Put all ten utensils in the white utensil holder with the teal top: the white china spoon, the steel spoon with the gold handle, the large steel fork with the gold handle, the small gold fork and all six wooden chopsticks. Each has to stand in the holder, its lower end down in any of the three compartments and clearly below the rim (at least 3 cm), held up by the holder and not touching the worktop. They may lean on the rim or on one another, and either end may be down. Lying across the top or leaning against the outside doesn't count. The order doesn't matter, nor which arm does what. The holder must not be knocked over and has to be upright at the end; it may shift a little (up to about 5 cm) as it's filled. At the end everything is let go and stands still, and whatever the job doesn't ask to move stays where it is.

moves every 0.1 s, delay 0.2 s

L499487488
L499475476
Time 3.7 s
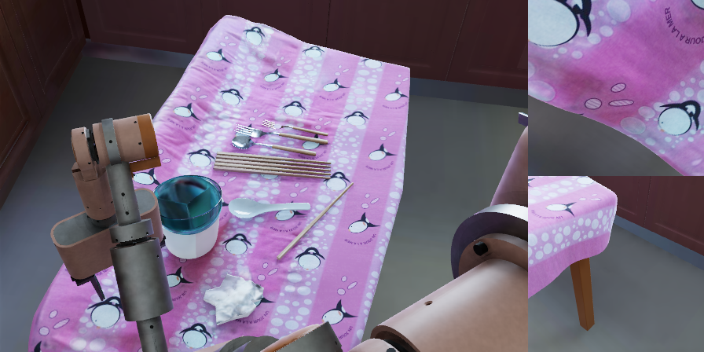C548 R633701472452533582586497551078e722680347 L446706378501600500586499551078e474686323

L497470472
L497470472
L498482485
L500495497
hold
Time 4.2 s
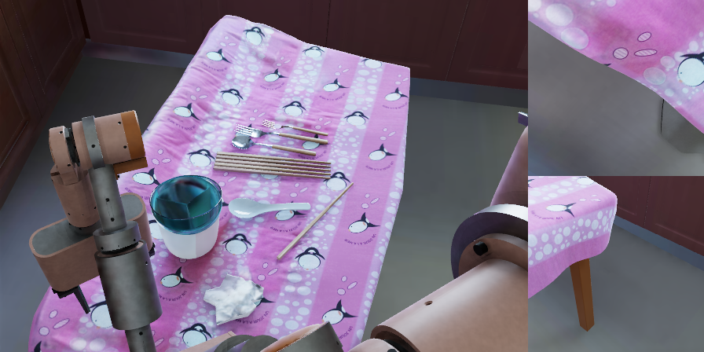C548 R633701472452533582586497551078e721680348 L444694365500600500586500551078e471684323

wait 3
R486496503499498498500
R471493506497495496500
R466490508497495497500
R465489509497494497500
R465491508497494496500
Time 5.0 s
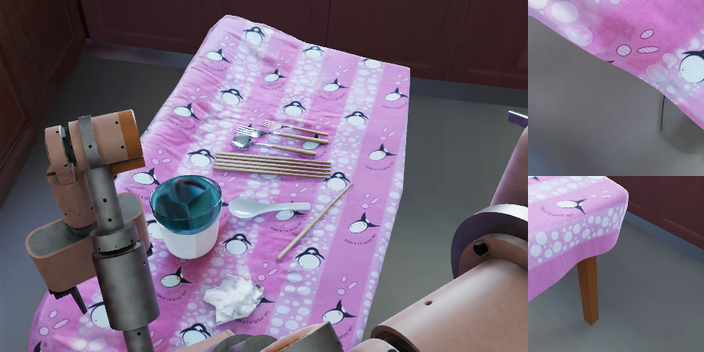C548 R623700474450539577582495556078e714687357 L445694365500600500586499551078e471684323

R465492508497494495500e467523535
R465492508497494496500
R463493509496494497500
R465495508497494496500
R465496508497494496487
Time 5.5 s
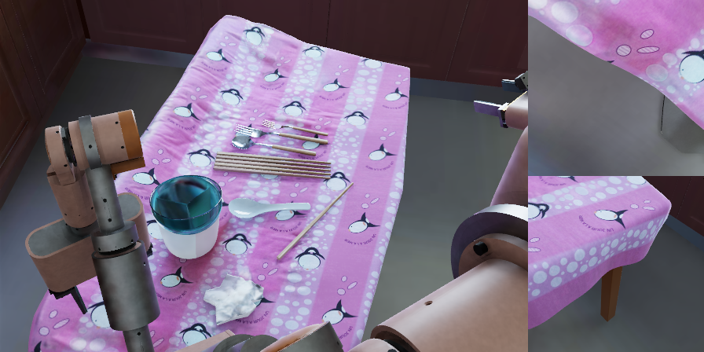C548 R607697478446548569576492565078e701697374 L445694365500600500586499551078e471684323

R463497508496494496487
R464497508497494496495
R463498508497494496485
R464499508497494496486
R464500508496494496495
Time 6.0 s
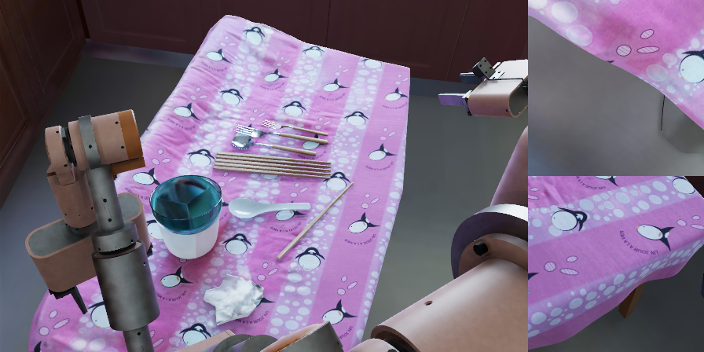C548 R589696482443556560568491573057e683700393 L445694365500600500586499551078e471684323

R464501508496494495485
R464502508496494495485
R465503508497494496494
R466505508497493496488
R465507507496493495489
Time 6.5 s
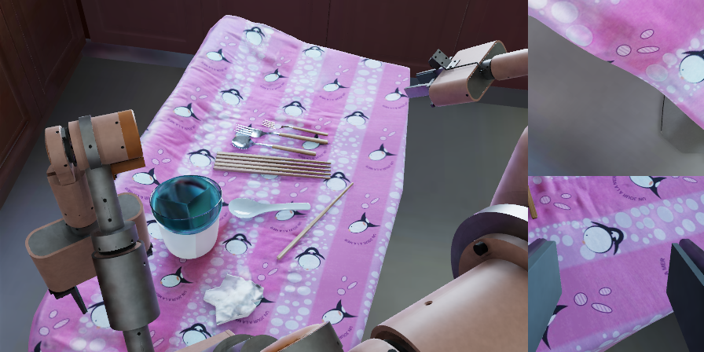C548 R571698486442565549559491580039e666698408 L445694365500600500586499551078e471684323

R466508507495494495500
R466509507495493495500
R466512507496492494500
R468513507496493494500
R469516506495493494500
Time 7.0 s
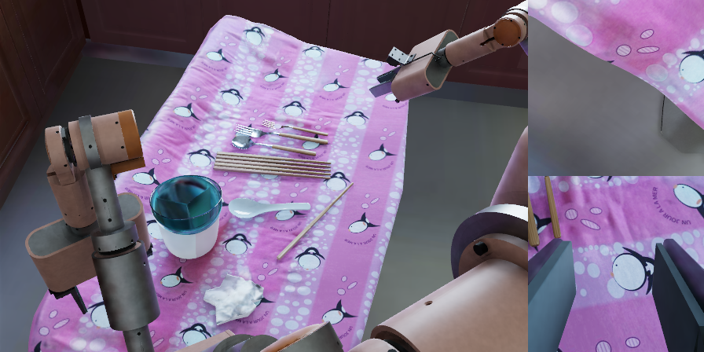C548 R554703490444574537547492588029e652691420 L445694365500600500586499551078e471684323

R472519506494492494500
R475517505495492495500
R484512503497496497500
R490512502497497497500e495490513
R492514502497496497500e497490514
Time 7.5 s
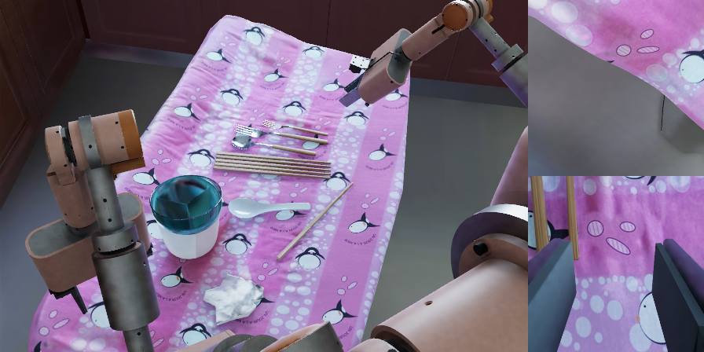C548 R542712492448582523535496593029e641683429 L445694365500600500586499551078e471684323

R493514503498496497500
R495511502499498497500
R495508501499498498500
R495506501
R497506501499499499500
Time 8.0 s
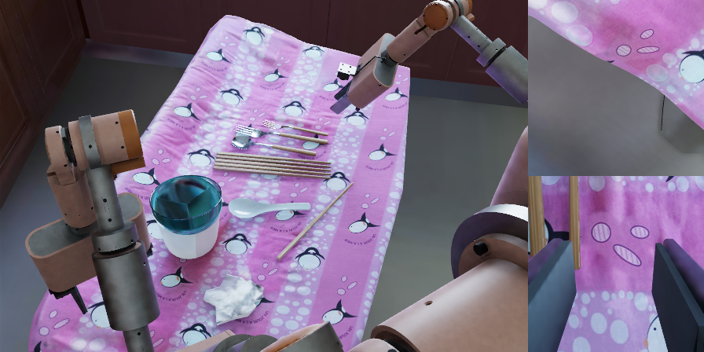C548 R538718493451585517530498595029e638680433 L445694365500600500586499551078e471684323

R497505500499498499500e500495508
R497505500499498499500e500494509
R497505501
R498505501499499499500
R499502500
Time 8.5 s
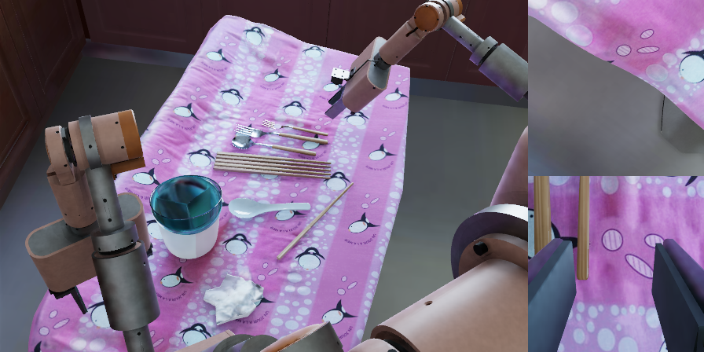C548 R536721493451586515527499596029e637678435 L445694365500600500586499551078e471684323

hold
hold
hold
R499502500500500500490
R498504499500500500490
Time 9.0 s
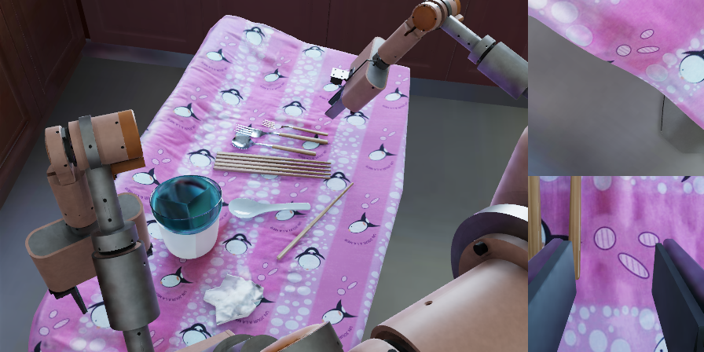C548 R536721493452587514527499596029e637677436 L445694365500600500586499551078e471684323

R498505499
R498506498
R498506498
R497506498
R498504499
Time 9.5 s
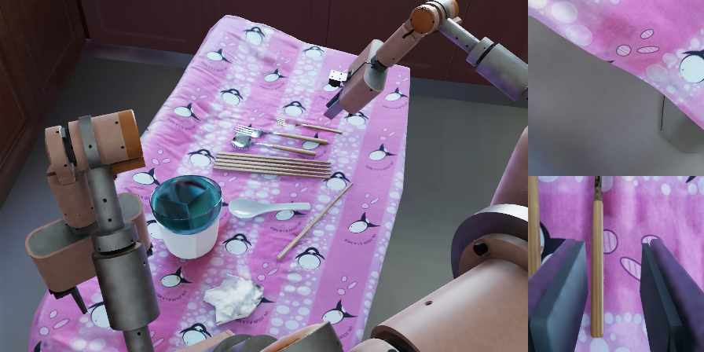C548 R535723493452586514527500596020e637677436 L445694365500600500586499551078e471684323

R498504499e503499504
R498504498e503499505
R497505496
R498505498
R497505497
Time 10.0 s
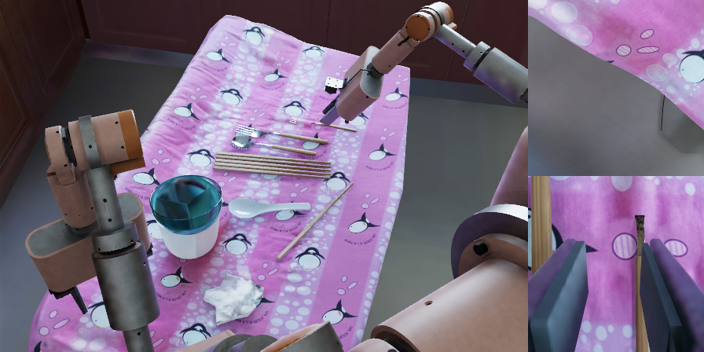C548 R534726491452586513526500597019e637677436 L445694365500600500586499551078e471684323

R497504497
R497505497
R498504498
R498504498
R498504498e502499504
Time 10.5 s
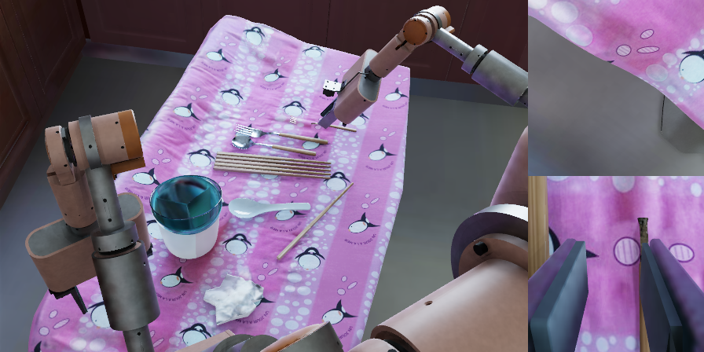C548 R533728491452586514526499596019e636677436 L445694365500600500586499551078e471684323

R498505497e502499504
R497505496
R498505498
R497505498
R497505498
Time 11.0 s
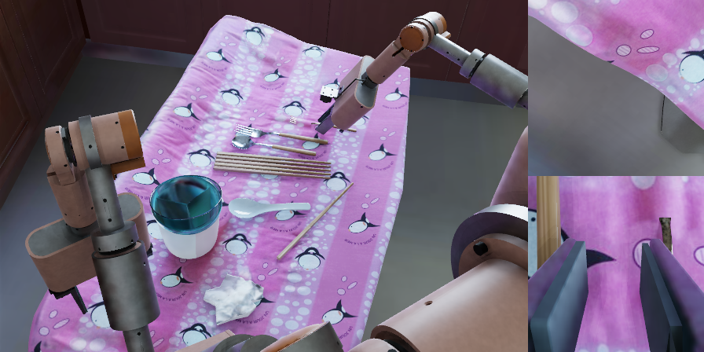C548 R531730489452586514526500596019e636677436 L445694365500600500586499551078e471684323

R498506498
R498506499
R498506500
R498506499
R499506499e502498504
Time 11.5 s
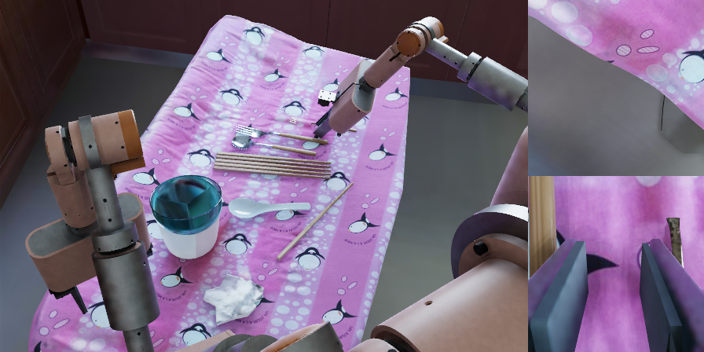C548 R530733489452586514527500596019e636677435 L445694365500600500586499551078e471684323

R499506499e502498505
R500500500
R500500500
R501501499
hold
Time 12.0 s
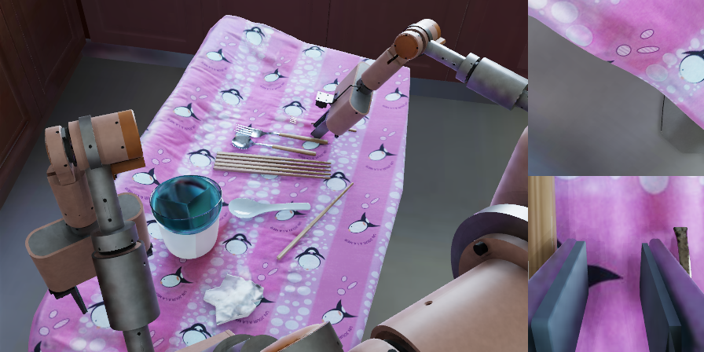C548 R529733489451586514526499596019e636677436 L445694365500600500586499551078e471684323

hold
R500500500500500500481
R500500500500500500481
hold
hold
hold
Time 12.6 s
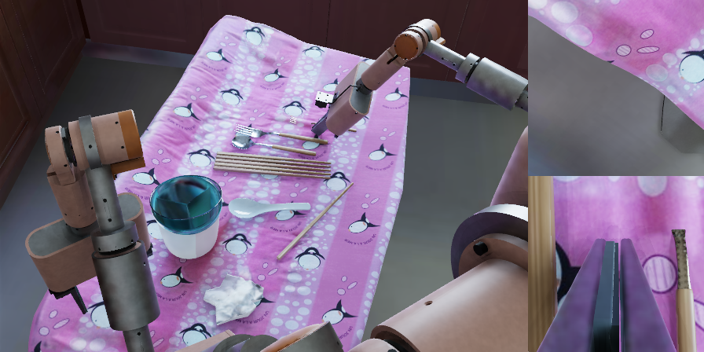C548 R529733489451586514526499596000e637677437 L445694365500600500586499551078e471684323

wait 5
R504491501500500500525
R508482502500500500525
R520483504500499501511
R528489506500498500500
R523495506
R518500505500499500500
R518504504
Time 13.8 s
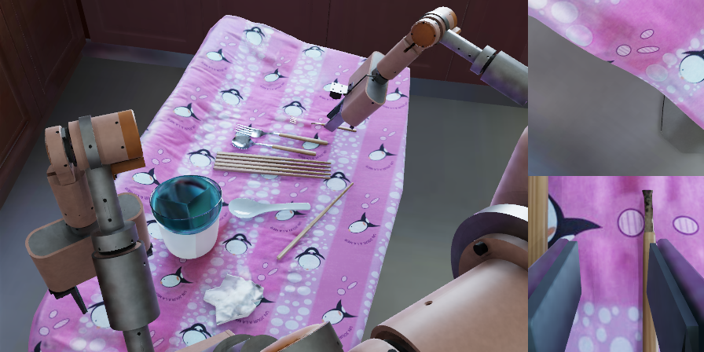C548 R539728491452587513525499597025e643679438 L445694365500600500586499551078e471684323

R516505503500499500500
R512504503
R506506501
R503508500
R502508500
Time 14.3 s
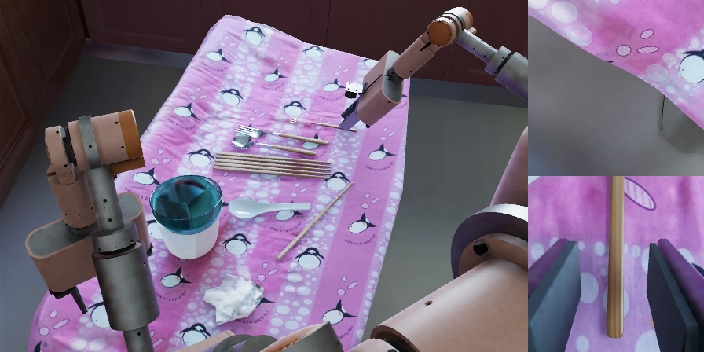C548 R545730491451587512523499597025e649681438 L445694365500600500586499551078e471684323

R501505500
R500505500
R500506500
R500507500
R500506500
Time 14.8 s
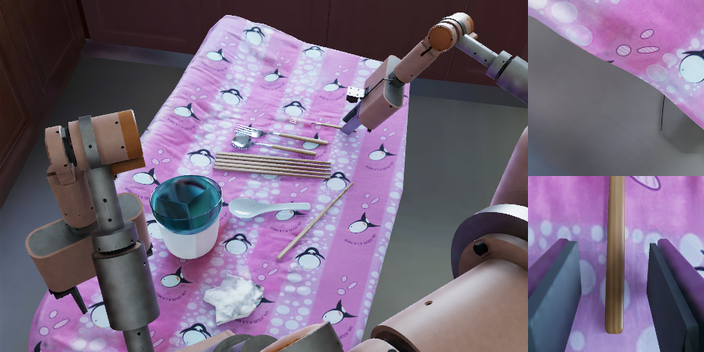C548 R545733492451587512523499597025e649682438 L445694365500600500586499551078e471684323

R500503500500499500475
R500502500500499500475
R501502499500500500494
hold
hold
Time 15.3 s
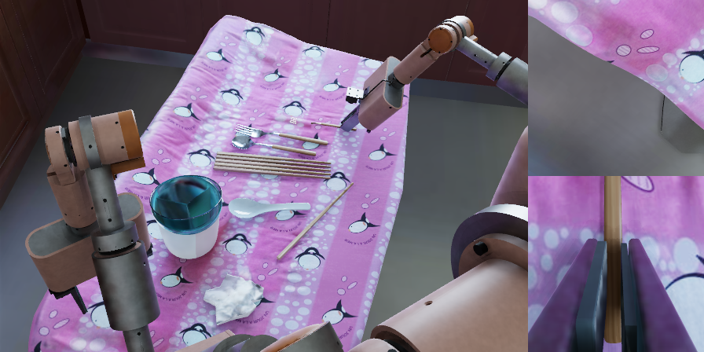C548 R545733492450586513523499597005e649681438 L445694365500600500586499551078e471684323

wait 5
R499483499494505499496
R498465498489509499496
R495460498487510500496
R493463497486512500496
R491465496486512500496
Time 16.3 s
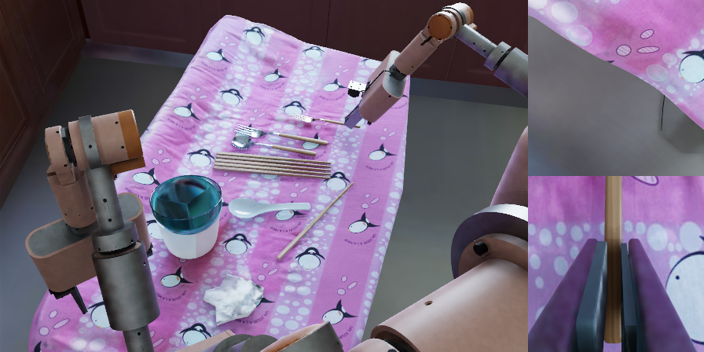C548 R545723491453588504536515592005e645677441 L445694365500600500586499551078e471684323

R491467494486511500496
R489468493486512500496
R487469492487512500496
R486470491486511501496
R486471490486511501496
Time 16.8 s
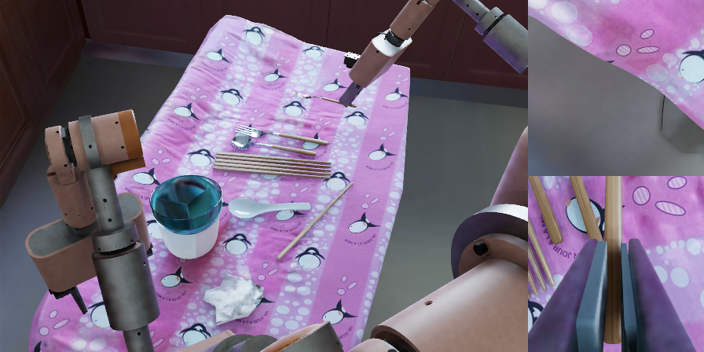C548 R540707487453588492556537574005e636669444 L445694365500600500586499551078e471684323

R485472489486512500496
R483472488486512500496
R482473488486511500496
R481474487486511500496
R480475485485512500496
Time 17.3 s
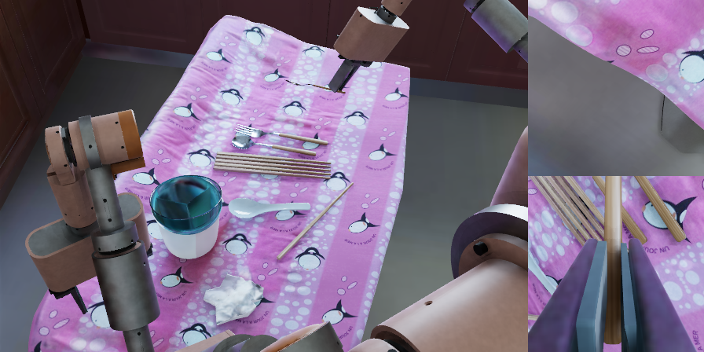C548 R533695481451585481570552550005e628662445 L445694365500600500586499551078e471684323

R480476484485512500496
R479477484486512501496
R479478484486511501496
R478479483486511500496
R478480484486512500496
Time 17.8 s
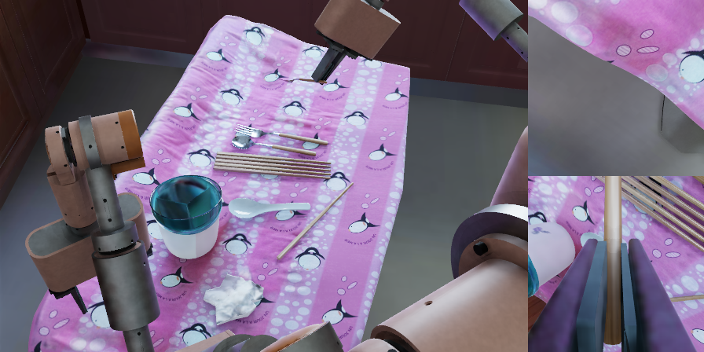C548 R523684473445578470578561516005e620656444 L445694365500600500586499551078e471684323

R477481483486512500496
R477482483486512501496
R477483483486511501496
R477484482486511500496
R476485481485512500496
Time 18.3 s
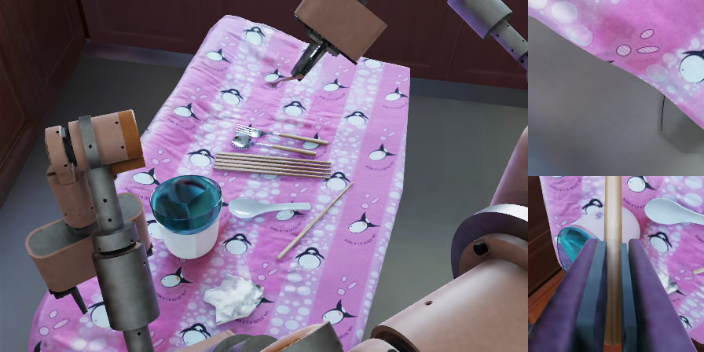C548 R512674464438570463578560481005e614653440 L445694365500600500586499551078e471684323

R476485481485512501496e495502493
R477487482486512500496e497504493
R478490483487511500496
R477489482487511500496
R476489482486512500496
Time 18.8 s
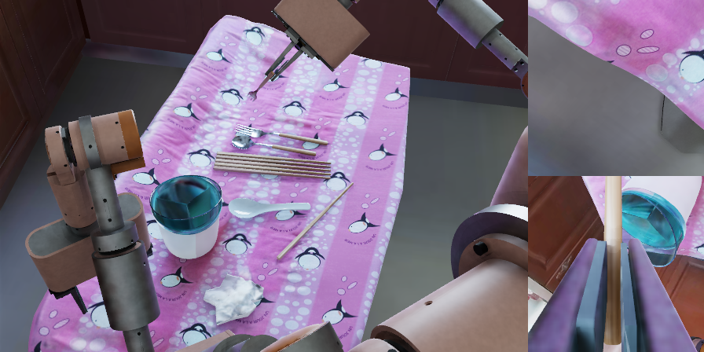C548 R500668455430560461570549449005e610654435 L445694365500600500586499551078e471684323

R477490482486512501496
R478492482486512500496e500509490
R479494483486512500496e503509495
R479495484487512500496
R480496484486512500496
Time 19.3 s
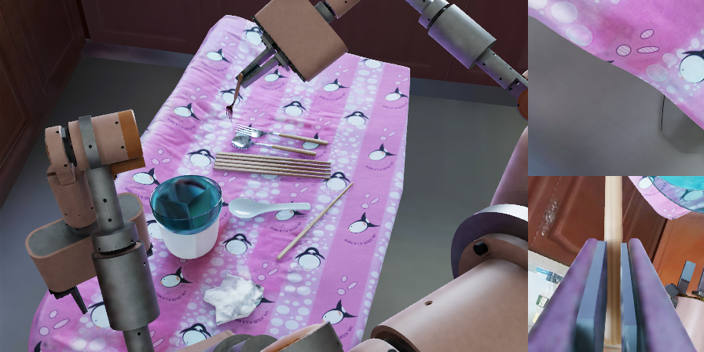C548 R487663446421549463555531422005e608657428 L445694365500600500586499551078e471684323

R480496484486512500496
R481497484487511500496
R481498485487511500496
R489500492493506500496
R491500493494506500496
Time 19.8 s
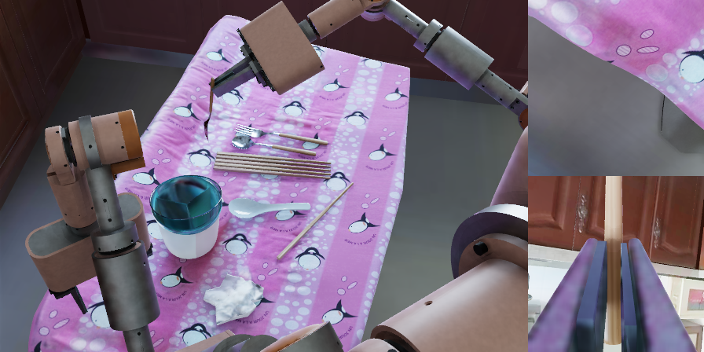C548 R477662439414541471535506406005e610662425 L445694365500600500586499551078e471684323

R489499492490509500496e504506500
R490500491492507500496
R492502493495505500496
R493501494496504500496
R494501495497503500496
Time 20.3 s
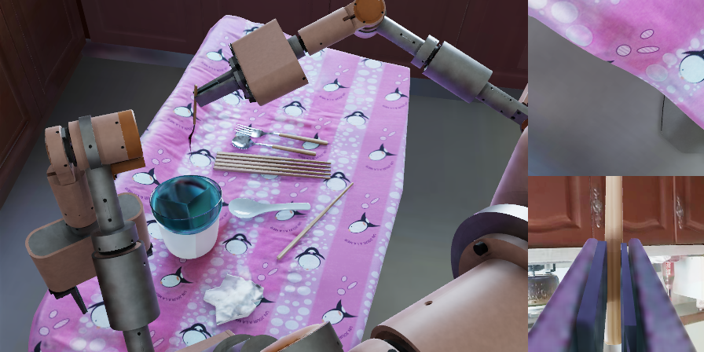C548 R472662435410537476522492403005e611664424 L445694365500600500586499551078e471684323

R495500496497503501496
R495499496497503500496
R495499496497503500496e502499505
R495500496497502500496
R497500497498501500496
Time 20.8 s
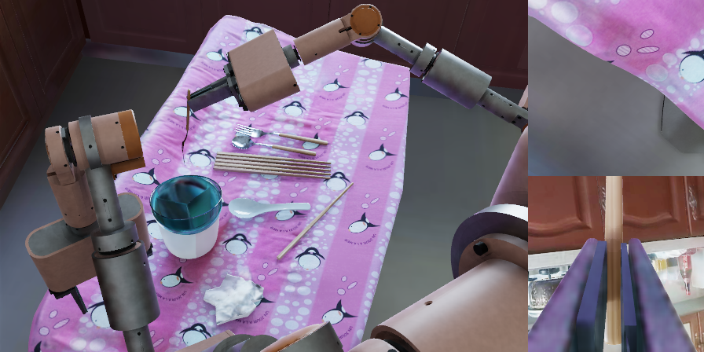C548 R469662432409536479518486403005e611665424 L445694365500600500586499551078e471684323

hold
hold
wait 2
R499514500
R499530501
R500538500
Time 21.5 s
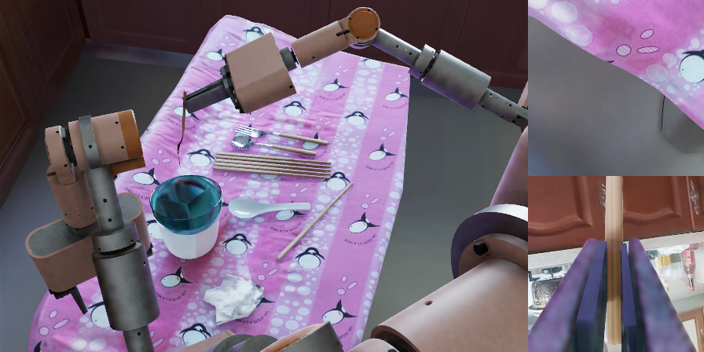C548 R468663432408535479516485402005e611665424 L445694365500600500586499551078e471684323

R500537499
R500536499e507509498
R500537499e506508498
R500522498
R501520498
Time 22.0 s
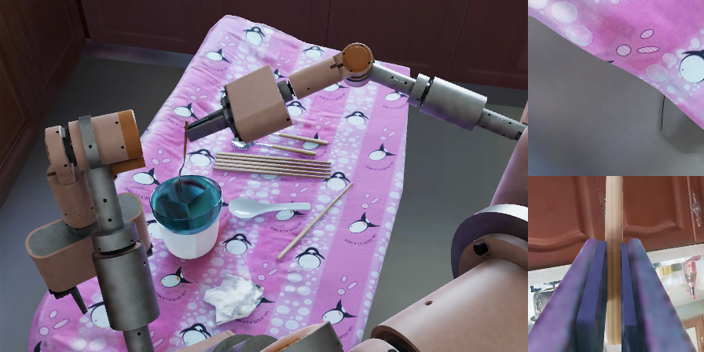C548 R468682432409535479517485403005e613669421 L445694365500600500586499551078e471684323

R501521496
R501521496
R501518495e504504501
R500513497e504502504
R501511498
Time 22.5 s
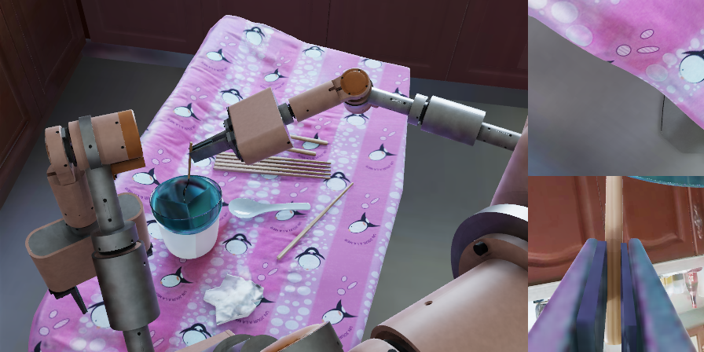C548 R469692430409535479516484403005e615672419 L445694365500600500586499551078e471684323

R501509500
R500508499
R500507499
R500506499
R500506499e503500505
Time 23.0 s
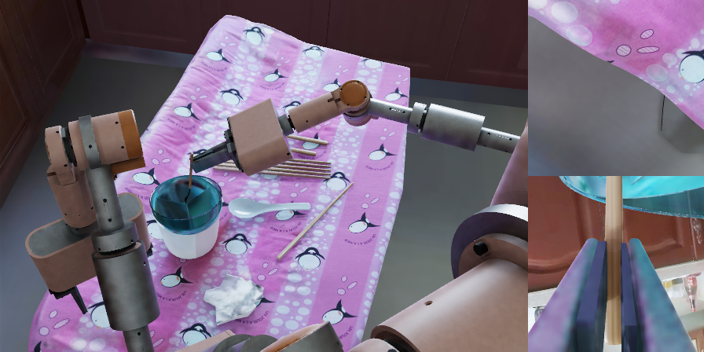C548 R469697430409536479517485403005e615672419 L445694365500600500586499551078e471684323

R500506499e503500506
R501506500
R500503501501500500519
R500500500500500500519
R500500499500500500508
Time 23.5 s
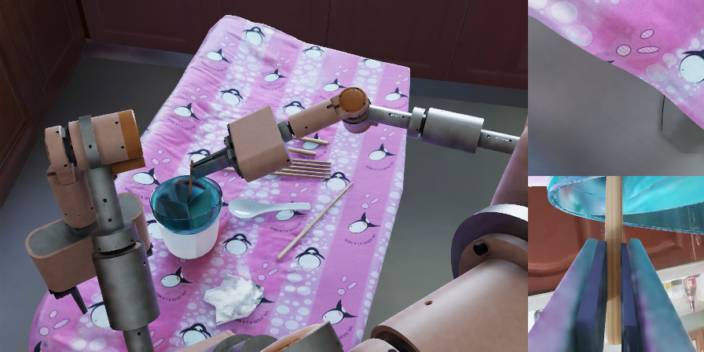C548 R469699429409535479517485403015e616672420 L445694365500600500586499551078e471684323

hold
hold
hold
hold
hold
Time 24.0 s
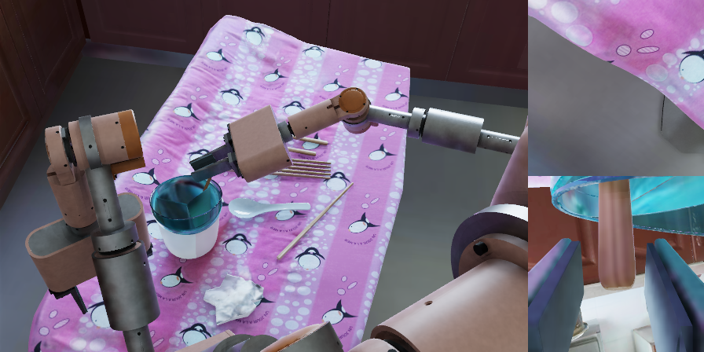C548 R469699429409535479517485403023e616672421 L445694365500600500586499551078e471684323

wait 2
R510491502504496501500
R520481504509491502500
R520483506512487503500
R516488505513486503500
R515491504512486502500
R515492504512486502500
R515493504512486502500
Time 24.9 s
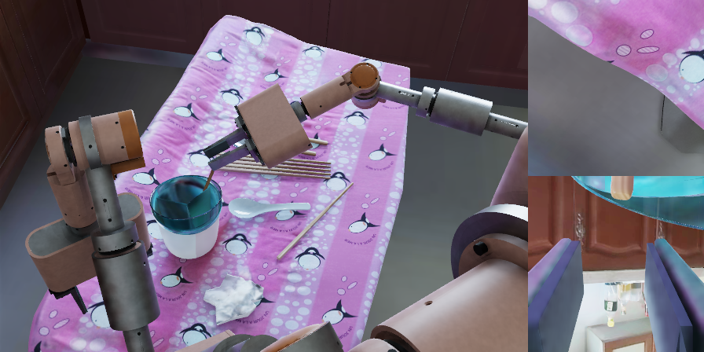C548 R477692430413537467538507408023e620671429 L445694365500600500586499551078e471684323

R515494504512486502500
R515496503512487502500
R514497503512487502500
R514498503513486502500
R515498503512486502500
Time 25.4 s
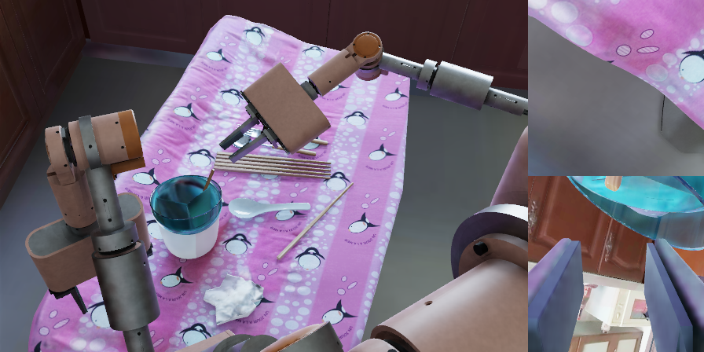C548 R485689431422543454560529425023e620665436 L445694365500600500586499551078e471684323

R515500503512486502500
R514501503513486502500
R514502503513486502500
R514502502512486503500
R514503502512486502500
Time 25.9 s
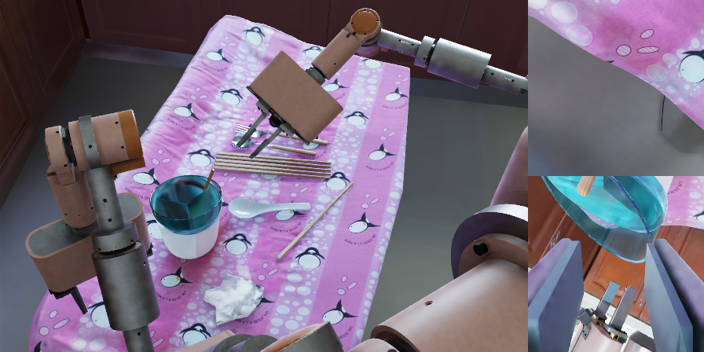C548 R493690432434552446575547453023e618659441 L445694365500600500586499551078e471684323

R514504502512486502500
R514505503513486502506
R514506502513486502506
R513507502513486502500
R513508502512486502500
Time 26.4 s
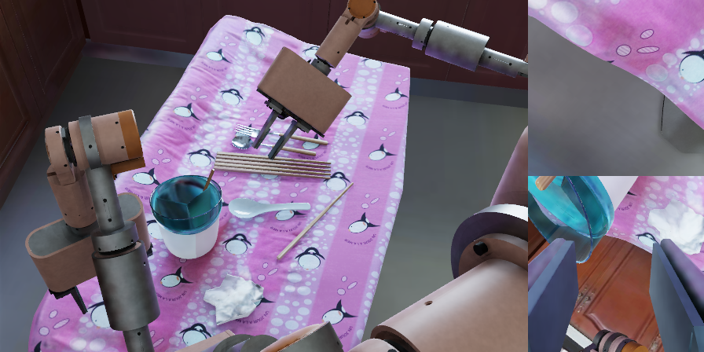C548 R501692434446562444580558486028e616653444 L445694365500600500586499551078e471684323

R512508502512486502500e495497498
R512508502513486502500e496498497
R511508500512486503500
R511509501512487502500
R511510501513487502505
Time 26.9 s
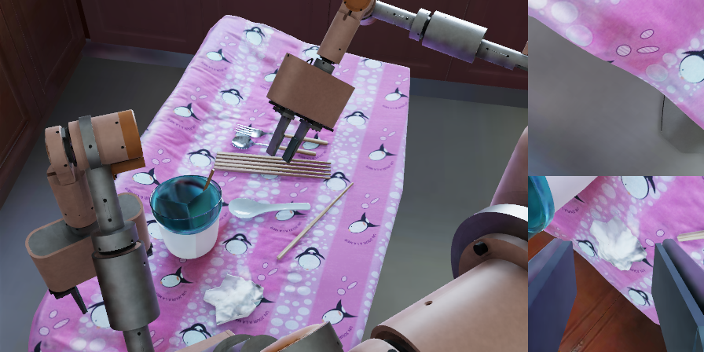C548 R507697435457573447577561521028e615650444 L445694365500600500586499551078e471684323

R511511501514485502505
R510511500513485502500
R509511501512486502500
R509512501512486503500
R509513501513486503500e502508496
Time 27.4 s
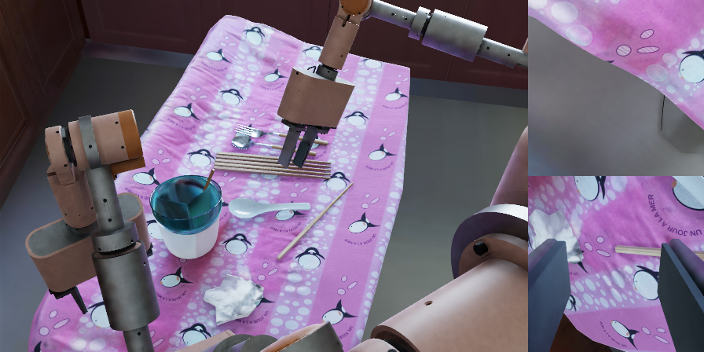C548 R513703435467583456564554554033e615650444 L445694365500600500586499551078e471684323

R508512502513486502500e501509494
R507512500513486502500
R506513500513487502500
R506513500512486503500
R506514501513485503500
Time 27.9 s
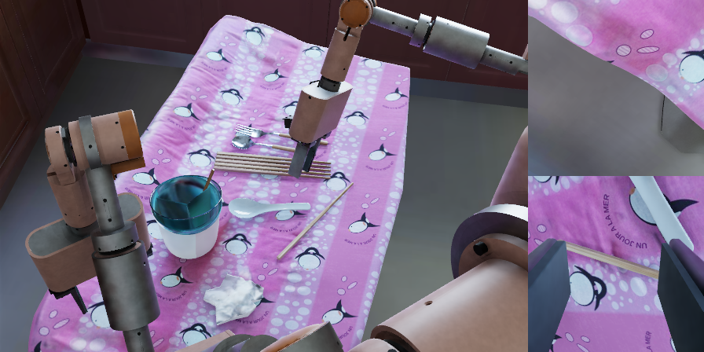C548 R517709435474591469544540581033e616653443 L445694365500600500586499551078e471684323

R505515501513486502500e502514491
R504514500513486502500e501516488
R503513499512486503500
R502513499512486503500
R502513500511488502500
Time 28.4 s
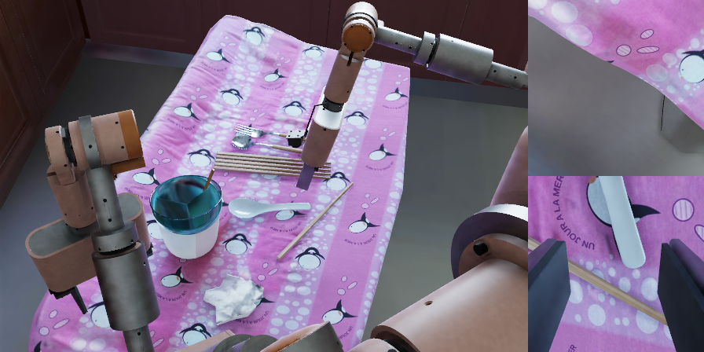C548 R519716436476596484518520596033e618658441 L445694365500600500586499551078e471684323

R501509500508492501500e501512489
R501507500505495501500e500513487
R500506498503496501500
R499506499504495501500
R500506500504495501500
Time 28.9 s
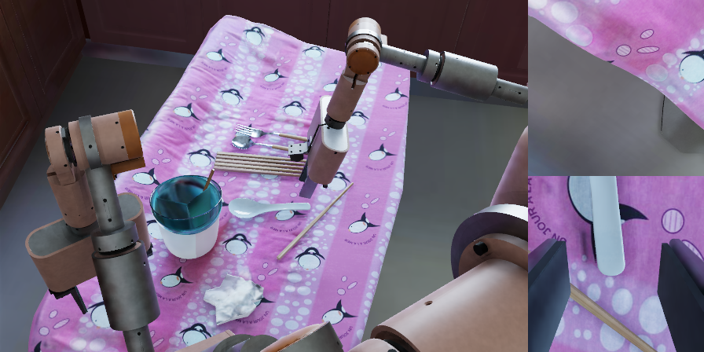C548 R520721437475597494503507600033e619663438 L445694365500600500586499551078e471684323

R500506500504496501500e501508492
R500506500504496500500e500509490
R500503499502498500500
hold
hold
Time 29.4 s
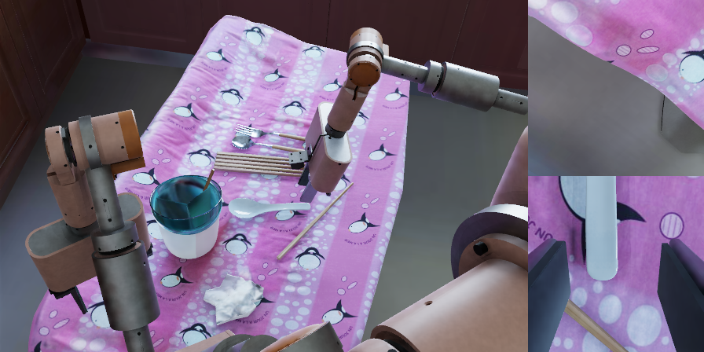C548 R519724437474597499495500600033e620666436 L445694365500600500586499551078e471684323

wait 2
R499508499
R498516498
R499512498
R500510498
R499511498
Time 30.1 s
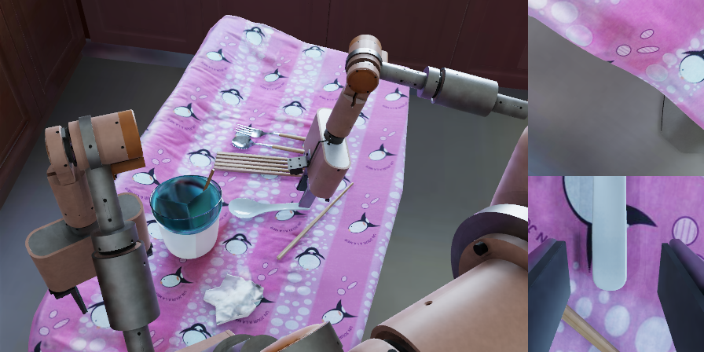C548 R519728436474597499495500600033e620667434 L445694365500600500586499551078e471684323

R499511498
R499508498
R499506499e499505493
R500506499e499505493
R499506499
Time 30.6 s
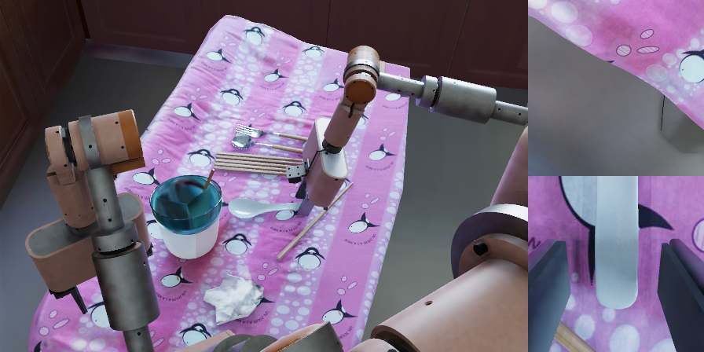C548 R519732436474597499495499600033e620668432 L445694365500600500586499551078e471684323

R499506499
R499506500
R499505500
R500502500500499500466
R500502500500499500466
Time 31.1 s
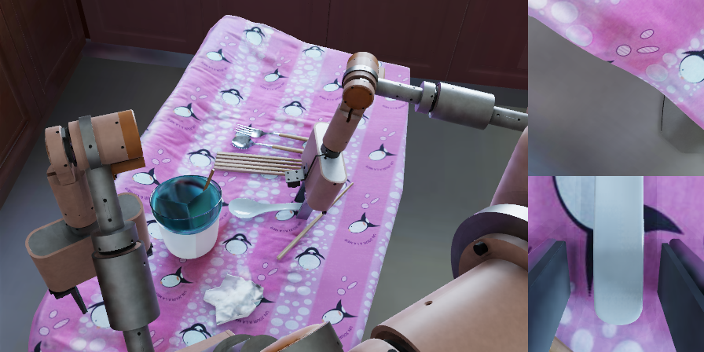C548 R518734435474597499496500600033e619669431 L445694365500600500586499551078e471684323

R502504497500499500484
R502502499500500500484
R501501499500500500484
hold
hold
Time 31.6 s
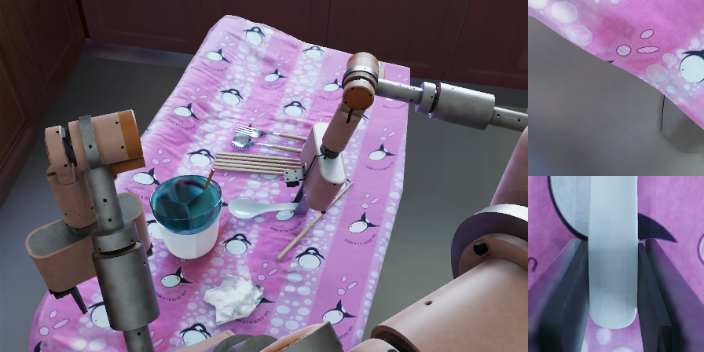C548 R517734436473596500494499600016e619669431 L445694365500600500586499551078e471684323

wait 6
R502484500505495499490
R504467501510490499490
R501462501513487500490
R500466502514486500490
R499468501514486500490e495496500
R498470501514486500490e495498496
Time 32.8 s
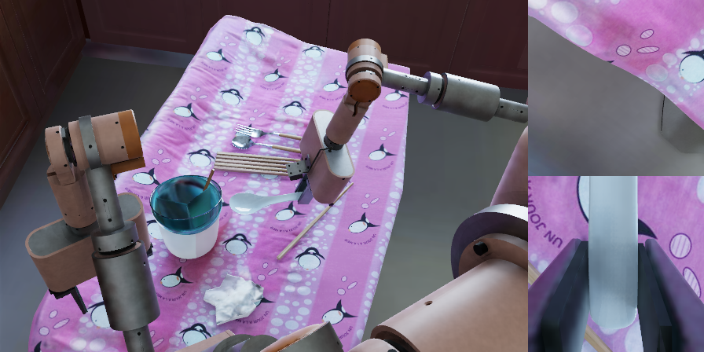C548 R518721435473596510477483596016e618666434 L445694365500600500586499551078e471684323

R497471500513487500490
R496470498513486500490
R495471499514486500490
R495473499514486500490e495500493
R494473499514486501490e496504490
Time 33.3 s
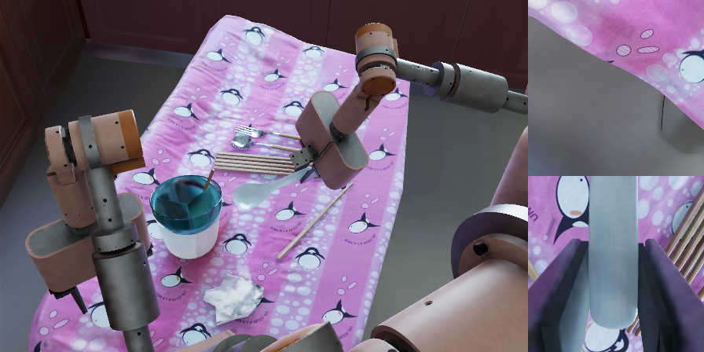C548 R517706436469591527454461580016e616663435 L445694365500600500586499551078e471684323

R493475497513488501490
R493476497514487501490
R492475497514486501490e497501495
R491477498514486501490e498506490
R491478496513487501490
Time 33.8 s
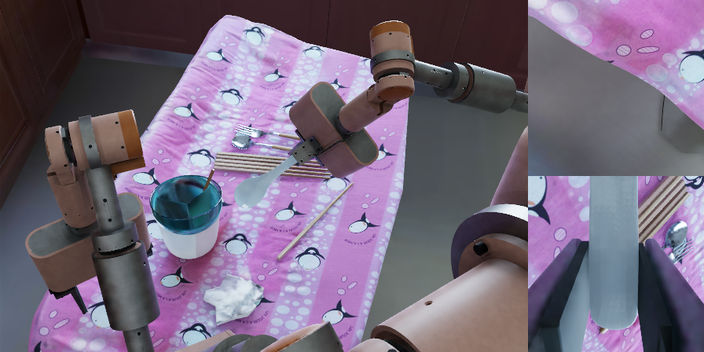C548 R514693436460582541436443552016e614661434 L445694365500600500586499551078e471684323

R490479495513487501490
R490478496514487501490e499503495
R489480496514487501490e500509490
R489481495513487501490
R488482495514487501490
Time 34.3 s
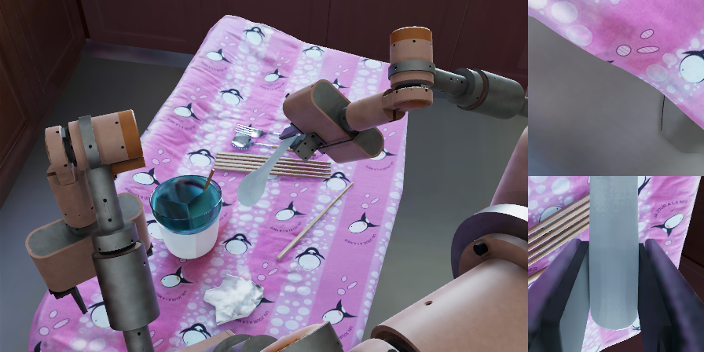C548 R509682434449570549428434519016e614662432 L445694365500600500586499551078e471684323

R488483496514487501490e503507495
R488484496514487501490e504512491
R488485495513488502490
R487485494514487502490
R487486495514487501490e505507497
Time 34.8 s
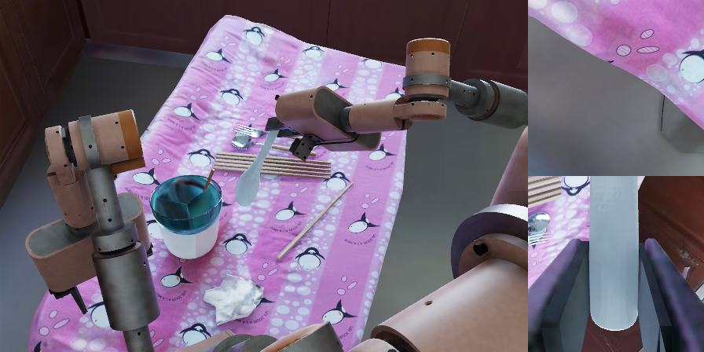C548 R502673430435556551428432483016e615665431 L445694365500600500586499551078e471684323

R487487495514487501490e506512492
R487488494513488501490
R486489494514488501490
R486490495515488501490e507507499
R486491495515488501490e508512494
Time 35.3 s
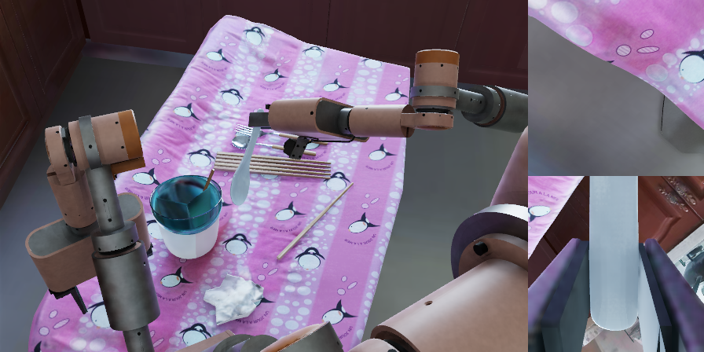C548 R495666428422542547437440450016e617666432 L445694365500600500586499551078e471684323

R486492494513488501490
R486493494513488501490
R486493495514488501490e507505502
R486494495515487500490e507509497
R486495495513488501490
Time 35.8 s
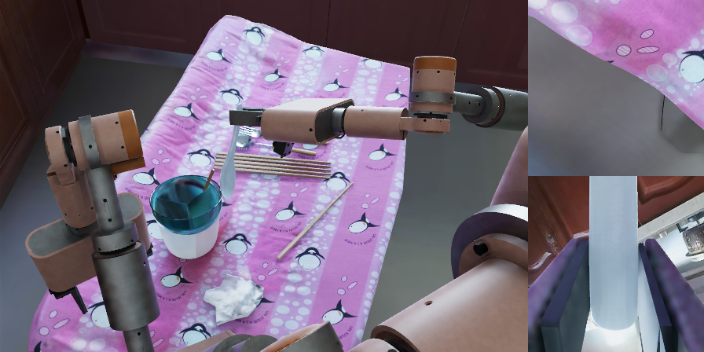C548 R487660423412529537454459421016e620666435 L445694365500600500586499551078e471684323

R486496495514488501490
R486496495515488500490e503498506
R487498495514489500490e503501502
R489499495511490501490
R492499497509493500490
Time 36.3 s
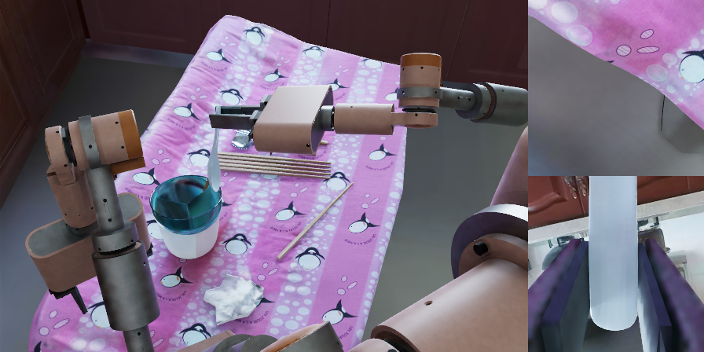C548 R479658420405520523474482405016e622667437 L445694365500600500586499551078e471684323

R493500498506495500490e500504496
R494500498505496500490e501510489
R495501498503497500490
R495500497504496500490
R494500497504496500490e499505494
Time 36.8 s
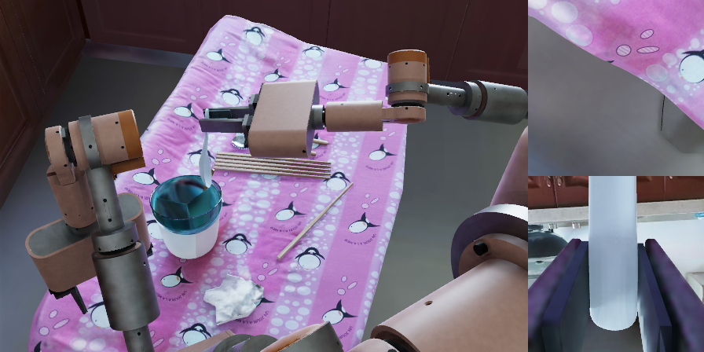C548 R476659420403519516483495402016e623667437 L445694365500600500586499551078e471684323

R494500498504497500490e500508490
R496500499501498501490
hold
hold
hold
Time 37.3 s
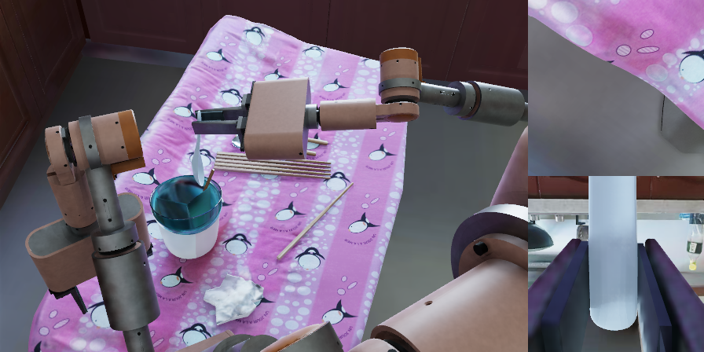C548 R474658418402517511489500401016e623668436 L445694365500600500586499551078e471684323

hold
R500515500
R501530499
R501538499
R500538500
R500538500
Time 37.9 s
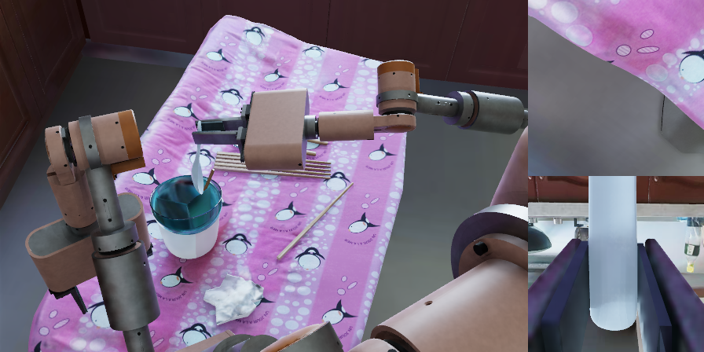C548 R473667417402516511489501401016e624671433 L445694365500600500586499551078e471684323

R500537500
R501522499
R500520499
R498522499
R498522500
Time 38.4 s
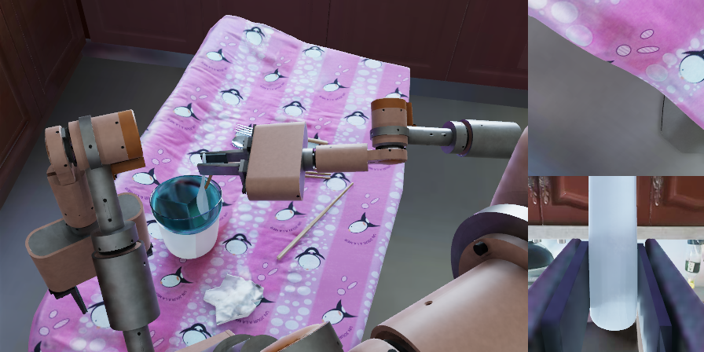C548 R473681418402516511489501401016e627677428 L445694365500600500586499551078e471684323

R499518499
R499513499
R499510500
R500509500
R500508499
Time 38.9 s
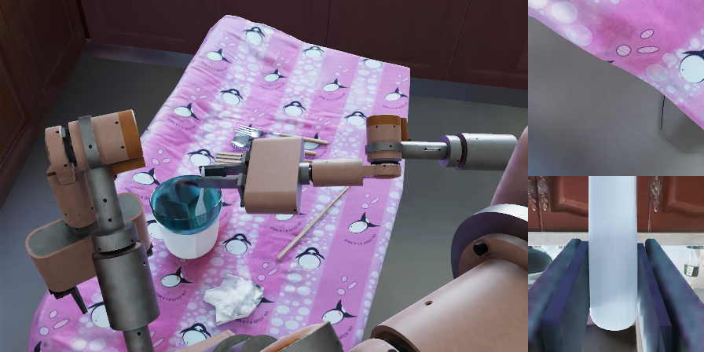C548 R473691418402517511489501401016e628679425 L445694365500600500586499551078e471684323

R500507499
R500506500
R499506500
R499506500
R500505499
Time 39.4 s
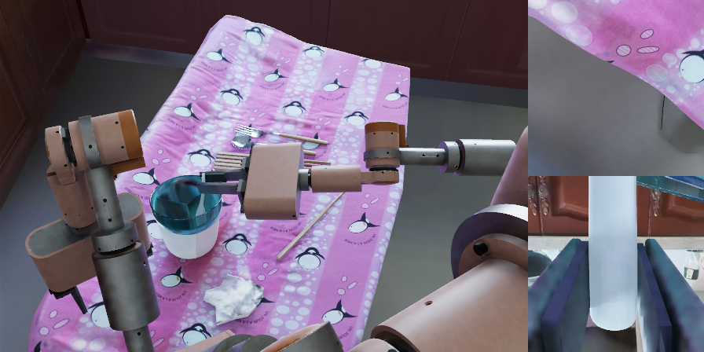C548 R473694418402517511489501401016e628680424 L445694365500600500586499551078e471684323

R500502499500500500519
R500500500500500500519
R500500500500500500510
hold
hold
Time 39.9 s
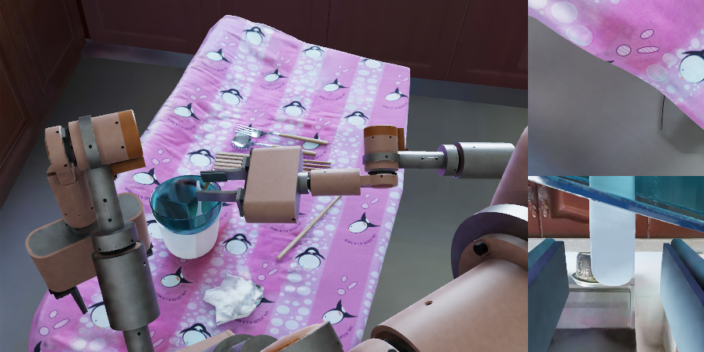C548 R473695418402517511489501401034e628681423 L445694365500600500586499551078e471684323

hold
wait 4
R510491501494504500500
R520482502489508501500
R520481503486511503500
R517487505485512503500
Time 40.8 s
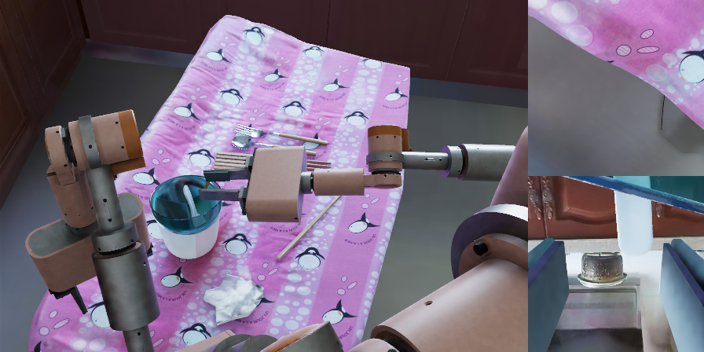C548 R476691417403517515484493402034e630684418 L445694365500600500586499551078e471684323

R516491506484512502500
R516491507484512502500
R516493509484512503500e504508473
R516495509484512503500e503505478
R515495510486511502500
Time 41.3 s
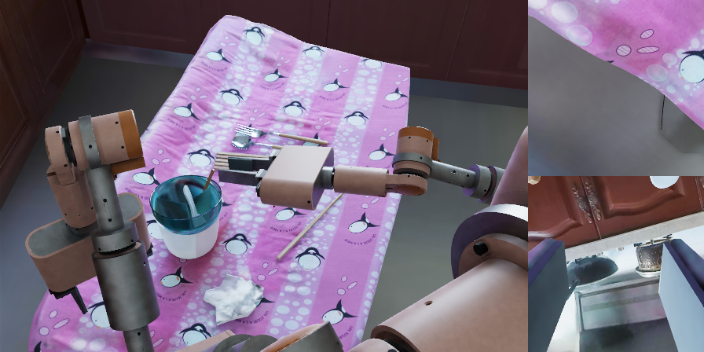C548 R485687422407519531464464414034e635692400 L445694365500600500586499551078e471684323

R515496510485512502500
R516498512484512502500
R516498512484512502500e499500494
R516500515484512502500e499499503
R515498515487511502500
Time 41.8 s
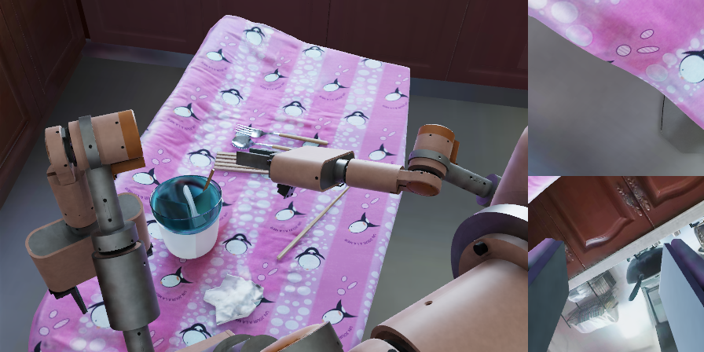C548 R493686427415527544449440439034e635693389 L445694365500600500586499551078e471684323

R516501516485512502500
R516502515484512502500e496498507
R515503516485512502500e496498513
R514502517486511502500
R514505517486511502495
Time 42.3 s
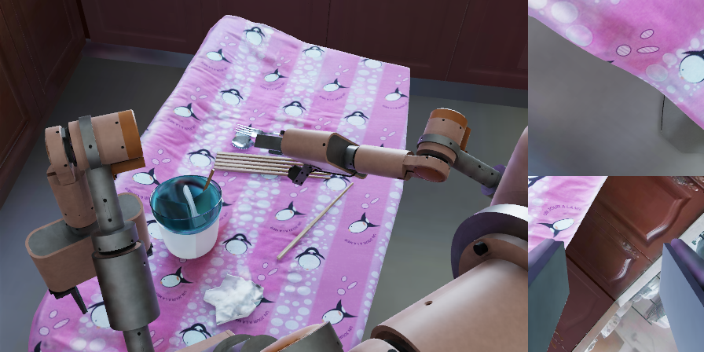C548 R501686436424537553442424470034e633692389 L445694365500600500586499551078e471684323

R515506519485512502495e495497513
R514506518485512501500e494496517
R513505518486511502500
R513507518486511502500
R513509518485512502500e494495515
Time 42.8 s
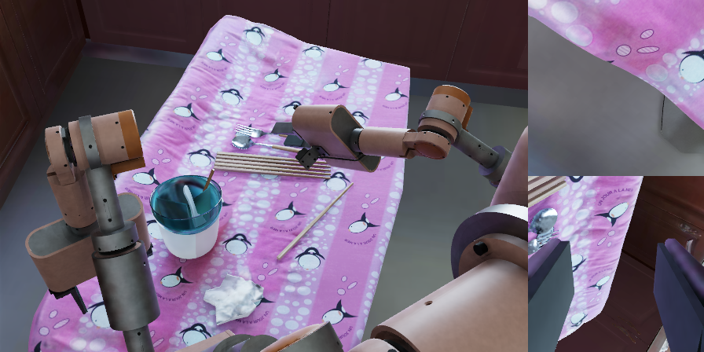C548 R509690445434550557442419504030e631691394 L445694365500600500586499551078e471684323

R512509517484512502500e495494520
R511509518485511502500
R511510518485512502500
R511511517485512502500e496494519
R510511516485511502500e498494527
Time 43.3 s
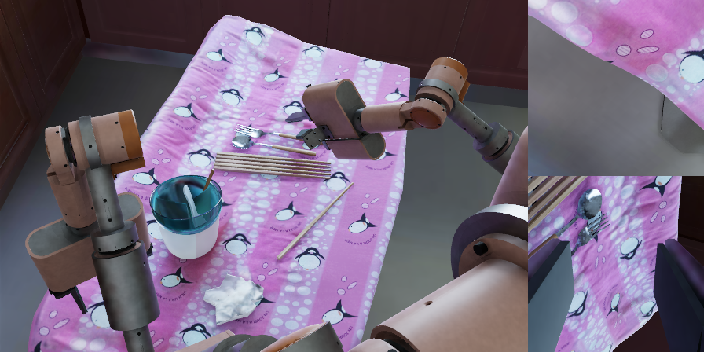C548 R516695454444563554451423539030e628688399 L445694365500600500586499551078e471684323

R511512519486511501500
R510513517485512502500
R509514515484512502500e498493520
R507514514484512502500e500492527
R508514517485511501500
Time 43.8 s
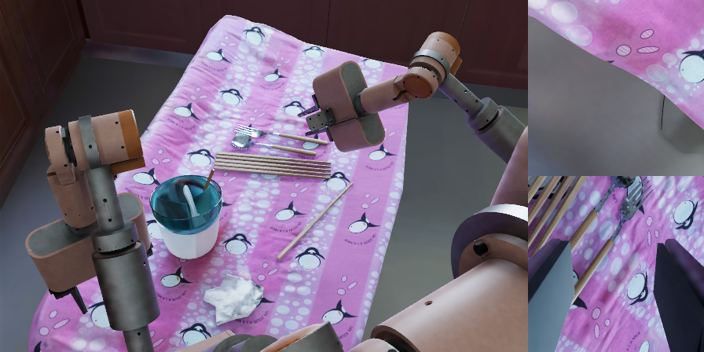C548 R520702461451575544467437570030e626685407 L445694365500600500586499551078e471684323

R507514515485511501500
R506514513485512502500e500492520
R505515511485512502500e503492524
R505515511485511502500
R504516511485512502500
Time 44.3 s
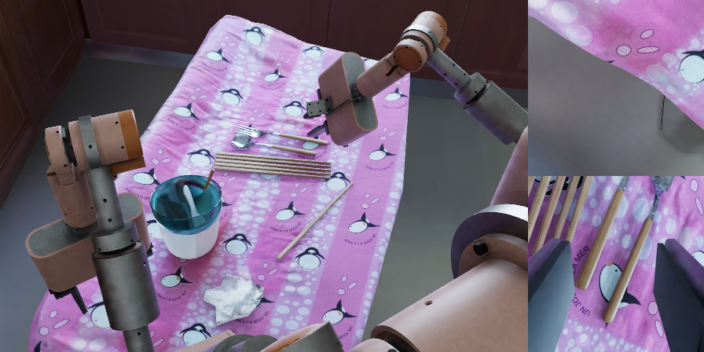C548 R523709468457584532486459590030e625681416 L445694365500600500586499551078e471684323

R503516509485512502500e501492517
R501515507485511502500e503492520
R502514507487509501500
R501510504491506501500
R499508502494505501500
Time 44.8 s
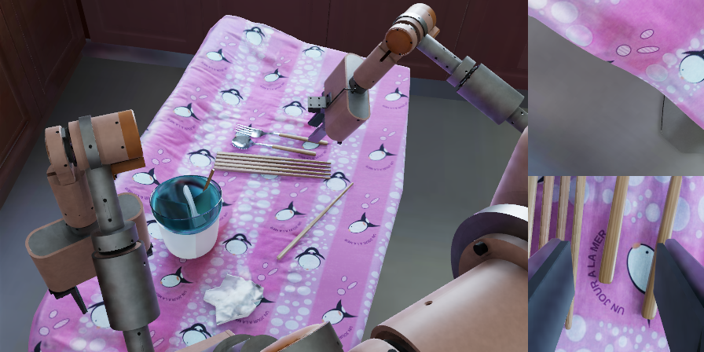C548 R525718472459590517507485599030e625678423 L445694365500600500586499551078e471684323

R499508501494504501500e504496512
R499507500495503501500e506496515
R500506502497503500500
R500506502497503500500
R499505501496503500500
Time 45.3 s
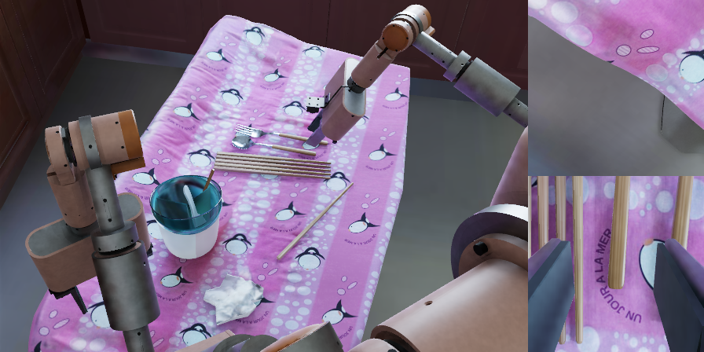C548 R525722473459590511515495599030e626676428 L445694365500600500586499551078e471684323

R499506501496503501500e503497509
R499503500e505497511
R501502501
hold
hold
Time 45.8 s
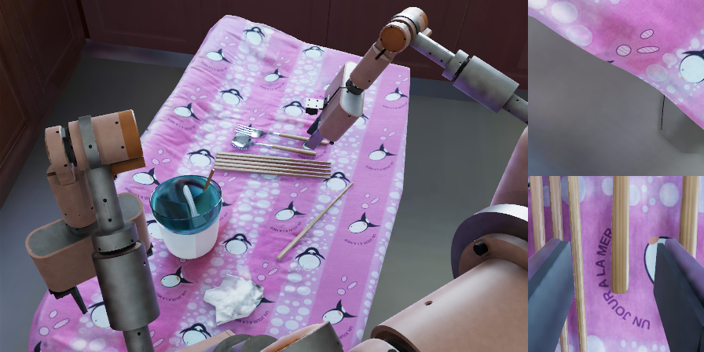C548 R524724473458590508518499598030e627675430 L445694365500600500586499551078e471684323

hold
R499508501500500500491
R498515503500501500491
R499511501
R499509501
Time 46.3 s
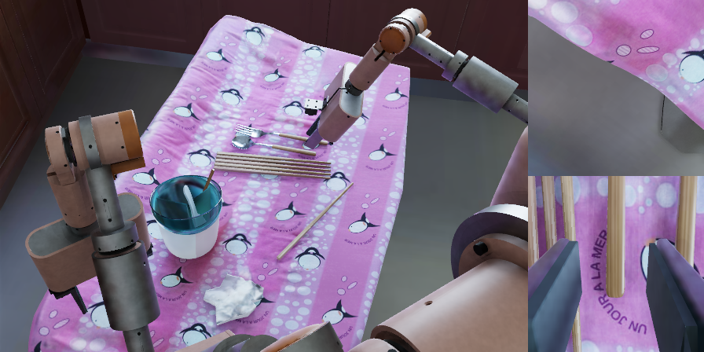C548 R524726474458590509519499598022e627675430 L445694365500600500586499551078e471684323

R499511502500501500500e502498506
R499511501e503498507
R499508500
R499506501
R499506500
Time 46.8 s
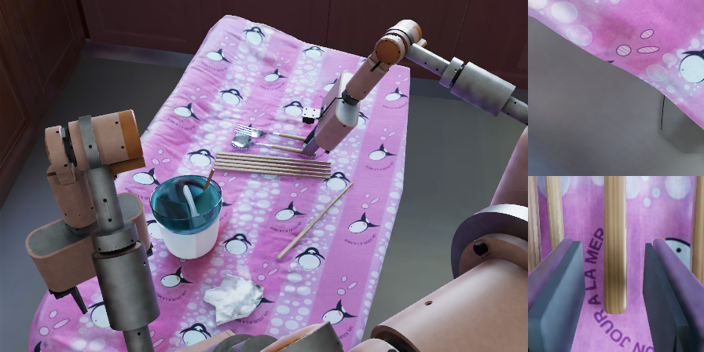C548 R523731474458590509520499598022e628675431 L445694365500600500586499551078e471684323

R499505500
R499506500
R499506500e501497506
R499505499e502497507
R500503500500500499478
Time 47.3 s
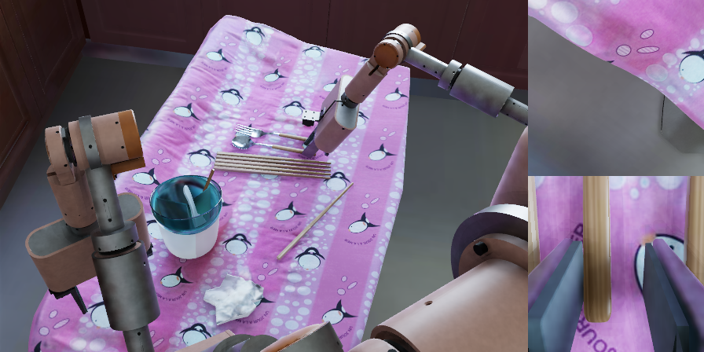C548 R523734475458590509520500598022e628675431 L445694365500600500586499551078e471684323

R500501500500500499478
R501502498499500500493
R501500499500500500493
R501501500500500500493
hold
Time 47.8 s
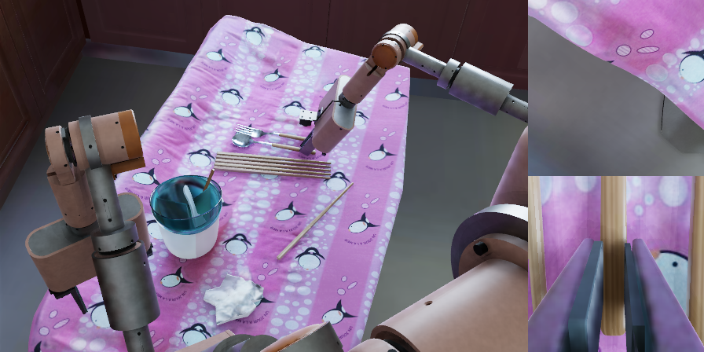C548 R522733475457590510520499598007e628673433 L445694365500600500586499551078e471684323

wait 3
R499483499494505499493
R499466499489509499493
R497461499487511500493
R495463498486512501493
R494466497486512500493
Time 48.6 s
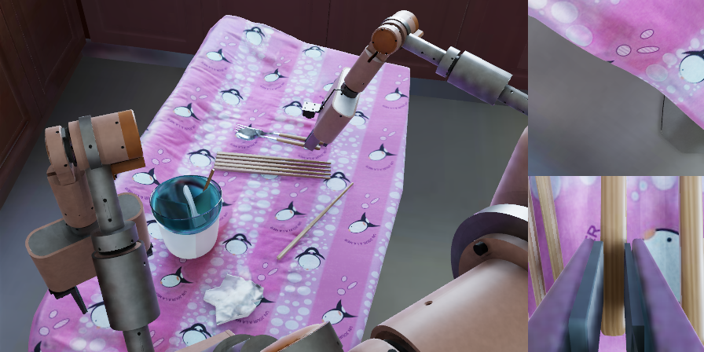C548 R523725475460592502532512594007e625670435 L445694365500600500586499551078e471684323

R495468497486512500493
R493468496486512500493
R493469495485512500493
R491470494485512500493
R491471494486512500493
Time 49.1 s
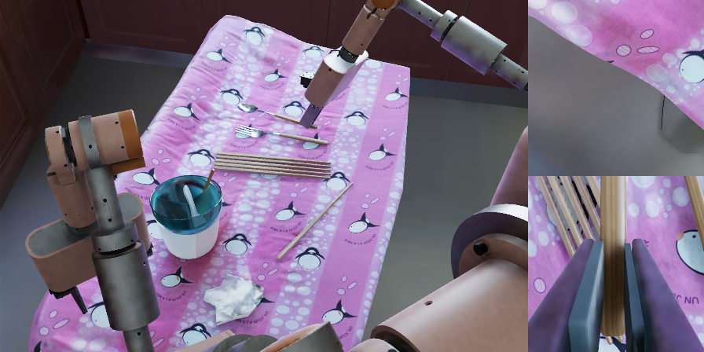C548 R521709472459590487553535577007e619660439 L445694365500600500586499551078e471684323

R490471493486511500493
R490471492485511500493
R489472492485512500493
R488473491485512500493
R488474491486512500493
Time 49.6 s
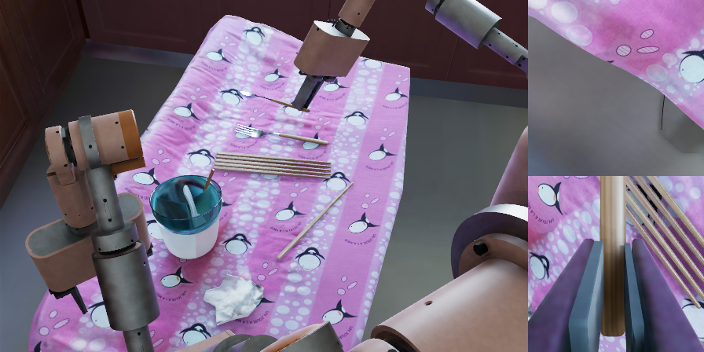C548 R516695468455585473568553551007e614651442 L445694365500600500586499551078e471684323

R487474490486512500493
R487476490486512501493
R486476489485512501493
R486477489485511500493
R485478489485511500493
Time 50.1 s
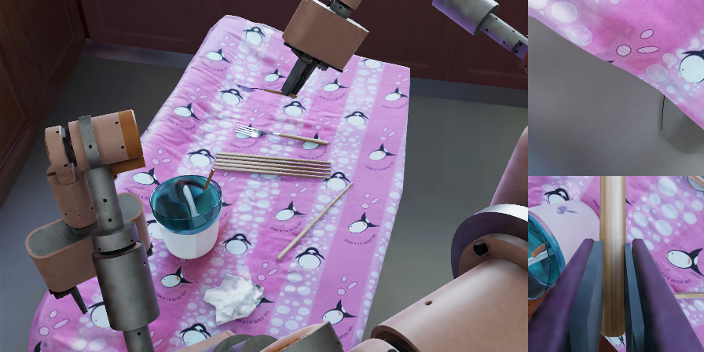C548 R510683463447576462577562517007e611647442 L445694365500600500586499551078e471684323

R485479488485512500493
R485480488486512500493
R484480487486512501493
R484481487486512500493
R484482487485511500493e499505496
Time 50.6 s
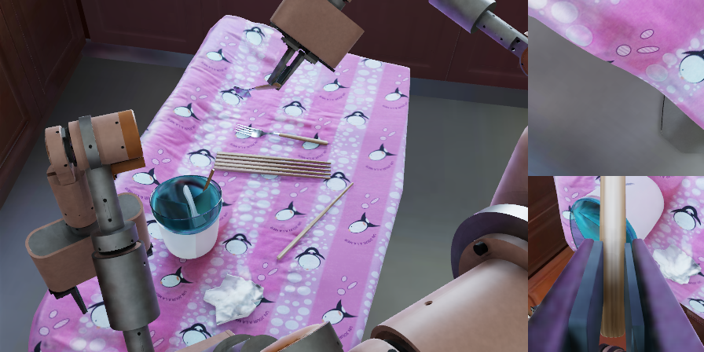C548 R501672456438564455577560478007e609646439 L445694365500600500586499551078e471684323

R483483487485511501493e500507495
R484486488486512500493
R483486488486512500493
R482485487486512500493
R483486487486512500493
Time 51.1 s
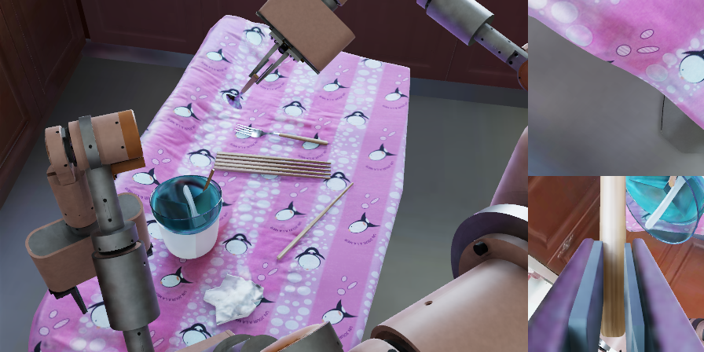C548 R493665450428553454570550449007e608650435 L445694365500600500586499551078e471684323

R483488486486511500493
R483489486486512500493e503513492
R484490487486512500493
R484492487487511500493
R483493487486512500493
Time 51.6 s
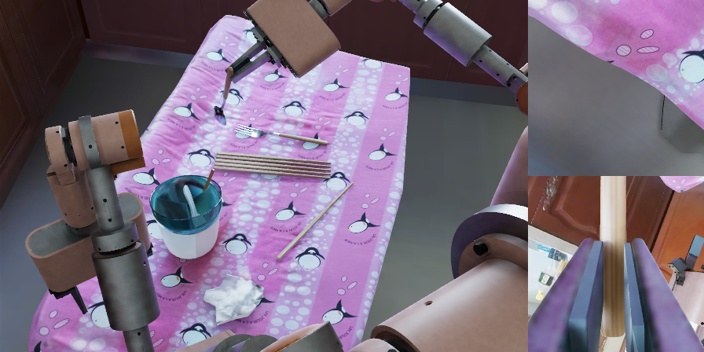C548 R484658444418541459555531422007e608656429 L445694365500600500586499551078e471684323

R484494487486512500493
R484495487487511499493
R484495488487511499493
R485496488487511500493
R488498489489510500493
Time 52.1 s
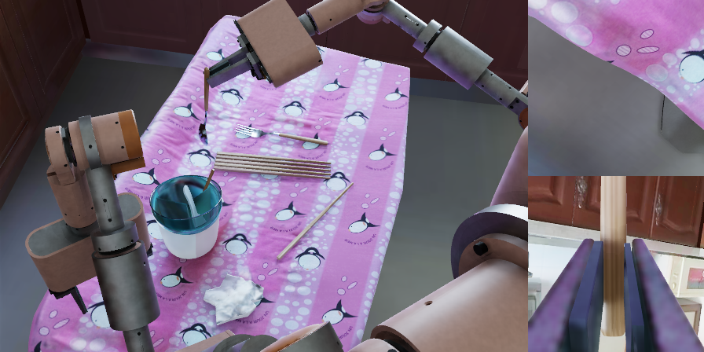C548 R475655439411533469535507406007e610662425 L445694365500600500586499551078e471684323

R491499492493507500493
R492499494495505500493
R493499495495504500493
R494500495496503500493
R495499496497503500493
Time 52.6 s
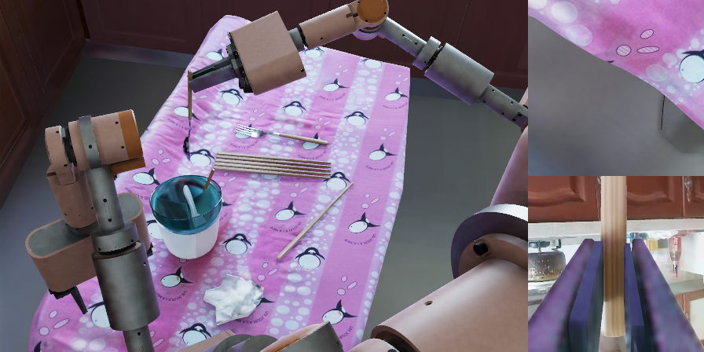C548 R470654435407529477522492403007e611665424 L445694365500600500586499551078e471684323

R495499496497503500493
R495499496497503500493e502499506
R495499497497503500493e502498507
R497499497
hold
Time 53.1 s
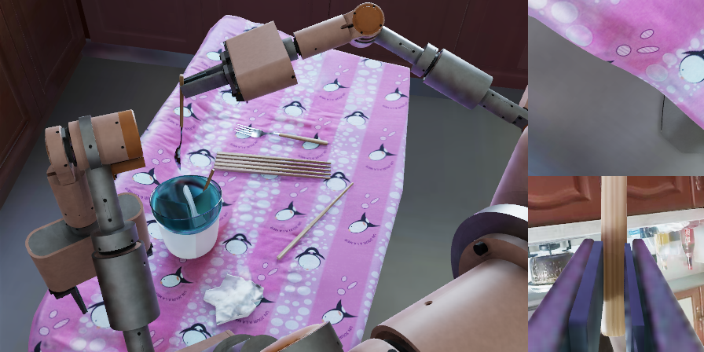C548 R468655432406528480516485402007e611665424 L445694365500600500586499551078e471684323

hold
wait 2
R500514501
R499529501
R499536500
R500536499
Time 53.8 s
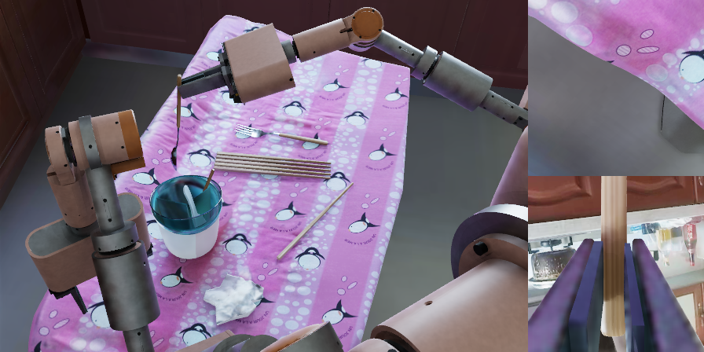C548 R467659432406527481516486402007e612666424 L445694365500600500586499551078e471684323

R500537500e507508499
R500536500e507507500
R500533497
R501527498
R501521498
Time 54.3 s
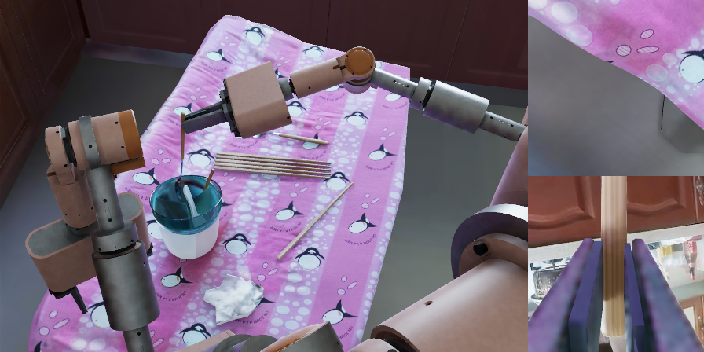C548 R467676433406527481516486402007e615670422 L445694365500600500586499551078e471684323

R500517498
R500513498e503501504
R500510499e503500506
R500509498
R500508500
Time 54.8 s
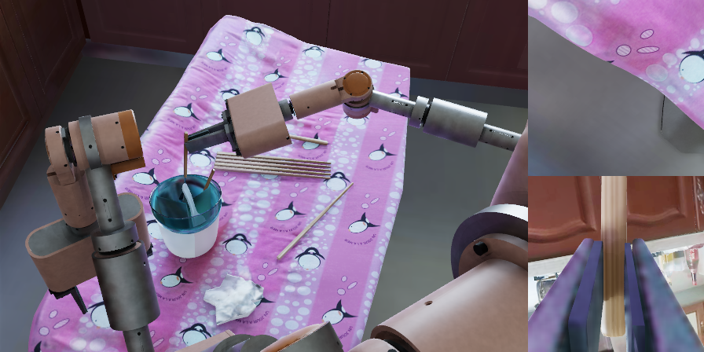C548 R467685431406527480517485403007e616672420 L445694365500600500586499551078e471684323

R500507500
R500506499
R500506499e502499505
R500506499e502499506
R501506500
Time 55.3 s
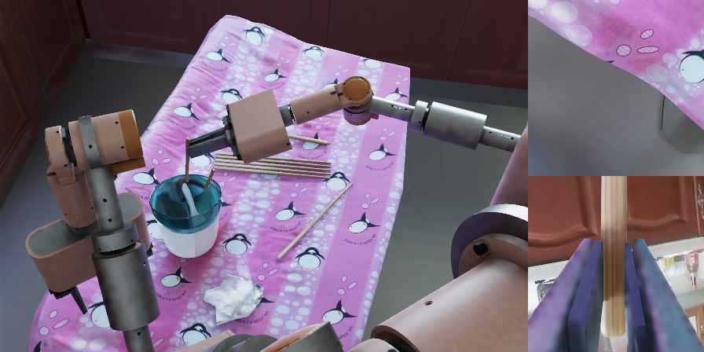C548 R467688431406526480516485402007e616673420 L445694365500600500586499551078e471684323

R500502500500500500519
R500500500500500500519
R500500500500500500508
hold
hold
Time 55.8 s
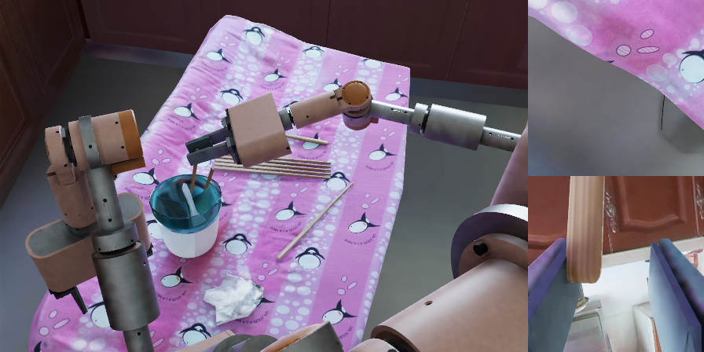C548 R467689431406527480516485402026e617673421 L445694365500600500586499551078e471684323

hold
hold
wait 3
R511491503505496500500
R521482506511492500500
R522483510515490501500
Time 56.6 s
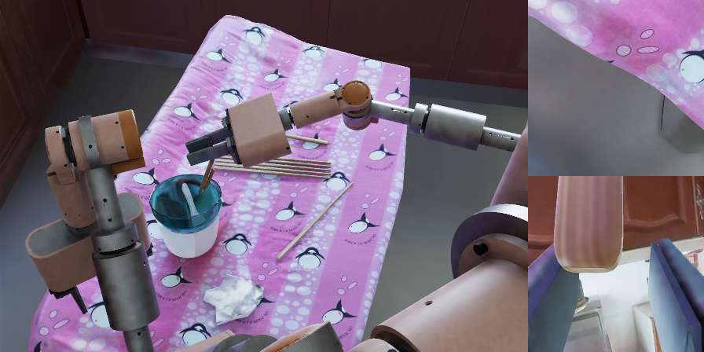C548 R469689431406527479518487402026e618672423 L445694365500600500586499551078e471684323

R519488510516489501500
R519492509516489500500
R519493511516489500500
R519494511516489500500
R519495512516489501500
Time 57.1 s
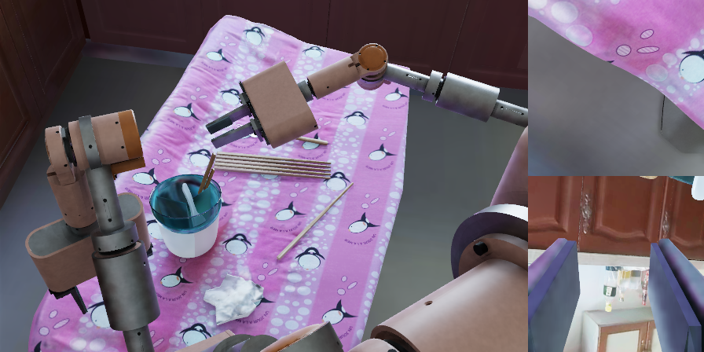C548 R479682436411534470537515408026e624670434 L445694365500600500586499551078e471684323

R520497512516489501500
R520498513516489500500
R520500513516489500500
R520500514515490500500
R520502514515490500500
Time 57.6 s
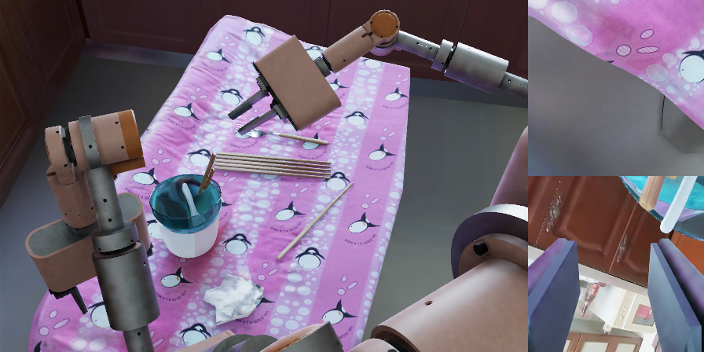C548 R489681441418544463555541427026e627665443 L445694365500600500586499551078e471684323

R520503515516489501500
R520504515516489500500e504496507
R521505515515489500500e503497505
R520505515515489501500
R520506516515490500500
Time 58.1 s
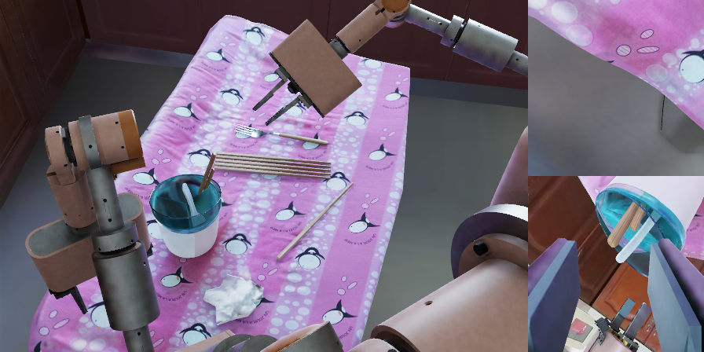C548 R500683448426554461567559455026e631661450 L445694365500600500586499551078e471684323

R519508516516490500500
R519509516516489500500
R519510516516489500500e504501501
R519510516516489500500e504504499
R517510514515489501500
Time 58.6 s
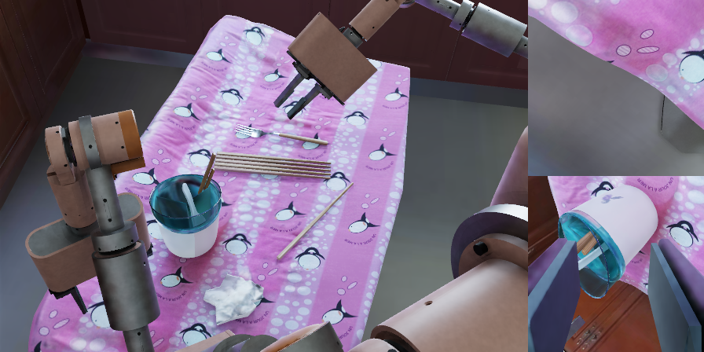C548 R511688457433566465573568490026e635659454 L445694365500600500586499551078e471684323

R518511515515489501500
R518513516515490500500
R517514515516490500500e506505500
R516514515516489500500e505507497
R514514514515489500500
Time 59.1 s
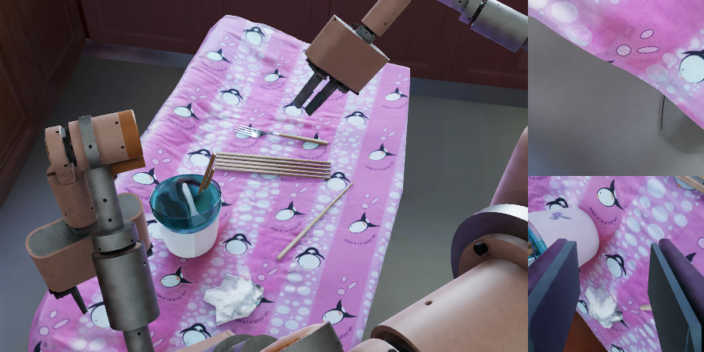C548 R520694464439575472570567525026e639659455 L445694365500600500586499551078e471684323

R513515514515490500500
R513515513516490500500
R513516513516489500500e508510496
R512516512516489501500e507513493
R510516510515490501500
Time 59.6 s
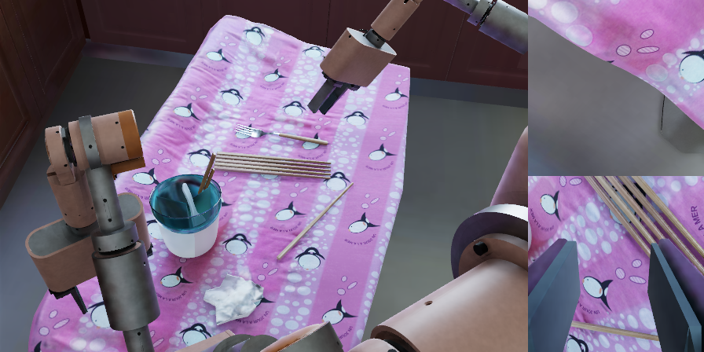C548 R527702472444581483561554558026e643662456 L445694365500600500586499551078e471684323

R509517510515489500500
R508518511516489500500
R507517510516489500500e508512493
R506518508516489500500e507514490
R504517507515490501500
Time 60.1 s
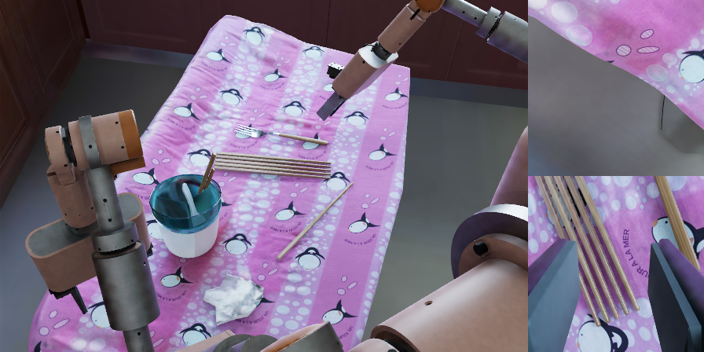C548 R532711477446584496546533583026e647666454 L445694365500600500586499551078e471684323

R502517505515490501500
R502516505514491500500
R501512503509493500500
R500509502506495500500e500509491
R499508501505496500500e499510490
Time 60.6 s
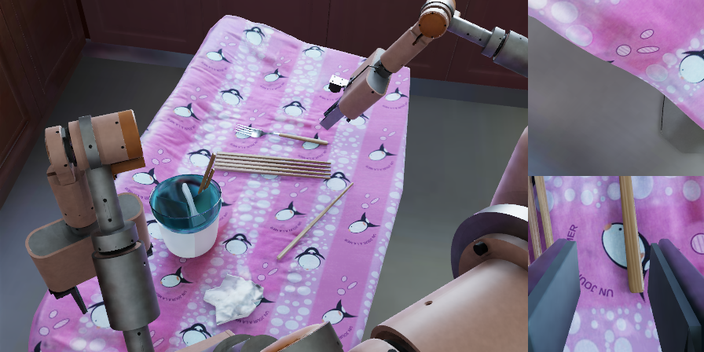C548 R532718480445583507530512595026e651671451 L445694365500600500586499551078e471684323

R499507500504497500500
R499506500504498500500
R499506501504498500500
R499507501504497500500
R499506501504497500500
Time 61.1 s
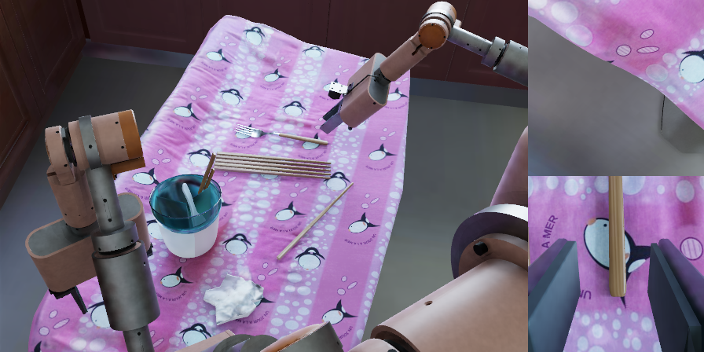C548 R532722481445583511525503597026e651674449 L445694365500600500586499551078e471684323

R500504501e499506493
R500502500e499505494
hold
hold
hold
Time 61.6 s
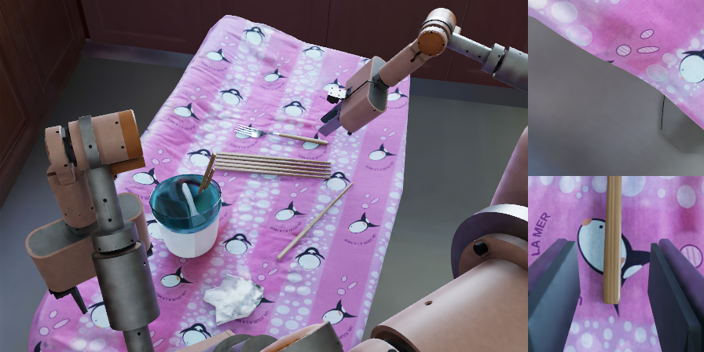C548 R532723481444582513522499598026e651675447 L445694365500600500586499551078e471684323

R498508500
R496515499500501500500
R498511499
R498510499
R498511500500501500500
R498511499
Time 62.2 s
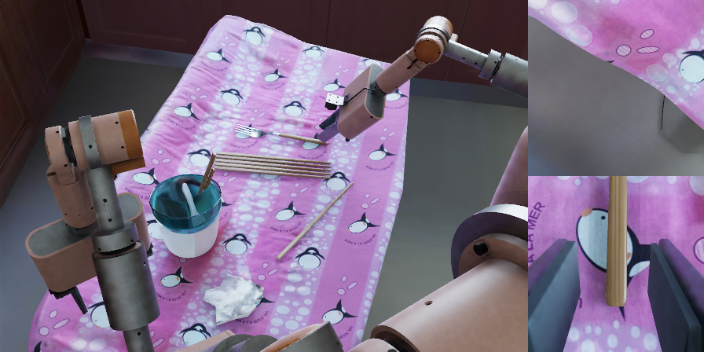C548 R531728481444582513523500597026e650676445 L445694365500600500586499551078e471684323

R499507499
R499506500e498505493
R498506500e497505493
R497506499
R498506500
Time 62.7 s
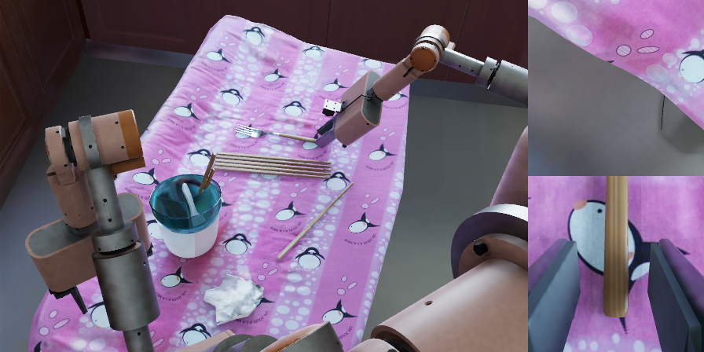C548 R530732481445582514523500597026e649677444 L445694365500600500586499551078e471684323

R498506500
R499505500
R499502500500501500474
R500502500500501500474
R501501500500500500493
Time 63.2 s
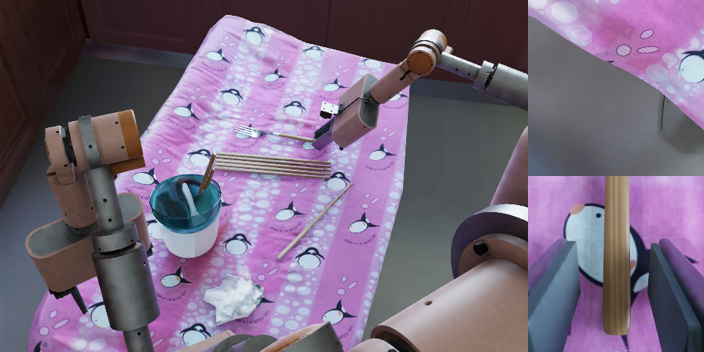C548 R529733482444581515524499597007e648678443 L445694365500600500586499551078e471684323

R500501499500500500493
R500501499500500500493
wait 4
R499479496495504501493
R498457492490507501493
R495449490487509502493
R492449490486510503493
R491451487485510503493
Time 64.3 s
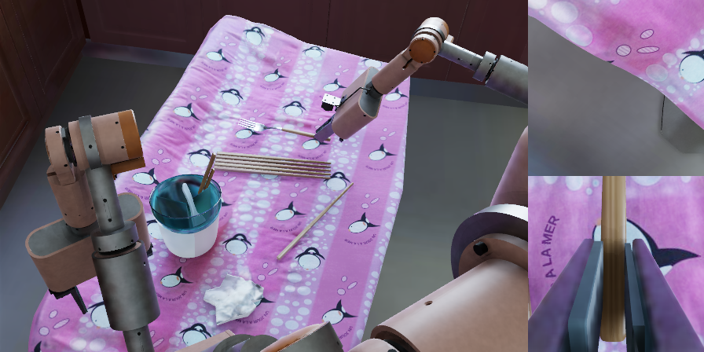C548 R529721479444582510534512593007e646676444 L445694365500600500586499551078e471684323

R489453486484510503493e479491497
R487455485484510502493e476491495
R487457483484510502493
R486458482484509502493
R485460482484509502493
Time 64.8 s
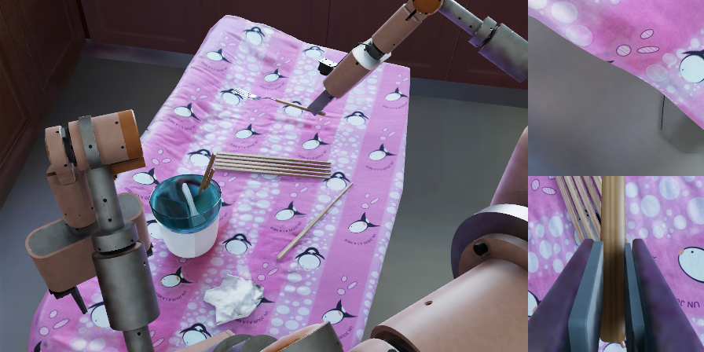C548 R523698471441581497550539577007e637670444 L445694365500600500586499551078e471684323

R484462481484509501493
R483463480484508501493
R483466480484508501493
R482467479483508501493
R482469478483508500493
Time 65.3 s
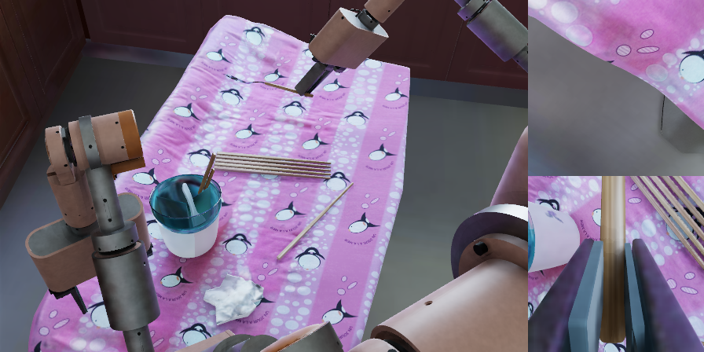C548 R515679461438577483561561551007e626663443 L445694365500600500586499551078e471684323

R482471479483508499493
R482473478483508499493
R482474478483508499493
R482477478483508499493
R482478478483508499493
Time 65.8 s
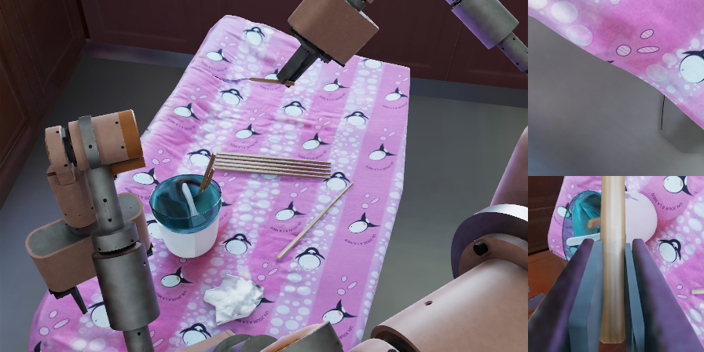C548 R506665450435570470568571519007e616657440 L445694365500600500586499551078e471684323

R483480478483508498493
R483481479484508497493
R483483480484508497493
R484484480484509498493e493496495
R485487481484509497493e496498496
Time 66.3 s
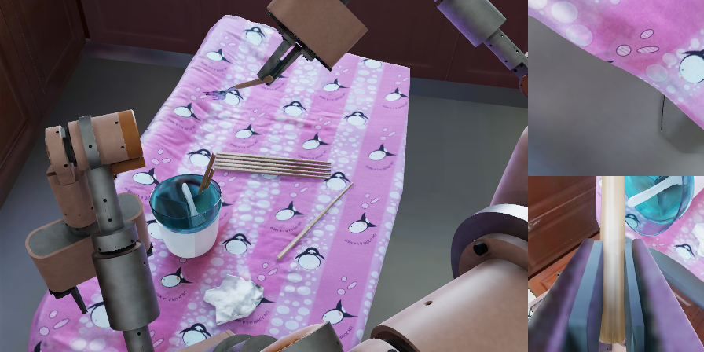C548 R498655439433562459572568485007e610653435 L445694365500600500586499551078e471684323

R486490482484508497493
R486490481484508497493
R486491482484508496493
R487493483484509496493
R488496484485509496493
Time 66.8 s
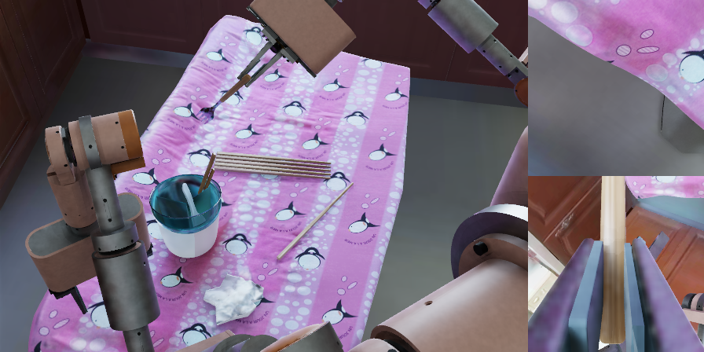C548 R490649429429552454570554453007e607652432 L445694365500600500586499551078e471684323

R489497485485509496493
R490499486485509495493
R495500492492505497493
R496501493493505498493
R495501492490507497493
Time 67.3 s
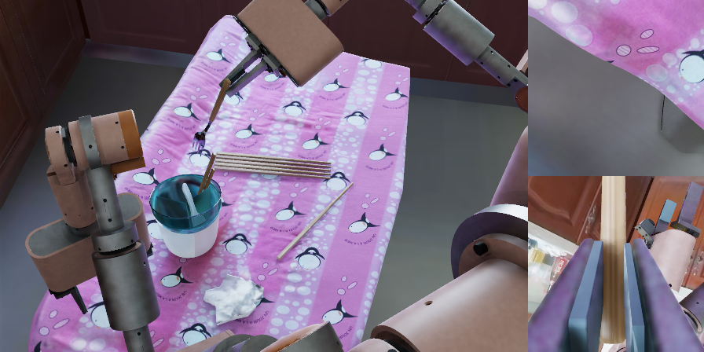C548 R485648423425547453564534431007e607654430 L445694365500600500586499551078e471684323

R495501492491505497493
R496501493493504498493
R497503495494504498493
R498503495495504498493
R498503495495504499493
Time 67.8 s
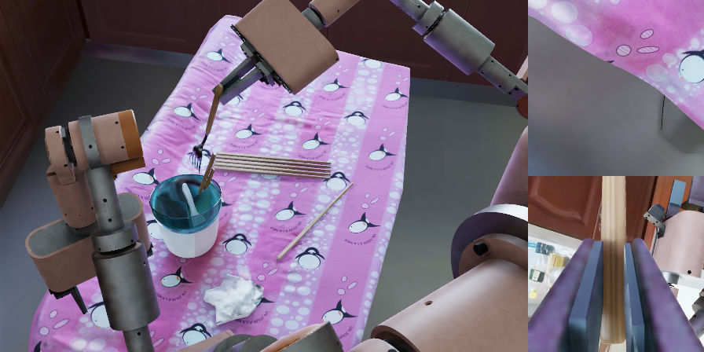C548 R482649420422543454558519421007e608657429 L445694365500600500586499551078e471684323

R498502495495503499493e505504504
R498502496496502498493e505501507
R499502498
hold
hold
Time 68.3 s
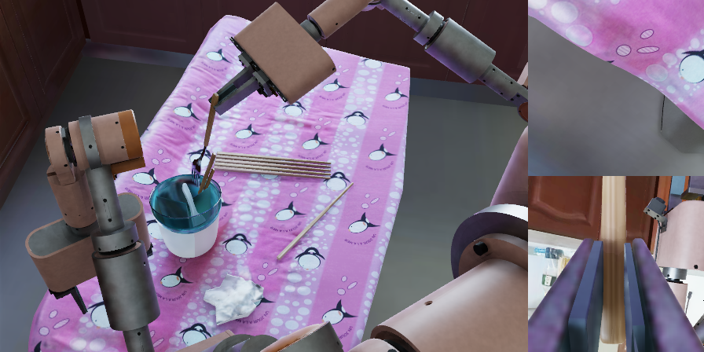C548 R481650417421541454555512417007e609659429 L445694365500600500586499551078e471684323

hold
R500515501
R499530503499500498493
R499535504499500497493
R498535503499500497493
R497535502499501497493
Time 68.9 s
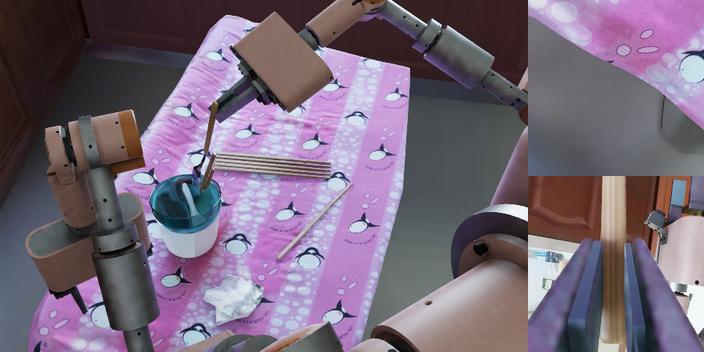C548 R481658418422542454555511417007e610661428 L445694365500600500586499551078e471684323

R497535502499500497493e504504501
R499531502e504503503
R500527503499500498493
R500521504
R499516503
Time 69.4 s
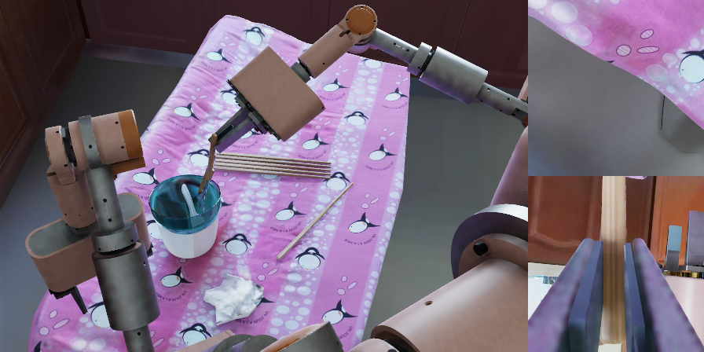C548 R480674420424544453555508417007e612663428 L445694365500600500586499551078e471684323

R499512502
R500510501
R501508500
R500507500e504500506
R500507500e503499507
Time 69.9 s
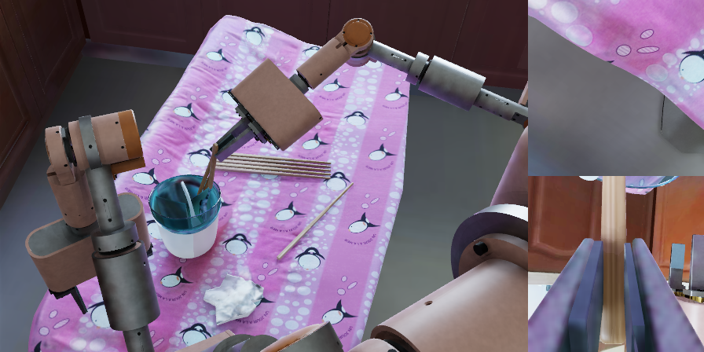C548 R480681421424545453555507417007e612664427 L445694365500600500586499551078e471684323

R501509501
R500507501
R500506500
R500504500
R500502500500500499519
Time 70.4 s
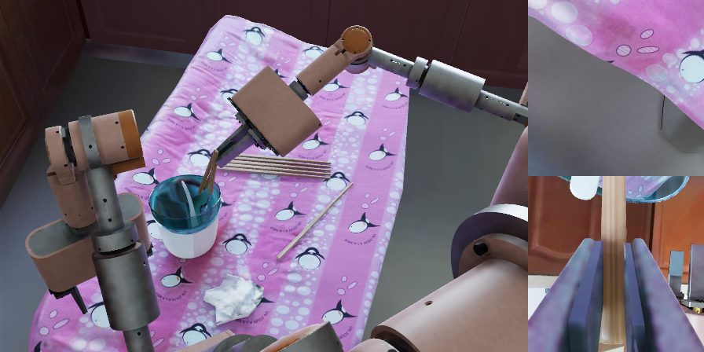C548 R480684421424545453555507417007e613665428 L445694365500600500586499551078e471684323

R500500500500500500519
R500500500500500500508
hold
hold
hold
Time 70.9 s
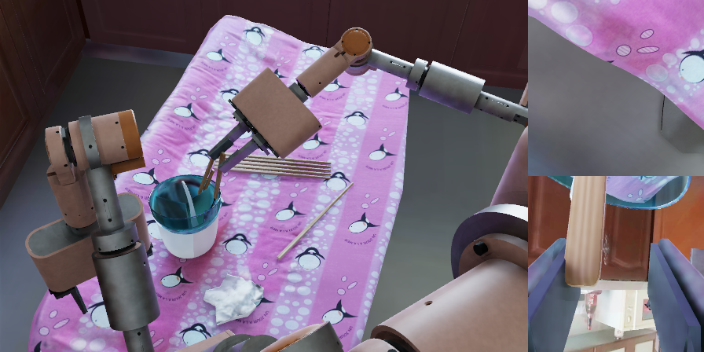C548 R480685421424545453555507417025e613665428 L445694365500600500586499551078e471684323

hold
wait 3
R515488508503499496500
R529476516506498492500
R533479521510497491500
R532488520510497490500
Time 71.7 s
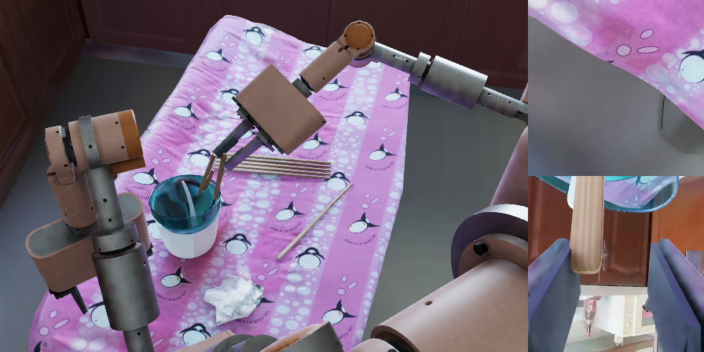C548 R485680424427551454556506417025e615663432 L445694365500600500586499551078e471684323

R525493514508498492500
R526499513508498492500
R530503516508498491500
R526504514507498492500
R526508513507498491500
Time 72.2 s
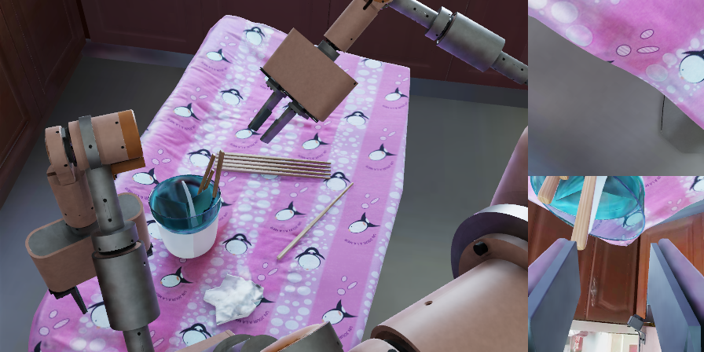C548 R501677431439568460561508421025e619658442 L445694365500600500586499551078e471684323

R529513513508497490500e504499504
R527513513508498491500e504502501
R526514511507498492500
R527518512507498491500
R526520512507498491500
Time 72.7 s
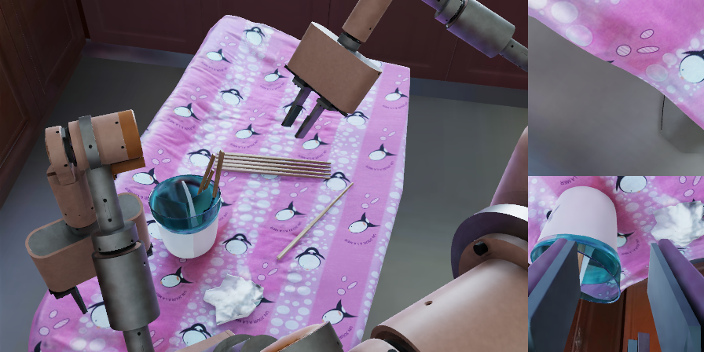C548 R515683438453582468565508425025e622657446 L445694365500600500586499551078e471684323

R525522511507498491500e504507498
R525525510507498491500e503509495
R522524508507498492500
R521526508507497491500
R520528508507497490500
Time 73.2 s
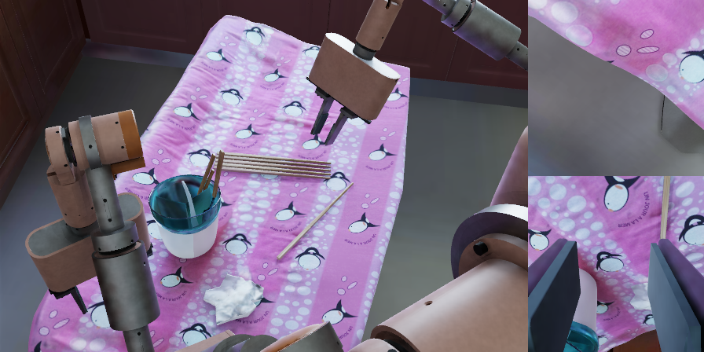C548 R528695443468592478569507428025e625659447 L445694365500600500586499551078e471684323

R520529508507498491500e500509492
R517530506508498491500e498511489
R514530503507498491500
R512527503506498492500
R508517503504499494500
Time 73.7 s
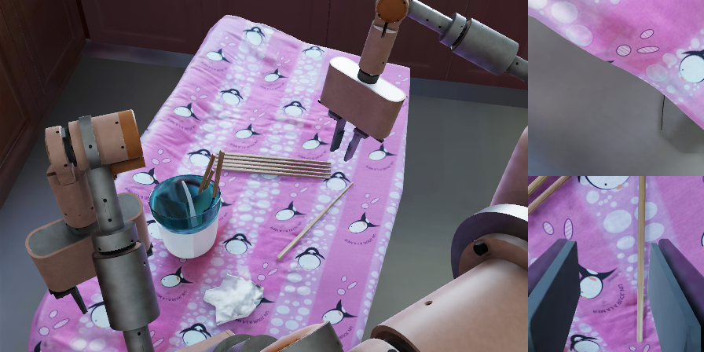C548 R537710447485598490573504432025e626662444 L445694365500600500586499551078e471684323

R504515502503499496500
R503516500503499496500e494506489
R503514501503499496500e493506488
R501511499502499497500
R501510499502499498500
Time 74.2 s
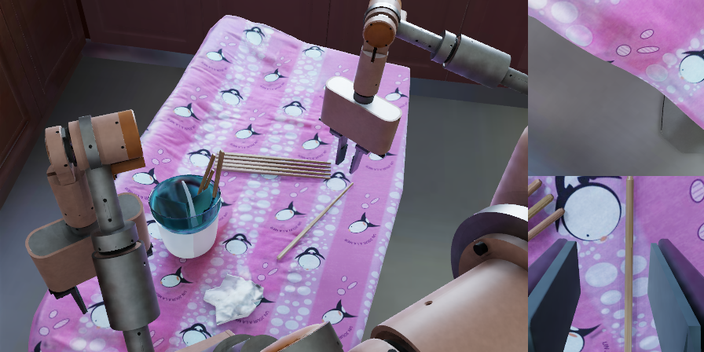C548 R540719449494600497575502434025e624664442 L445694365500600500586499551078e471684323

R501508500502499498500
R501506500
R501506500501500498500
R501506501
R501506500501500498500
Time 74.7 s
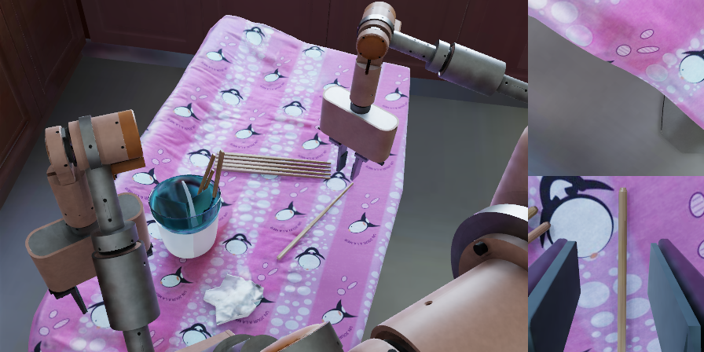C548 R541723449498600499575500434025e622664439 L445694365500600500586499551078e471684323

R501504500e497503493
Re498504494
hold
hold
hold
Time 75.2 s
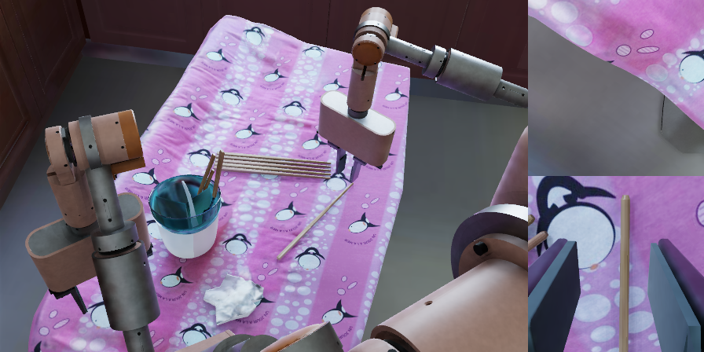C548 R541724449500600500576501434025e621665437 L445694365500600500586499551078e471684323

R502508500500499500495
R504516500500499500495
R504512500
R504510500
R503511500
R503511500
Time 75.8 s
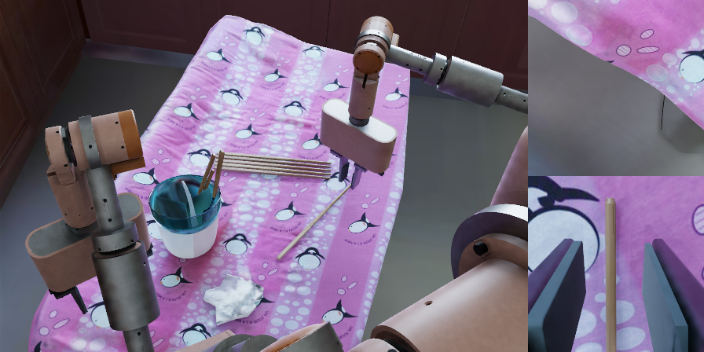C548 R542729448500600500576500435021e623667436 L445694365500600500586499551078e471684323

R502508500
R501507501
R501506501
R501506500
R500506500
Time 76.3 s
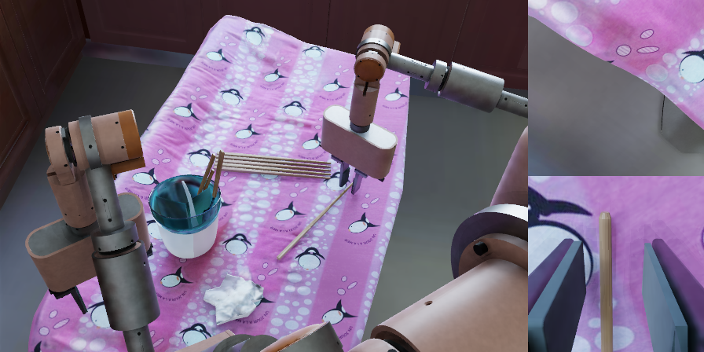C548 R543733448500600500576500435021e624669436 L445694365500600500586499551078e471684323

R500506500
R500505500
R500503500500500500479
R500502501500500500479
R501503498e500504495
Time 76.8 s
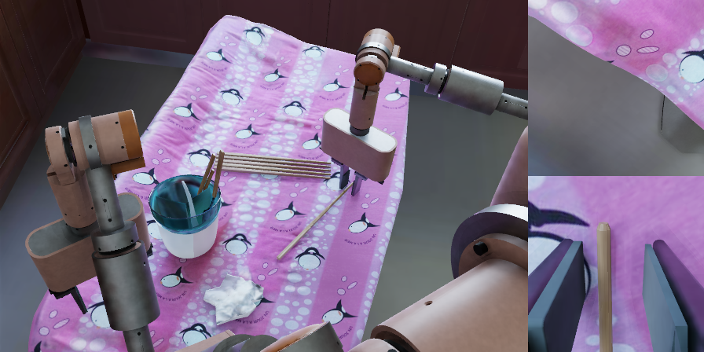C548 R543735448500600500576500435005e624669435 L445694365500600500586499551078e471684323

hold
hold
hold
hold
hold
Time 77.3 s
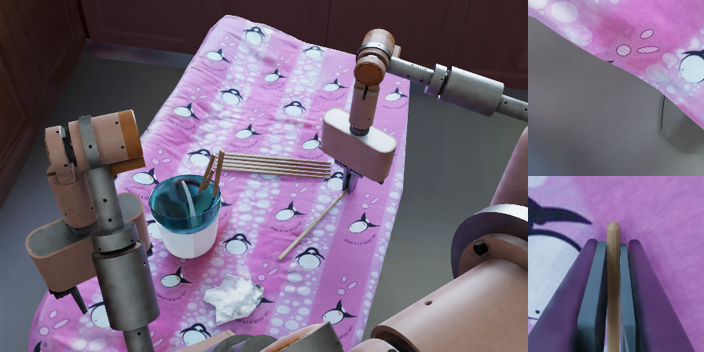C548 R543735449500600500576500435004e624670435 L445694365500600500586499551078e471684323

hold
R499479500504497502496
R498456500508493505496
R495447500511489507496
R493449500513488508496
R491452499513488508496e502498504
R490452499514488508496e500498502
R488454498513489509496
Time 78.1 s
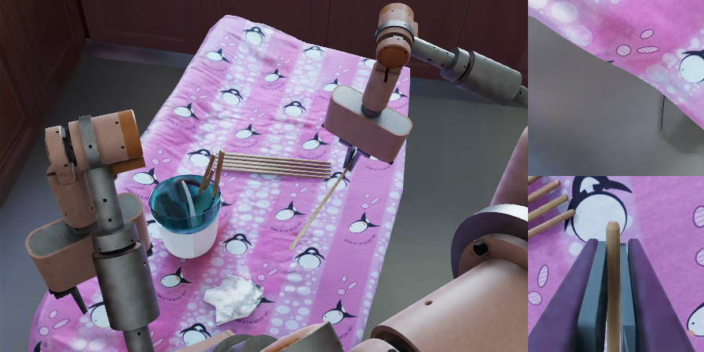C548 R540709448485597520586522454004e626668439 L445694365500600500586499551078e471684323

R487454498513488509496
R486456498513488508496
R485457497513488508496e494496500
R483458497513488509496e494498496
R482460497512489509496
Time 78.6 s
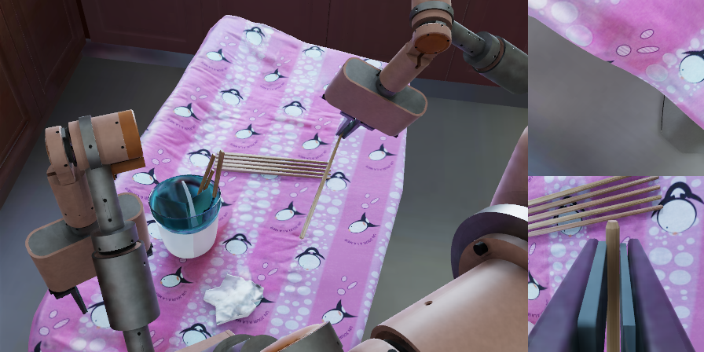C548 R534688448468587536589541479004e625665442 L445694365500600500586499551078e471684323

R481462496513489508496
R480463496513489509496e495498498
R479465496514489509496e496503494
R479466495513490509496
R479468495513489509496
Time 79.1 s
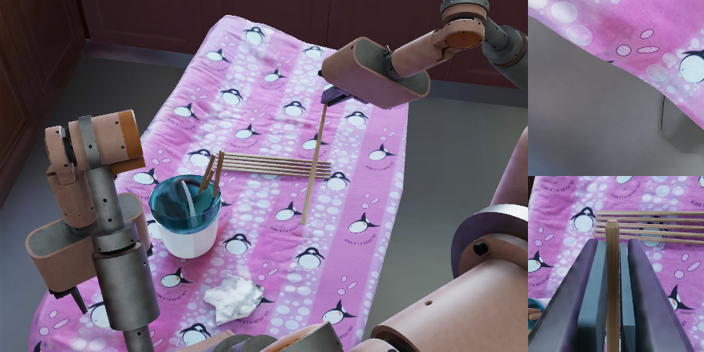C548 R524669446447571546583555509004e624663442 L445694365500600500586499551078e471684323

R478469496513489509496e500503497
R477472496513490508496e500508492
R477475495512490509496
R477476494513489509496
R477477496514490508496
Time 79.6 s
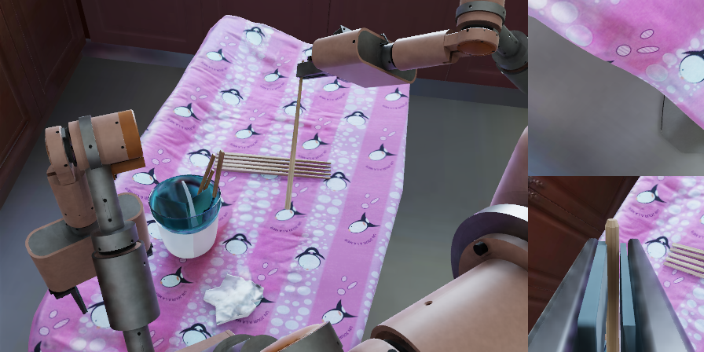C548 R510651443426547547566562542004e624665441 L445694365500600500586499551078e471684323

R477480497514490508496e505511493
R476482495514490508496e506515490
R477486495512491509496
R476485495513490509496
R477488496514490508496
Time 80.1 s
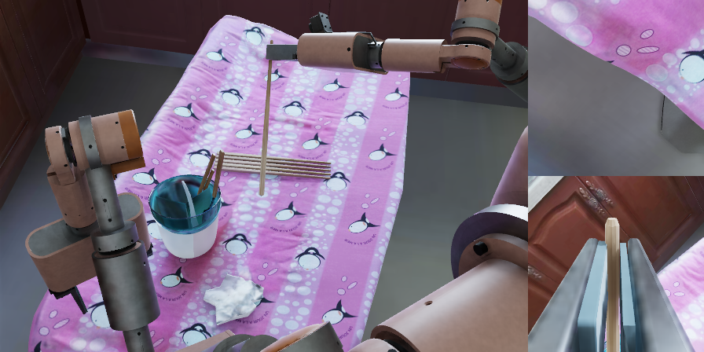C548 R499641440413525542548557566004e626667440 L445694365500600500586499551078e471684323

R477490497514490507496e506508496
R477493497514490507496e505511493
R477495496512491508496
R478498496514491508496
R478499496515490508496
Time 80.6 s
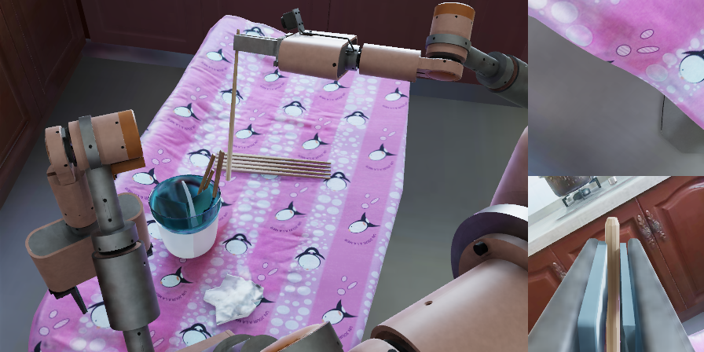C548 R487636437404503528527543586004e629668441 L445694365500600500586499551078e471684323

R478501497515490507496e500499501
R481503497513491506496e497499499
R489503500506495504496
R490504499505497502496
R490504498504497502496
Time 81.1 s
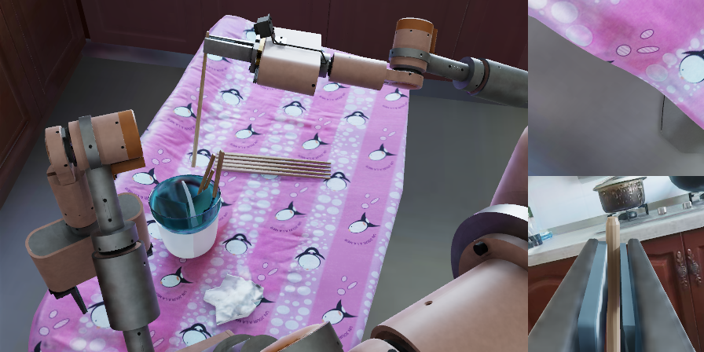C548 R477637437402487513509523597004e629667443 L445694365500600500586499551078e471684323

R490504498503497502496
R492504499503498502496
R494503499e496502495
R495503499502499501496
R495502499
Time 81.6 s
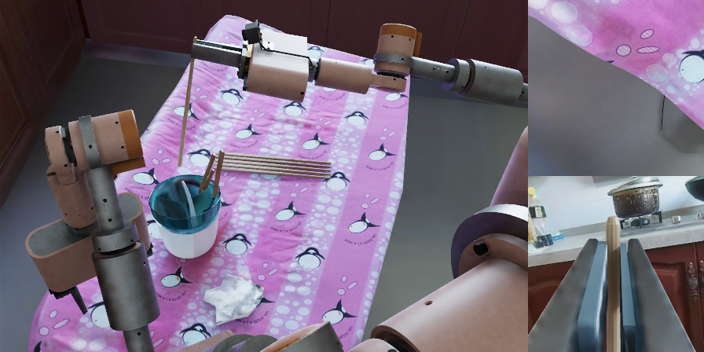C548 R473638435402483507504516599004e627665443 L445694365500600500586499551078e471684323

R494502499502498501496
R495502498
R498502500
hold
hold
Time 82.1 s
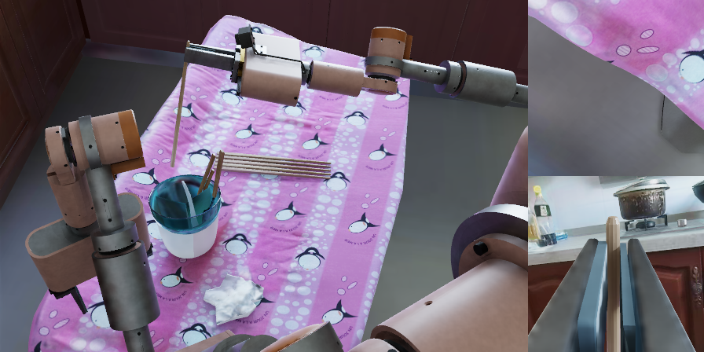C548 R470639435402481505502515599004e625665442 L445694365500600500586499551078e471684323

hold
R494514499500500498496
R489528500500500495496
R489532499500499495496
R489533499501499495496
R489534499500500494496
R489533499500500495496
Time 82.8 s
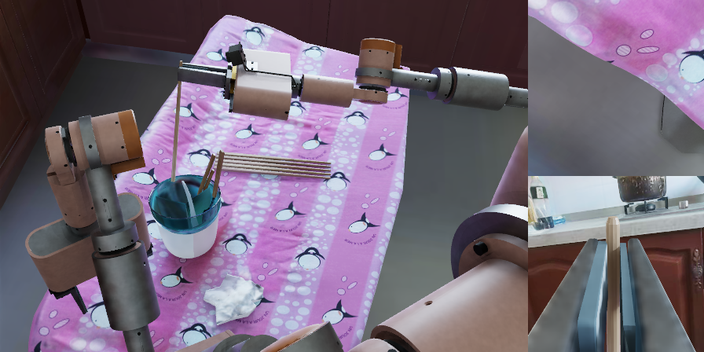C548 R466651435401488504502514599004e623664440 L445694365500600500586499551078e471684323

R492529498500500497496
R494525497500500497496
R496522496
R497517497
R498511498500500499496
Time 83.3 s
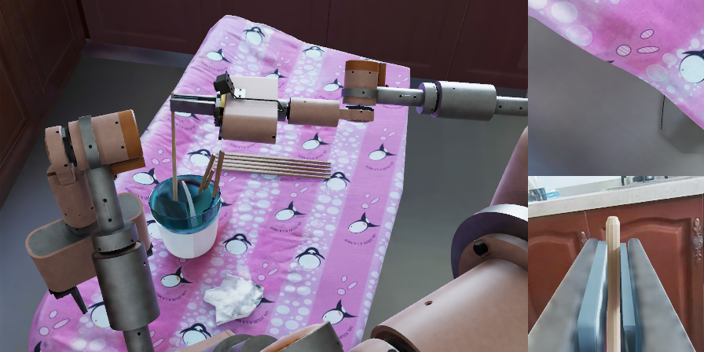C548 R462665434400494504503515599004e620664437 L445694365500600500586499551078e471684323

R498509499e498500498
R499509499
R500508499
R500507499
R500505499
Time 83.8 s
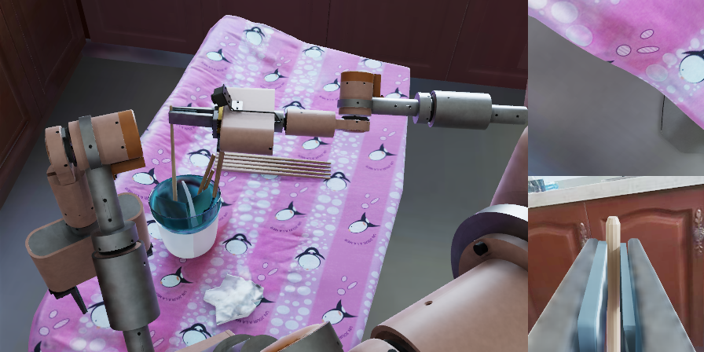C548 R461670434400495504503514599004e619666434 L445694365500600500586499551078e471684323

R500506500
R500506500
R500504500
R500501499500500500519
R499500500500500500519
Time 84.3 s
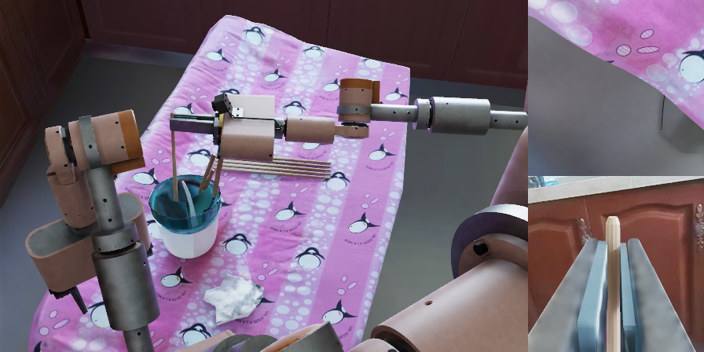C548 R462673433400495504503515599004e619667433 L445694365500600500586499551078e471684323

R500500500500500500508
hold
hold
hold
hold
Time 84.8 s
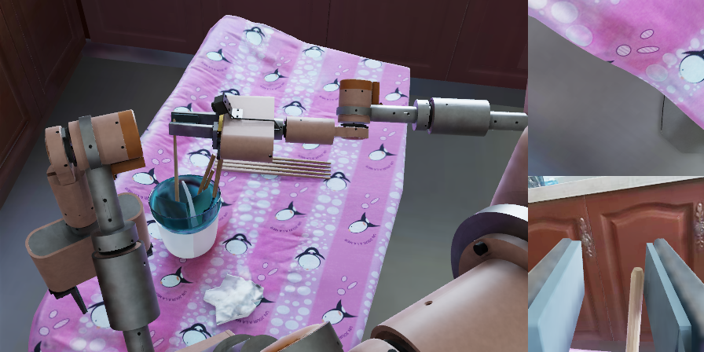C548 R461673433400495504503515599022e620666435 L445694365500600500586499551078e471684323

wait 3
R514498504500500495500
R528495509501500490500
R529494508502500490500
R530499513502500490500
R533504513500501488500
R533505513498501488500
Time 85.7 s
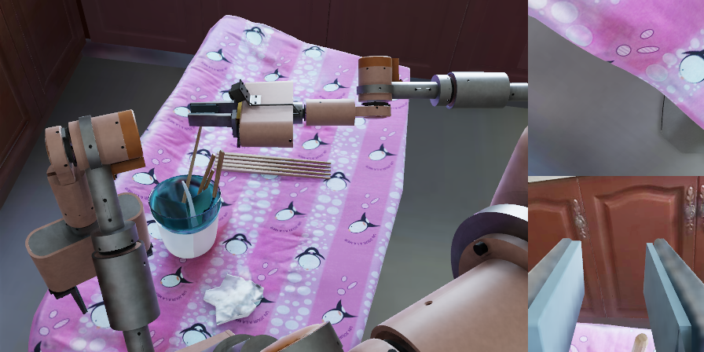C548 R472671436400509504505511599022e628661448 L445694365500600500586499551078e471684323

R532507514501501489507
R532508513499501489507
R533510513500500489500
R520505508500500494500e515507502
R519507508500501494511e514512498
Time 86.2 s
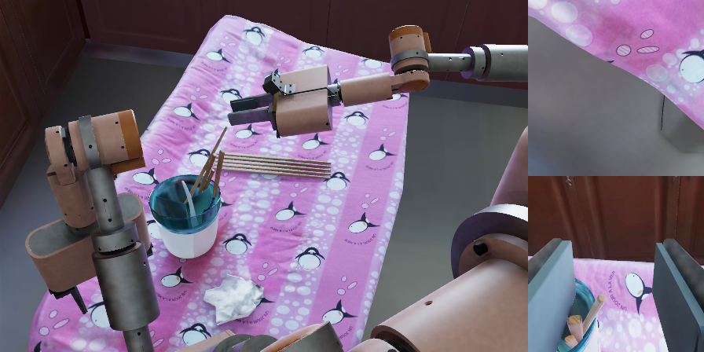C548 R489676442405530505509511599029e640657458 L445694365500600500586499551078e471684323

R526512510499501491511
R531515511500500489500
R531517514501500490512e519509501
R529518513501500490512e518517494
R530520512498501490500
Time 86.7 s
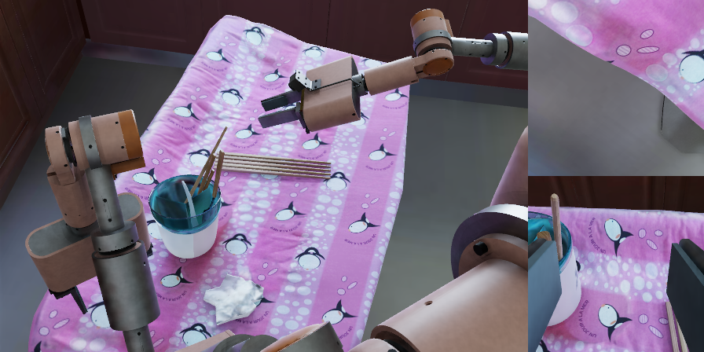C548 R502682448411544506510507599049e649658461 L445694365500600500586499551078e471684323

R528521511499501490508
R527521512500500490508e513512495
R527522512501500490500e511518490
R516513506499501494500
R514515506500500494500
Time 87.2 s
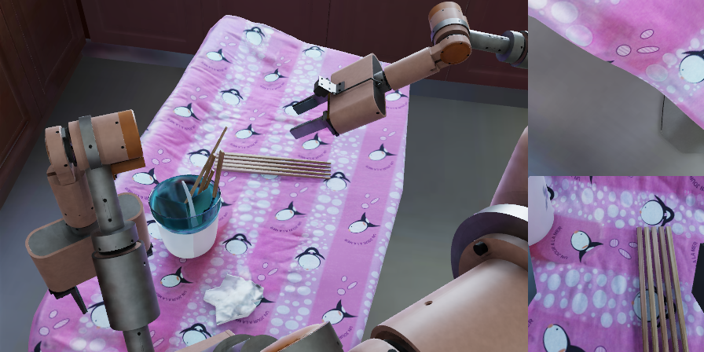C548 R517693453421561506512506599060e656664459 L445694365500600500586499551078e471684323

R519523509500500491500e504513490
R522526510500500489500e503517486
R520530510499500489500
R517530508500500489500
R515528508500500489500e492511487
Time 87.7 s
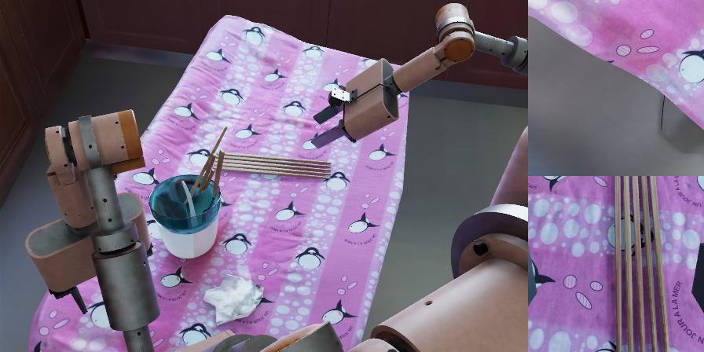C548 R527705458431572506512503599060e658669455 L445694365500600500586499551078e471684323

R509519505500499493500e492515483
R503516502499501495500
R501516502500500494500
R500515501500500495500
R500512501500500496500e490508488
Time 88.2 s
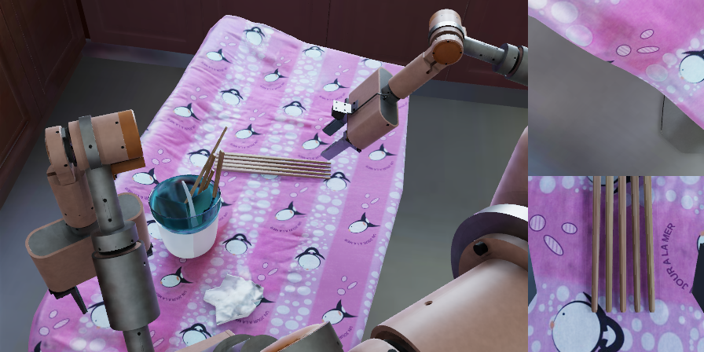C548 R531716461442581506512501599060e655672451 L445694365500600500586499551078e471684323

R500510501500500496500e490509487
R499508500
R499507500500500498500
R500506501
R500505500500499498500
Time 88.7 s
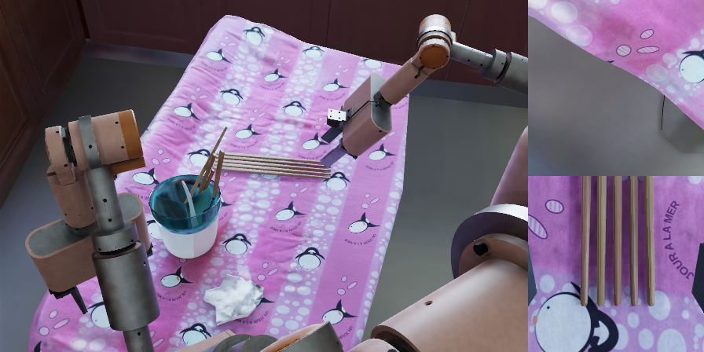C548 R531721461447585506512500599060e650674448 L445694365500600500586499551078e471684323

R501506500e494504493
R500505501500500498500e495505492
hold
hold
hold
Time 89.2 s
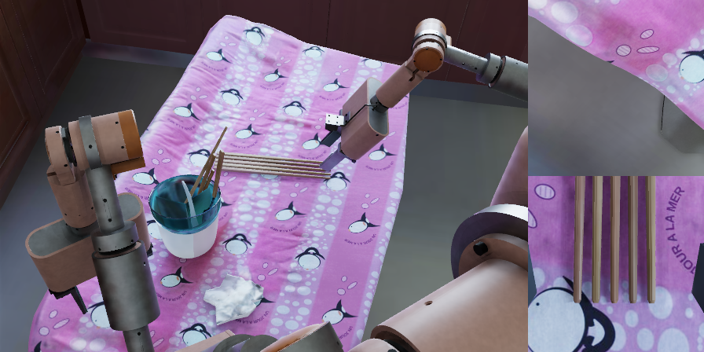C548 R531724461450586506512500599060e649675446 L445694365500600500586499551078e471684323

hold
R499507500500500500505
R498515500500500500505
R499511500
R499510499
R498511500
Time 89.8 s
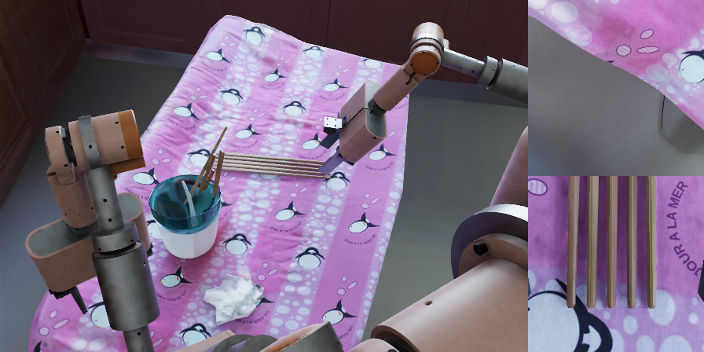C548 R531727461451587506512500599064e648676445 L445694365500600500586499551078e471684323

R498511500e498507491
R499507499e499506492
R499505499
R499506500
R498506500
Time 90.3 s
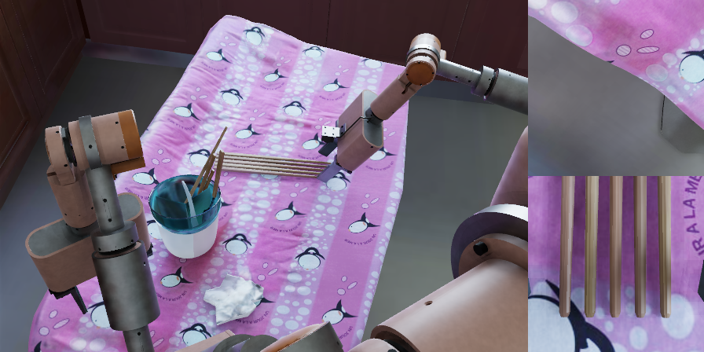C548 R530731461451587506511500599064e647678442 L445694365500600500586499551078e471684323

R498506500
R498505500
R499504500
R500502499500501500460
R500502499500501500460
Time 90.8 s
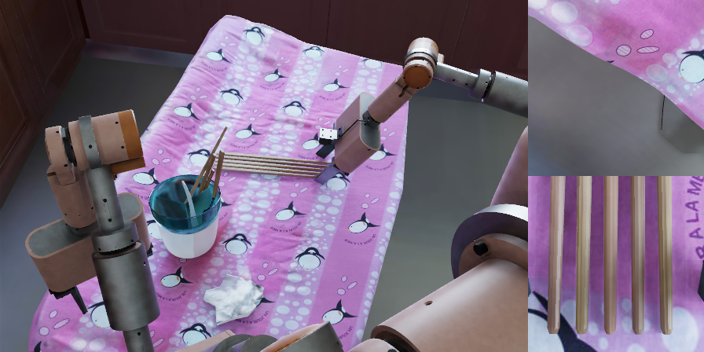C548 R529733462450586506512500599064e647678442 L445694365500600500586499551078e471684323

R501502500500500500460
R501501500500500500470
R500501500500500500475
R500501499500500500475
R500501500500500500476
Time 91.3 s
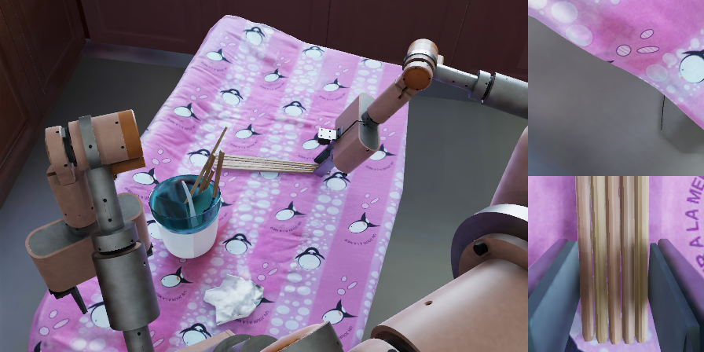C548 R528733462449586507512499599025e646677442 L445694365500600500586499551078e471684323

R501501500
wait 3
R499481499495504500490
R497462498489507499490
R494455498486509500490
R493458498485510500490
R493460497485510500490
R493461496485511500490e482491498
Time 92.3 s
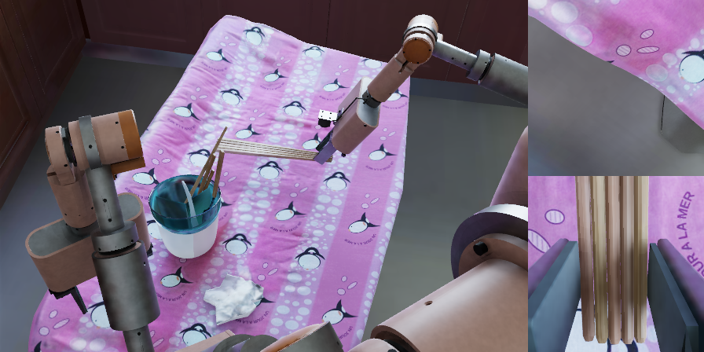C548 R528719460451587497525518595025e642674444 L445694365500600500586499551078e471684323

R492461495485511500490e480492496
R491462493484510500490
R491462492484510500490
R491463492485510500490
R491464492485509500490
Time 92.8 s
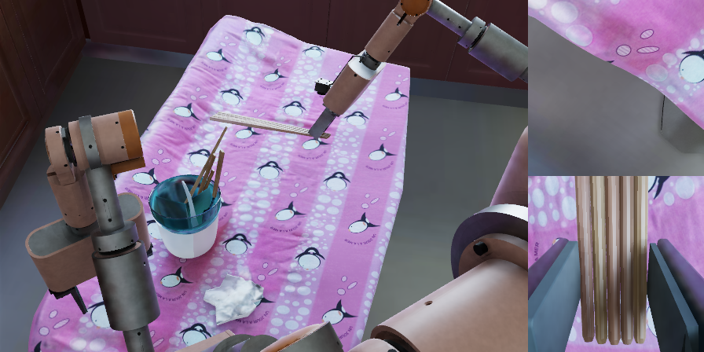C548 R524698457449584480545545577025e632667444 L445694365500600500586499551078e471684323

R490464492484510499490
R489465491484510499490
R489465490485509500490e483489495
R488465489485510499490e483490494
R487466488484510499490
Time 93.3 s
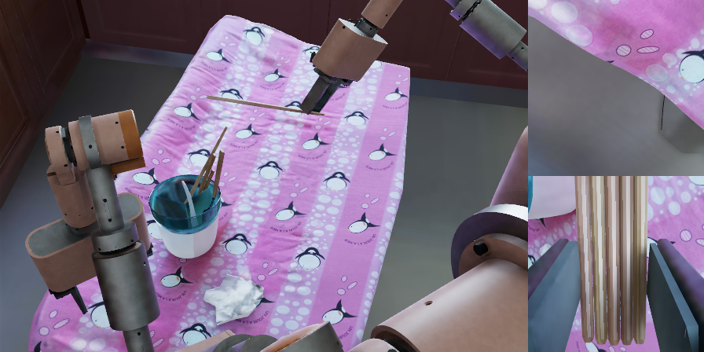C548 R519682452446578468557562554025e625661445 L445694365500600500586499551078e471684323

R487467488484509499490
R487469488484509499490
R486469487484510499490
R487470486485510499490
R486471486485509499490
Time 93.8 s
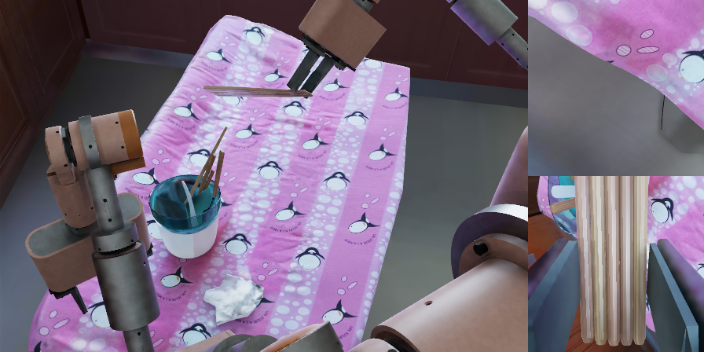C548 R512666446441568457567571521025e618656442 L445694365500600500586499551078e471684323

R485472486485509499490
R485473485484510498490
R485474485484510498490
R484476485485509498490
R483477485485509499490e495498496
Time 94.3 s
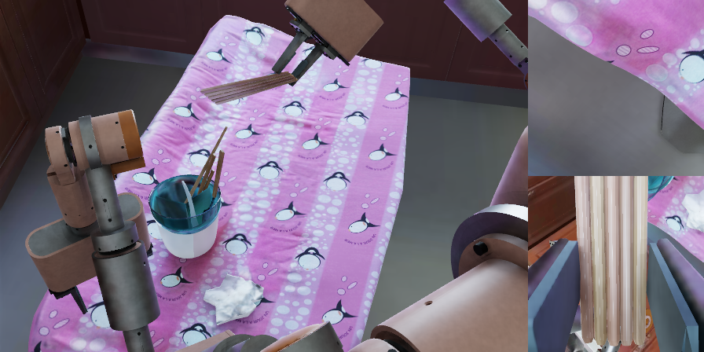C548 R505653438435557450571569487025e613653438 L445694365500600500586499551078e471684323

R483479485485510498490e497500497
R483482486485510497490
R483484486485510497490
R483484485485510498490
R482486485486510498490
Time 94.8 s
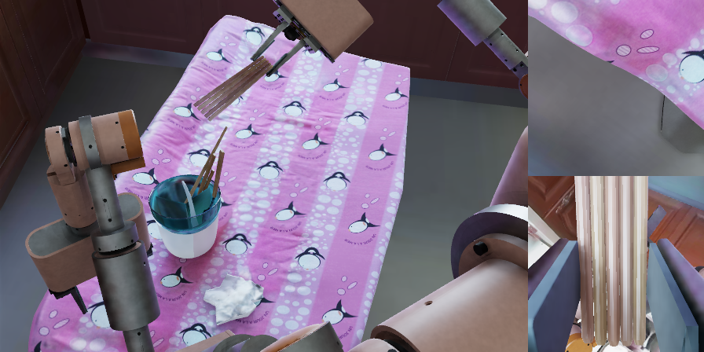C548 R496642431428546448569556454025e609653435 L445694365500600500586499551078e471684323

R482488485485510497490e499504495
R482491486485510497490e501505497
R482495486487510497490
R482497488486511497490
R483499487486510497490
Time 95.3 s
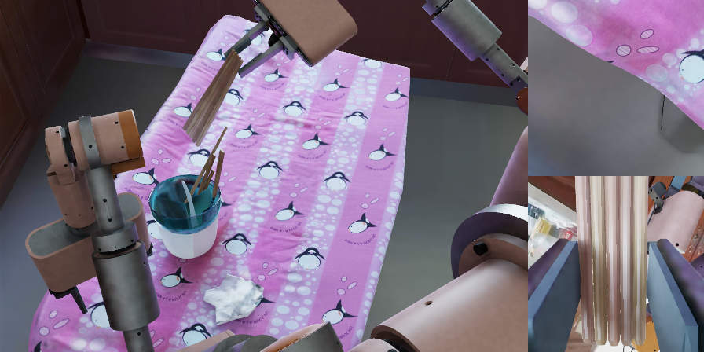C548 R487637425420536452559536428025e608656430 L445694365500600500586499551078e471684323

R483503489486510496490
R484505491488509497490
R489504494493506498490
R493504495495504498490
R493504496496504499490
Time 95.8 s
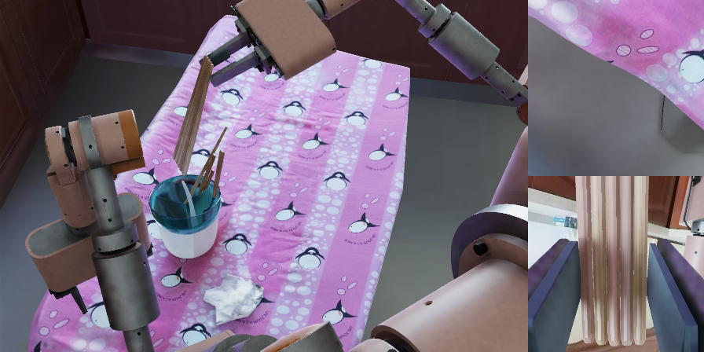C548 R478638420414531459547514413024e608659428 L445694365500600500586499551078e471684323

R493504497496503500490
R495504498497503499490
R496504498497503499490e503500506
R495503498498502500490e504500507
R495504498498502499490
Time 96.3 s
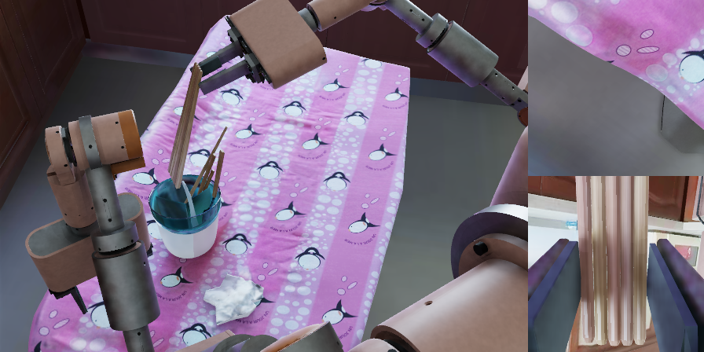C548 R475640417412529462542507409024e609660428 L445694365500600500586499551078e471684323

R496503499497502499490
R498501499
hold
hold
hold
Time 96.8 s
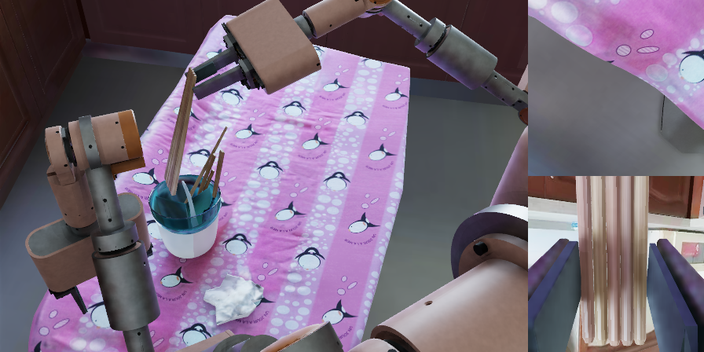C548 R474640417412529463540504408024e610660428 L445694365500600500586499551078e471684323

R497514497501500499490
R495529494501500498490
R494536493501500497490
R494536495501500497490
R494536496501500497490
R495536497
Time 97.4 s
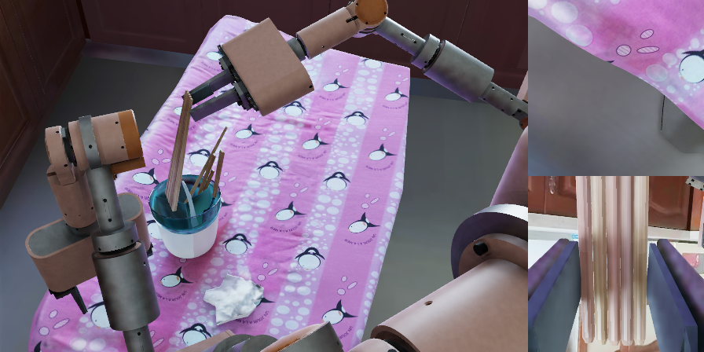C548 R471653416413532464540505408024e610663426 L445694365500600500586499551078e471684323

R496532499500500498490
R497527500
R498522500
R498517500
R499512500500500499490
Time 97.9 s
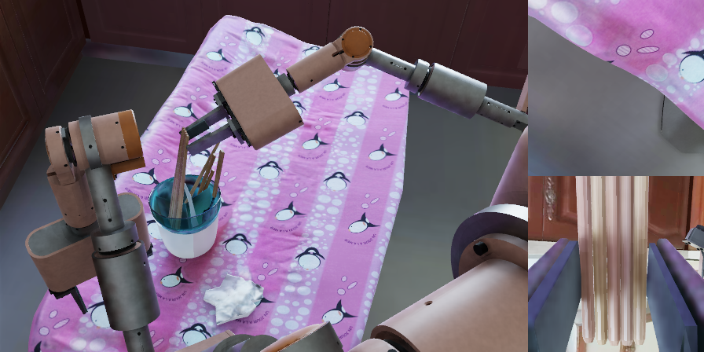C548 R469668415413535464540504408024e611665425 L445694365500600500586499551078e471684323

R500510500
R500509500
R500508500
R500506500
R500506500e503500506
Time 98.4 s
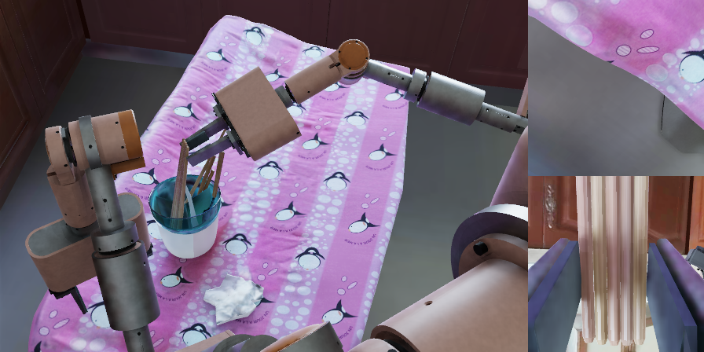C548 R469674415414535464540504408024e612666424 L445694365500600500586499551078e471684323

R499506501e503499506
R500507500
R500504501
R500501500500501500520
R500500500500501500520
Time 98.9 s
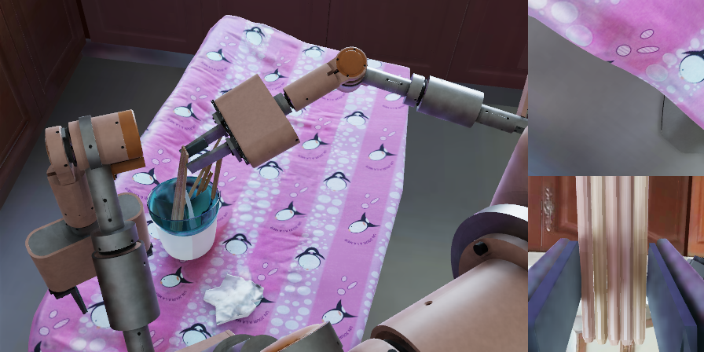C548 R469676414414535463540504409024e612666425 L445694365500600500586499551078e471684323

R500500500501500500511
hold
hold
hold
hold
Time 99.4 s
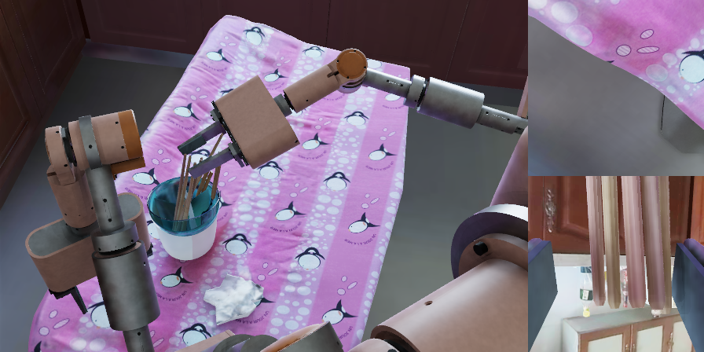C548 R469677414414535464540504408043e614667426 L445694365500600500586499551078e471684323

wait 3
R515486506
R530472512
R536466517
R535466517
R535466517
R535466516
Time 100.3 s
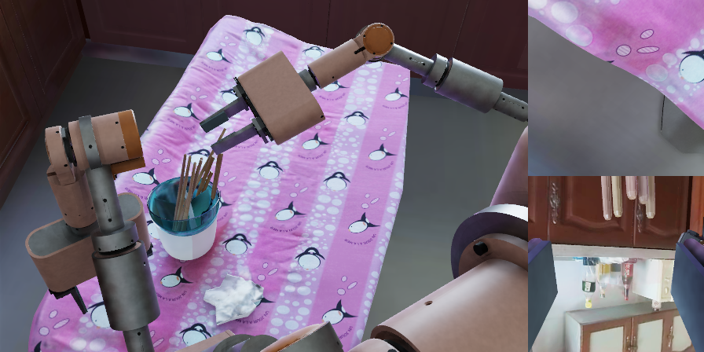C548 R482664420414535464539503408043e621668433 L445694365500600500586499551078e471684323

R521480510
R506493504
hold
hold
hold
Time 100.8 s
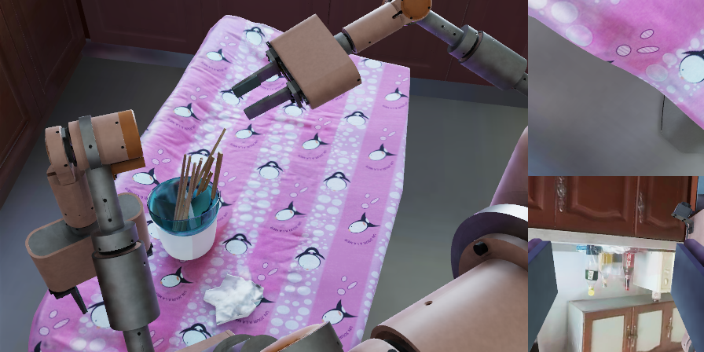C548 R491655425413535465539505408043e628668440 L445694365500600500586499551078e471684323

hold
hold
hold
hold
hold
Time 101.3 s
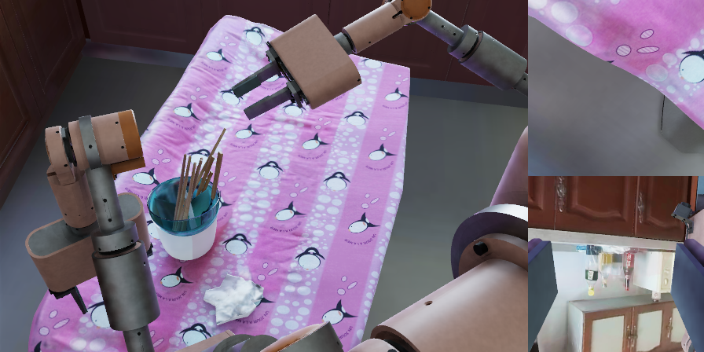C548 R491655425413535465539505408043e628668440 L445694365500600500586499551078e471684323

hold
hold
hold
hold
hold
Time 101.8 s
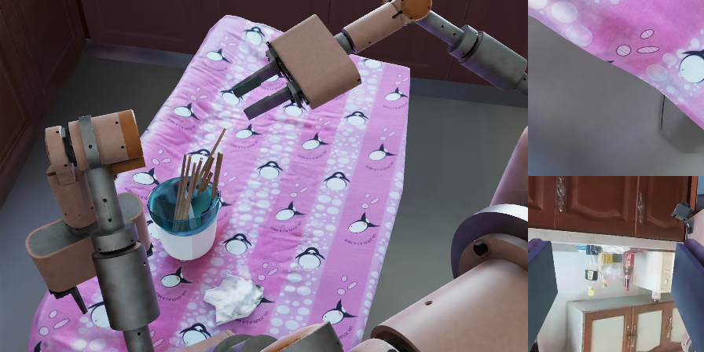C548 R491655425413535465539505408043e628668440 L445694365500600500586499551078e471684323

done
